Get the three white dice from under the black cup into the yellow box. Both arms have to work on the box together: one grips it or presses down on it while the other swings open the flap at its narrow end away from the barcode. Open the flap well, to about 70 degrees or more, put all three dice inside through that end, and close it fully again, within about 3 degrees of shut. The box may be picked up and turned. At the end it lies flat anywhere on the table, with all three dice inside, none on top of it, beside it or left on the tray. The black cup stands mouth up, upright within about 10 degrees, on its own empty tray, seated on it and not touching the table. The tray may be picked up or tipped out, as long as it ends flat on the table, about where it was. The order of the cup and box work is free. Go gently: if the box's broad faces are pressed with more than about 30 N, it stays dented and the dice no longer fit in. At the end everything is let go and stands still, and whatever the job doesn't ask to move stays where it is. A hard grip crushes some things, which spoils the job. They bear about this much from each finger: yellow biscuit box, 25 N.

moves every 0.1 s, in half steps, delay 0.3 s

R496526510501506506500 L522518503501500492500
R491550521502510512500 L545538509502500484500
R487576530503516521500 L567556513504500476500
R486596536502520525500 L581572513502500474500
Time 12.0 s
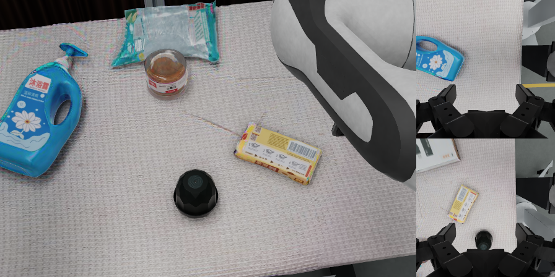C558 R543665368497600501505501400085e554581250 L419666356502600500511500401085e429581238

R486606536502520527500 L583580513502500472500
R487584528499514520500 L561564510501500478500
R485582528501514520500 L559562509502500476500
R483582532503514521500 L563562510502500474500
R480592535504516523500 L573568511504500472500
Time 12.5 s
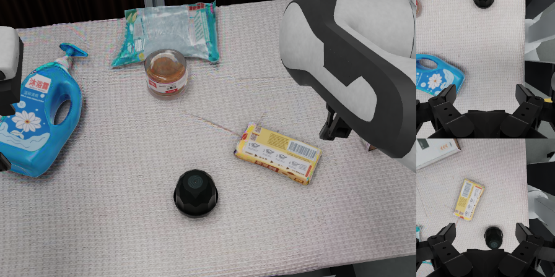C558 R542679374484599504494503400085e555578258 L432676359516599502512500401085e426580242

R486578526501510518500 L560558507503500478500
R488584526501512518500 L562560508501500478500
R487586532501512520500 L563562510502500476500
R484594536503516523500 L571568513504500474500
R489582529501512516500 L555560509503502480500
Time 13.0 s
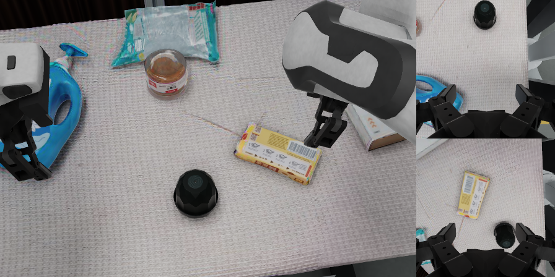C558 R539691379472596509484504401085e556575270 L443685361530595504513500401085e423577250

R493588529502512514500 L558564507501502480500
R493590533502512514500 L561564510501500478500
R492596539503514519500 L569570513504500474500
R497580534502512512500 L553560508503500482500
R500582538502512510500 L551564508501500482500
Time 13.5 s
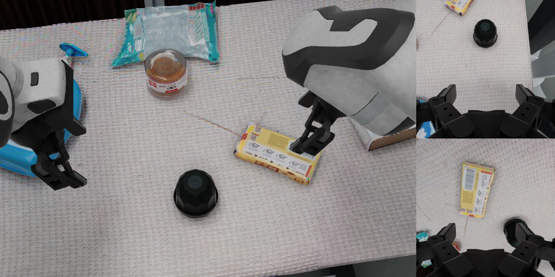C558 R535704384460590514474503404085e556574286 L456694363544590506513500401085e421575260

R499584542502512510500 L555566511503500482500
R497592546504514515500 L564570518503500478500
R500578538501510508500 L550558518502500484500
R501572533499506508500 L549562522502500486500
R497558530499504508500 L547558524502500486500
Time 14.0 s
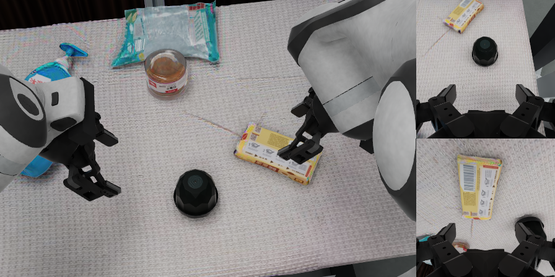C558 R534716389452585521464502407085e552575302 L467704363557582508514500401085e423574274

R494546527500504510500 L549556524504500485500
R497540522501504508500 L546552519502502486500
R497534518501502508500 L540544516500502488500
R500526514 L534536515500502488500
R500520510 L530530515502502488500
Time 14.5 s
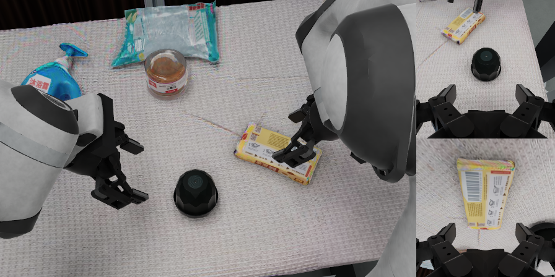C558 R533725392449583522460500408085e547579314 L476712366563577510514501401085e428574287

R503514509 L527526510502502490500
R503510507 L525522508501502492500
R503510507 L525520506499500492500
R503510505 L525520506499500492500
R503510505 L525520506502500490500
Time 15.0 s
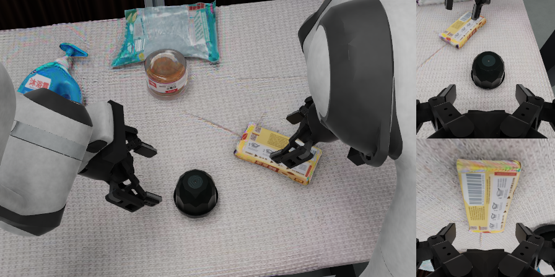C558 R533726393448583522460500408085e546580318 L479716367567574510514500401085e433576294

R502508502 L519516505501502492500
R500504502 L516514502
L512510502
L512506502
L510506502
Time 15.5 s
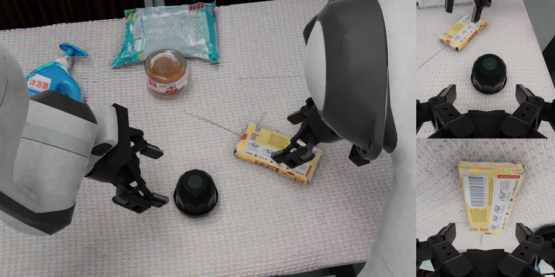C558 R533728394447582522460499408085e545581319 L481718368569572510514500401085e434577297

L510506502
L508506501
L504506501
hold
hold
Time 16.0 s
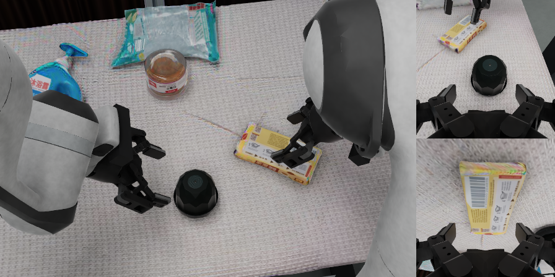C558 R533728394447582522460500408085e545581319 L483719368570571510514500401085e435577298

hold
hold
hold
hold
hold
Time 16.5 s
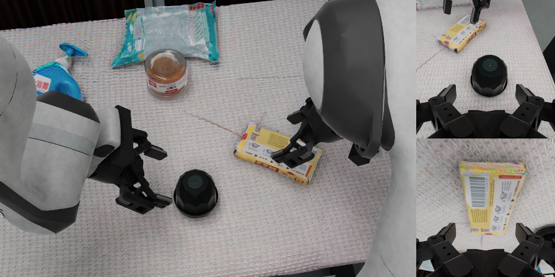C558 R533727394447582523461500408085e545581319 L483719368570571510514500401085e436578299

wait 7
R501502496
hold
hold
hold
hold
hold
R487510504 L517508497
R475520506 L533520493
R469528507 L545534495
R472538508 L547546495
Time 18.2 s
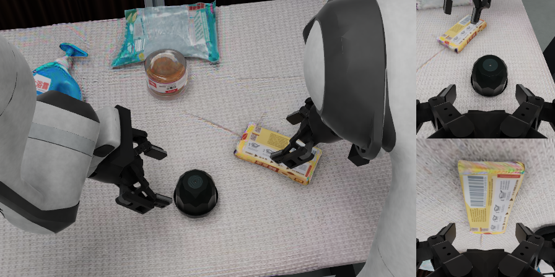C558 R532727394446581523460499408085e545581319 L484719368570570510514500401085e437578300

R487538508 L534546501
R494540511501498494500 L527550506499502506500
R499538518501498492500 L522548512499500506500
R499536520501498492500 L522546512
R499534520501498492500 L519542511
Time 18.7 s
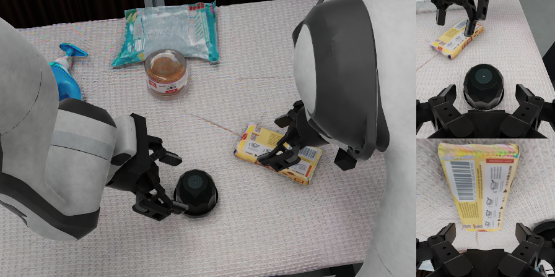C558 R527729393445580523459498409085e543582321 L490722366572569510514500401085e439579302

R499534520501498494500 L517538511
R501534518501498494500 L515536510
R501534518501498494500 L515534508
R501534518501498494500 L515534508
R499532518501496494500 L515536506
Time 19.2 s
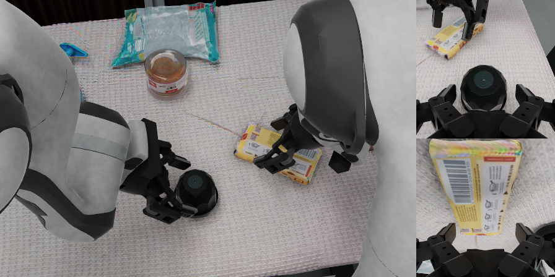C558 R525732394446581523459498409085e541583323 L494726367572569510514500401085e443582306

R501530518501496494500 L511532506
R501526516501496494500 L507528505
R502526514501496494500 L503524507
R502526514501498494500 L501520506
R502524514501498494500 L501518506
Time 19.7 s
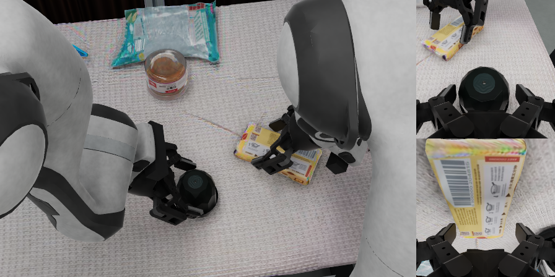C558 R525733394446581523459498409085e541584325 L496729367572569510514500401085e445583308

R502524514501496494500 L499514504
R504524513501496494500 L497508504
R505520509 L498502502
R505514505 L496498501
R504502503 L498496502
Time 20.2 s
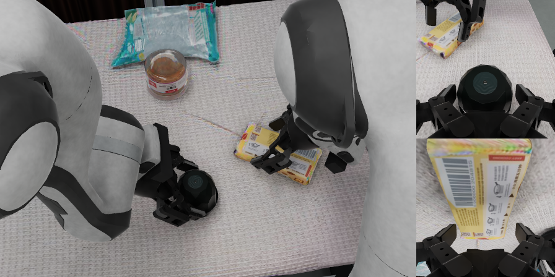C558 R525736396447581523460500408085e540585326 L496732368570571510514500401085e447584310

R502494502 L498496502
R500488500 L498496500
R500488500 L498496500
R500488498 L500496498
R500488498 L500496498
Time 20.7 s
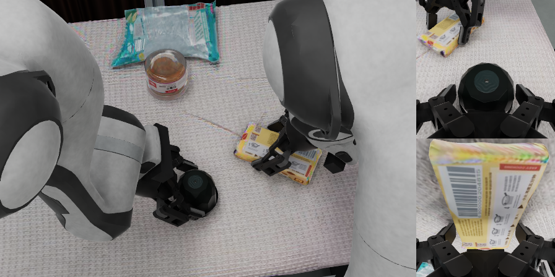C558 R525738396448582522461500408085e538587329 L496732368570571510514500401085e447585310

R500488498 L500496498
R500488498 L500496498
R501490496 L500496498
R501494494 L500496498
R501496492 L500496498
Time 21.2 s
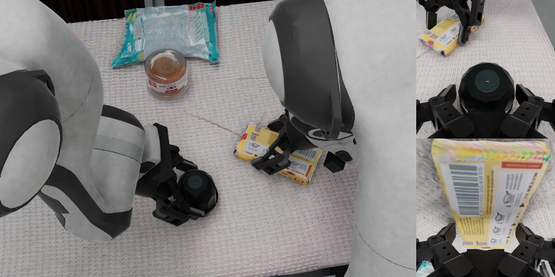C558 R525737397448582523460501408085e539587328 L496732368570571510514500401085e447585310

R503500492 L500496498
R503500494 L500496498
hold
hold
L499500496
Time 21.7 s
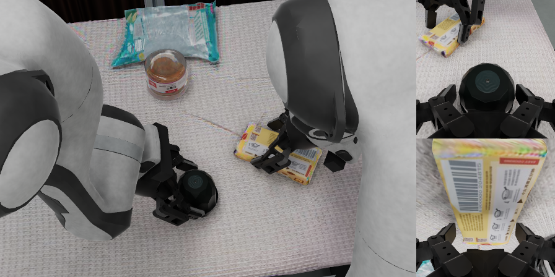C558 R525737396448582523460500408085e539586328 L496731368570571510514500401085e447585310

L499500496
L499500496
hold
hold
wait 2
R500500500500500500490 L500500500500500500460
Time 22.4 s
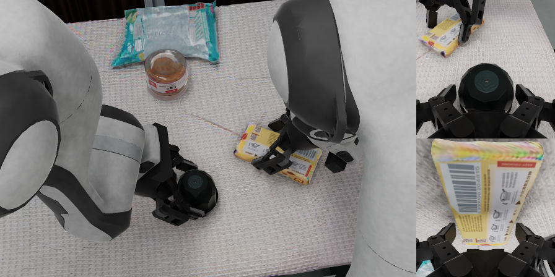C558 R525737396448582523460500408085e539586328 L496731368570571510514500401085e446584310

R500500500500500500490 L500500500500500500460
R500500500500500500493 L500500500500500500460
L500500500500500500460
L500502500500500500460
L500502500500500500460
L500502502500500500460
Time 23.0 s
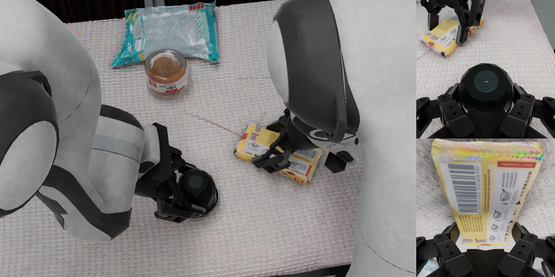C558 R525737396448582523460500408075e539586328 L496731368570571510514500401069e446584310

L502502502
L502500502
L502500502
L502502502
R498500500500500500495 L502500502
R498500500500500500495 L502500502
L502500502
L502502502
L502500502
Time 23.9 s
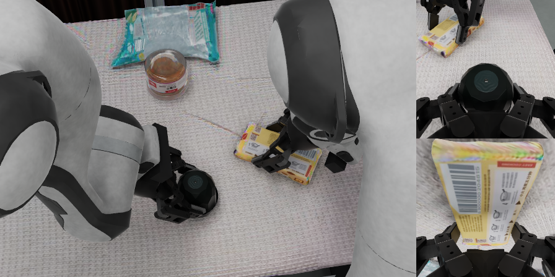C558 R525736396448582523460500408070e539586327 L496731368570571510514500401069e446584309

L502500502
L502500502
L500502502
L500502502
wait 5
R500476500 L500478500
R500452500 L500454500
R508436485500490510500 L498432502499500504490
R519424471501480516500 L492412499497500508490
R529426456502472527500 L480428499497500522490
R537430445501468533500 L468450495494500536490
R542436440502464537500 L463474492493500545490
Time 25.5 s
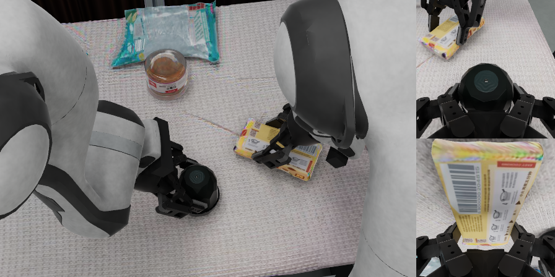C558 R526730395444580520467500406070e543583323 L496724371569572510514500401069e444582306

R542440438504462537500 L461490492492500553490
R540444439504460537500 L460498496491498555490
R538446439505460535500 L460500498493498558490
R537446445505458535500 L459500502493496556490
R538448451505460533500 L459500504495496556490
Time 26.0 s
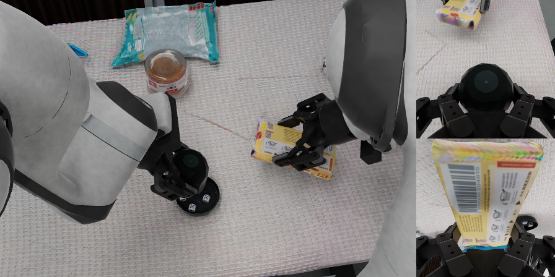C558 R532720386427568508486497401070e551580318 L491721372549587505512499401069e442579300

R534456461504464529500 L457500505495494556490
R533470469503470523500 L456500507497494556490
R525486482500480514500 L458502508496496554490
R518498491498486510500 L462502508494496554490
R513504494497490506500 L463504514493496556490
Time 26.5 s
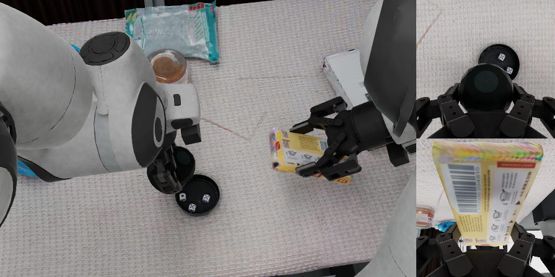C558 R538710376415553493509501400070e556580318 L482722374511599501512500401069e443579300

R511504496497492506500 L463506518493496558490
R513504496497494504500 L462508522495496560490
R513504496497494504500 L461510526495496560490
R512504498497496504500 L461510528494498562490
R510504500 L461508530496498562490
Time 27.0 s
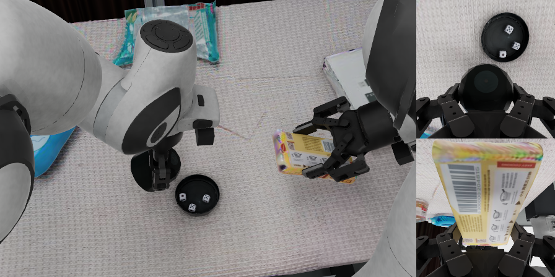C558 R538710375415551490512501401070e556581320 L476722375482598496513498401069e447581302

R506502501 L463506531496500562490
L462504533498500562490
L471508530500500555490
R498496500 L477512529501500547490
R498496500 L484518524502500537490
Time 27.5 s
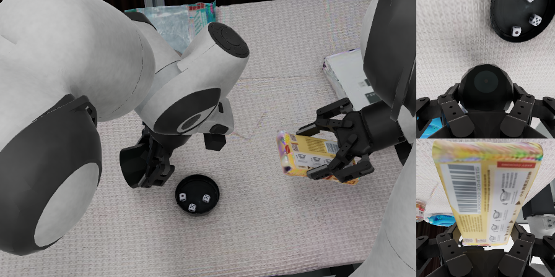C558 R540711375414550488514500401070e557582322 L469724377450586490513497401069e457587307

R498496500 L489518520503500531490
R498496500 L491514517504500525490
R498496500 L494510515505502521490
R498496500 L494506515505502519490
R498496500 L496504514505502519490
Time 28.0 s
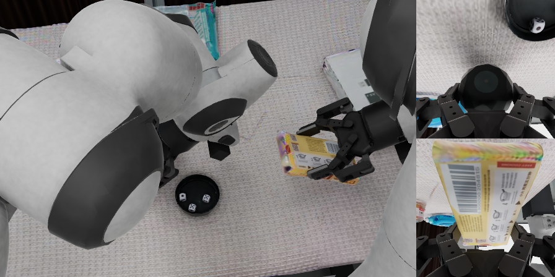C558 R540711375414550488514500401070e557582323 L466729379435575488514496401069e467596313

R498496500 L496504514505502517490
R498496500 L498504512506502515490
R498498498 L496502512506502513490
L496502512506502511490
L496502512507502509490
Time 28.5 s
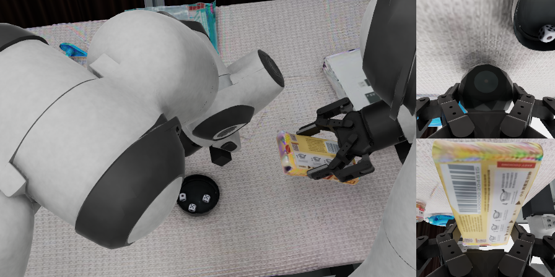C558 R540710375414550488514500401070e557582322 L466731379431571487514496401069e470599314

L496502512507502509490
R499500496 L496502512507502509490
R498500498 L496502510505502507490
R498500498 L496502510505502505490
L496502510505500505490
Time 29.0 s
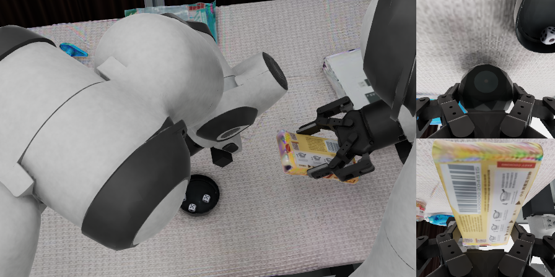C558 R540710375414550488514500401070e557582322 L466731380429569488514497401069e471600314

L496502510505500505490
L497502508503502505490
L497502506
L497502504
L497502504502500500516
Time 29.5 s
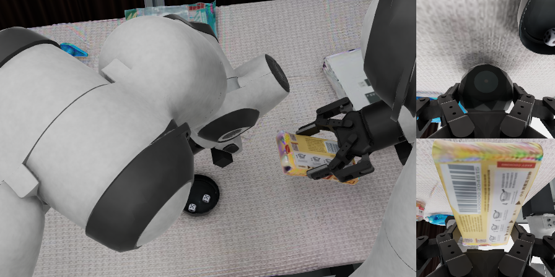C558 R539710375414549488514500401070e557582322 L466731380428568489514499401069e472601314

L498502502502500500516
L498502502502500500516
L500500502500500500509
L504496503
L506494503
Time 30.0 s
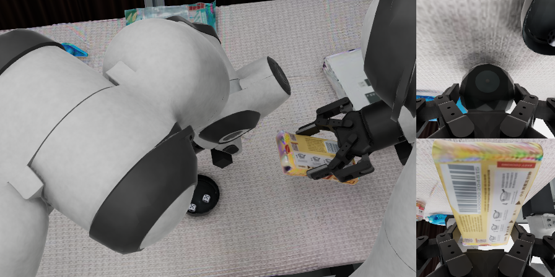C558 R539710375414549488514500401070e557582322 L465732381427567489514499401085e473601314

L504494501
L502494498
L501496496
L499496496
L499496496
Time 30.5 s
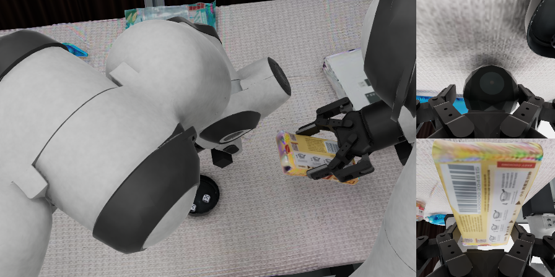C558 R539710375414549488514500401070e557582322 L465732381427567490514500401085e472601314

L501468496502500488500
L501440496503500480500
L503406494503500468500
L502382490503500458500
L515394482504500450500
L528416474503500444500
L546446465503500440500
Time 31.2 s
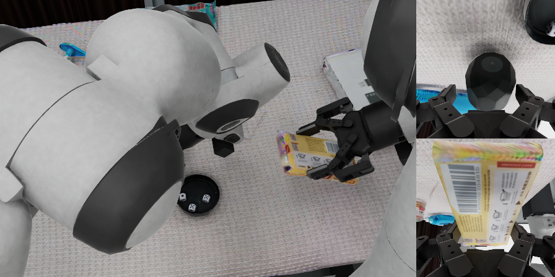C558 R540710375414550488514500401070e557582322 L467720384435576492514502401085e465593310

L559470461504502438500
L567482460504502438500
L571486461503502440500
L570484464503502440500
L570480466503502440500
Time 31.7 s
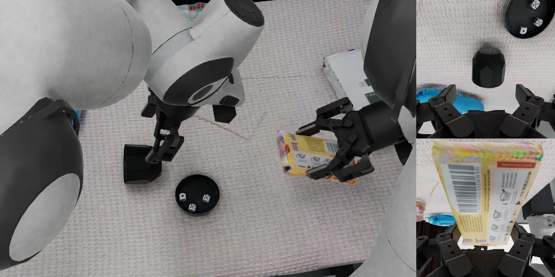C558 R540710375414550488514500401070e557582322 L476710382462592497514502401085e451582302

L569478470505500440500
L567476470505500440500
L567476472507500442500
L565476472507502442500
L565476474509502443500
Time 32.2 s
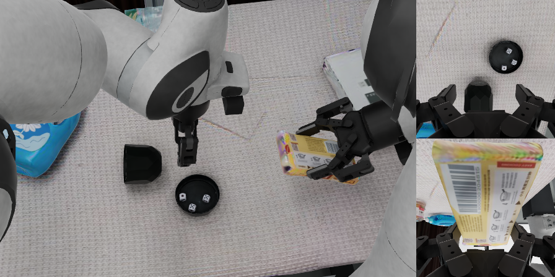C558 R540710375414550488514500401070e557582322 L492706379501600500515500401085e442578295

L565476476509502443500
L562476477511502445500
L562474479510500447500
L564474480510500447500
L566474480512500447500
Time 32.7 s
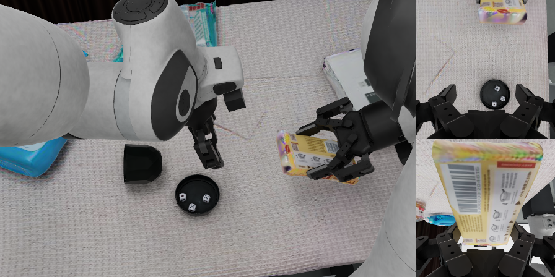C558 R540710375414550488514500401070e557582322 L506702376537593504515499401085e439576292

L547482485510502463500
L544488491509502469500
L543494495506502473500
L547496495507502471500
L547500497504502474500
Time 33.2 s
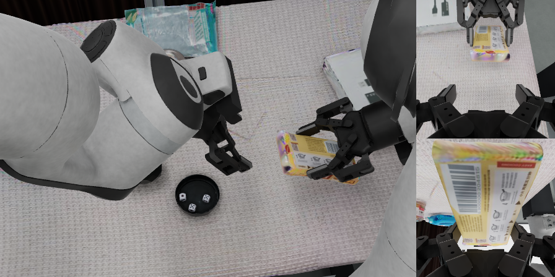C558 R540710375414550488514500401070e557582322 L516699373561579509515500401085e440576291

L544506503503502478500
L540510506502502484500
L535512508502502486500
L533514507502502486500
L533514507500502486500
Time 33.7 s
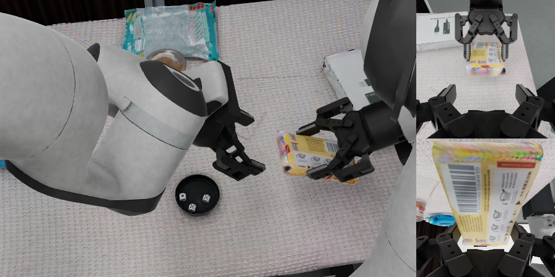C558 R540710375414550488514500401070e557582322 L521698372570570511515501401085e441577292

L531514509500502488500
L525510510502502490500
L519506509501502492500
L515504508501500494500
L513502508501500494500
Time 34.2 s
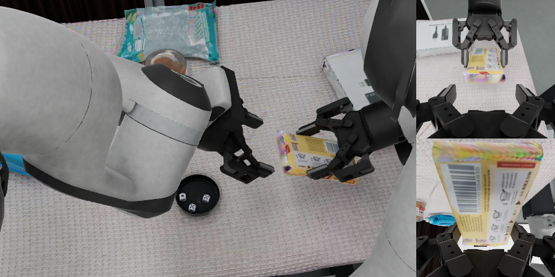C558 R540710375414550488514500401070e557582322 L524700372573567511514500401085e443577293

L513502508501500494500
L513502506
L509504506
L505504505
L503504505
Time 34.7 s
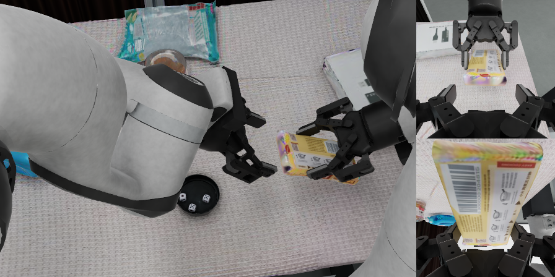C558 R540710375414550488514500401070e557582322 L526700373575566511514501401085e444578294

hold
hold
hold
hold
hold
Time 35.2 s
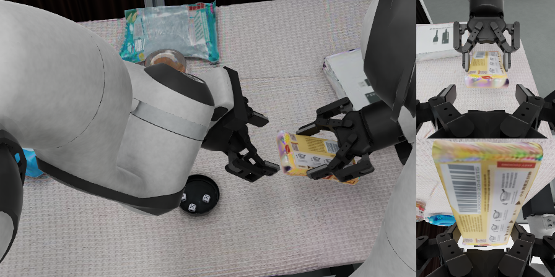C558 R540710375414550488514500401070e557582322 L526701374575565511514501401085e445578296

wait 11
L500500498501500492500
L502502498502500484500
L504506499504502472500
L504512499504502464500
L502520502504502460500
L501524504507500459500
L501524504506500460500
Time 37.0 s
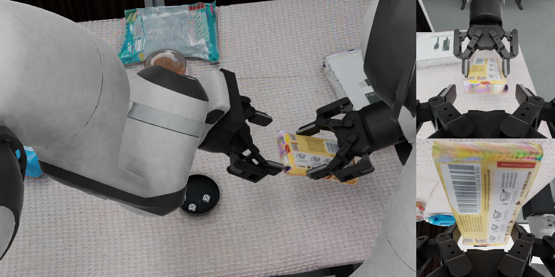C558 R540710375414550488514500401070e557582322 L529700373584553512514500401085e446579298

L504524503506500464500
L508522501503502478500
L510522502502502488500
L514520502501502494500
L517516505
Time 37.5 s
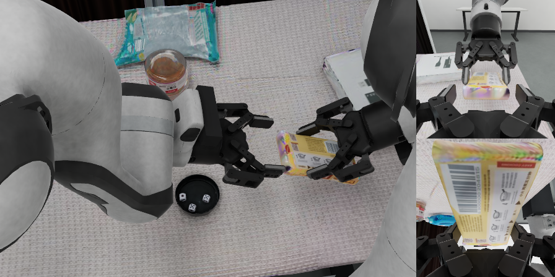C558 R540710375414550488514500401070e557582322 L530702374594533514514500401085e448582304

L515514504
L514514504
L510514502
L508514499
L508514499
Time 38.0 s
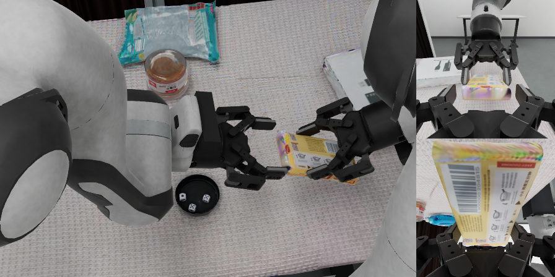C558 R540710375414550488514500401070e557582322 L531703374594530514514500401085e450584306

L508514499
L506514499
L506510499
L504506501
hold
hold
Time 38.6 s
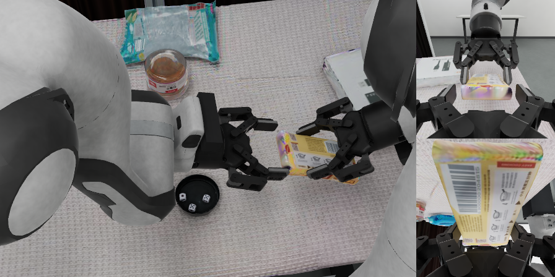C558 R540710375414550488514500401070e557582322 L532704374595530513514500401085e451585307

hold
hold
hold
hold
hold
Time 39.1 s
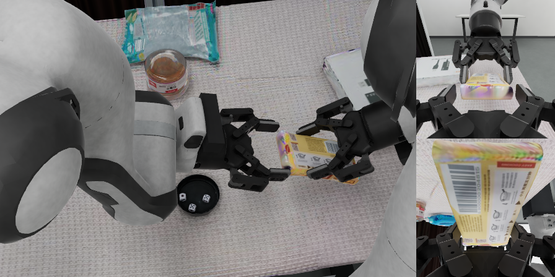C558 R540710375414550488514500401070e557582322 L532705375595530513514500401083e452585308

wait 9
L498498498500498500491
L498498498500498500491
L498498498500500500494
L497498495
L497500495
L497500495
hold
hold
hold
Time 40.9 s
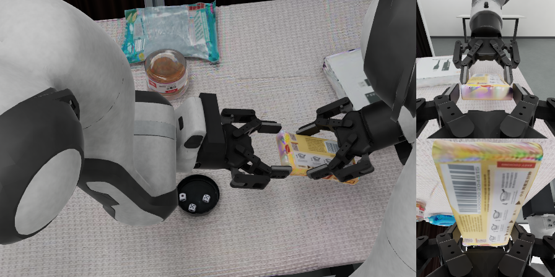C558 R540710375414550488514500401070e557582322 L532704374595530513514500401076e452585307

hold
L500502500500500500494
L500502500500500500494
hold
hold
hold
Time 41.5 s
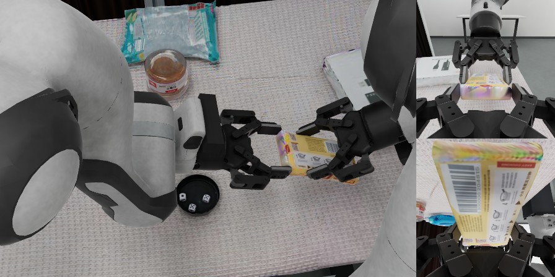C558 R540710375414550488514500401070e557582322 L532704374595530513514500401070e451584307

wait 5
L500502500499500508500
L498504500499500516500
L498504500498500528500
L496506499494500538500
L496504499493500547500
L496504499490502551500
L496504499490500553500
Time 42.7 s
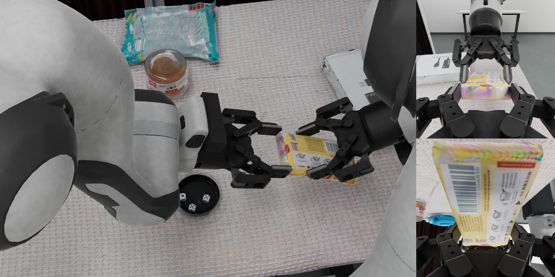C558 R539710375414550488514500401070e557582322 L532704374592537514515501401070e451583305

L496504499490500553500
L496504499492498553500
L496502501492498553500
L496502501492496553500
L496502501492496553500
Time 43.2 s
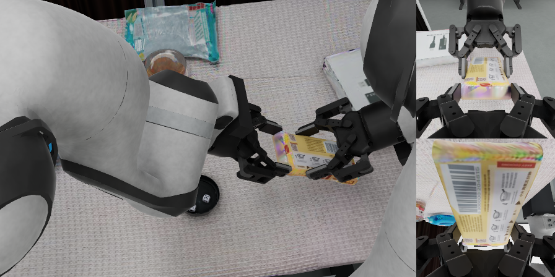C558 R539710375414550488514500401070e557582322 L531704374576564510513501401070e450581299

L496500501494496552500
L496500501494494552500
L496500501494494550500
L496500501494494550500
L496500501494494550500
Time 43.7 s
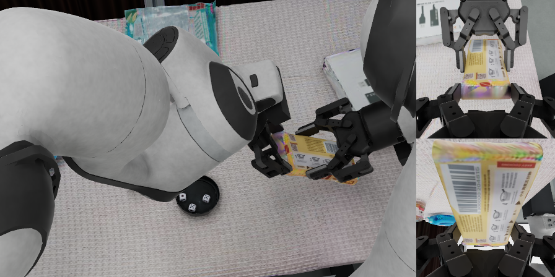C558 R539710375414550488514500401070e557582322 L531704374547588506512500401070e451580296

R502504498 L496500499490496549500
R504506499 L498502500490496551500
R506506501 L498502502490496553500
R506506501 L500502502489494555500
R506506503 L499502504491494555500
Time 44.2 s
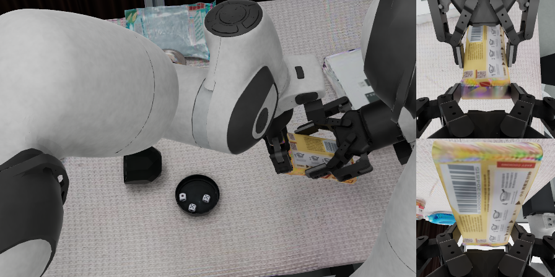C558 R539709375414549488514500401070e557582321 L530703374519598503512501401070e455582295

R506506503 L499500504491494557500
R506506503 L499500504491494557500
R506506503 L501500504493494543500
R508506503 L501502504497494530500
R506506503 L501502504499494518515
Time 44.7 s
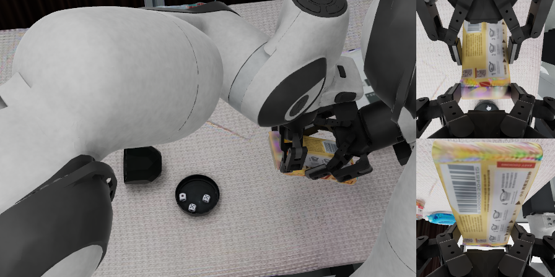C558 R539709375414549488514500401070e557582321 L530703373489599498512500401070e462585297

R504506503 L499502504500494512515
R502504500 L499500504501494508511
R498504498 L503498509503494507500
R497504495 L504498511503496505500
R497504495 L505500509
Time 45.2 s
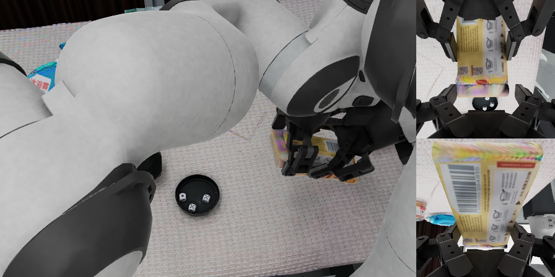C558 R540710376414550489513501401070e557582321 L530703373481598496513499401085e467588298

R497504495 L503500507
R497504495
R497502495
R496500497
R496500497
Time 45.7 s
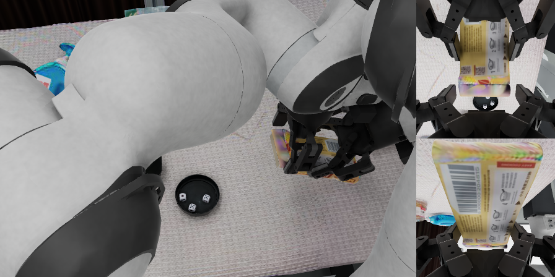C558 R540710375414550489513500401070e557582322 L530703374479598497514500401085e468589299

L492500497502500490500
L486502496503500480500
L479504495506500464500
L467504489505502452500
L458500481503502442500
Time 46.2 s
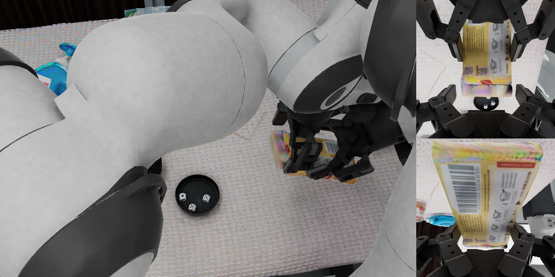C558 R539710375414550488514500401070e557582322 L530703375480598498514501401085e466588298

L451496476504502438500
L453498474506502436500
L462500472508502436500
L470504473510502439500
L473506478513502441500
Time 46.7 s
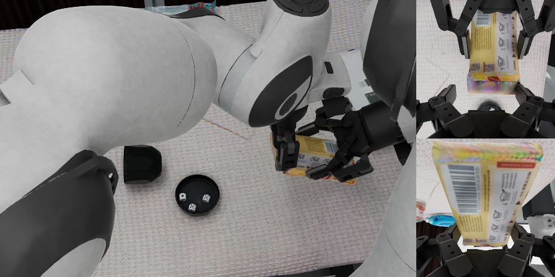C558 R539710375414550488514500401070e557582322 L526706376513599501515499401085e457583297

L472506483515502444500
L469506489517500446500
L466506495516500448500
L466504499518498450500
L474504500518498450460
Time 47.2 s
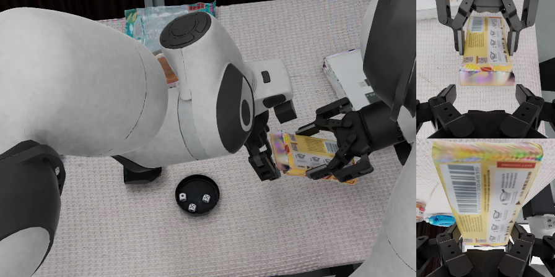C558 R539710375414550488514500401070e557582322 L526708373549587503514496401085e451580297

L486506498514500452460
L488504498512500465460
L492508501511500469460
L494512499509498471460
L496514497509498469469
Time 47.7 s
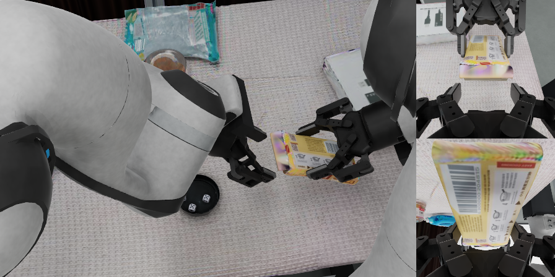C558 R539710375414550488514500401070e557582322 L525709373572569508514498401061e449581299

L494514501509496471479
L493514503508496473489
L487510504507496483500
L485508504506496491500
L482506501505496497500
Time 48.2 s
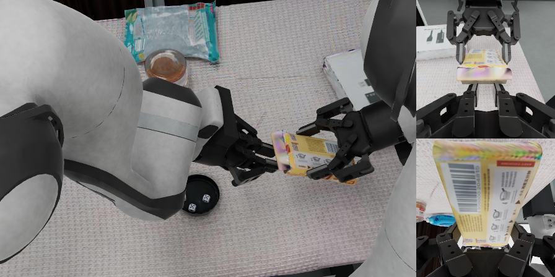C558 R540710375414550488513500401070e557582322 L528710373584554509512499401020e450582303

L482506501504494499500
L482506501504494499500
L482506501504494499500
L482508497
L486506496
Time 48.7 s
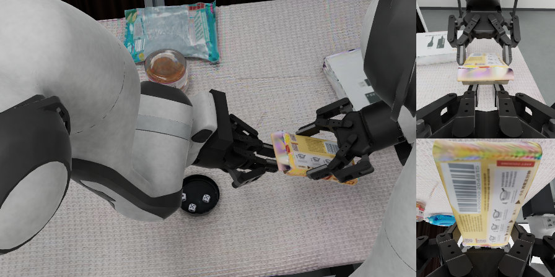C558 R539710375414550488514500401070e557582322 L528710374586550510512499401020e450583305

L493502495
L499498496
L503496496
L502496498
L502496498
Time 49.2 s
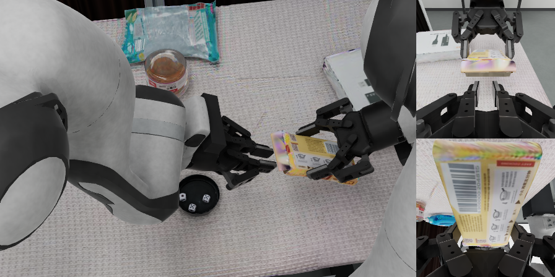C558 R539710375414550488514500401070e557582322 L526712374586550513514501401020e450583305

L500496500
L500496500
L500496500
L500496500
hold
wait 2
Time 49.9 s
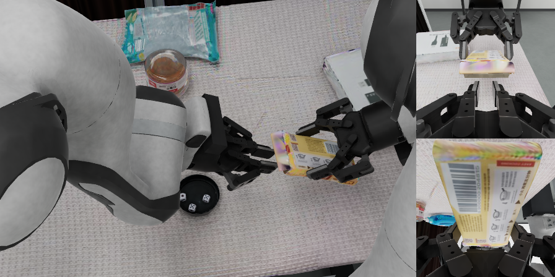C558 R539710375414550488514500401070e557582322 L526711373586550513514501401020e450583305

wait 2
L502492500497500504500
L504482501
L502474500
L496470497497500506500
L498468498497500508500
L502462498497502506500
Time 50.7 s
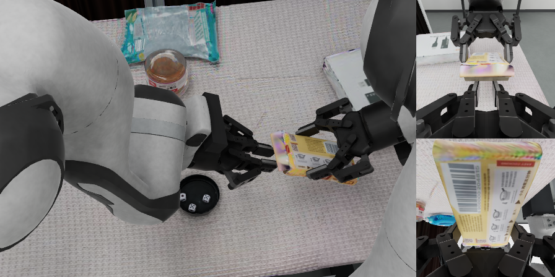C558 R539710375414550488514500401070e557582322 L527709374586549513514501401020e449582304

R502504498 L510458498
R502504498 L520456499
R500506498 L512456498497502504500
R500504498 L501462496497502508500
R502504500 L486474496496500512500
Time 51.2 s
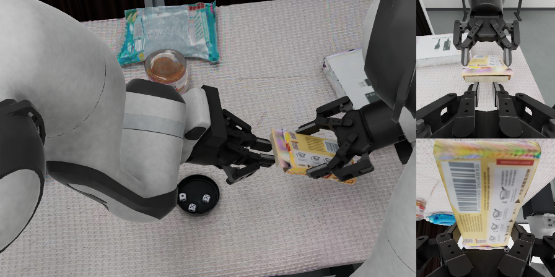C558 R539710375414549488514501401070e557582321 L526704374586550513515501401020e446580300

R502504502 L478484497496500512500
R501504504 L477488494496500512500
R501504504 L475494494496500510500
R501502504 L474496496496500510500
R501502504 L474496496496500510500
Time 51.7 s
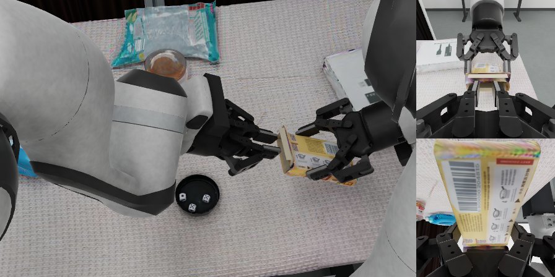C558 R539710375414549488514500401070e557582321 L526699373585552513514501401020e443578297

R502502502 L478498499496500510500
L484500499497500508500
L488502500497500508500
L491504503497500508500
L491504503497500508500
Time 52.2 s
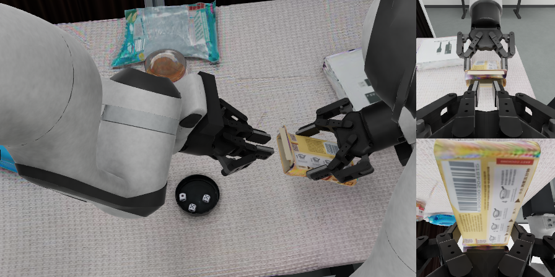C558 R539710375414550488514500401070e557582321 L523698372584554513514501401020e441577295

L493504503497500506500
L495500503
hold
hold
hold
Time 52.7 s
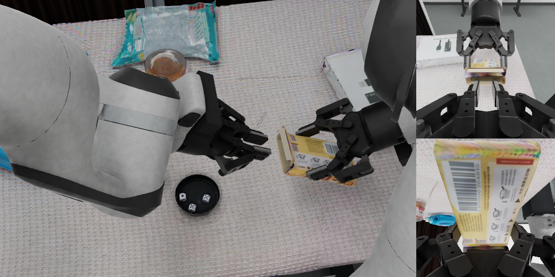C558 R539710375414550488514500401070e557582322 L522698372582555512514500401020e441577295

L504502501
L504502501
hold
hold
hold
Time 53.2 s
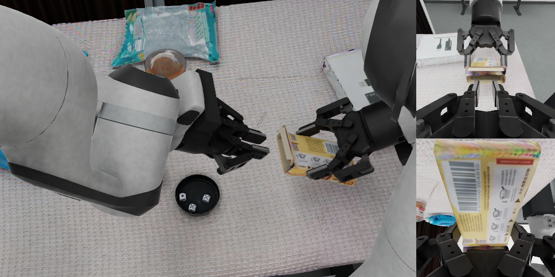C558 R540710375414550488514500401070e557582322 L521698372582556512514500401020e440577294

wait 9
L494510499502504510500
L486518498503508519500
L477526494503516531500
L471532493504520537500
L467538493505522543500
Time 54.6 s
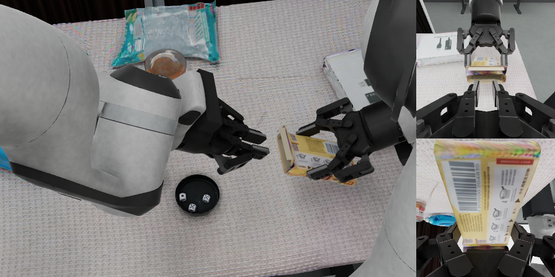C558 R540710375414550488514500401070e557582322 L520700372579560511512502401020e441577294

L467542493505522545500
L467544491505522547500
L467544489505524547500
L465546488505524547500
L463546488505522545500
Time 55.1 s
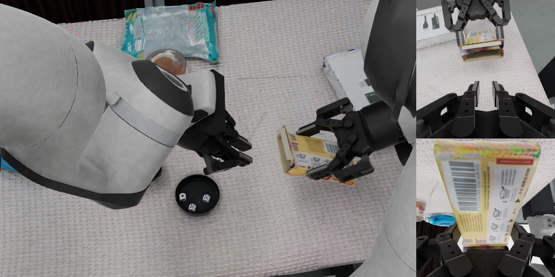C558 R540710375414550488514500401070e557582322 L513706372560580503496507400020e442578295

L461546488505522547500
L457548487503522547500
L454548487503522547500
L452548486505522547500
L451548488505520547500
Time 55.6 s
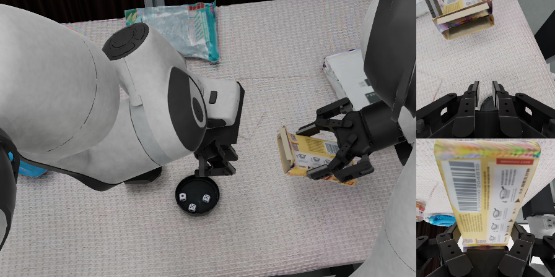C558 R540710375414550488514500401070e557582322 L508713371536593499480507402020e445579296

L454546487503520545500
L461552488500516536500
L467554489498512528500
L473544490497506520500
L479542493496504514500
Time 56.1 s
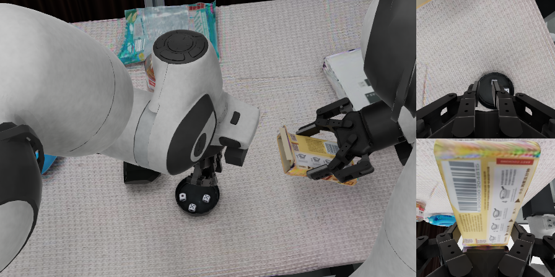C558 R540710375414550488514500401070e557582322 L501720370509600502465504406020e449580298

L483538495496502510500
L486534496497500506500
L488532498
L490524496
L490516496
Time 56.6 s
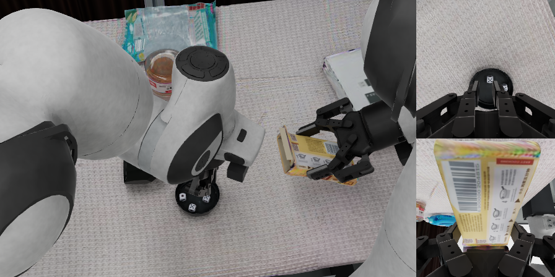C558 R540710375414550488514500401070e557582322 L499727369501600501463501407020e453583301

L493510495
L493508495
R498502500499500506500 L493506493
R496504499498500512500 L493506493
R496508501497500518500 L493506493
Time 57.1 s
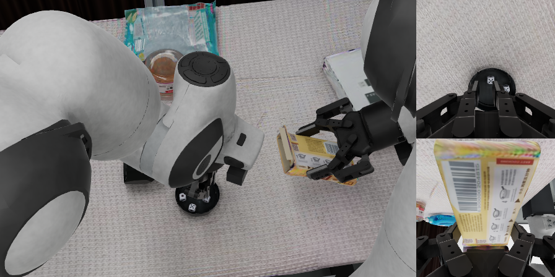C558 R539710375414550488514500401070e557582323 L499729370500600501462501407020e455584302

R497512504499502520500 L493506493
R497518508501502522500 L495504495
R496518512500502524500 L495502495
R496518514502504525500 L497500495
R496518514503504523500 L496498497
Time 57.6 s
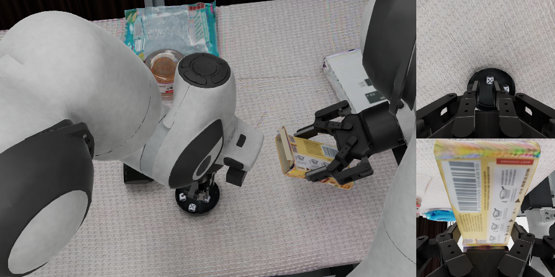C558 R538710373410542486515498401070e557585326 L498730369500600501462500407020e455584303

R498516514503504517500 L496498497
R498514514504504511500 L496498497
R498510514505504507500 L499498496
R498504514507504505500 L499496496
R498502514508504503500 L501496496
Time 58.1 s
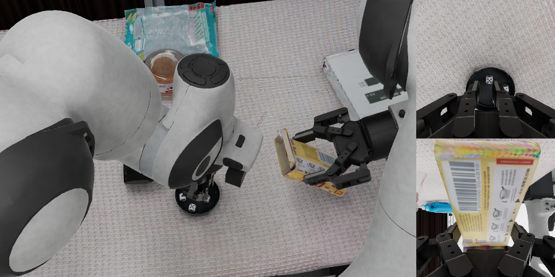C558 R538712373406531485515496401070e559589333 L498730369500600500463500407020e455584303

R500502514508504503500 L500496498
R500504510506504503500 L500496498
R501504506 L500496498
R500504502 L500496498
L500496498
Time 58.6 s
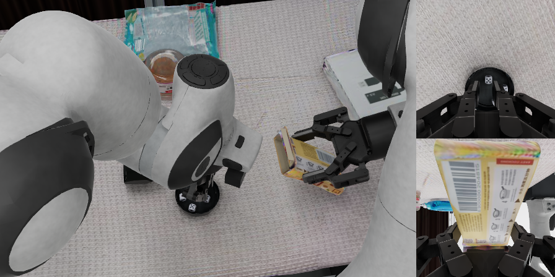C558 R538712375406530487513499401070e559590335 L498730369500600500463500407020e455584303

hold
hold
hold
hold
hold
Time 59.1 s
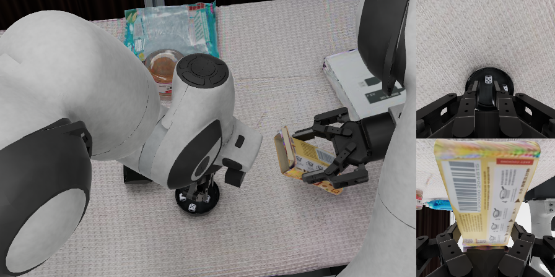C558 R537712375405530488513500401070e559591335 L498730369500600500463500407020e455584303

L500506498
L501510496
L501514496
L500520498
L500522500
L502526502
L501524506
L502522510
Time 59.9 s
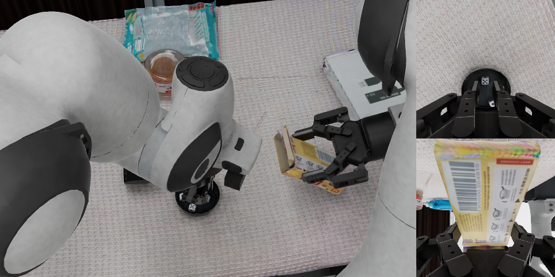C558 R537712375405530488513500401070e559591335 L498731367500600499463499407020e455584302

L502518512
L502516514
L504516515
L504516515
L502514512
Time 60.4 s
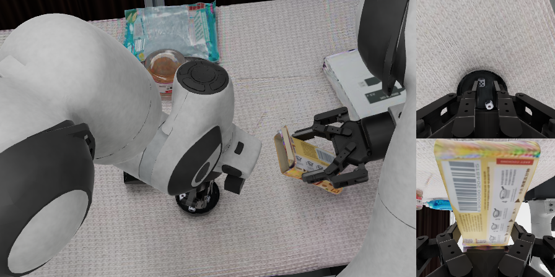C558 R537712375405530488513500401070e559591335 L497732366499600498463498407020e455584303

L503510509
L503506507
L501506504
L502506502
L500504500
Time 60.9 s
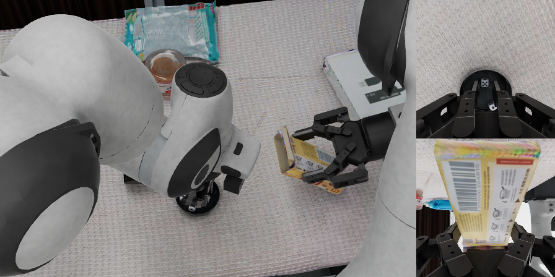C558 R537712375405530488513500401070e559591335 L498733368500600500463500407020e456585304

hold
L504494503
L504492503
L502492502
L500494500
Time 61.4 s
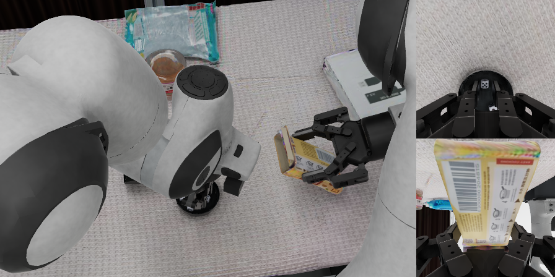C558 R537712375405530488513500401070e559591335 L498735368499600500463500407020e457586305

L498494498
L498496498
L499496496
L499496496
L499496496
L499496496
L499496496
L497498495
L497498495
L495500495
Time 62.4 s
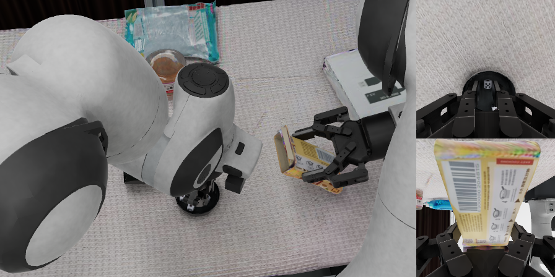C558 R537712375405530488513500401070e559591335 L498734369500600500463500407020e457586304

L497500495
L497500495
hold
hold
hold
hold
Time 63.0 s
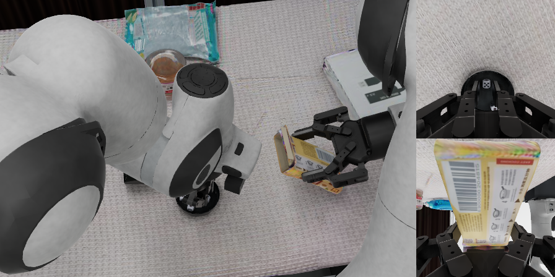C558 R537712375405530488513500401070e559591335 L498734368500600500463500407020e457585304

L500500500498500500491
L500500500498500500491
L500500500498500500494
hold
hold
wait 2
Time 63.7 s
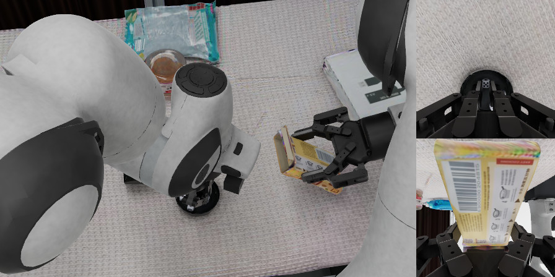C558 R537712375405530488513500401070e559591335 L497734368500600500463500407011e456585304

hold
hold
hold
L499476504
L499454504
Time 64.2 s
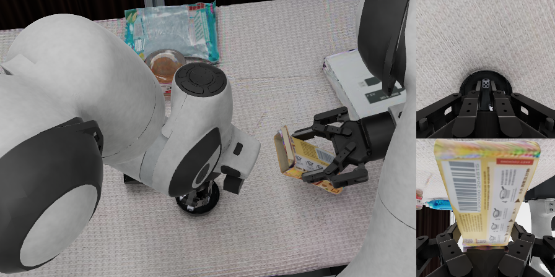C558 R537712375405530488513500401070e559591335 L497734368500600499463499407011e455584303

L501434506501498496500
L501424506502496490500
L507434507499492478500
L512450504497488465500
L514464498494486459500
L515474496497486455500
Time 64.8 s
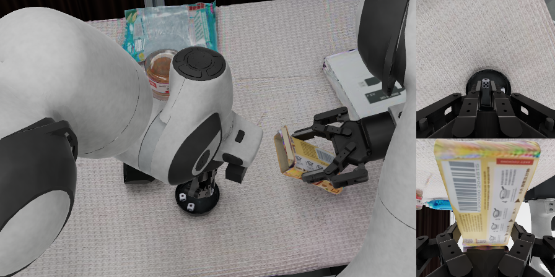C558 R537712375405530488513500401070e559591335 L500723369508600498465501406011e450582301

L516476501499484455500
L518476503499484455500
L517474505499484457500
L515474504499484457500
L517472505497484455500
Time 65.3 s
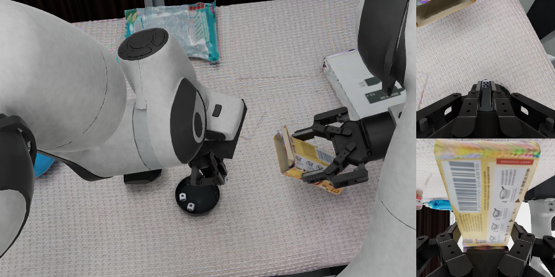C558 R537712375405530487513500401070e559591335 L506716370539592496476506403011e445579299

L519472505495482455500
L519474507495482455500
L519474509495482455500
L519476509495484457500
L517478507495484457500
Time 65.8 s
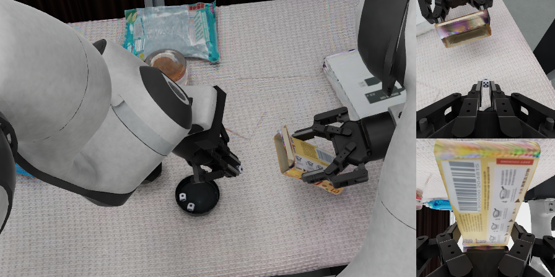C558 R537712375405530487513500401070e559591335 L512711370564577499488509401011e443579298

L515482504493482456500
L514488502491482456500
L510496500490482458500
L510500500490484458500
L510508500490484462500
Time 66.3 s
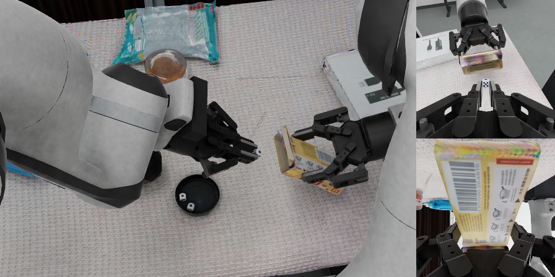C558 R537712375405530487513500401070e559591335 L519701373587549506502508400011e441579301

L510514500489486466500
L502524498491490478500
L501536496492494487500
L499542494493498493500
L501546494495500495500
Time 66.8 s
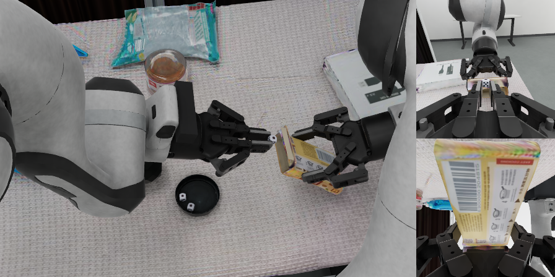C558 R537712375405530487513500401070e559591335 L524696374596526512512504401011e441581304

L503548494494500497500
L507550497494500499500
L508550499494500499500
L504546499494500501500
L501544496493500503500
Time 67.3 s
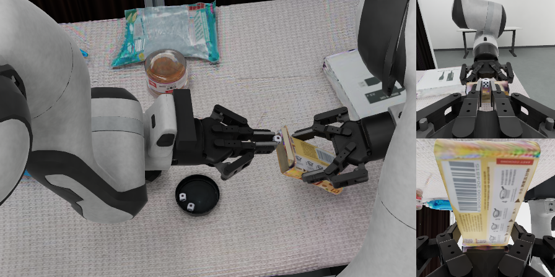C558 R537712375405530487513500401070e559591335 L525697374597519513513503401011e442583308

L499540496493500505500
L497538493493500505500
L497536493493500505500
L495536491493500505500
L497534493493500505500
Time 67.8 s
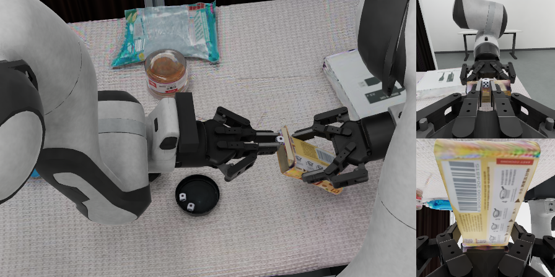C558 R537712375405530487513500401070e559591335 L526699375598518514513503401011e444584311

L497524495495500503500
L498514500
L500504502
hold
L500496502
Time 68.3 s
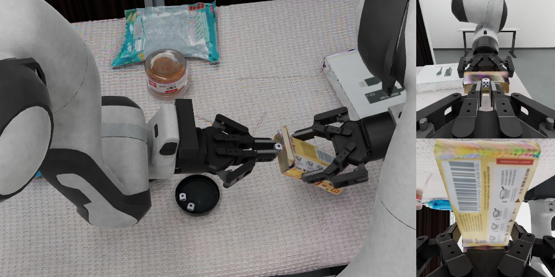C558 R537712375405530487513500401070e559591335 L526703373597519513513501401011e445586313

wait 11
L501498496
L501498496
L501498496
hold
hold
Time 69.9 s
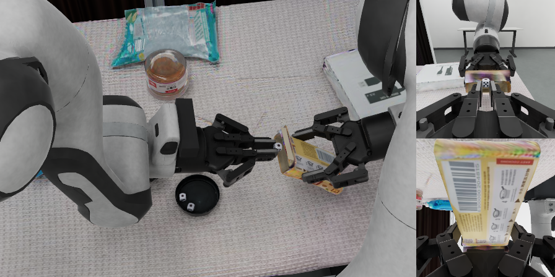C558 R537712375405530488513500401070e559591335 L526703374597520513513501401011e445586313

hold
L500504498
L504508499
L508510499
L510514500
L510518502
L508520503498500502500
L503524505
L499524504
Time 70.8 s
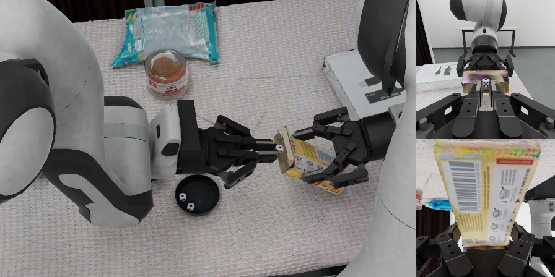C558 R537712375405530488513500401070e559591335 L527703373597520512512501401011e445586313

L501522504497500506500
L501520506498500510500
L505514507497500518500
L509506506496500524500
L509504506495500530500
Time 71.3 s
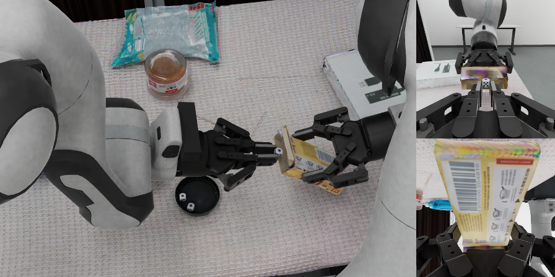C558 R538712375405530488513500401070e559591335 L526706373596524513513501401011e445585312

R498494500 L509502506495500532500
R498494498 L508502503495502534500
R498494498 L508502503495502532500
R498494500 L508502503495504530500
R498494500 L508502503496502528500
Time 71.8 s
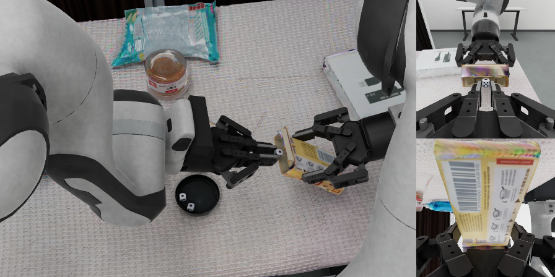C558 R538713375406531488513500401070e559591335 L526706373591539513514500401011e445583307

R498496500 L508504503497502520500
L508506503498502512500
L508508503499504506500
L506508503
L506510503
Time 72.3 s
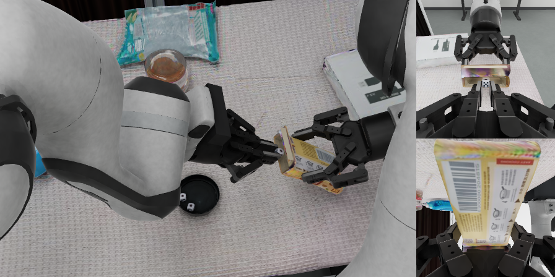C558 R537712375405530487513500401070e559591335 L527705373584553513514501401011e445581302

L506510503
L506510503
L506510503
L505508505
L503508505
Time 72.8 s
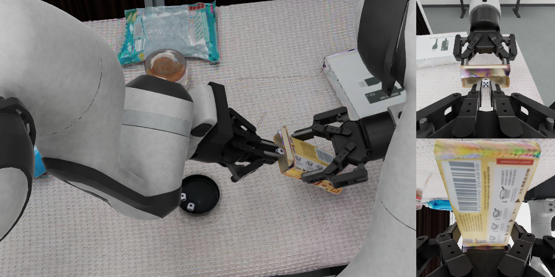C558 R537712375405530487513500401070e559591335 L527705373584554511513501401011e445581302

L501508504
L499508504
L499506504
L499506504
L497506504
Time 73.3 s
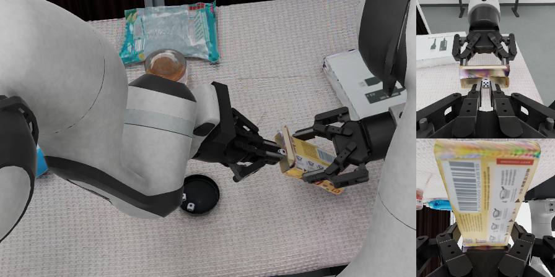C558 R538712375405530488513500401070e559591335 L528705373584554511512501401011e446581302

L497506504500498500509
L497506504500498500509
L499506504500498500507
hold
hold
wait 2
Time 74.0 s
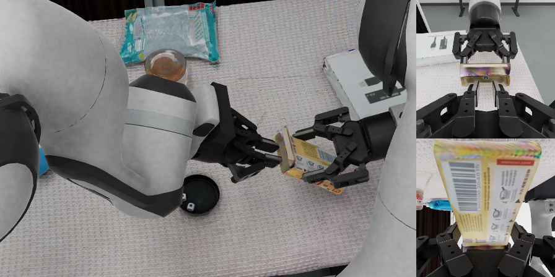C558 R538712375405530488513500401070e559591335 L527706373583554511513500401020e446581303

hold
hold
hold
hold
hold
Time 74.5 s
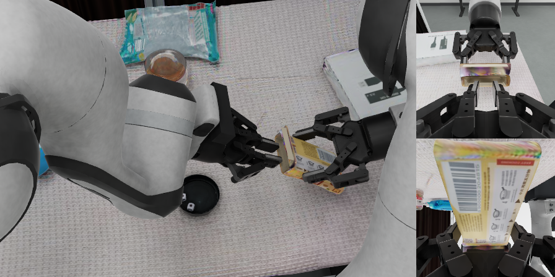C558 R538712375405530488513500401070e559591335 L527706373583554511513500401021e446581303

L482488499
L464476496
L442466493500500500500
L425456486499500504500
R508502501 L424468478498500516500
R512504502 L432480471496500528500
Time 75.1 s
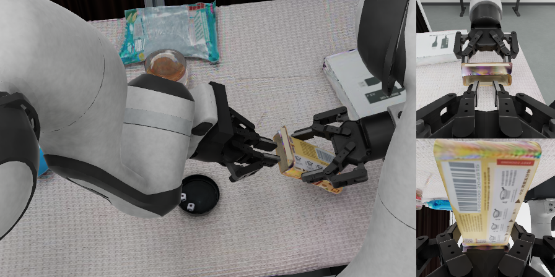C558 R536712375405529486514500401070e559591335 L524706375583555511513501401021e444580302

R514504502 L440496466494500538500
R514504502 L447508465493500543500
R512504502 L449516466493500547500
R510504502 L449520466492500549500
R504504501 L448522468492500551500
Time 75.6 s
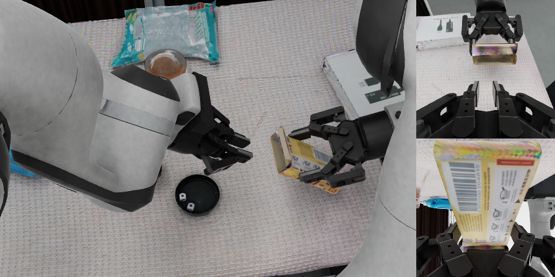C558 R537712375405529487514500401070e559591335 L513708375569571510514500401021e442579299

R502504500 L446524467492498551500
R500504500 L444526469492498551500
R498504500 L442528469492498551500
L442532471492496551500
L440534472492496551500
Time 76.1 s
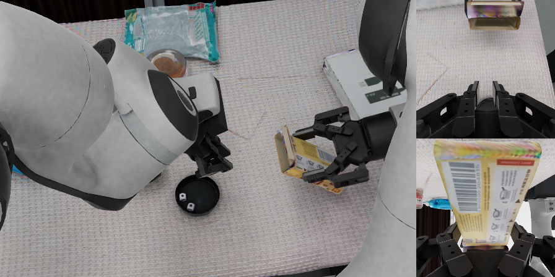C558 R538712375405529488513500401070e559591335 L505714373542591506513500401021e443579297

L439536474492496551500
L440536472490496549500
L450538472490496539500
L461536478491496529500
L470532483493496521500
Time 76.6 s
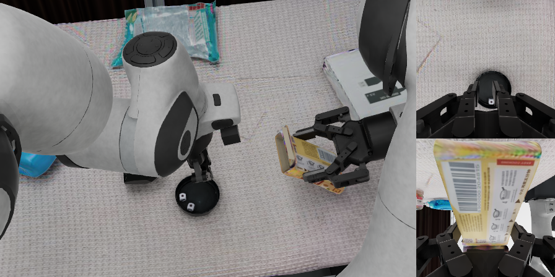C558 R538712375405530488513500401070e559591335 L497720372514599503513501401021e444579299

L476522484494498515500
L482518487494498511500
L484514487494498509500
L486514488495498507500
L486514488495498505500
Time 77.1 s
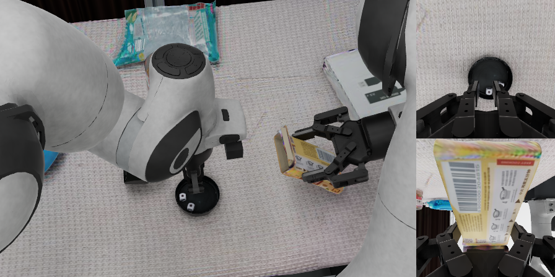C558 R537712375405530487513500401070e559591335 L493726370503600502515501401021e447581302

L486516488497500506500
L487514490
L487508490
L489502492
L491498493
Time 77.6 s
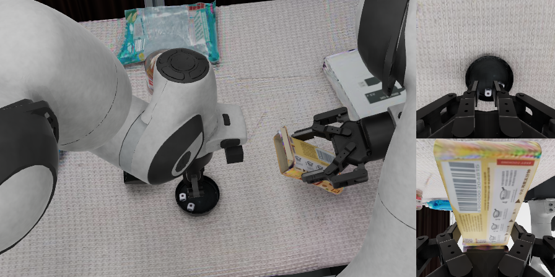C558 R537712375405530487513500401070e559591335 L493729370501600500515500401021e449582304

L491496493
L491496493
L491498493
L491498493
L491498493
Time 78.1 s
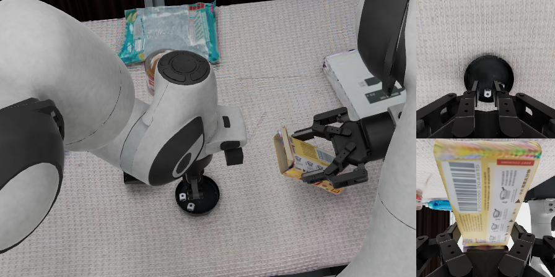C558 R537712375405530487513500401070e559591335 L493730370501600500515500401021e449583304

L493498493
L493496493
L497496493
L499494496
L499494496
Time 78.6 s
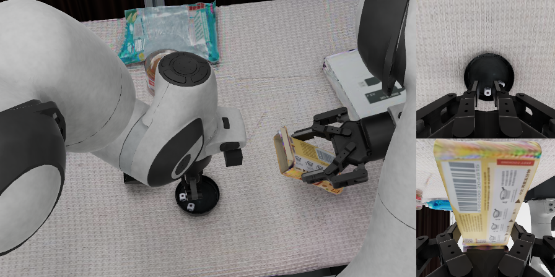C558 R537712375405530487513500401070e559591335 L492730369500600500515500401021e450583304

L500494498
L500496498
hold
hold
hold
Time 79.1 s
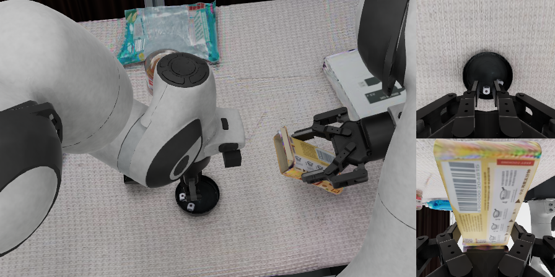C558 R537712375405530487513500401070e559591335 L491729369500600500515500401021e449582304

hold
L502506502
L501512504
L501518504
L501524504
L499528504
L497530504
L493528503
L491526503
L493522505
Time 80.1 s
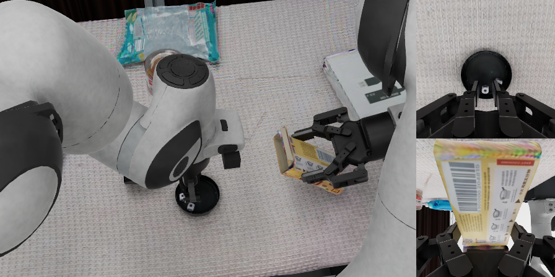C558 R537712375405530487513500401070e559591335 L491731368499600499515499401021e449583304

L496518510
L498514512
L500514514
L500512514
L500512514
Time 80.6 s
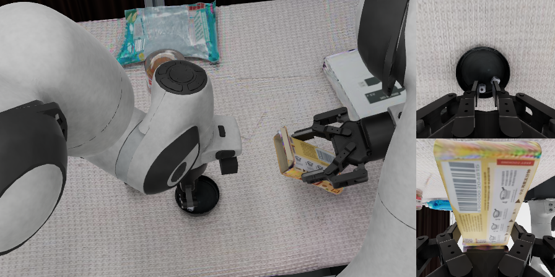C558 R537712375405530487513500401070e559591335 L490732367499600499515499401021e450583305

L498512512
L501510508
L501508504
L502508502
L502508500
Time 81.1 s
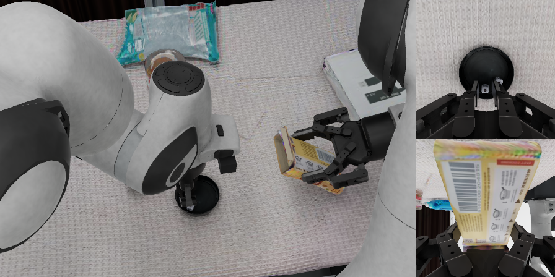C558 R537712375405530488513500401070e559591335 L489733368499600500515500401021e450583305

L502508500
L502508500
L504498501
L506486499
L508478499
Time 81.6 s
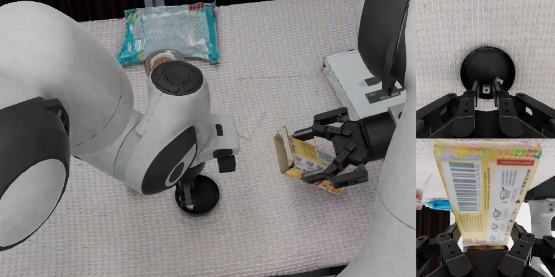C558 R537712375405530488513500401070e559591335 L489733369500600500515500401021e450583305

L510470500
L510470500
L509472497
L507474495
L505476493
L505476493
L503478492
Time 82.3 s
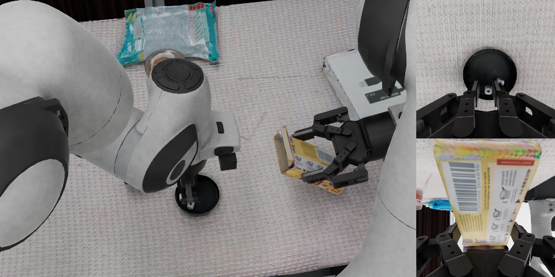C558 R537712375405530488513500401070e559591335 L490732370500600501515501401021e450583305

L503482492
L501490494
L501498496
L498504498
L498506498
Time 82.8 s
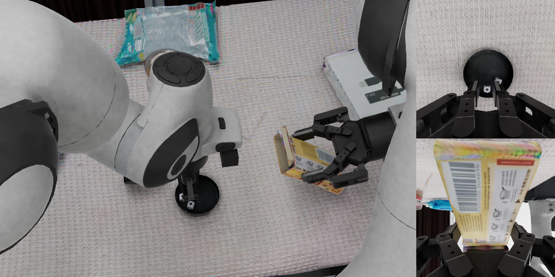C558 R537712375405530488513500401070e559591335 L491728369500600500515500401021e448582303

L498506500
L498506500
L496506501
L496506501
L496506501
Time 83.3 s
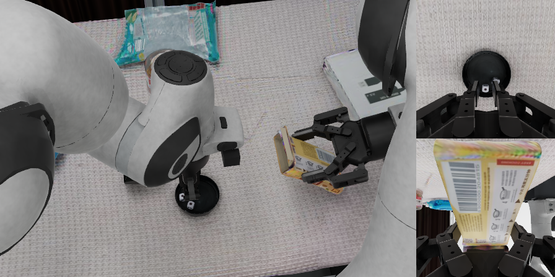C558 R537712375405530488513500401070e559591335 L491728368500600500515500401021e448582303

L498504502
hold
hold
hold
hold
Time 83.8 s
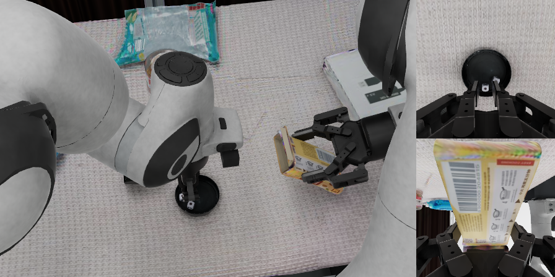C558 R537712375405530488513500401070e559591335 L491729368499600499515499401021e449582303

L505504505
L509510509
L509516509
L511520510
L510516512
L509518509
L505516509
L505514509
L501512506
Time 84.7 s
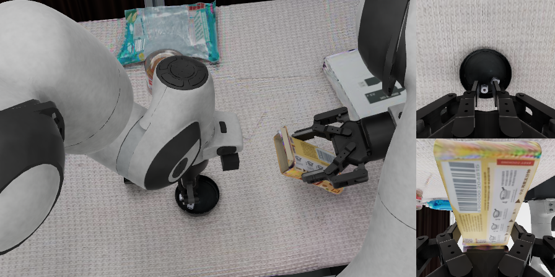C558 R537712375405530488513500401070e559591335 L490732368499600499515499401021e450583305

L497510506
L495508505
L495508505
L495508503
L495508503
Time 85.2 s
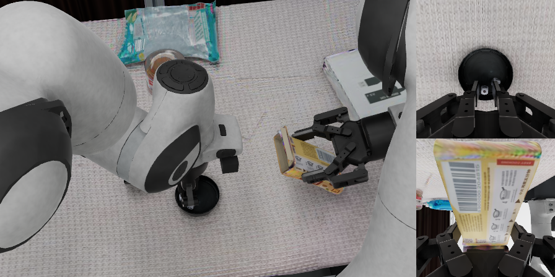C558 R537712375405530488513500401070e559591335 L490733368499600499515499401021e450584305

L495508503
L495508503
L495508503
L495508503
L495508503
L496508501
L496508501
L496508501
L500508502
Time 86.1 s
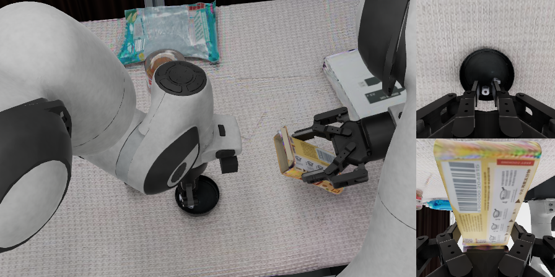C558 R537712375405530488513500401070e559591335 L490733369499600501515501401021e451584306

L506506503
L510506504
L515506504
L519506507
L525506508
L529506509
L533506507
L535506508
L536506506
L532508503
L526508500
L523496497
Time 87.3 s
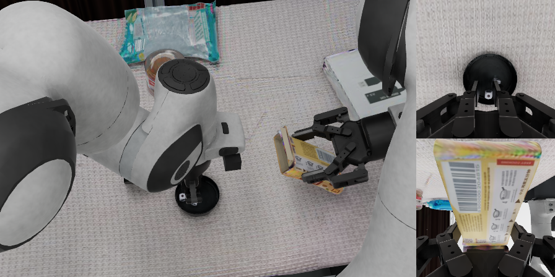C558 R537712375405530488513500401070e559591335 L492733370500600501514501401021e451584306

L521482497496502501500
L519482495496514501500
L518482491496526501500
L512480486496540501500
L506480485496548501500
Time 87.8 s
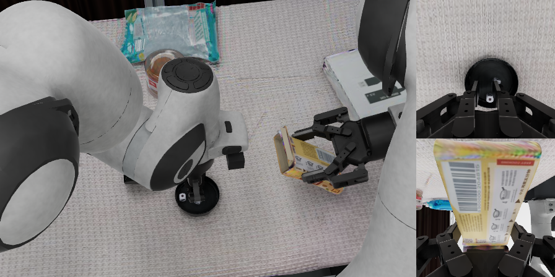C558 R537712375405530488513500401070e559591335 L494733371500600502514501401021e452584306

L502478486496552501500
L496476485496554501500
L494476485495548503500
L493476483495540503500
L492474485497528504500
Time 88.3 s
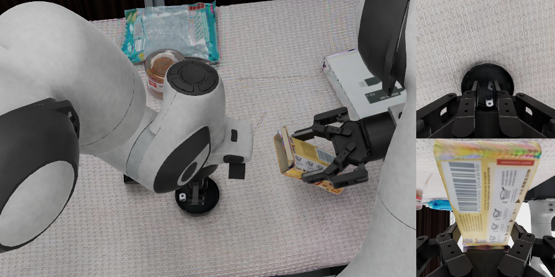C558 R537712375405530488513500401070e559591335 L495733369501600501488501401021e452584306

L494474487498518502500
L494474489498510502500
L495476491498508502500
L495476491498506502500
L497476491498506502500
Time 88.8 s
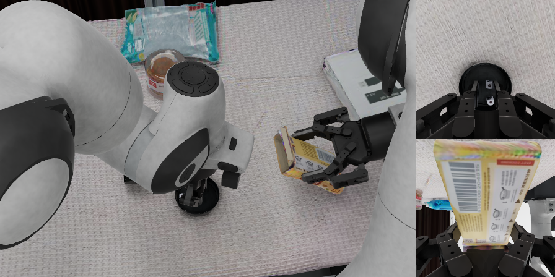C558 R537712375405530488513500401070e559591335 L495733368500600501473501404021e451584306

L497478491
L497484493
L497492495
hold
hold
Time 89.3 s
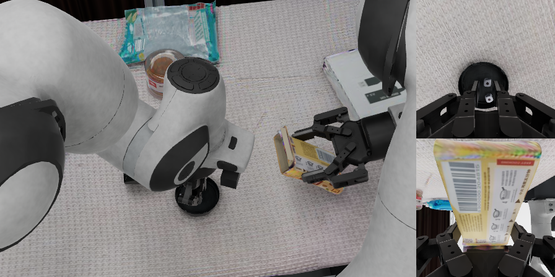C558 R537712375405530488513500401070e559591335 L495730367500600500471500404021e449583305

L500506500
L502504502
L504504503
L503504505
L503504505
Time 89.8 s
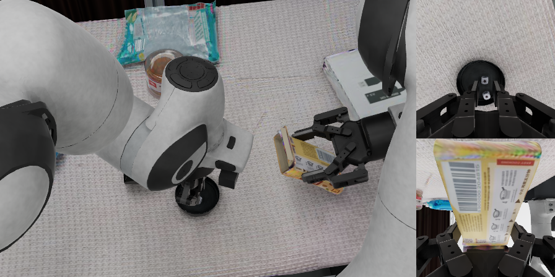C558 R537712375405530488513500401070e559591335 L494729367499600500470499404021e448582304

L503504505
L503504505
L503504505
L503504505
L503502505
L503502505
L503502505
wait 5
L500502500500502500500
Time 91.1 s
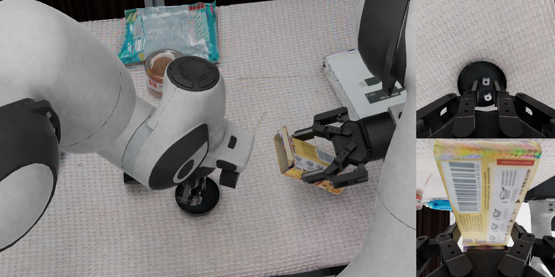C558 R537712375405530488513500401070e559591335 L494730367499600500470499404021e449583305

L500504500
L498506502500506500500
L498510502500508498500
L500514502500506498500
L500518502
L502520502
L502522500
L502516502
L504510503
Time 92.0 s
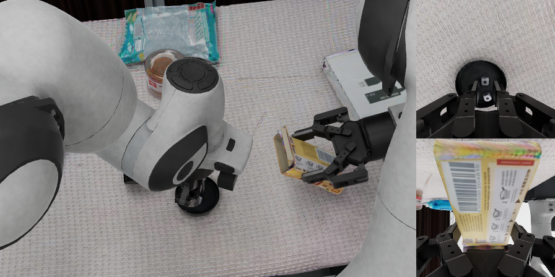C558 R537712375405530488513500401070e559591335 L494732367499600499468499405021e449583306

L504504503
L504502503
L504500503
L504500503
hold
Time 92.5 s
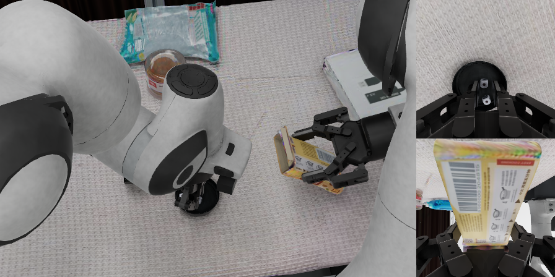C558 R537712375405530488513500401070e559591335 L494734367499600499468499405021e450584307

hold
hold
hold
hold
hold
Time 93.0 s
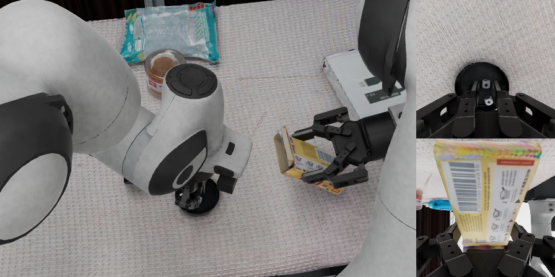C558 R537712375405530488513500401070e559591335 L494734367500600500467500405021e450584307

L498500498500500500490
L498500498500500500490
L498500498500500500493
hold
hold
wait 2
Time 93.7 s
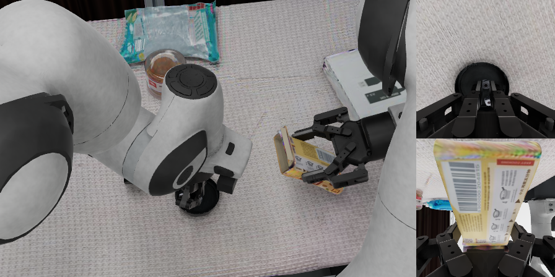C558 R537712375405530487513500401070e559591335 L494734367500600500467500405011e449584306

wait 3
L500476500
L500452500
L504432501499498496500
L506418501498496490500
L514422498496494477500
L519434497493490467500
L521446495492490458500
L525454498493488454500
L528458500495488453500
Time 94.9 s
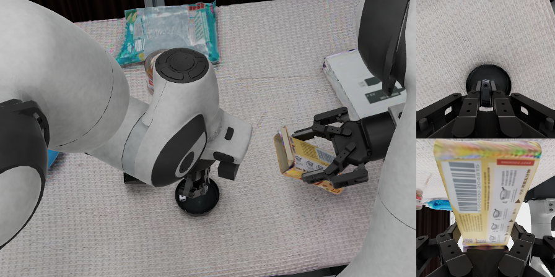C558 R537712375405530487513500401070e559591335 L498724369511599500471503404011e446581303

L534458503497488453500
L538456506497488453500
L542454505496490451500
L548450505494490448500
L553444508495492444500
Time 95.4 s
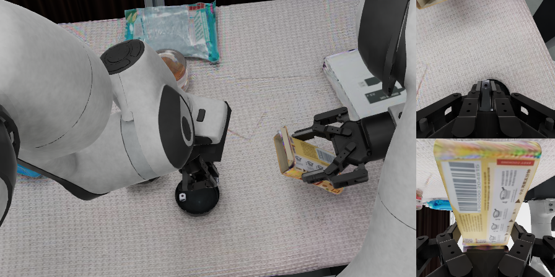C558 R537712375405530487513500401070e559591335 L502719369542591500484507402011e442579300

L557442513495490443500
L558440515497490443500
L558440517497490443500
L558440517497490441500
L558440517497490441500
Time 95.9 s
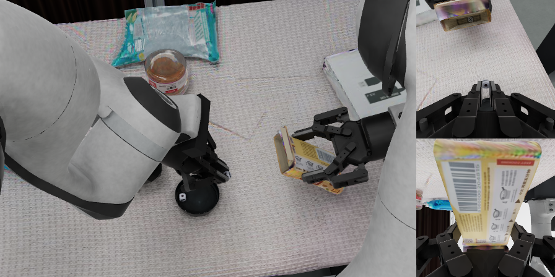C558 R537712375405530487513500401070e559591335 L507714369565576502495507400011e440579300

L554444517497490441500
L550450514497490443500
L546452515495490443500
L546458515497490445500
L544462515498492447500
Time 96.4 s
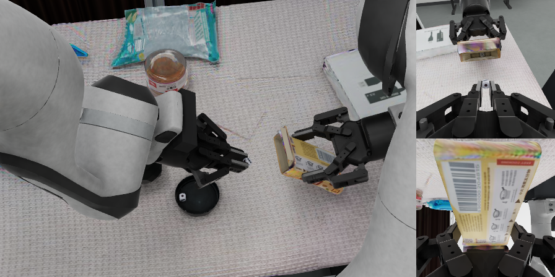C558 R537712375405530487513500401070e559591335 L515707371585551508506505400011e439580303

L534470513500496460500
L530480513501498470500
L526486512501500478500
L528486515501502480500
L532488515503502480500
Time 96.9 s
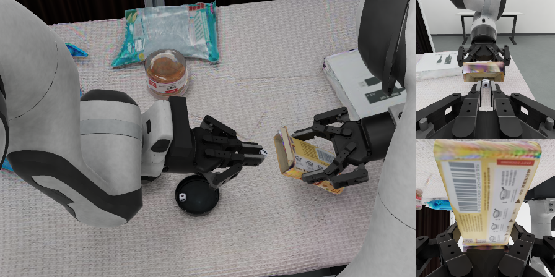C558 R537712375405530488513500401070e559591335 L520704371595530513513501401011e438582309

L534488517503502480500
L533490519503502480500
L530488517502502484500
L526484516502504486500
L522480516502504488500
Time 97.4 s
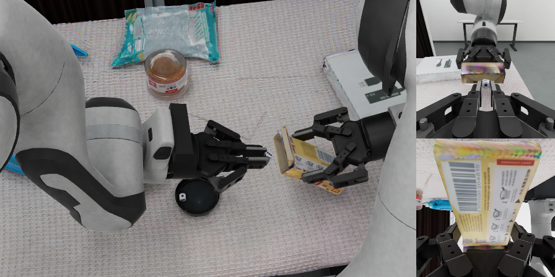C558 R537712375405530488513500401070e559591335 L523705371596524514514500401011e439584313

L520478515502504488500
L520476513502504488500
L518478513502504488500
L515482510502502490500
L509490507501502494500
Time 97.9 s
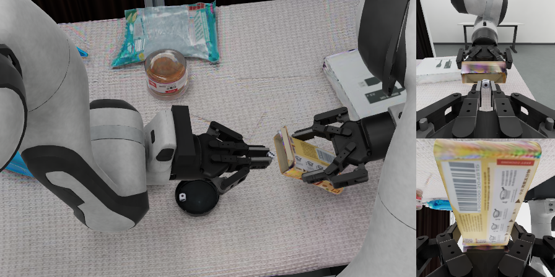C558 R537712375405530487513500401070e559591335 L524705372596522514514500401011e439586315

L504496503
hold
hold
L496500497
L496500497
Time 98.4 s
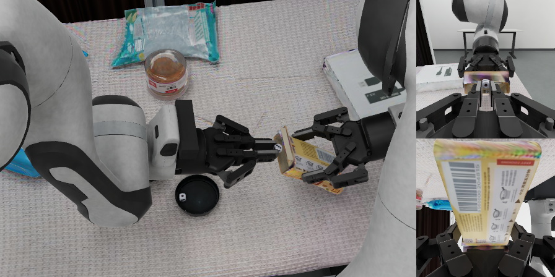C558 R537712375405530487513500401070e559591335 L526703374597518513513500401011e440586316

L496500497
L499500496
hold
hold
hold
L502502498
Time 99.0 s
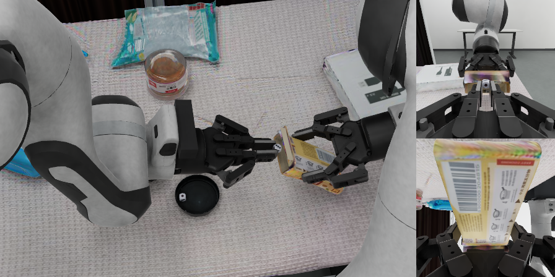C558 R537712375405530487513500401070e559591335 L526703374597518513513500401011e440587317

L506506499
L508510499
L512512500
L510514500
L510516502
L508514501500500502500
L506514503
L506510503499500508500
L505508505498500514500
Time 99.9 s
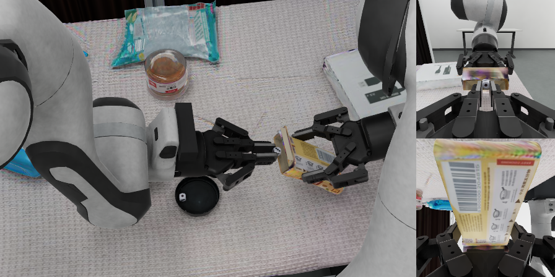C558 R537712375405530487513500401070e559591335 L526705373597519512513500401011e440587317

L507508505498500524500
L510506504497500532500
L510504504494498538500
L508502501494498540500
L506502499492498541500
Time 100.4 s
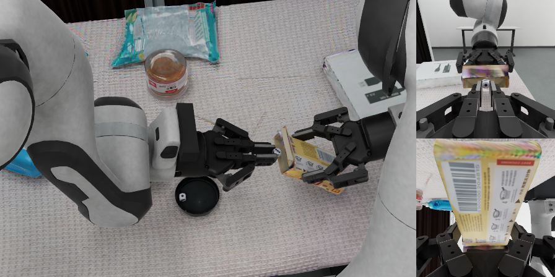C558 R538712375405530488513500401070e559591335 L526706374597523512512501401011e440586316

L505502497492498539500
L503502496492496537500
L503502496494496536500
L503502496496496526500
L503502496495496517500
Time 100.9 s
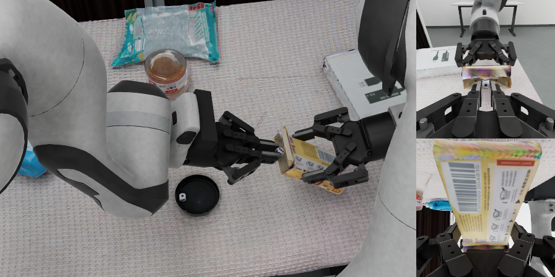C558 R538712375405530488513500401070e559591335 L527706374589544511511501401011e442583309

L503502496496496512500
L503502496496496510500
L503502496496496510500
L503502496496496510500
L501502496497496508500
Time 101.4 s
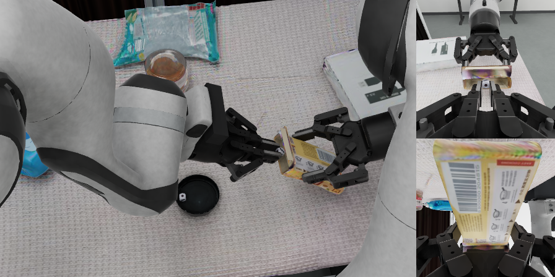C558 R538712375405530488513500401070e559591335 L527706374587549510511501401011e442582306

L501502496497498506500
L501502496
L500502498
L500502498
hold
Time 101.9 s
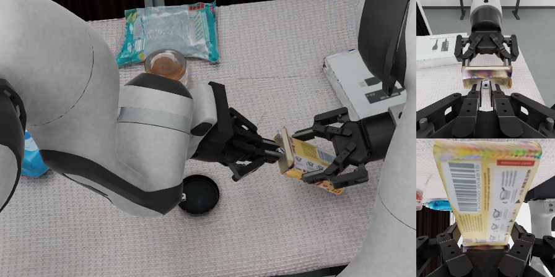C558 R537712375405530488513500401070e559591335 L527706374584552511513500401011e443581305

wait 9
L500502498500500500509
L500502498500500500509
L500502498500500500507
hold
hold
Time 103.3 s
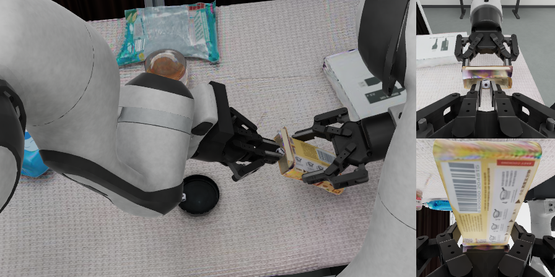C558 R538712375405530487513500401070e559591335 L527706374584553511513500401020e443581305

hold
hold
hold
hold
hold
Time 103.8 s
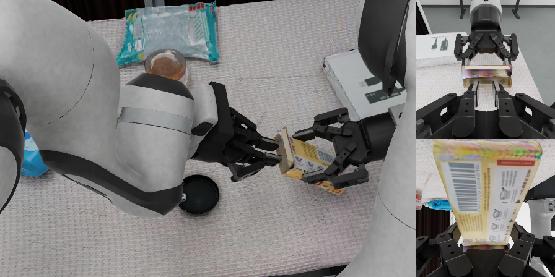C558 R538712375405530487513500401070e559591335 L527706374584553511513500401020e443581305

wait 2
L482490497
L462480494
L441470491
L421462490499500504500
R506508503 L420470494500500514500
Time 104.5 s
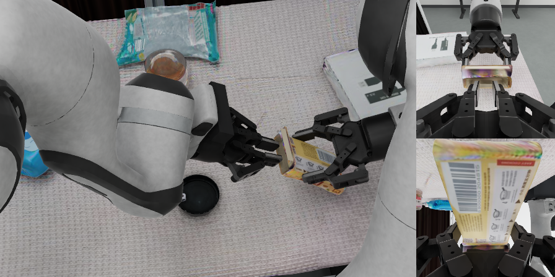C558 R537711374405529487513500401070e559591335 L526706373584553511513500401020e442581304

R508512501 L428478495498500526500
R508514501 L436494496498500538500
R508514501 L440506497497498546500
R508514501 L446514496497498548500
R508514501 L446518494496498550500
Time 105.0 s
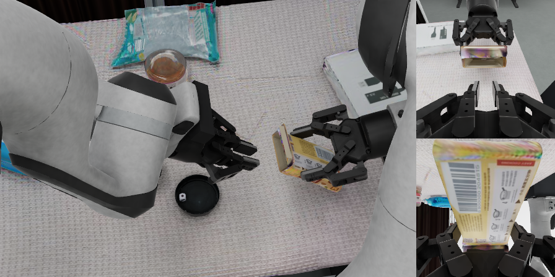C558 R537710375405528487514501401070e559590335 L515707372575566508511500401020e440579299

R506512499 L446520494498498550500
R504510499 L444522495498498552500
R502506498 L444524495498498552500
L442524497496498552500
L442528497496496552500
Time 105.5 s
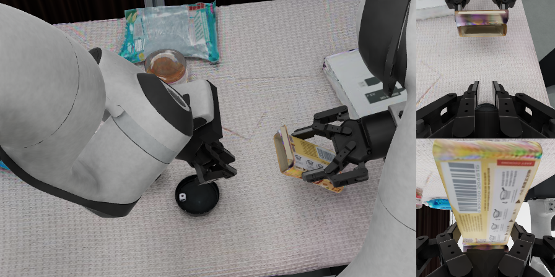C558 R538712375405530488513500401070e559591335 L506713370549587504508500400020e441578297

L437530500498496552500
L439532501498496550500
L441534499497496548500
L452536498494494538500
L461534502494494527500
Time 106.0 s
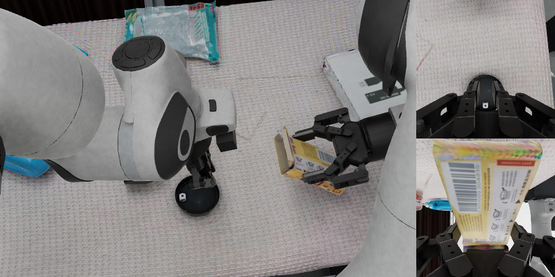C558 R538712375405530488513499401070e559591335 L497719369517599502506501400020e442579298

L472530510495494519500
L478520513496494514500
L484516514496494510500
L486514514497496508500
L486514514497496506500
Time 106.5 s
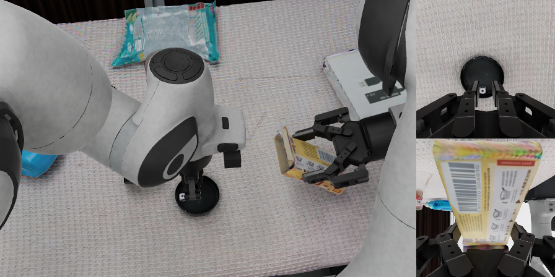C558 R538712375405530488513500401070e559591335 L493725367503600501507500400020e444580302

L488516514499496504500
L488516514
L489514517
L491508519
L491504519
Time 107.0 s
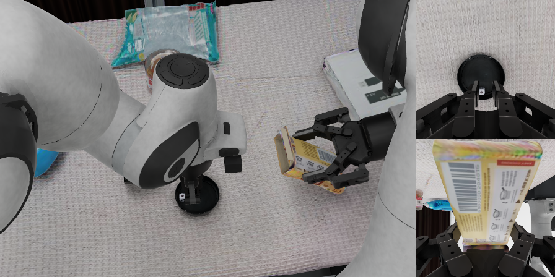C558 R538712375405530488513500401070e559591335 L493728366501600499507499400020e445581304

L491500519
L491498519
L491498519
L491498519
L493498517
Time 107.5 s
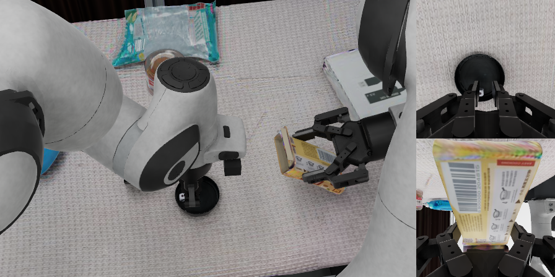C558 R538712375405530488513500401070e559591335 L492730366501600499507499400020e446582305

L496498512
L499500506
hold
hold
hold
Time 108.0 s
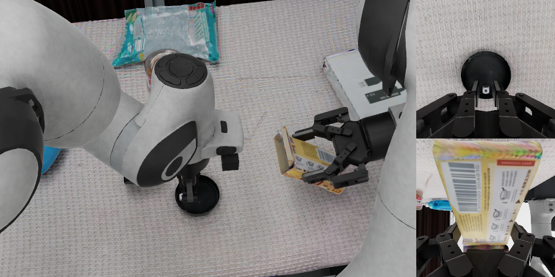C558 R538712375405530488513500401070e559591335 L491729369500600500509500400020e446582306

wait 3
L500504500
L502510500
L502514500
L502518500
L498520500
L494518499
L490516500
L486512498
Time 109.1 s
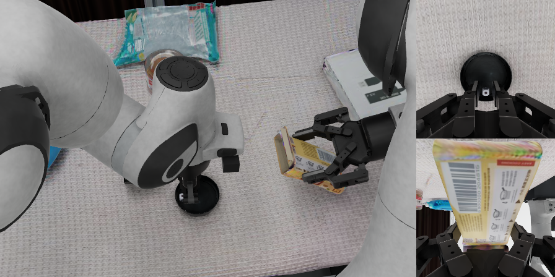C558 R538712375405530488513500401070e559591335 L491732368500600500508500400020e447583307

L490508498
L492504497
L494502497
L494500497
L494500497
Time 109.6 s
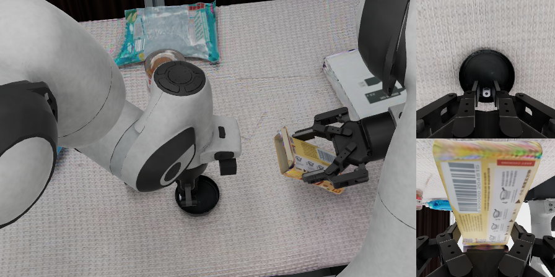C558 R538712375405530488513500401070e559591335 L490734369500600500509500400020e447584309

L494500497
L494500497
L495500495
L495500495
L494498497
L496498499
L498496502
L498496502
L498496502
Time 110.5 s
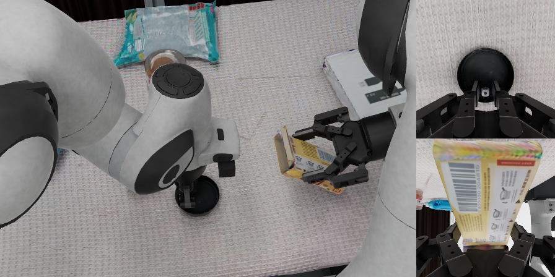C558 R538712375405530488513500401070e559591335 L490734368500600500509500400020e447584309

L500496500
L500496500
L502496498
L502496498
hold
hold
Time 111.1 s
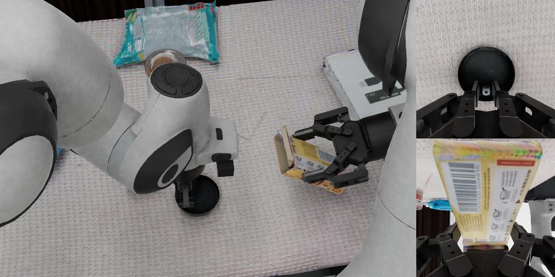C558 R538712375405530488513500401070e559591335 L490734368500600500509500400020e447584309

hold
hold
hold
hold
hold
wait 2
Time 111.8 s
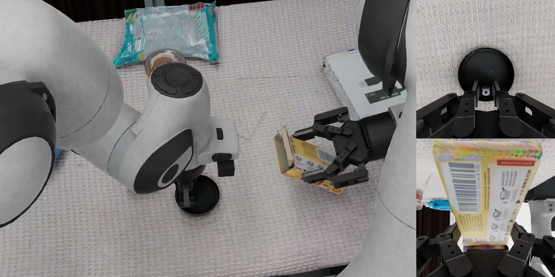C558 R538712375405530488513500401070e559591335 L490734368500600500508500400019e447584308

L498500500498500502491
L498500500498500502491
L498500500498500502494
hold
hold
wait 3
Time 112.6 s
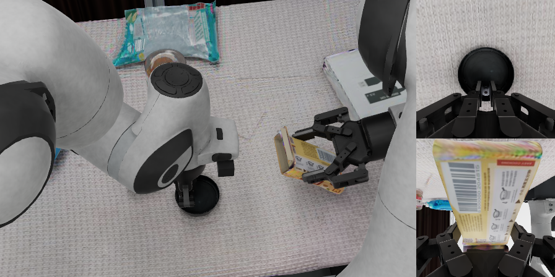C558 R538712375405530488513500401070e559591335 L490734368500600500508500400011e447584308

L502500502
L503500505
L505476505
L510450504
L515434504501500492500
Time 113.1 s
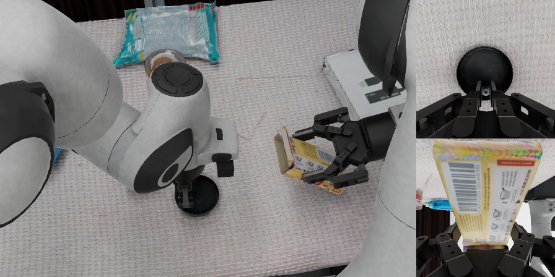C558 R538712375405530488513500401070e559591335 L489734368499600499508499400011e446583307

L522424503502498484500
L530432503505498468500
L533446499505498456500
L533458495506498450500
L531466499510496447500
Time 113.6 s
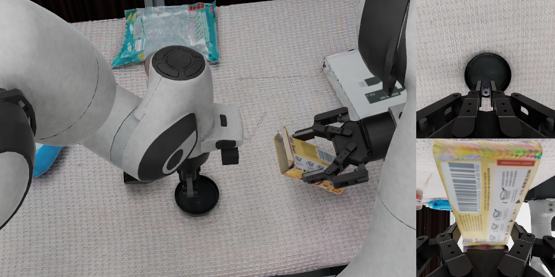C558 R538712375405530488513500401070e559591335 L493724370506600500508499400011e444581303

L528468504512496447500
L527468506514496450500
L527468510516496450500
L526466512514496450500
L531464511510496449500
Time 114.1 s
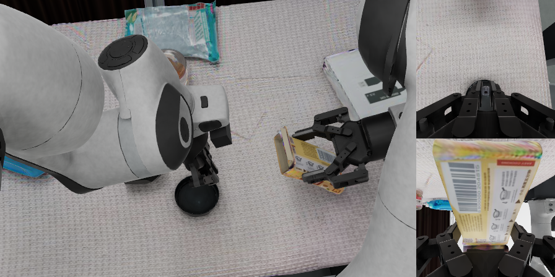C558 R538712375405530488513500401070e559591335 L503716369540591500508497400011e441578298

L534462513508496447500
L534464515508494447500
L534466515508494447500
L532468515508494447500
L530472515506494448500
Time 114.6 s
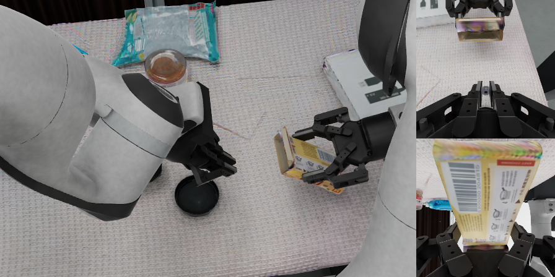C558 R538712375405530488513500401070e559591335 L512707370572569506509500400011e438578298

L526478512506492448500
L525486510504492450500
L523496508503492454500
L521504505502494460500
L513514506501494470500
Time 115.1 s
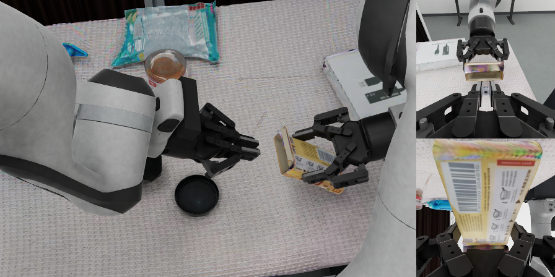C558 R538712375405530487513500401070e559591335 L520697372592539510510502400011e437579301

L509526506499494480500
L507534509498494488500
L508538511497494491500
L508540511497494493500
L508540511497494493500
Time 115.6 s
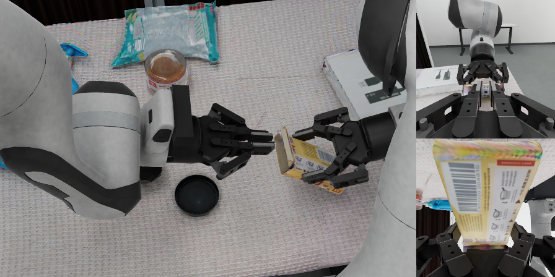C558 R538712375405530487513500401070e559591335 L524695372597521510510502401011e436582308

L508542511497494493500
L505540509496494497500
L501538508496494499500
L497534508496494501500
L495530507495494503500
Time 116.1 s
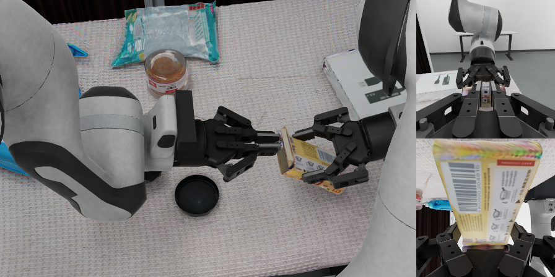C558 R538712375405530487513500401070e559591335 L527697373598516510510503401011e436584313

L493530505495494503500
L493530505495494503500
L493528503495494503500
L496524501497496504500
L498516500
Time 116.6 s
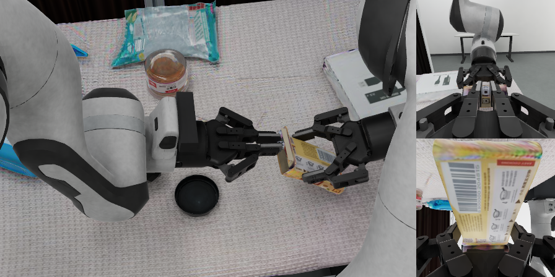C558 R538712375405530487513500401070e559591335 L527698373598515511511502401011e437585315

L502506498
hold
hold
hold
hold
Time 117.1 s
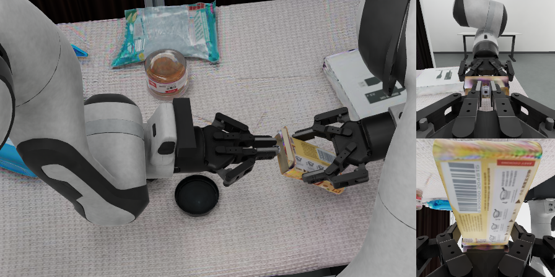C558 R538712375405530487513500401070e559591335 L526701373598516513513500401011e437586317

L498496500
L496496499
L496496499
L496496497
L498498498
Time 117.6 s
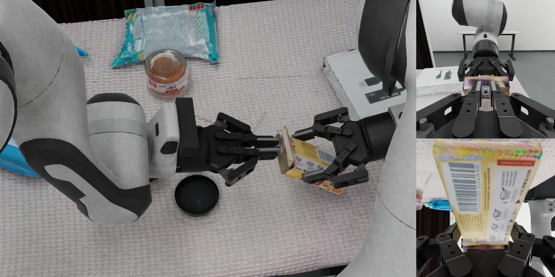C558 R538712375405530487513500401070e559591335 L527701374598517513513501401011e437586316

L499498496
L499500496
L499500496
L499500496
L499500496
L499500496
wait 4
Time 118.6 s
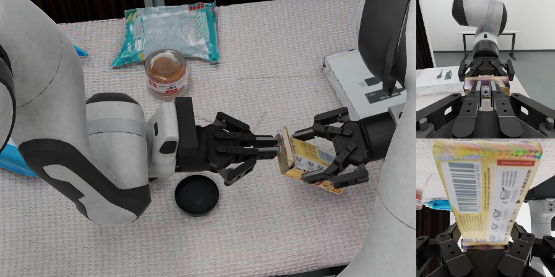C558 R538712375405530487513500401070e559591335 L526701374598517513513501401011e437586316

L504502501
L506506501
L510510500
L512514502
L510516502
L507520505498500502500
L503522507
L501524506498498502500
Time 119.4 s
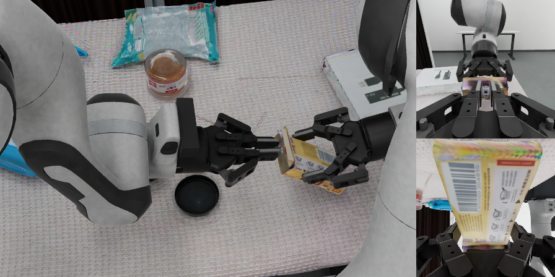C558 R538712375405530487513500401070e559591335 L527701373598517512512501401011e437586316

L503522507499498508500
L505518507498500512500
L507514507497500518500
L511508508496500524500
L511508508497500530500
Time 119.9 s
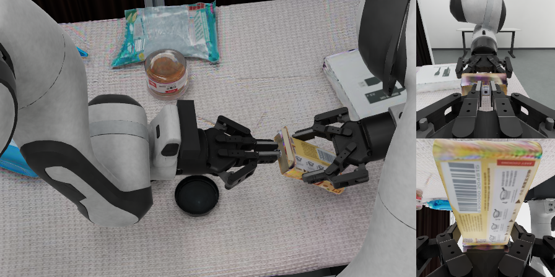C558 R538712375405530487513500401070e559591335 L526703372597520512513500401011e438585315

L511508508497500534500
L511508508497500534500
L509508506497502534500
L507508505497502532500
L507508505495504530500
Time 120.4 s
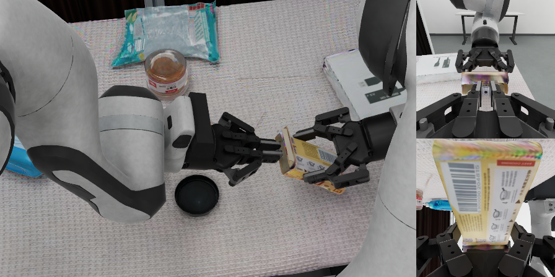C558 R538712375405530488513500401070e559591335 L528703373592538513514500401011e440582309

L505508505497504520500
L505508505498504512500
L504510503499502506500
L504510503
L504510503
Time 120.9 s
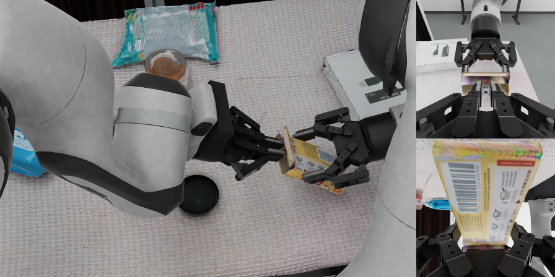C558 R538712375405529488513500401070e559591335 L529703373586550512514500401011e441581304

L504510503
L504510503
L504508503
L504508503
L504508503
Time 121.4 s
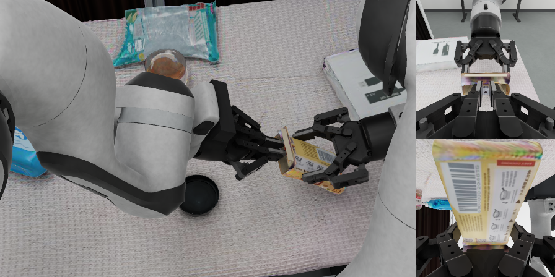C558 R537712375405529487513500401070e559591335 L529703373585551512514501401011e441581304

L501508504
L500506502
L500506502
L500504502
hold
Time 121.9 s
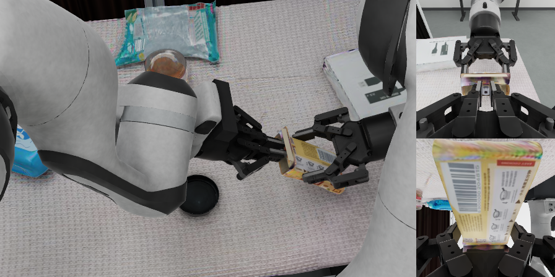C558 R538712375405530488513500401070e559591335 L529703373585551511513500401011e441581305

hold
R498498502
R498498502 L498502502500500500509
R498498502 L498502502500500500509
R498498502 L498502502500502498506
R498498502 L502498498
hold
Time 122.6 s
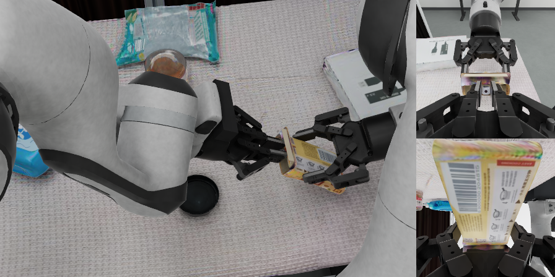C558 R538712375406530487513500401070e559591335 L529704374585552511513500401020e442581305

hold
hold
hold
hold
hold
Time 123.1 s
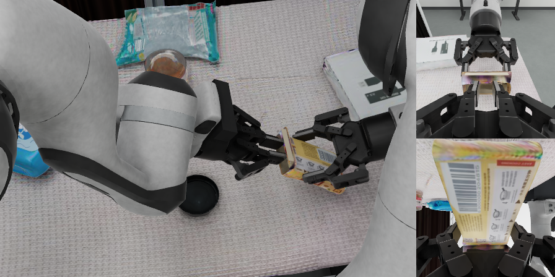C558 R538712375406530487513500401070e559591335 L529704374585552511513500401020e441581306

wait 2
L483488495
L463476492
L447462490
L433450486500500500500
R509504497 L454428487501498506500
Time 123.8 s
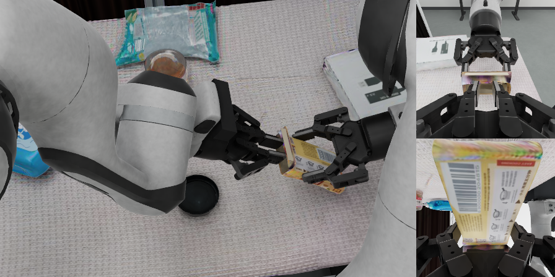C558 R537712375405530488513500401070e559591335 L528704374585552511512500401020e441581305

R514508500 L482408487500496510500
R514508500 L520402487500498510500
R512508500 L545408487500498512500
R508508499 L562452490500498510500
R506508499 L572494495501498506500
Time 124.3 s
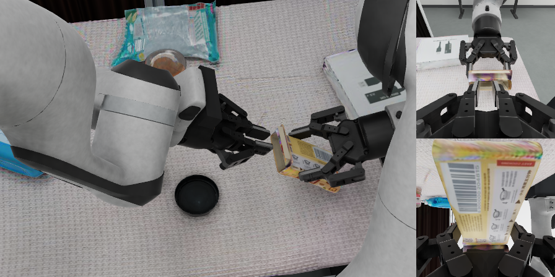C558 R536711375405528487513500401070e559591335 L524696375583554510512500401020e439579300

R502508498 L569528499
R502508498 L564544506
R500506498 L549538510
R500504500 L525530510
L501520508504496499500
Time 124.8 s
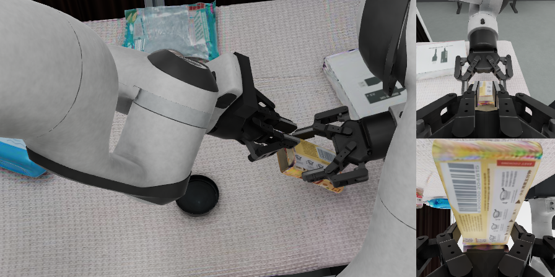C558 R538712375405529488513500401070e559591335 L536695374581559508511499401020e442579299

L485506506504496499500
L475496502504494499500
L471488502505496497500
L474488500505496497500
L468486497505496497500
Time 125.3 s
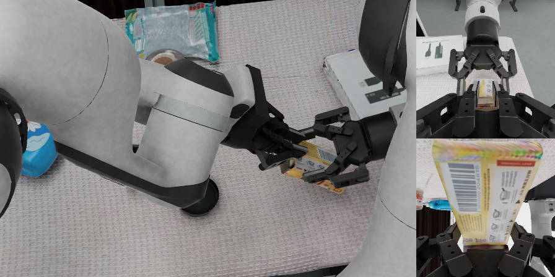C558 R538712375405530488513500401070e559591335 L537700374581559508511498401020e444581304

L464484496505496497500
L460482496505496497500
L456482495505496497500
L459484493505496497500
L465484492
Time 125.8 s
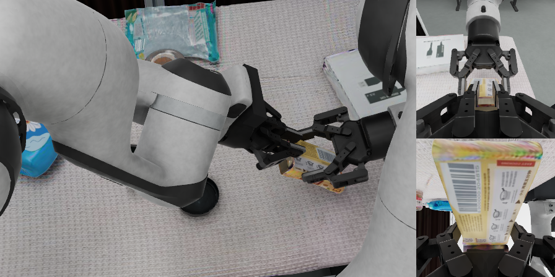C558 R537712375406530487513500401070e559591335 L536700375581559508511498401020e443581304

L473484490
L481480489
L485478490505500495500
L488476488505500495500
L489478490
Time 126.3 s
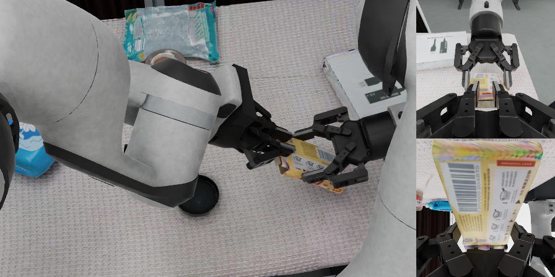C558 R537713375406530487513500401070e559591335 L532701375580560509513499401020e442580303

L493480491
L499486494
L501494496
L504500499
L504506501
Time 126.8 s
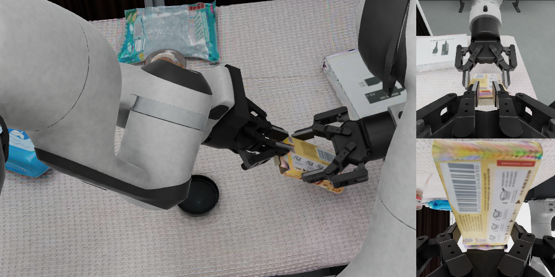C558 R538712375405530487513500401070e559591335 L530698374581557511513501401020e441579300

L504506501
L504506501
L504506503
L504506503
L504506503
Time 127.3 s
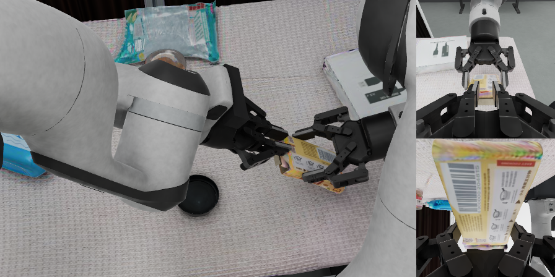C558 R538712375405530488513500401070e559591335 L530697374581557511513501401020e441579299

L503506505
L503504505
L503502505
L503500507
L503498507
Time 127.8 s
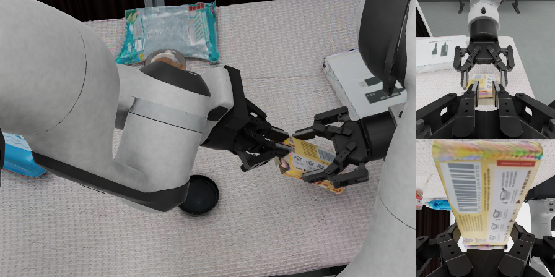C558 R538712375405530488513500401070e559591335 L530698373581558510512500401020e441579299

L503498505
hold
hold
hold
hold
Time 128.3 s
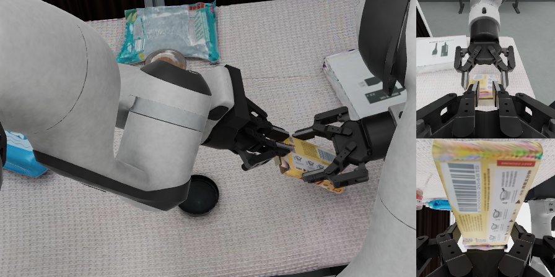C558 R538712375405530488513500401070e559591335 L531698374581557510512500401020e441579300

L494508499
L488514500
L482518499
L478522499
L478524497
L479524495
L485526494
L491524494
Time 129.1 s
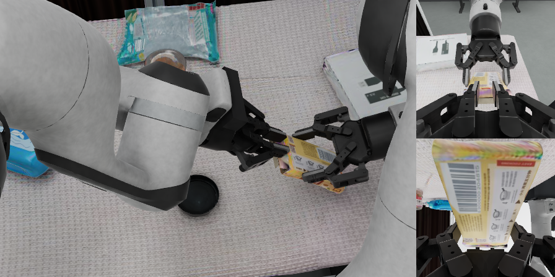C558 R538712375405530488513500401070e559591335 L529701374581558511513501401020e442580302

L495522493
L499520496
L504518499
L506516499
L506512501
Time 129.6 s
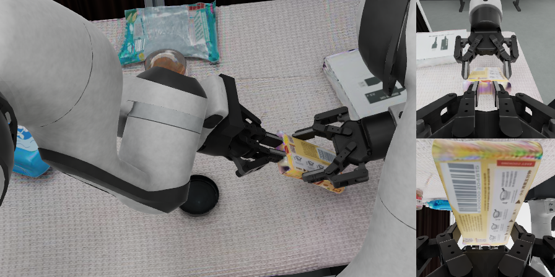C558 R538712375405530488513500401070e559591335 L528704374581558511513501401020e442581304

L504510499
R496498497 L504510499
R496496497 L502508498
R496496497 L502508498
R496496497 L502508498
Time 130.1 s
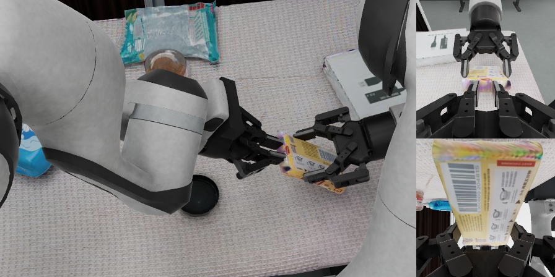C558 R538713375405530488513500401070e559591335 L529705374581557511513501401020e442581304

R496496497 L502508498
R496496497 L502508498
R500504498501498492500 L481494495
R506512499503498482500 L459478493
R512522500505498470500 L430476495498500502540
R520534501504500460500 L404472493497502506540
R522532501504502460500 L401472488495502505540
R524530502502504460500 L397478486495502507540
R526530500502504460500 L395486484494502509540
R528532500503506458500 L393494485492504511533
R522524499501506468500 L418492483493502507524
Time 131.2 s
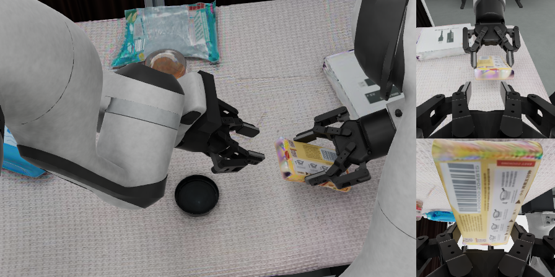C558 R540717376411544486516501401070e557588332 L517704377579560512513502401052e439579302

R522522499503506468500 L417494485493502507514
R526526500503506466500 L413496484493502509500
R530530501504506460500 L401498484492504511500
R526522502501506468500 L422494484493502509500
R524520502501506468500 L417494485493502509500
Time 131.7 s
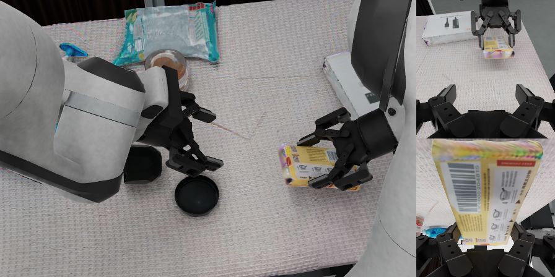C558 R543722376422561488516501401070e555585327 L500706379575566511512503401085e435578299

R526522502503506466500 L416494483493502509500
R530526503504506462500 L403498485492502511500
R524520502503506470500 L424494484493502507500
R522518501502506474500 L420494483493500507500
R522520503502506476500 L418496483493502509500
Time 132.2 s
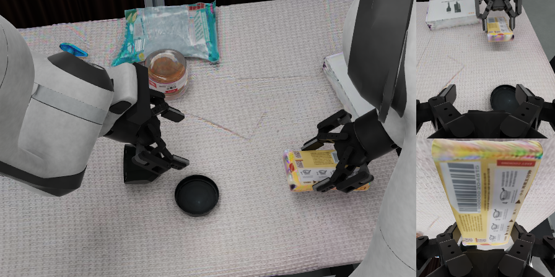C558 R545726376432572489516500401070e553583324 L487708381571570509510503401085e433577299

R524524504502506476500 L405498485492502511500
R520520503501506480500 L426494482493502509500
R516522502501506484500 L428496483493500509500
R515524504502506486500 L434498482493500507500
R515526504502506488500 L436500482491500507500
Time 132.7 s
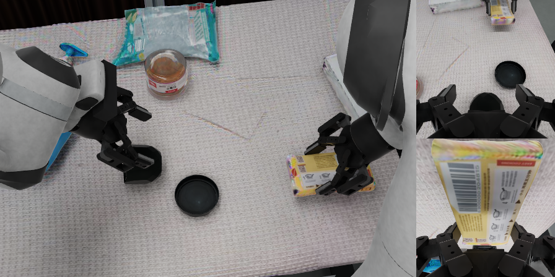C558 R547729376439578490516500401070e552582322 L472710383566574508510503400085e430577299

R513528506502506488500 L438502482491500507500
R513528508502506490500 L446502481491500505500
R513532510502506490500 L465508480491500505500
R513532510502506490500 L479512480491502503500
R515534510502506490500 L487516480492502501500
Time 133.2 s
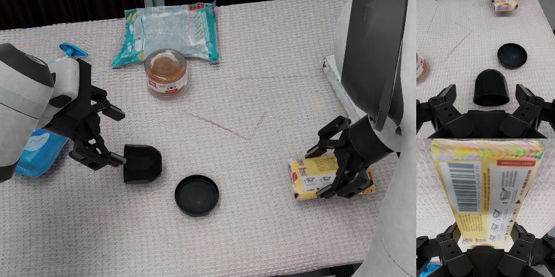C558 R547730375440580490516499401070e551582323 L461712384563577508509503400085e428577300

R514532512504504490500 L489518482494502501500
R516532513504504490500 L488520484
R516532515504504490500 L486520488
R516530517503504492500 L485516492
R516526517503504492500 L487510494
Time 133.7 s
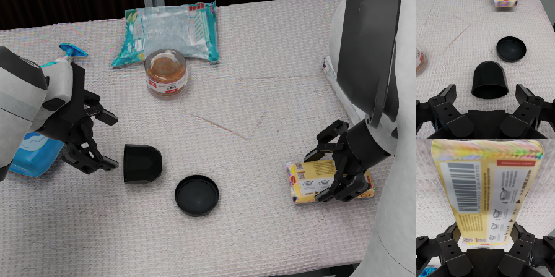C558 R547733374441580489516498401070e551583324 L460715382562578506509501400085e427578301

R517524519503504492500 L488504498
R517522519505506493500 L490500498
R517520521505506493500 L490498500
R517520519505504493500 L490498500
R516516515503504492500 L492498499
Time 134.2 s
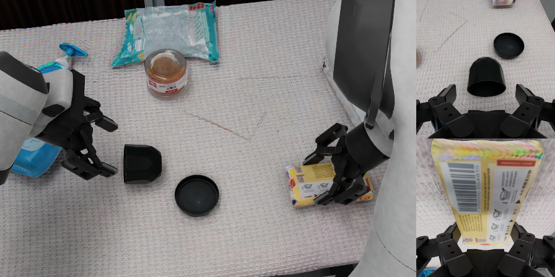C558 R547734374441580489516498401070e551584326 L459717381562578505508500400085e427579303

R511512510 L494498497
R505506507
L501498496
L503498496
L501498496
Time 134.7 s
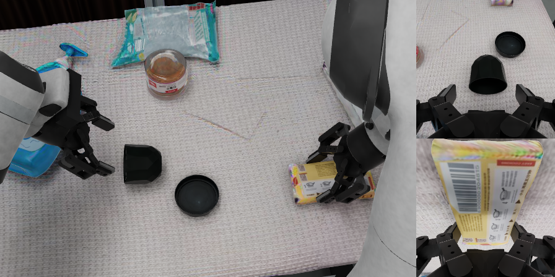C558 R549736376444582492514500401070e550585327 L458717382562578506509500400085e427579303

hold
hold
hold
hold
hold
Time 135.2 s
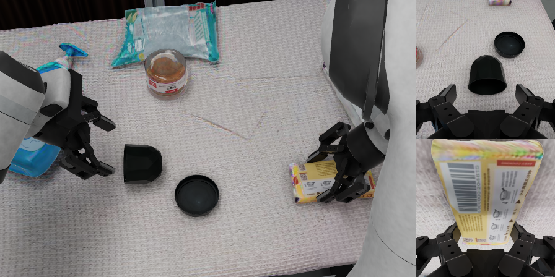C558 R549736377444582492513500401070e550585327 L458717381562578505508500400085e427579303

hold
R500498498500500500515 L516516499498496502500
R500498498500500500515 L531532499497494506500
R500498498500500500512 L541546498497494506500
L547558499497494504500
R510478500 L544564501498494502500
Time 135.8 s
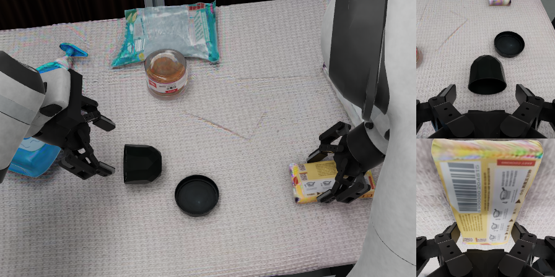C558 R549736377444582492513500401081e550585327 L459717381562579505508500400085e427579304

R522456501 L542568505
R536434502 L539566512
R548416502 L538564516
R555408498 L530550517
R559406495495502505500 L520538517
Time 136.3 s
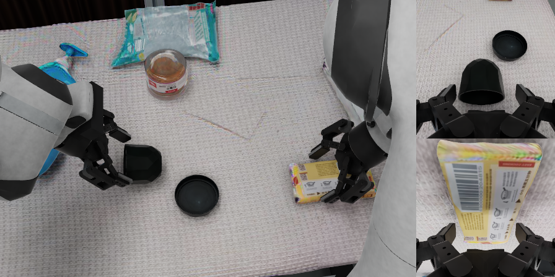C558 R552733378445583493514501401085e552583324 L467726379560580505511498401085e429581309

R556418493495502505500 L512526516
R560422491495500505500 L508518515
R562426490493500503500 L506516513
R562430490491500503500 L506516511
R560432491491500503500 L507516509
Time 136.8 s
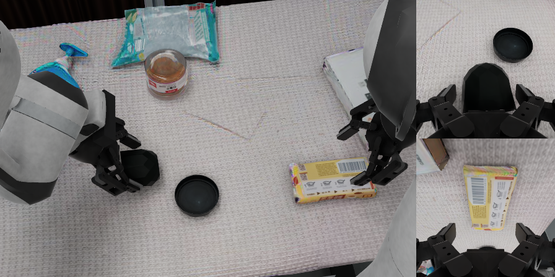C558 R563720379445583495514503401085e557579315 L469730380560580505510498401085e430584314

R554438490491500503500 L505512507
R546446489491500503500 L501508504
R538454488491500503500 L497502504
R528462486491500503500 L496498501
R525468486491500503500 L496496499
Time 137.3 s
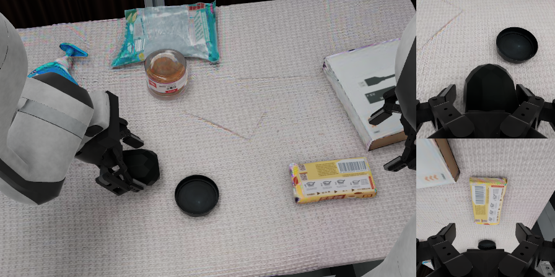C558 R574709380444583495513503401085e560577309 L470732381560580506511499401085e430585316

R521474485491500503500 L498496498
R519476485492498501500 L500496498
R517478484490498500500 L500496498
R515476484490498500500 L500496498
R515476484491500503500 L500496498
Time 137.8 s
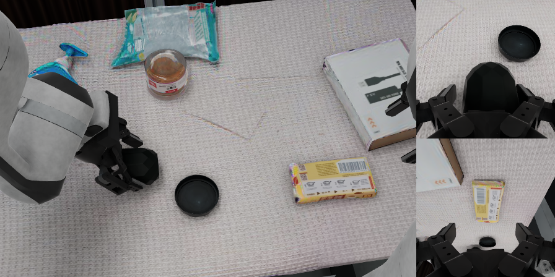C558 R579705381444583496513504401085e561577307 L469732382560580506511499401085e430585316

R513480484491500503500 L500496498
R511484481491500503500 L500496498
R507488481491500503500 L500496498
R505490483492500501500 L500496498
R503490482492498501500 L500496498
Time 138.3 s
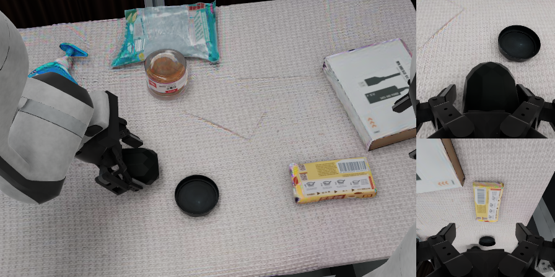C558 R581702381444583495513503401085e561577306 L469732382560580506511499401085e430585316

R503490482492498501500 L501496496
R502490486492500501500 L501496496
R501492492 L501498496
R498496498 L501498494
L501500494
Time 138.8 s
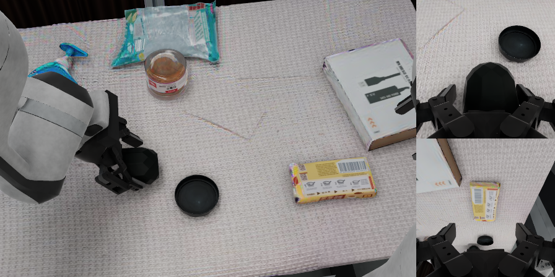C558 R582701379444582493514500401085e562577306 L469732382560580507511500401085e430585316

R496502501 L501500494
R498502502 L501500496
hold
hold
hold
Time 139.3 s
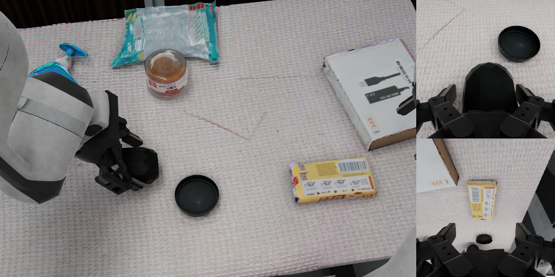C558 R581701379444582492514499401085e562576305 L469732382560580506511499401085e431585316

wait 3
L502500500500500500460
L500500500500500500460
L500500500500500500460
L500500500500500500460
L500500500500500500460
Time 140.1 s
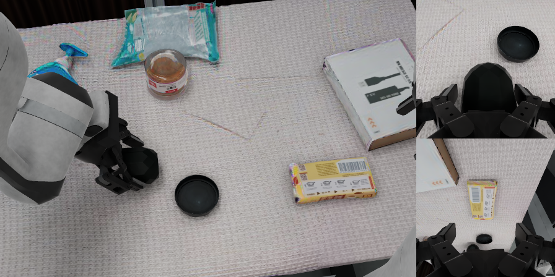C558 R581701378444582492513499401085e562576305 L470732381560580506511499401071e431585316

L500500500500500500460
L500500500500500500460
hold
hold
hold
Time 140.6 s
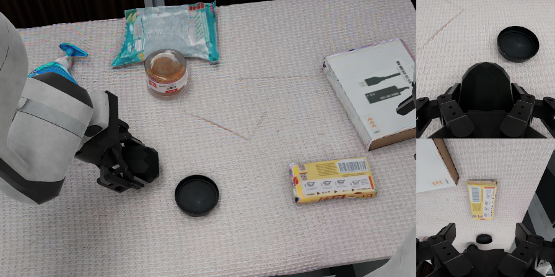C558 R581701378444582492513499401085e562576305 L470731381560580506511499401070e431584314

hold
L500472500498500510490
L500444500497500518490
L502426498497500532490
L505416497497498542490
L514438488500498553490
L521464483499496557490
L525486480499496557490
L527500480499496557490
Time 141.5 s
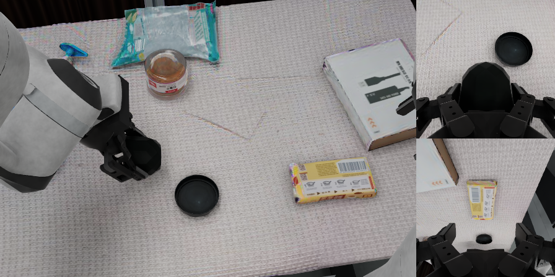C558 R581701378444582492513499401085e562577305 L472720381543590501509497400070e433580305

L528504486502496555490
L528504492502496553490
L533502495502496551490
L535500497498496552490
L538500502498496552490
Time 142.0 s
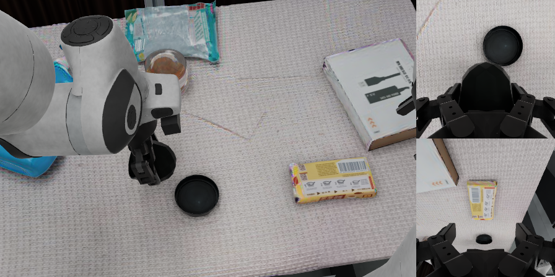C558 R582701379444582492513499401085e562577306 L477720374508600499509498400070e437578299

L541504507498496554490
L545510507496496554490
L547514509496498554490
L549516510496498554490
L549518510495500556490
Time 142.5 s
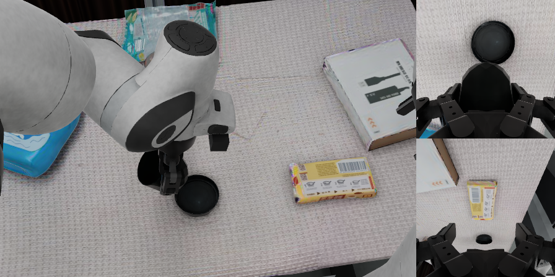C558 R582701379444582492513499401085e562577306 L482718370477597496510499401070e443580301

L551518510496500554490
L553518510496500554490
L549526512497500544490
L542532515498500536490
L532542517500498524490
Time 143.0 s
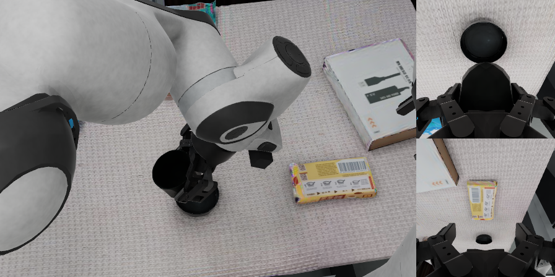C558 R582701379444582492514499401085e562577306 L488717366444582493511498401070e455587308

L521548520499498516490
L515540521501500508490
L513538520
L511534518
L511534518
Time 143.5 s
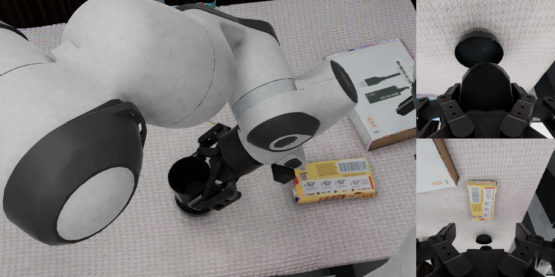C558 R582701379444582492514499401085e562577306 L492722366434575491511498401070e463594314

L511530518
L513532518
L513534518
L513536518
L513538518
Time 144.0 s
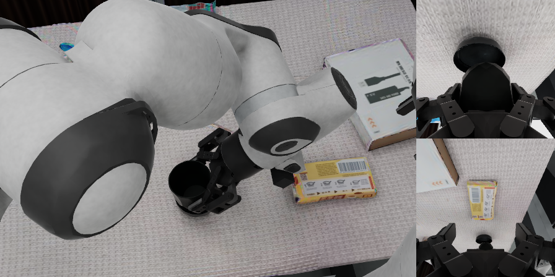C558 R582701379444582492514499401085e562577306 L491725366433574491511498401070e465597316

L515534519
L517530519
L517526519
L517524519
L517524519
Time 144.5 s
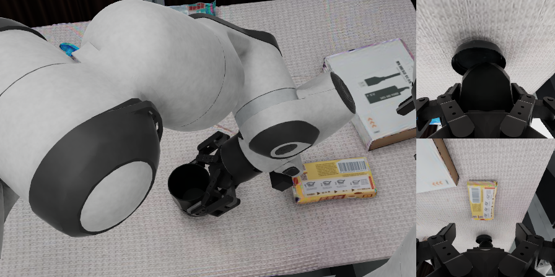C558 R582701379444582492514499401085e562577306 L491727366433573490512497401070e466598317

L514522516
L510516512
L505510505
L504502503
hold
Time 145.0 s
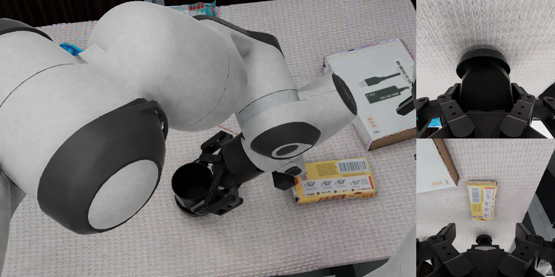C558 R582701379444582492514499401085e562577306 L493729368433574492511499401070e467599318

hold
hold
hold
hold
hold
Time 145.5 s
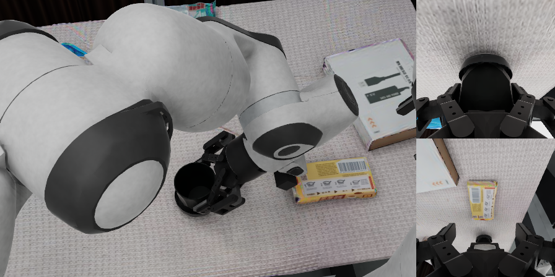C558 R582701379444582492514499401085e562577306 L493730368433574492511499401070e468600318

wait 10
L498498498500498500515
L498498498500498500515
L498498498500500500515
L498498498500500500508
hold
hold
hold
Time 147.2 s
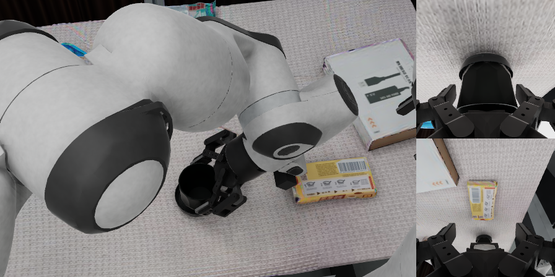C558 R582701379444582492514499401085e562577306 L493730368433574492511499401085e467600318

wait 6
L506480499
L512462500
L518442501
L520426499
L519412497497498495500
L519404497496498489500
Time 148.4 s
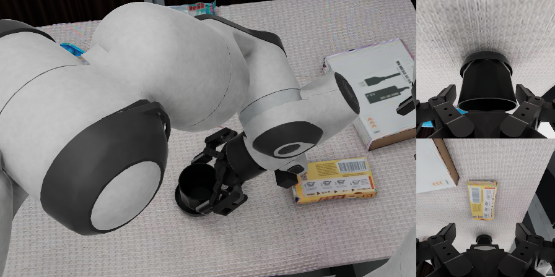C558 R582701379444582492514499401085e562577306 L494727369434575494510501401085e466598316

L517394497495498481500
L511384496496500477500
L503396492496500477500
L498412490493500479500
L494448489492500487500
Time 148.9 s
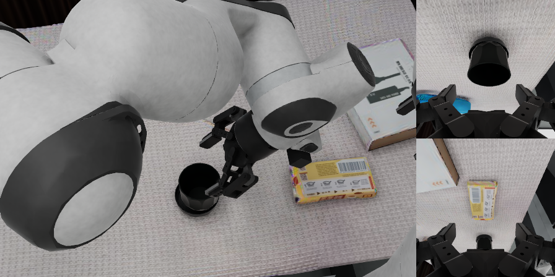C558 R582701379444582492514499401085e562577306 L499708370441580496511503401085e461590310

L494478489491502493500
L496500489492502497500
L498508490492502497500
L501508492492502497500
L503506496492500497500
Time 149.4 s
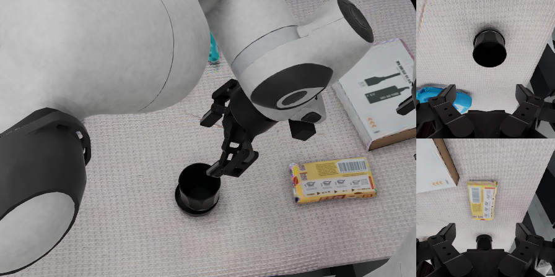C558 R582701379444582492514499401085e562577306 L498698370446584496512503401085e455585304

L502504500494500497500
L502502502
L504502503
L506502503
L506502501
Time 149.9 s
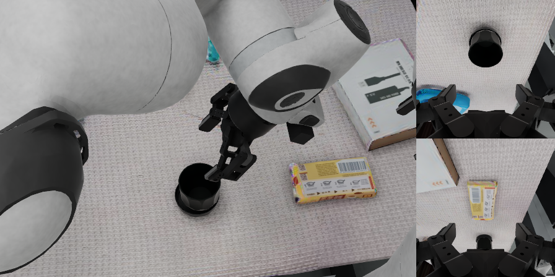C558 R582701379444582492514499401085e562577306 L498699369446584494511500401085e454584304

L506502503
L504502503
L503502505
L503502505
L503502505
L504502503
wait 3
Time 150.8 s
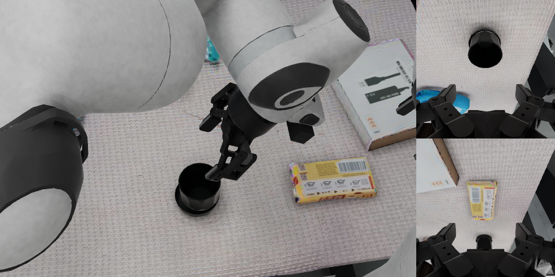C558 R581701379444582492514499401085e562577306 L498699369447584493511499401085e454585305

hold
hold
hold
hold
hold
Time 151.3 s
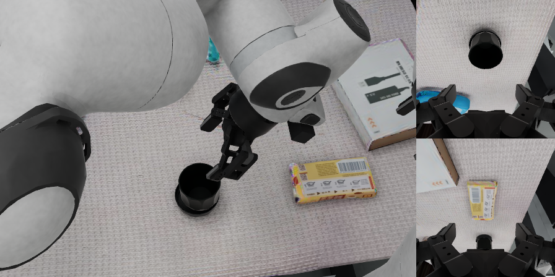C558 R581701379444582492514499401085e562577306 L499699369447584493511499401085e455585305

hold
hold
hold
hold
hold
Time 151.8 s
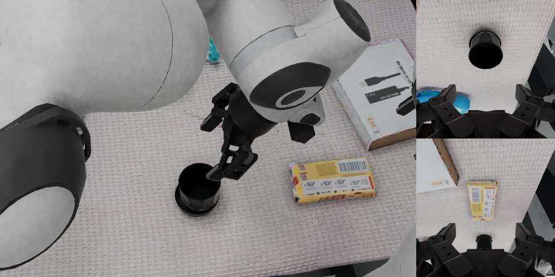C558 R582701379444582492514499401085e562577306 L499699369447584493511499401085e455585305

hold
hold
hold
hold
hold
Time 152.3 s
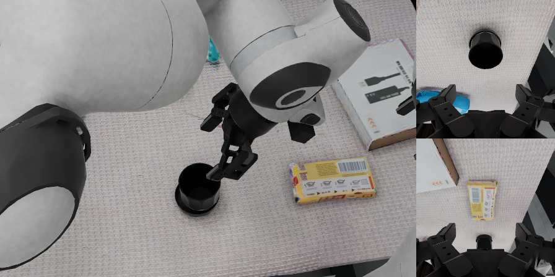C558 R582701379444582492514499401085e562577306 L499699369447584493511499401085e455585305

done
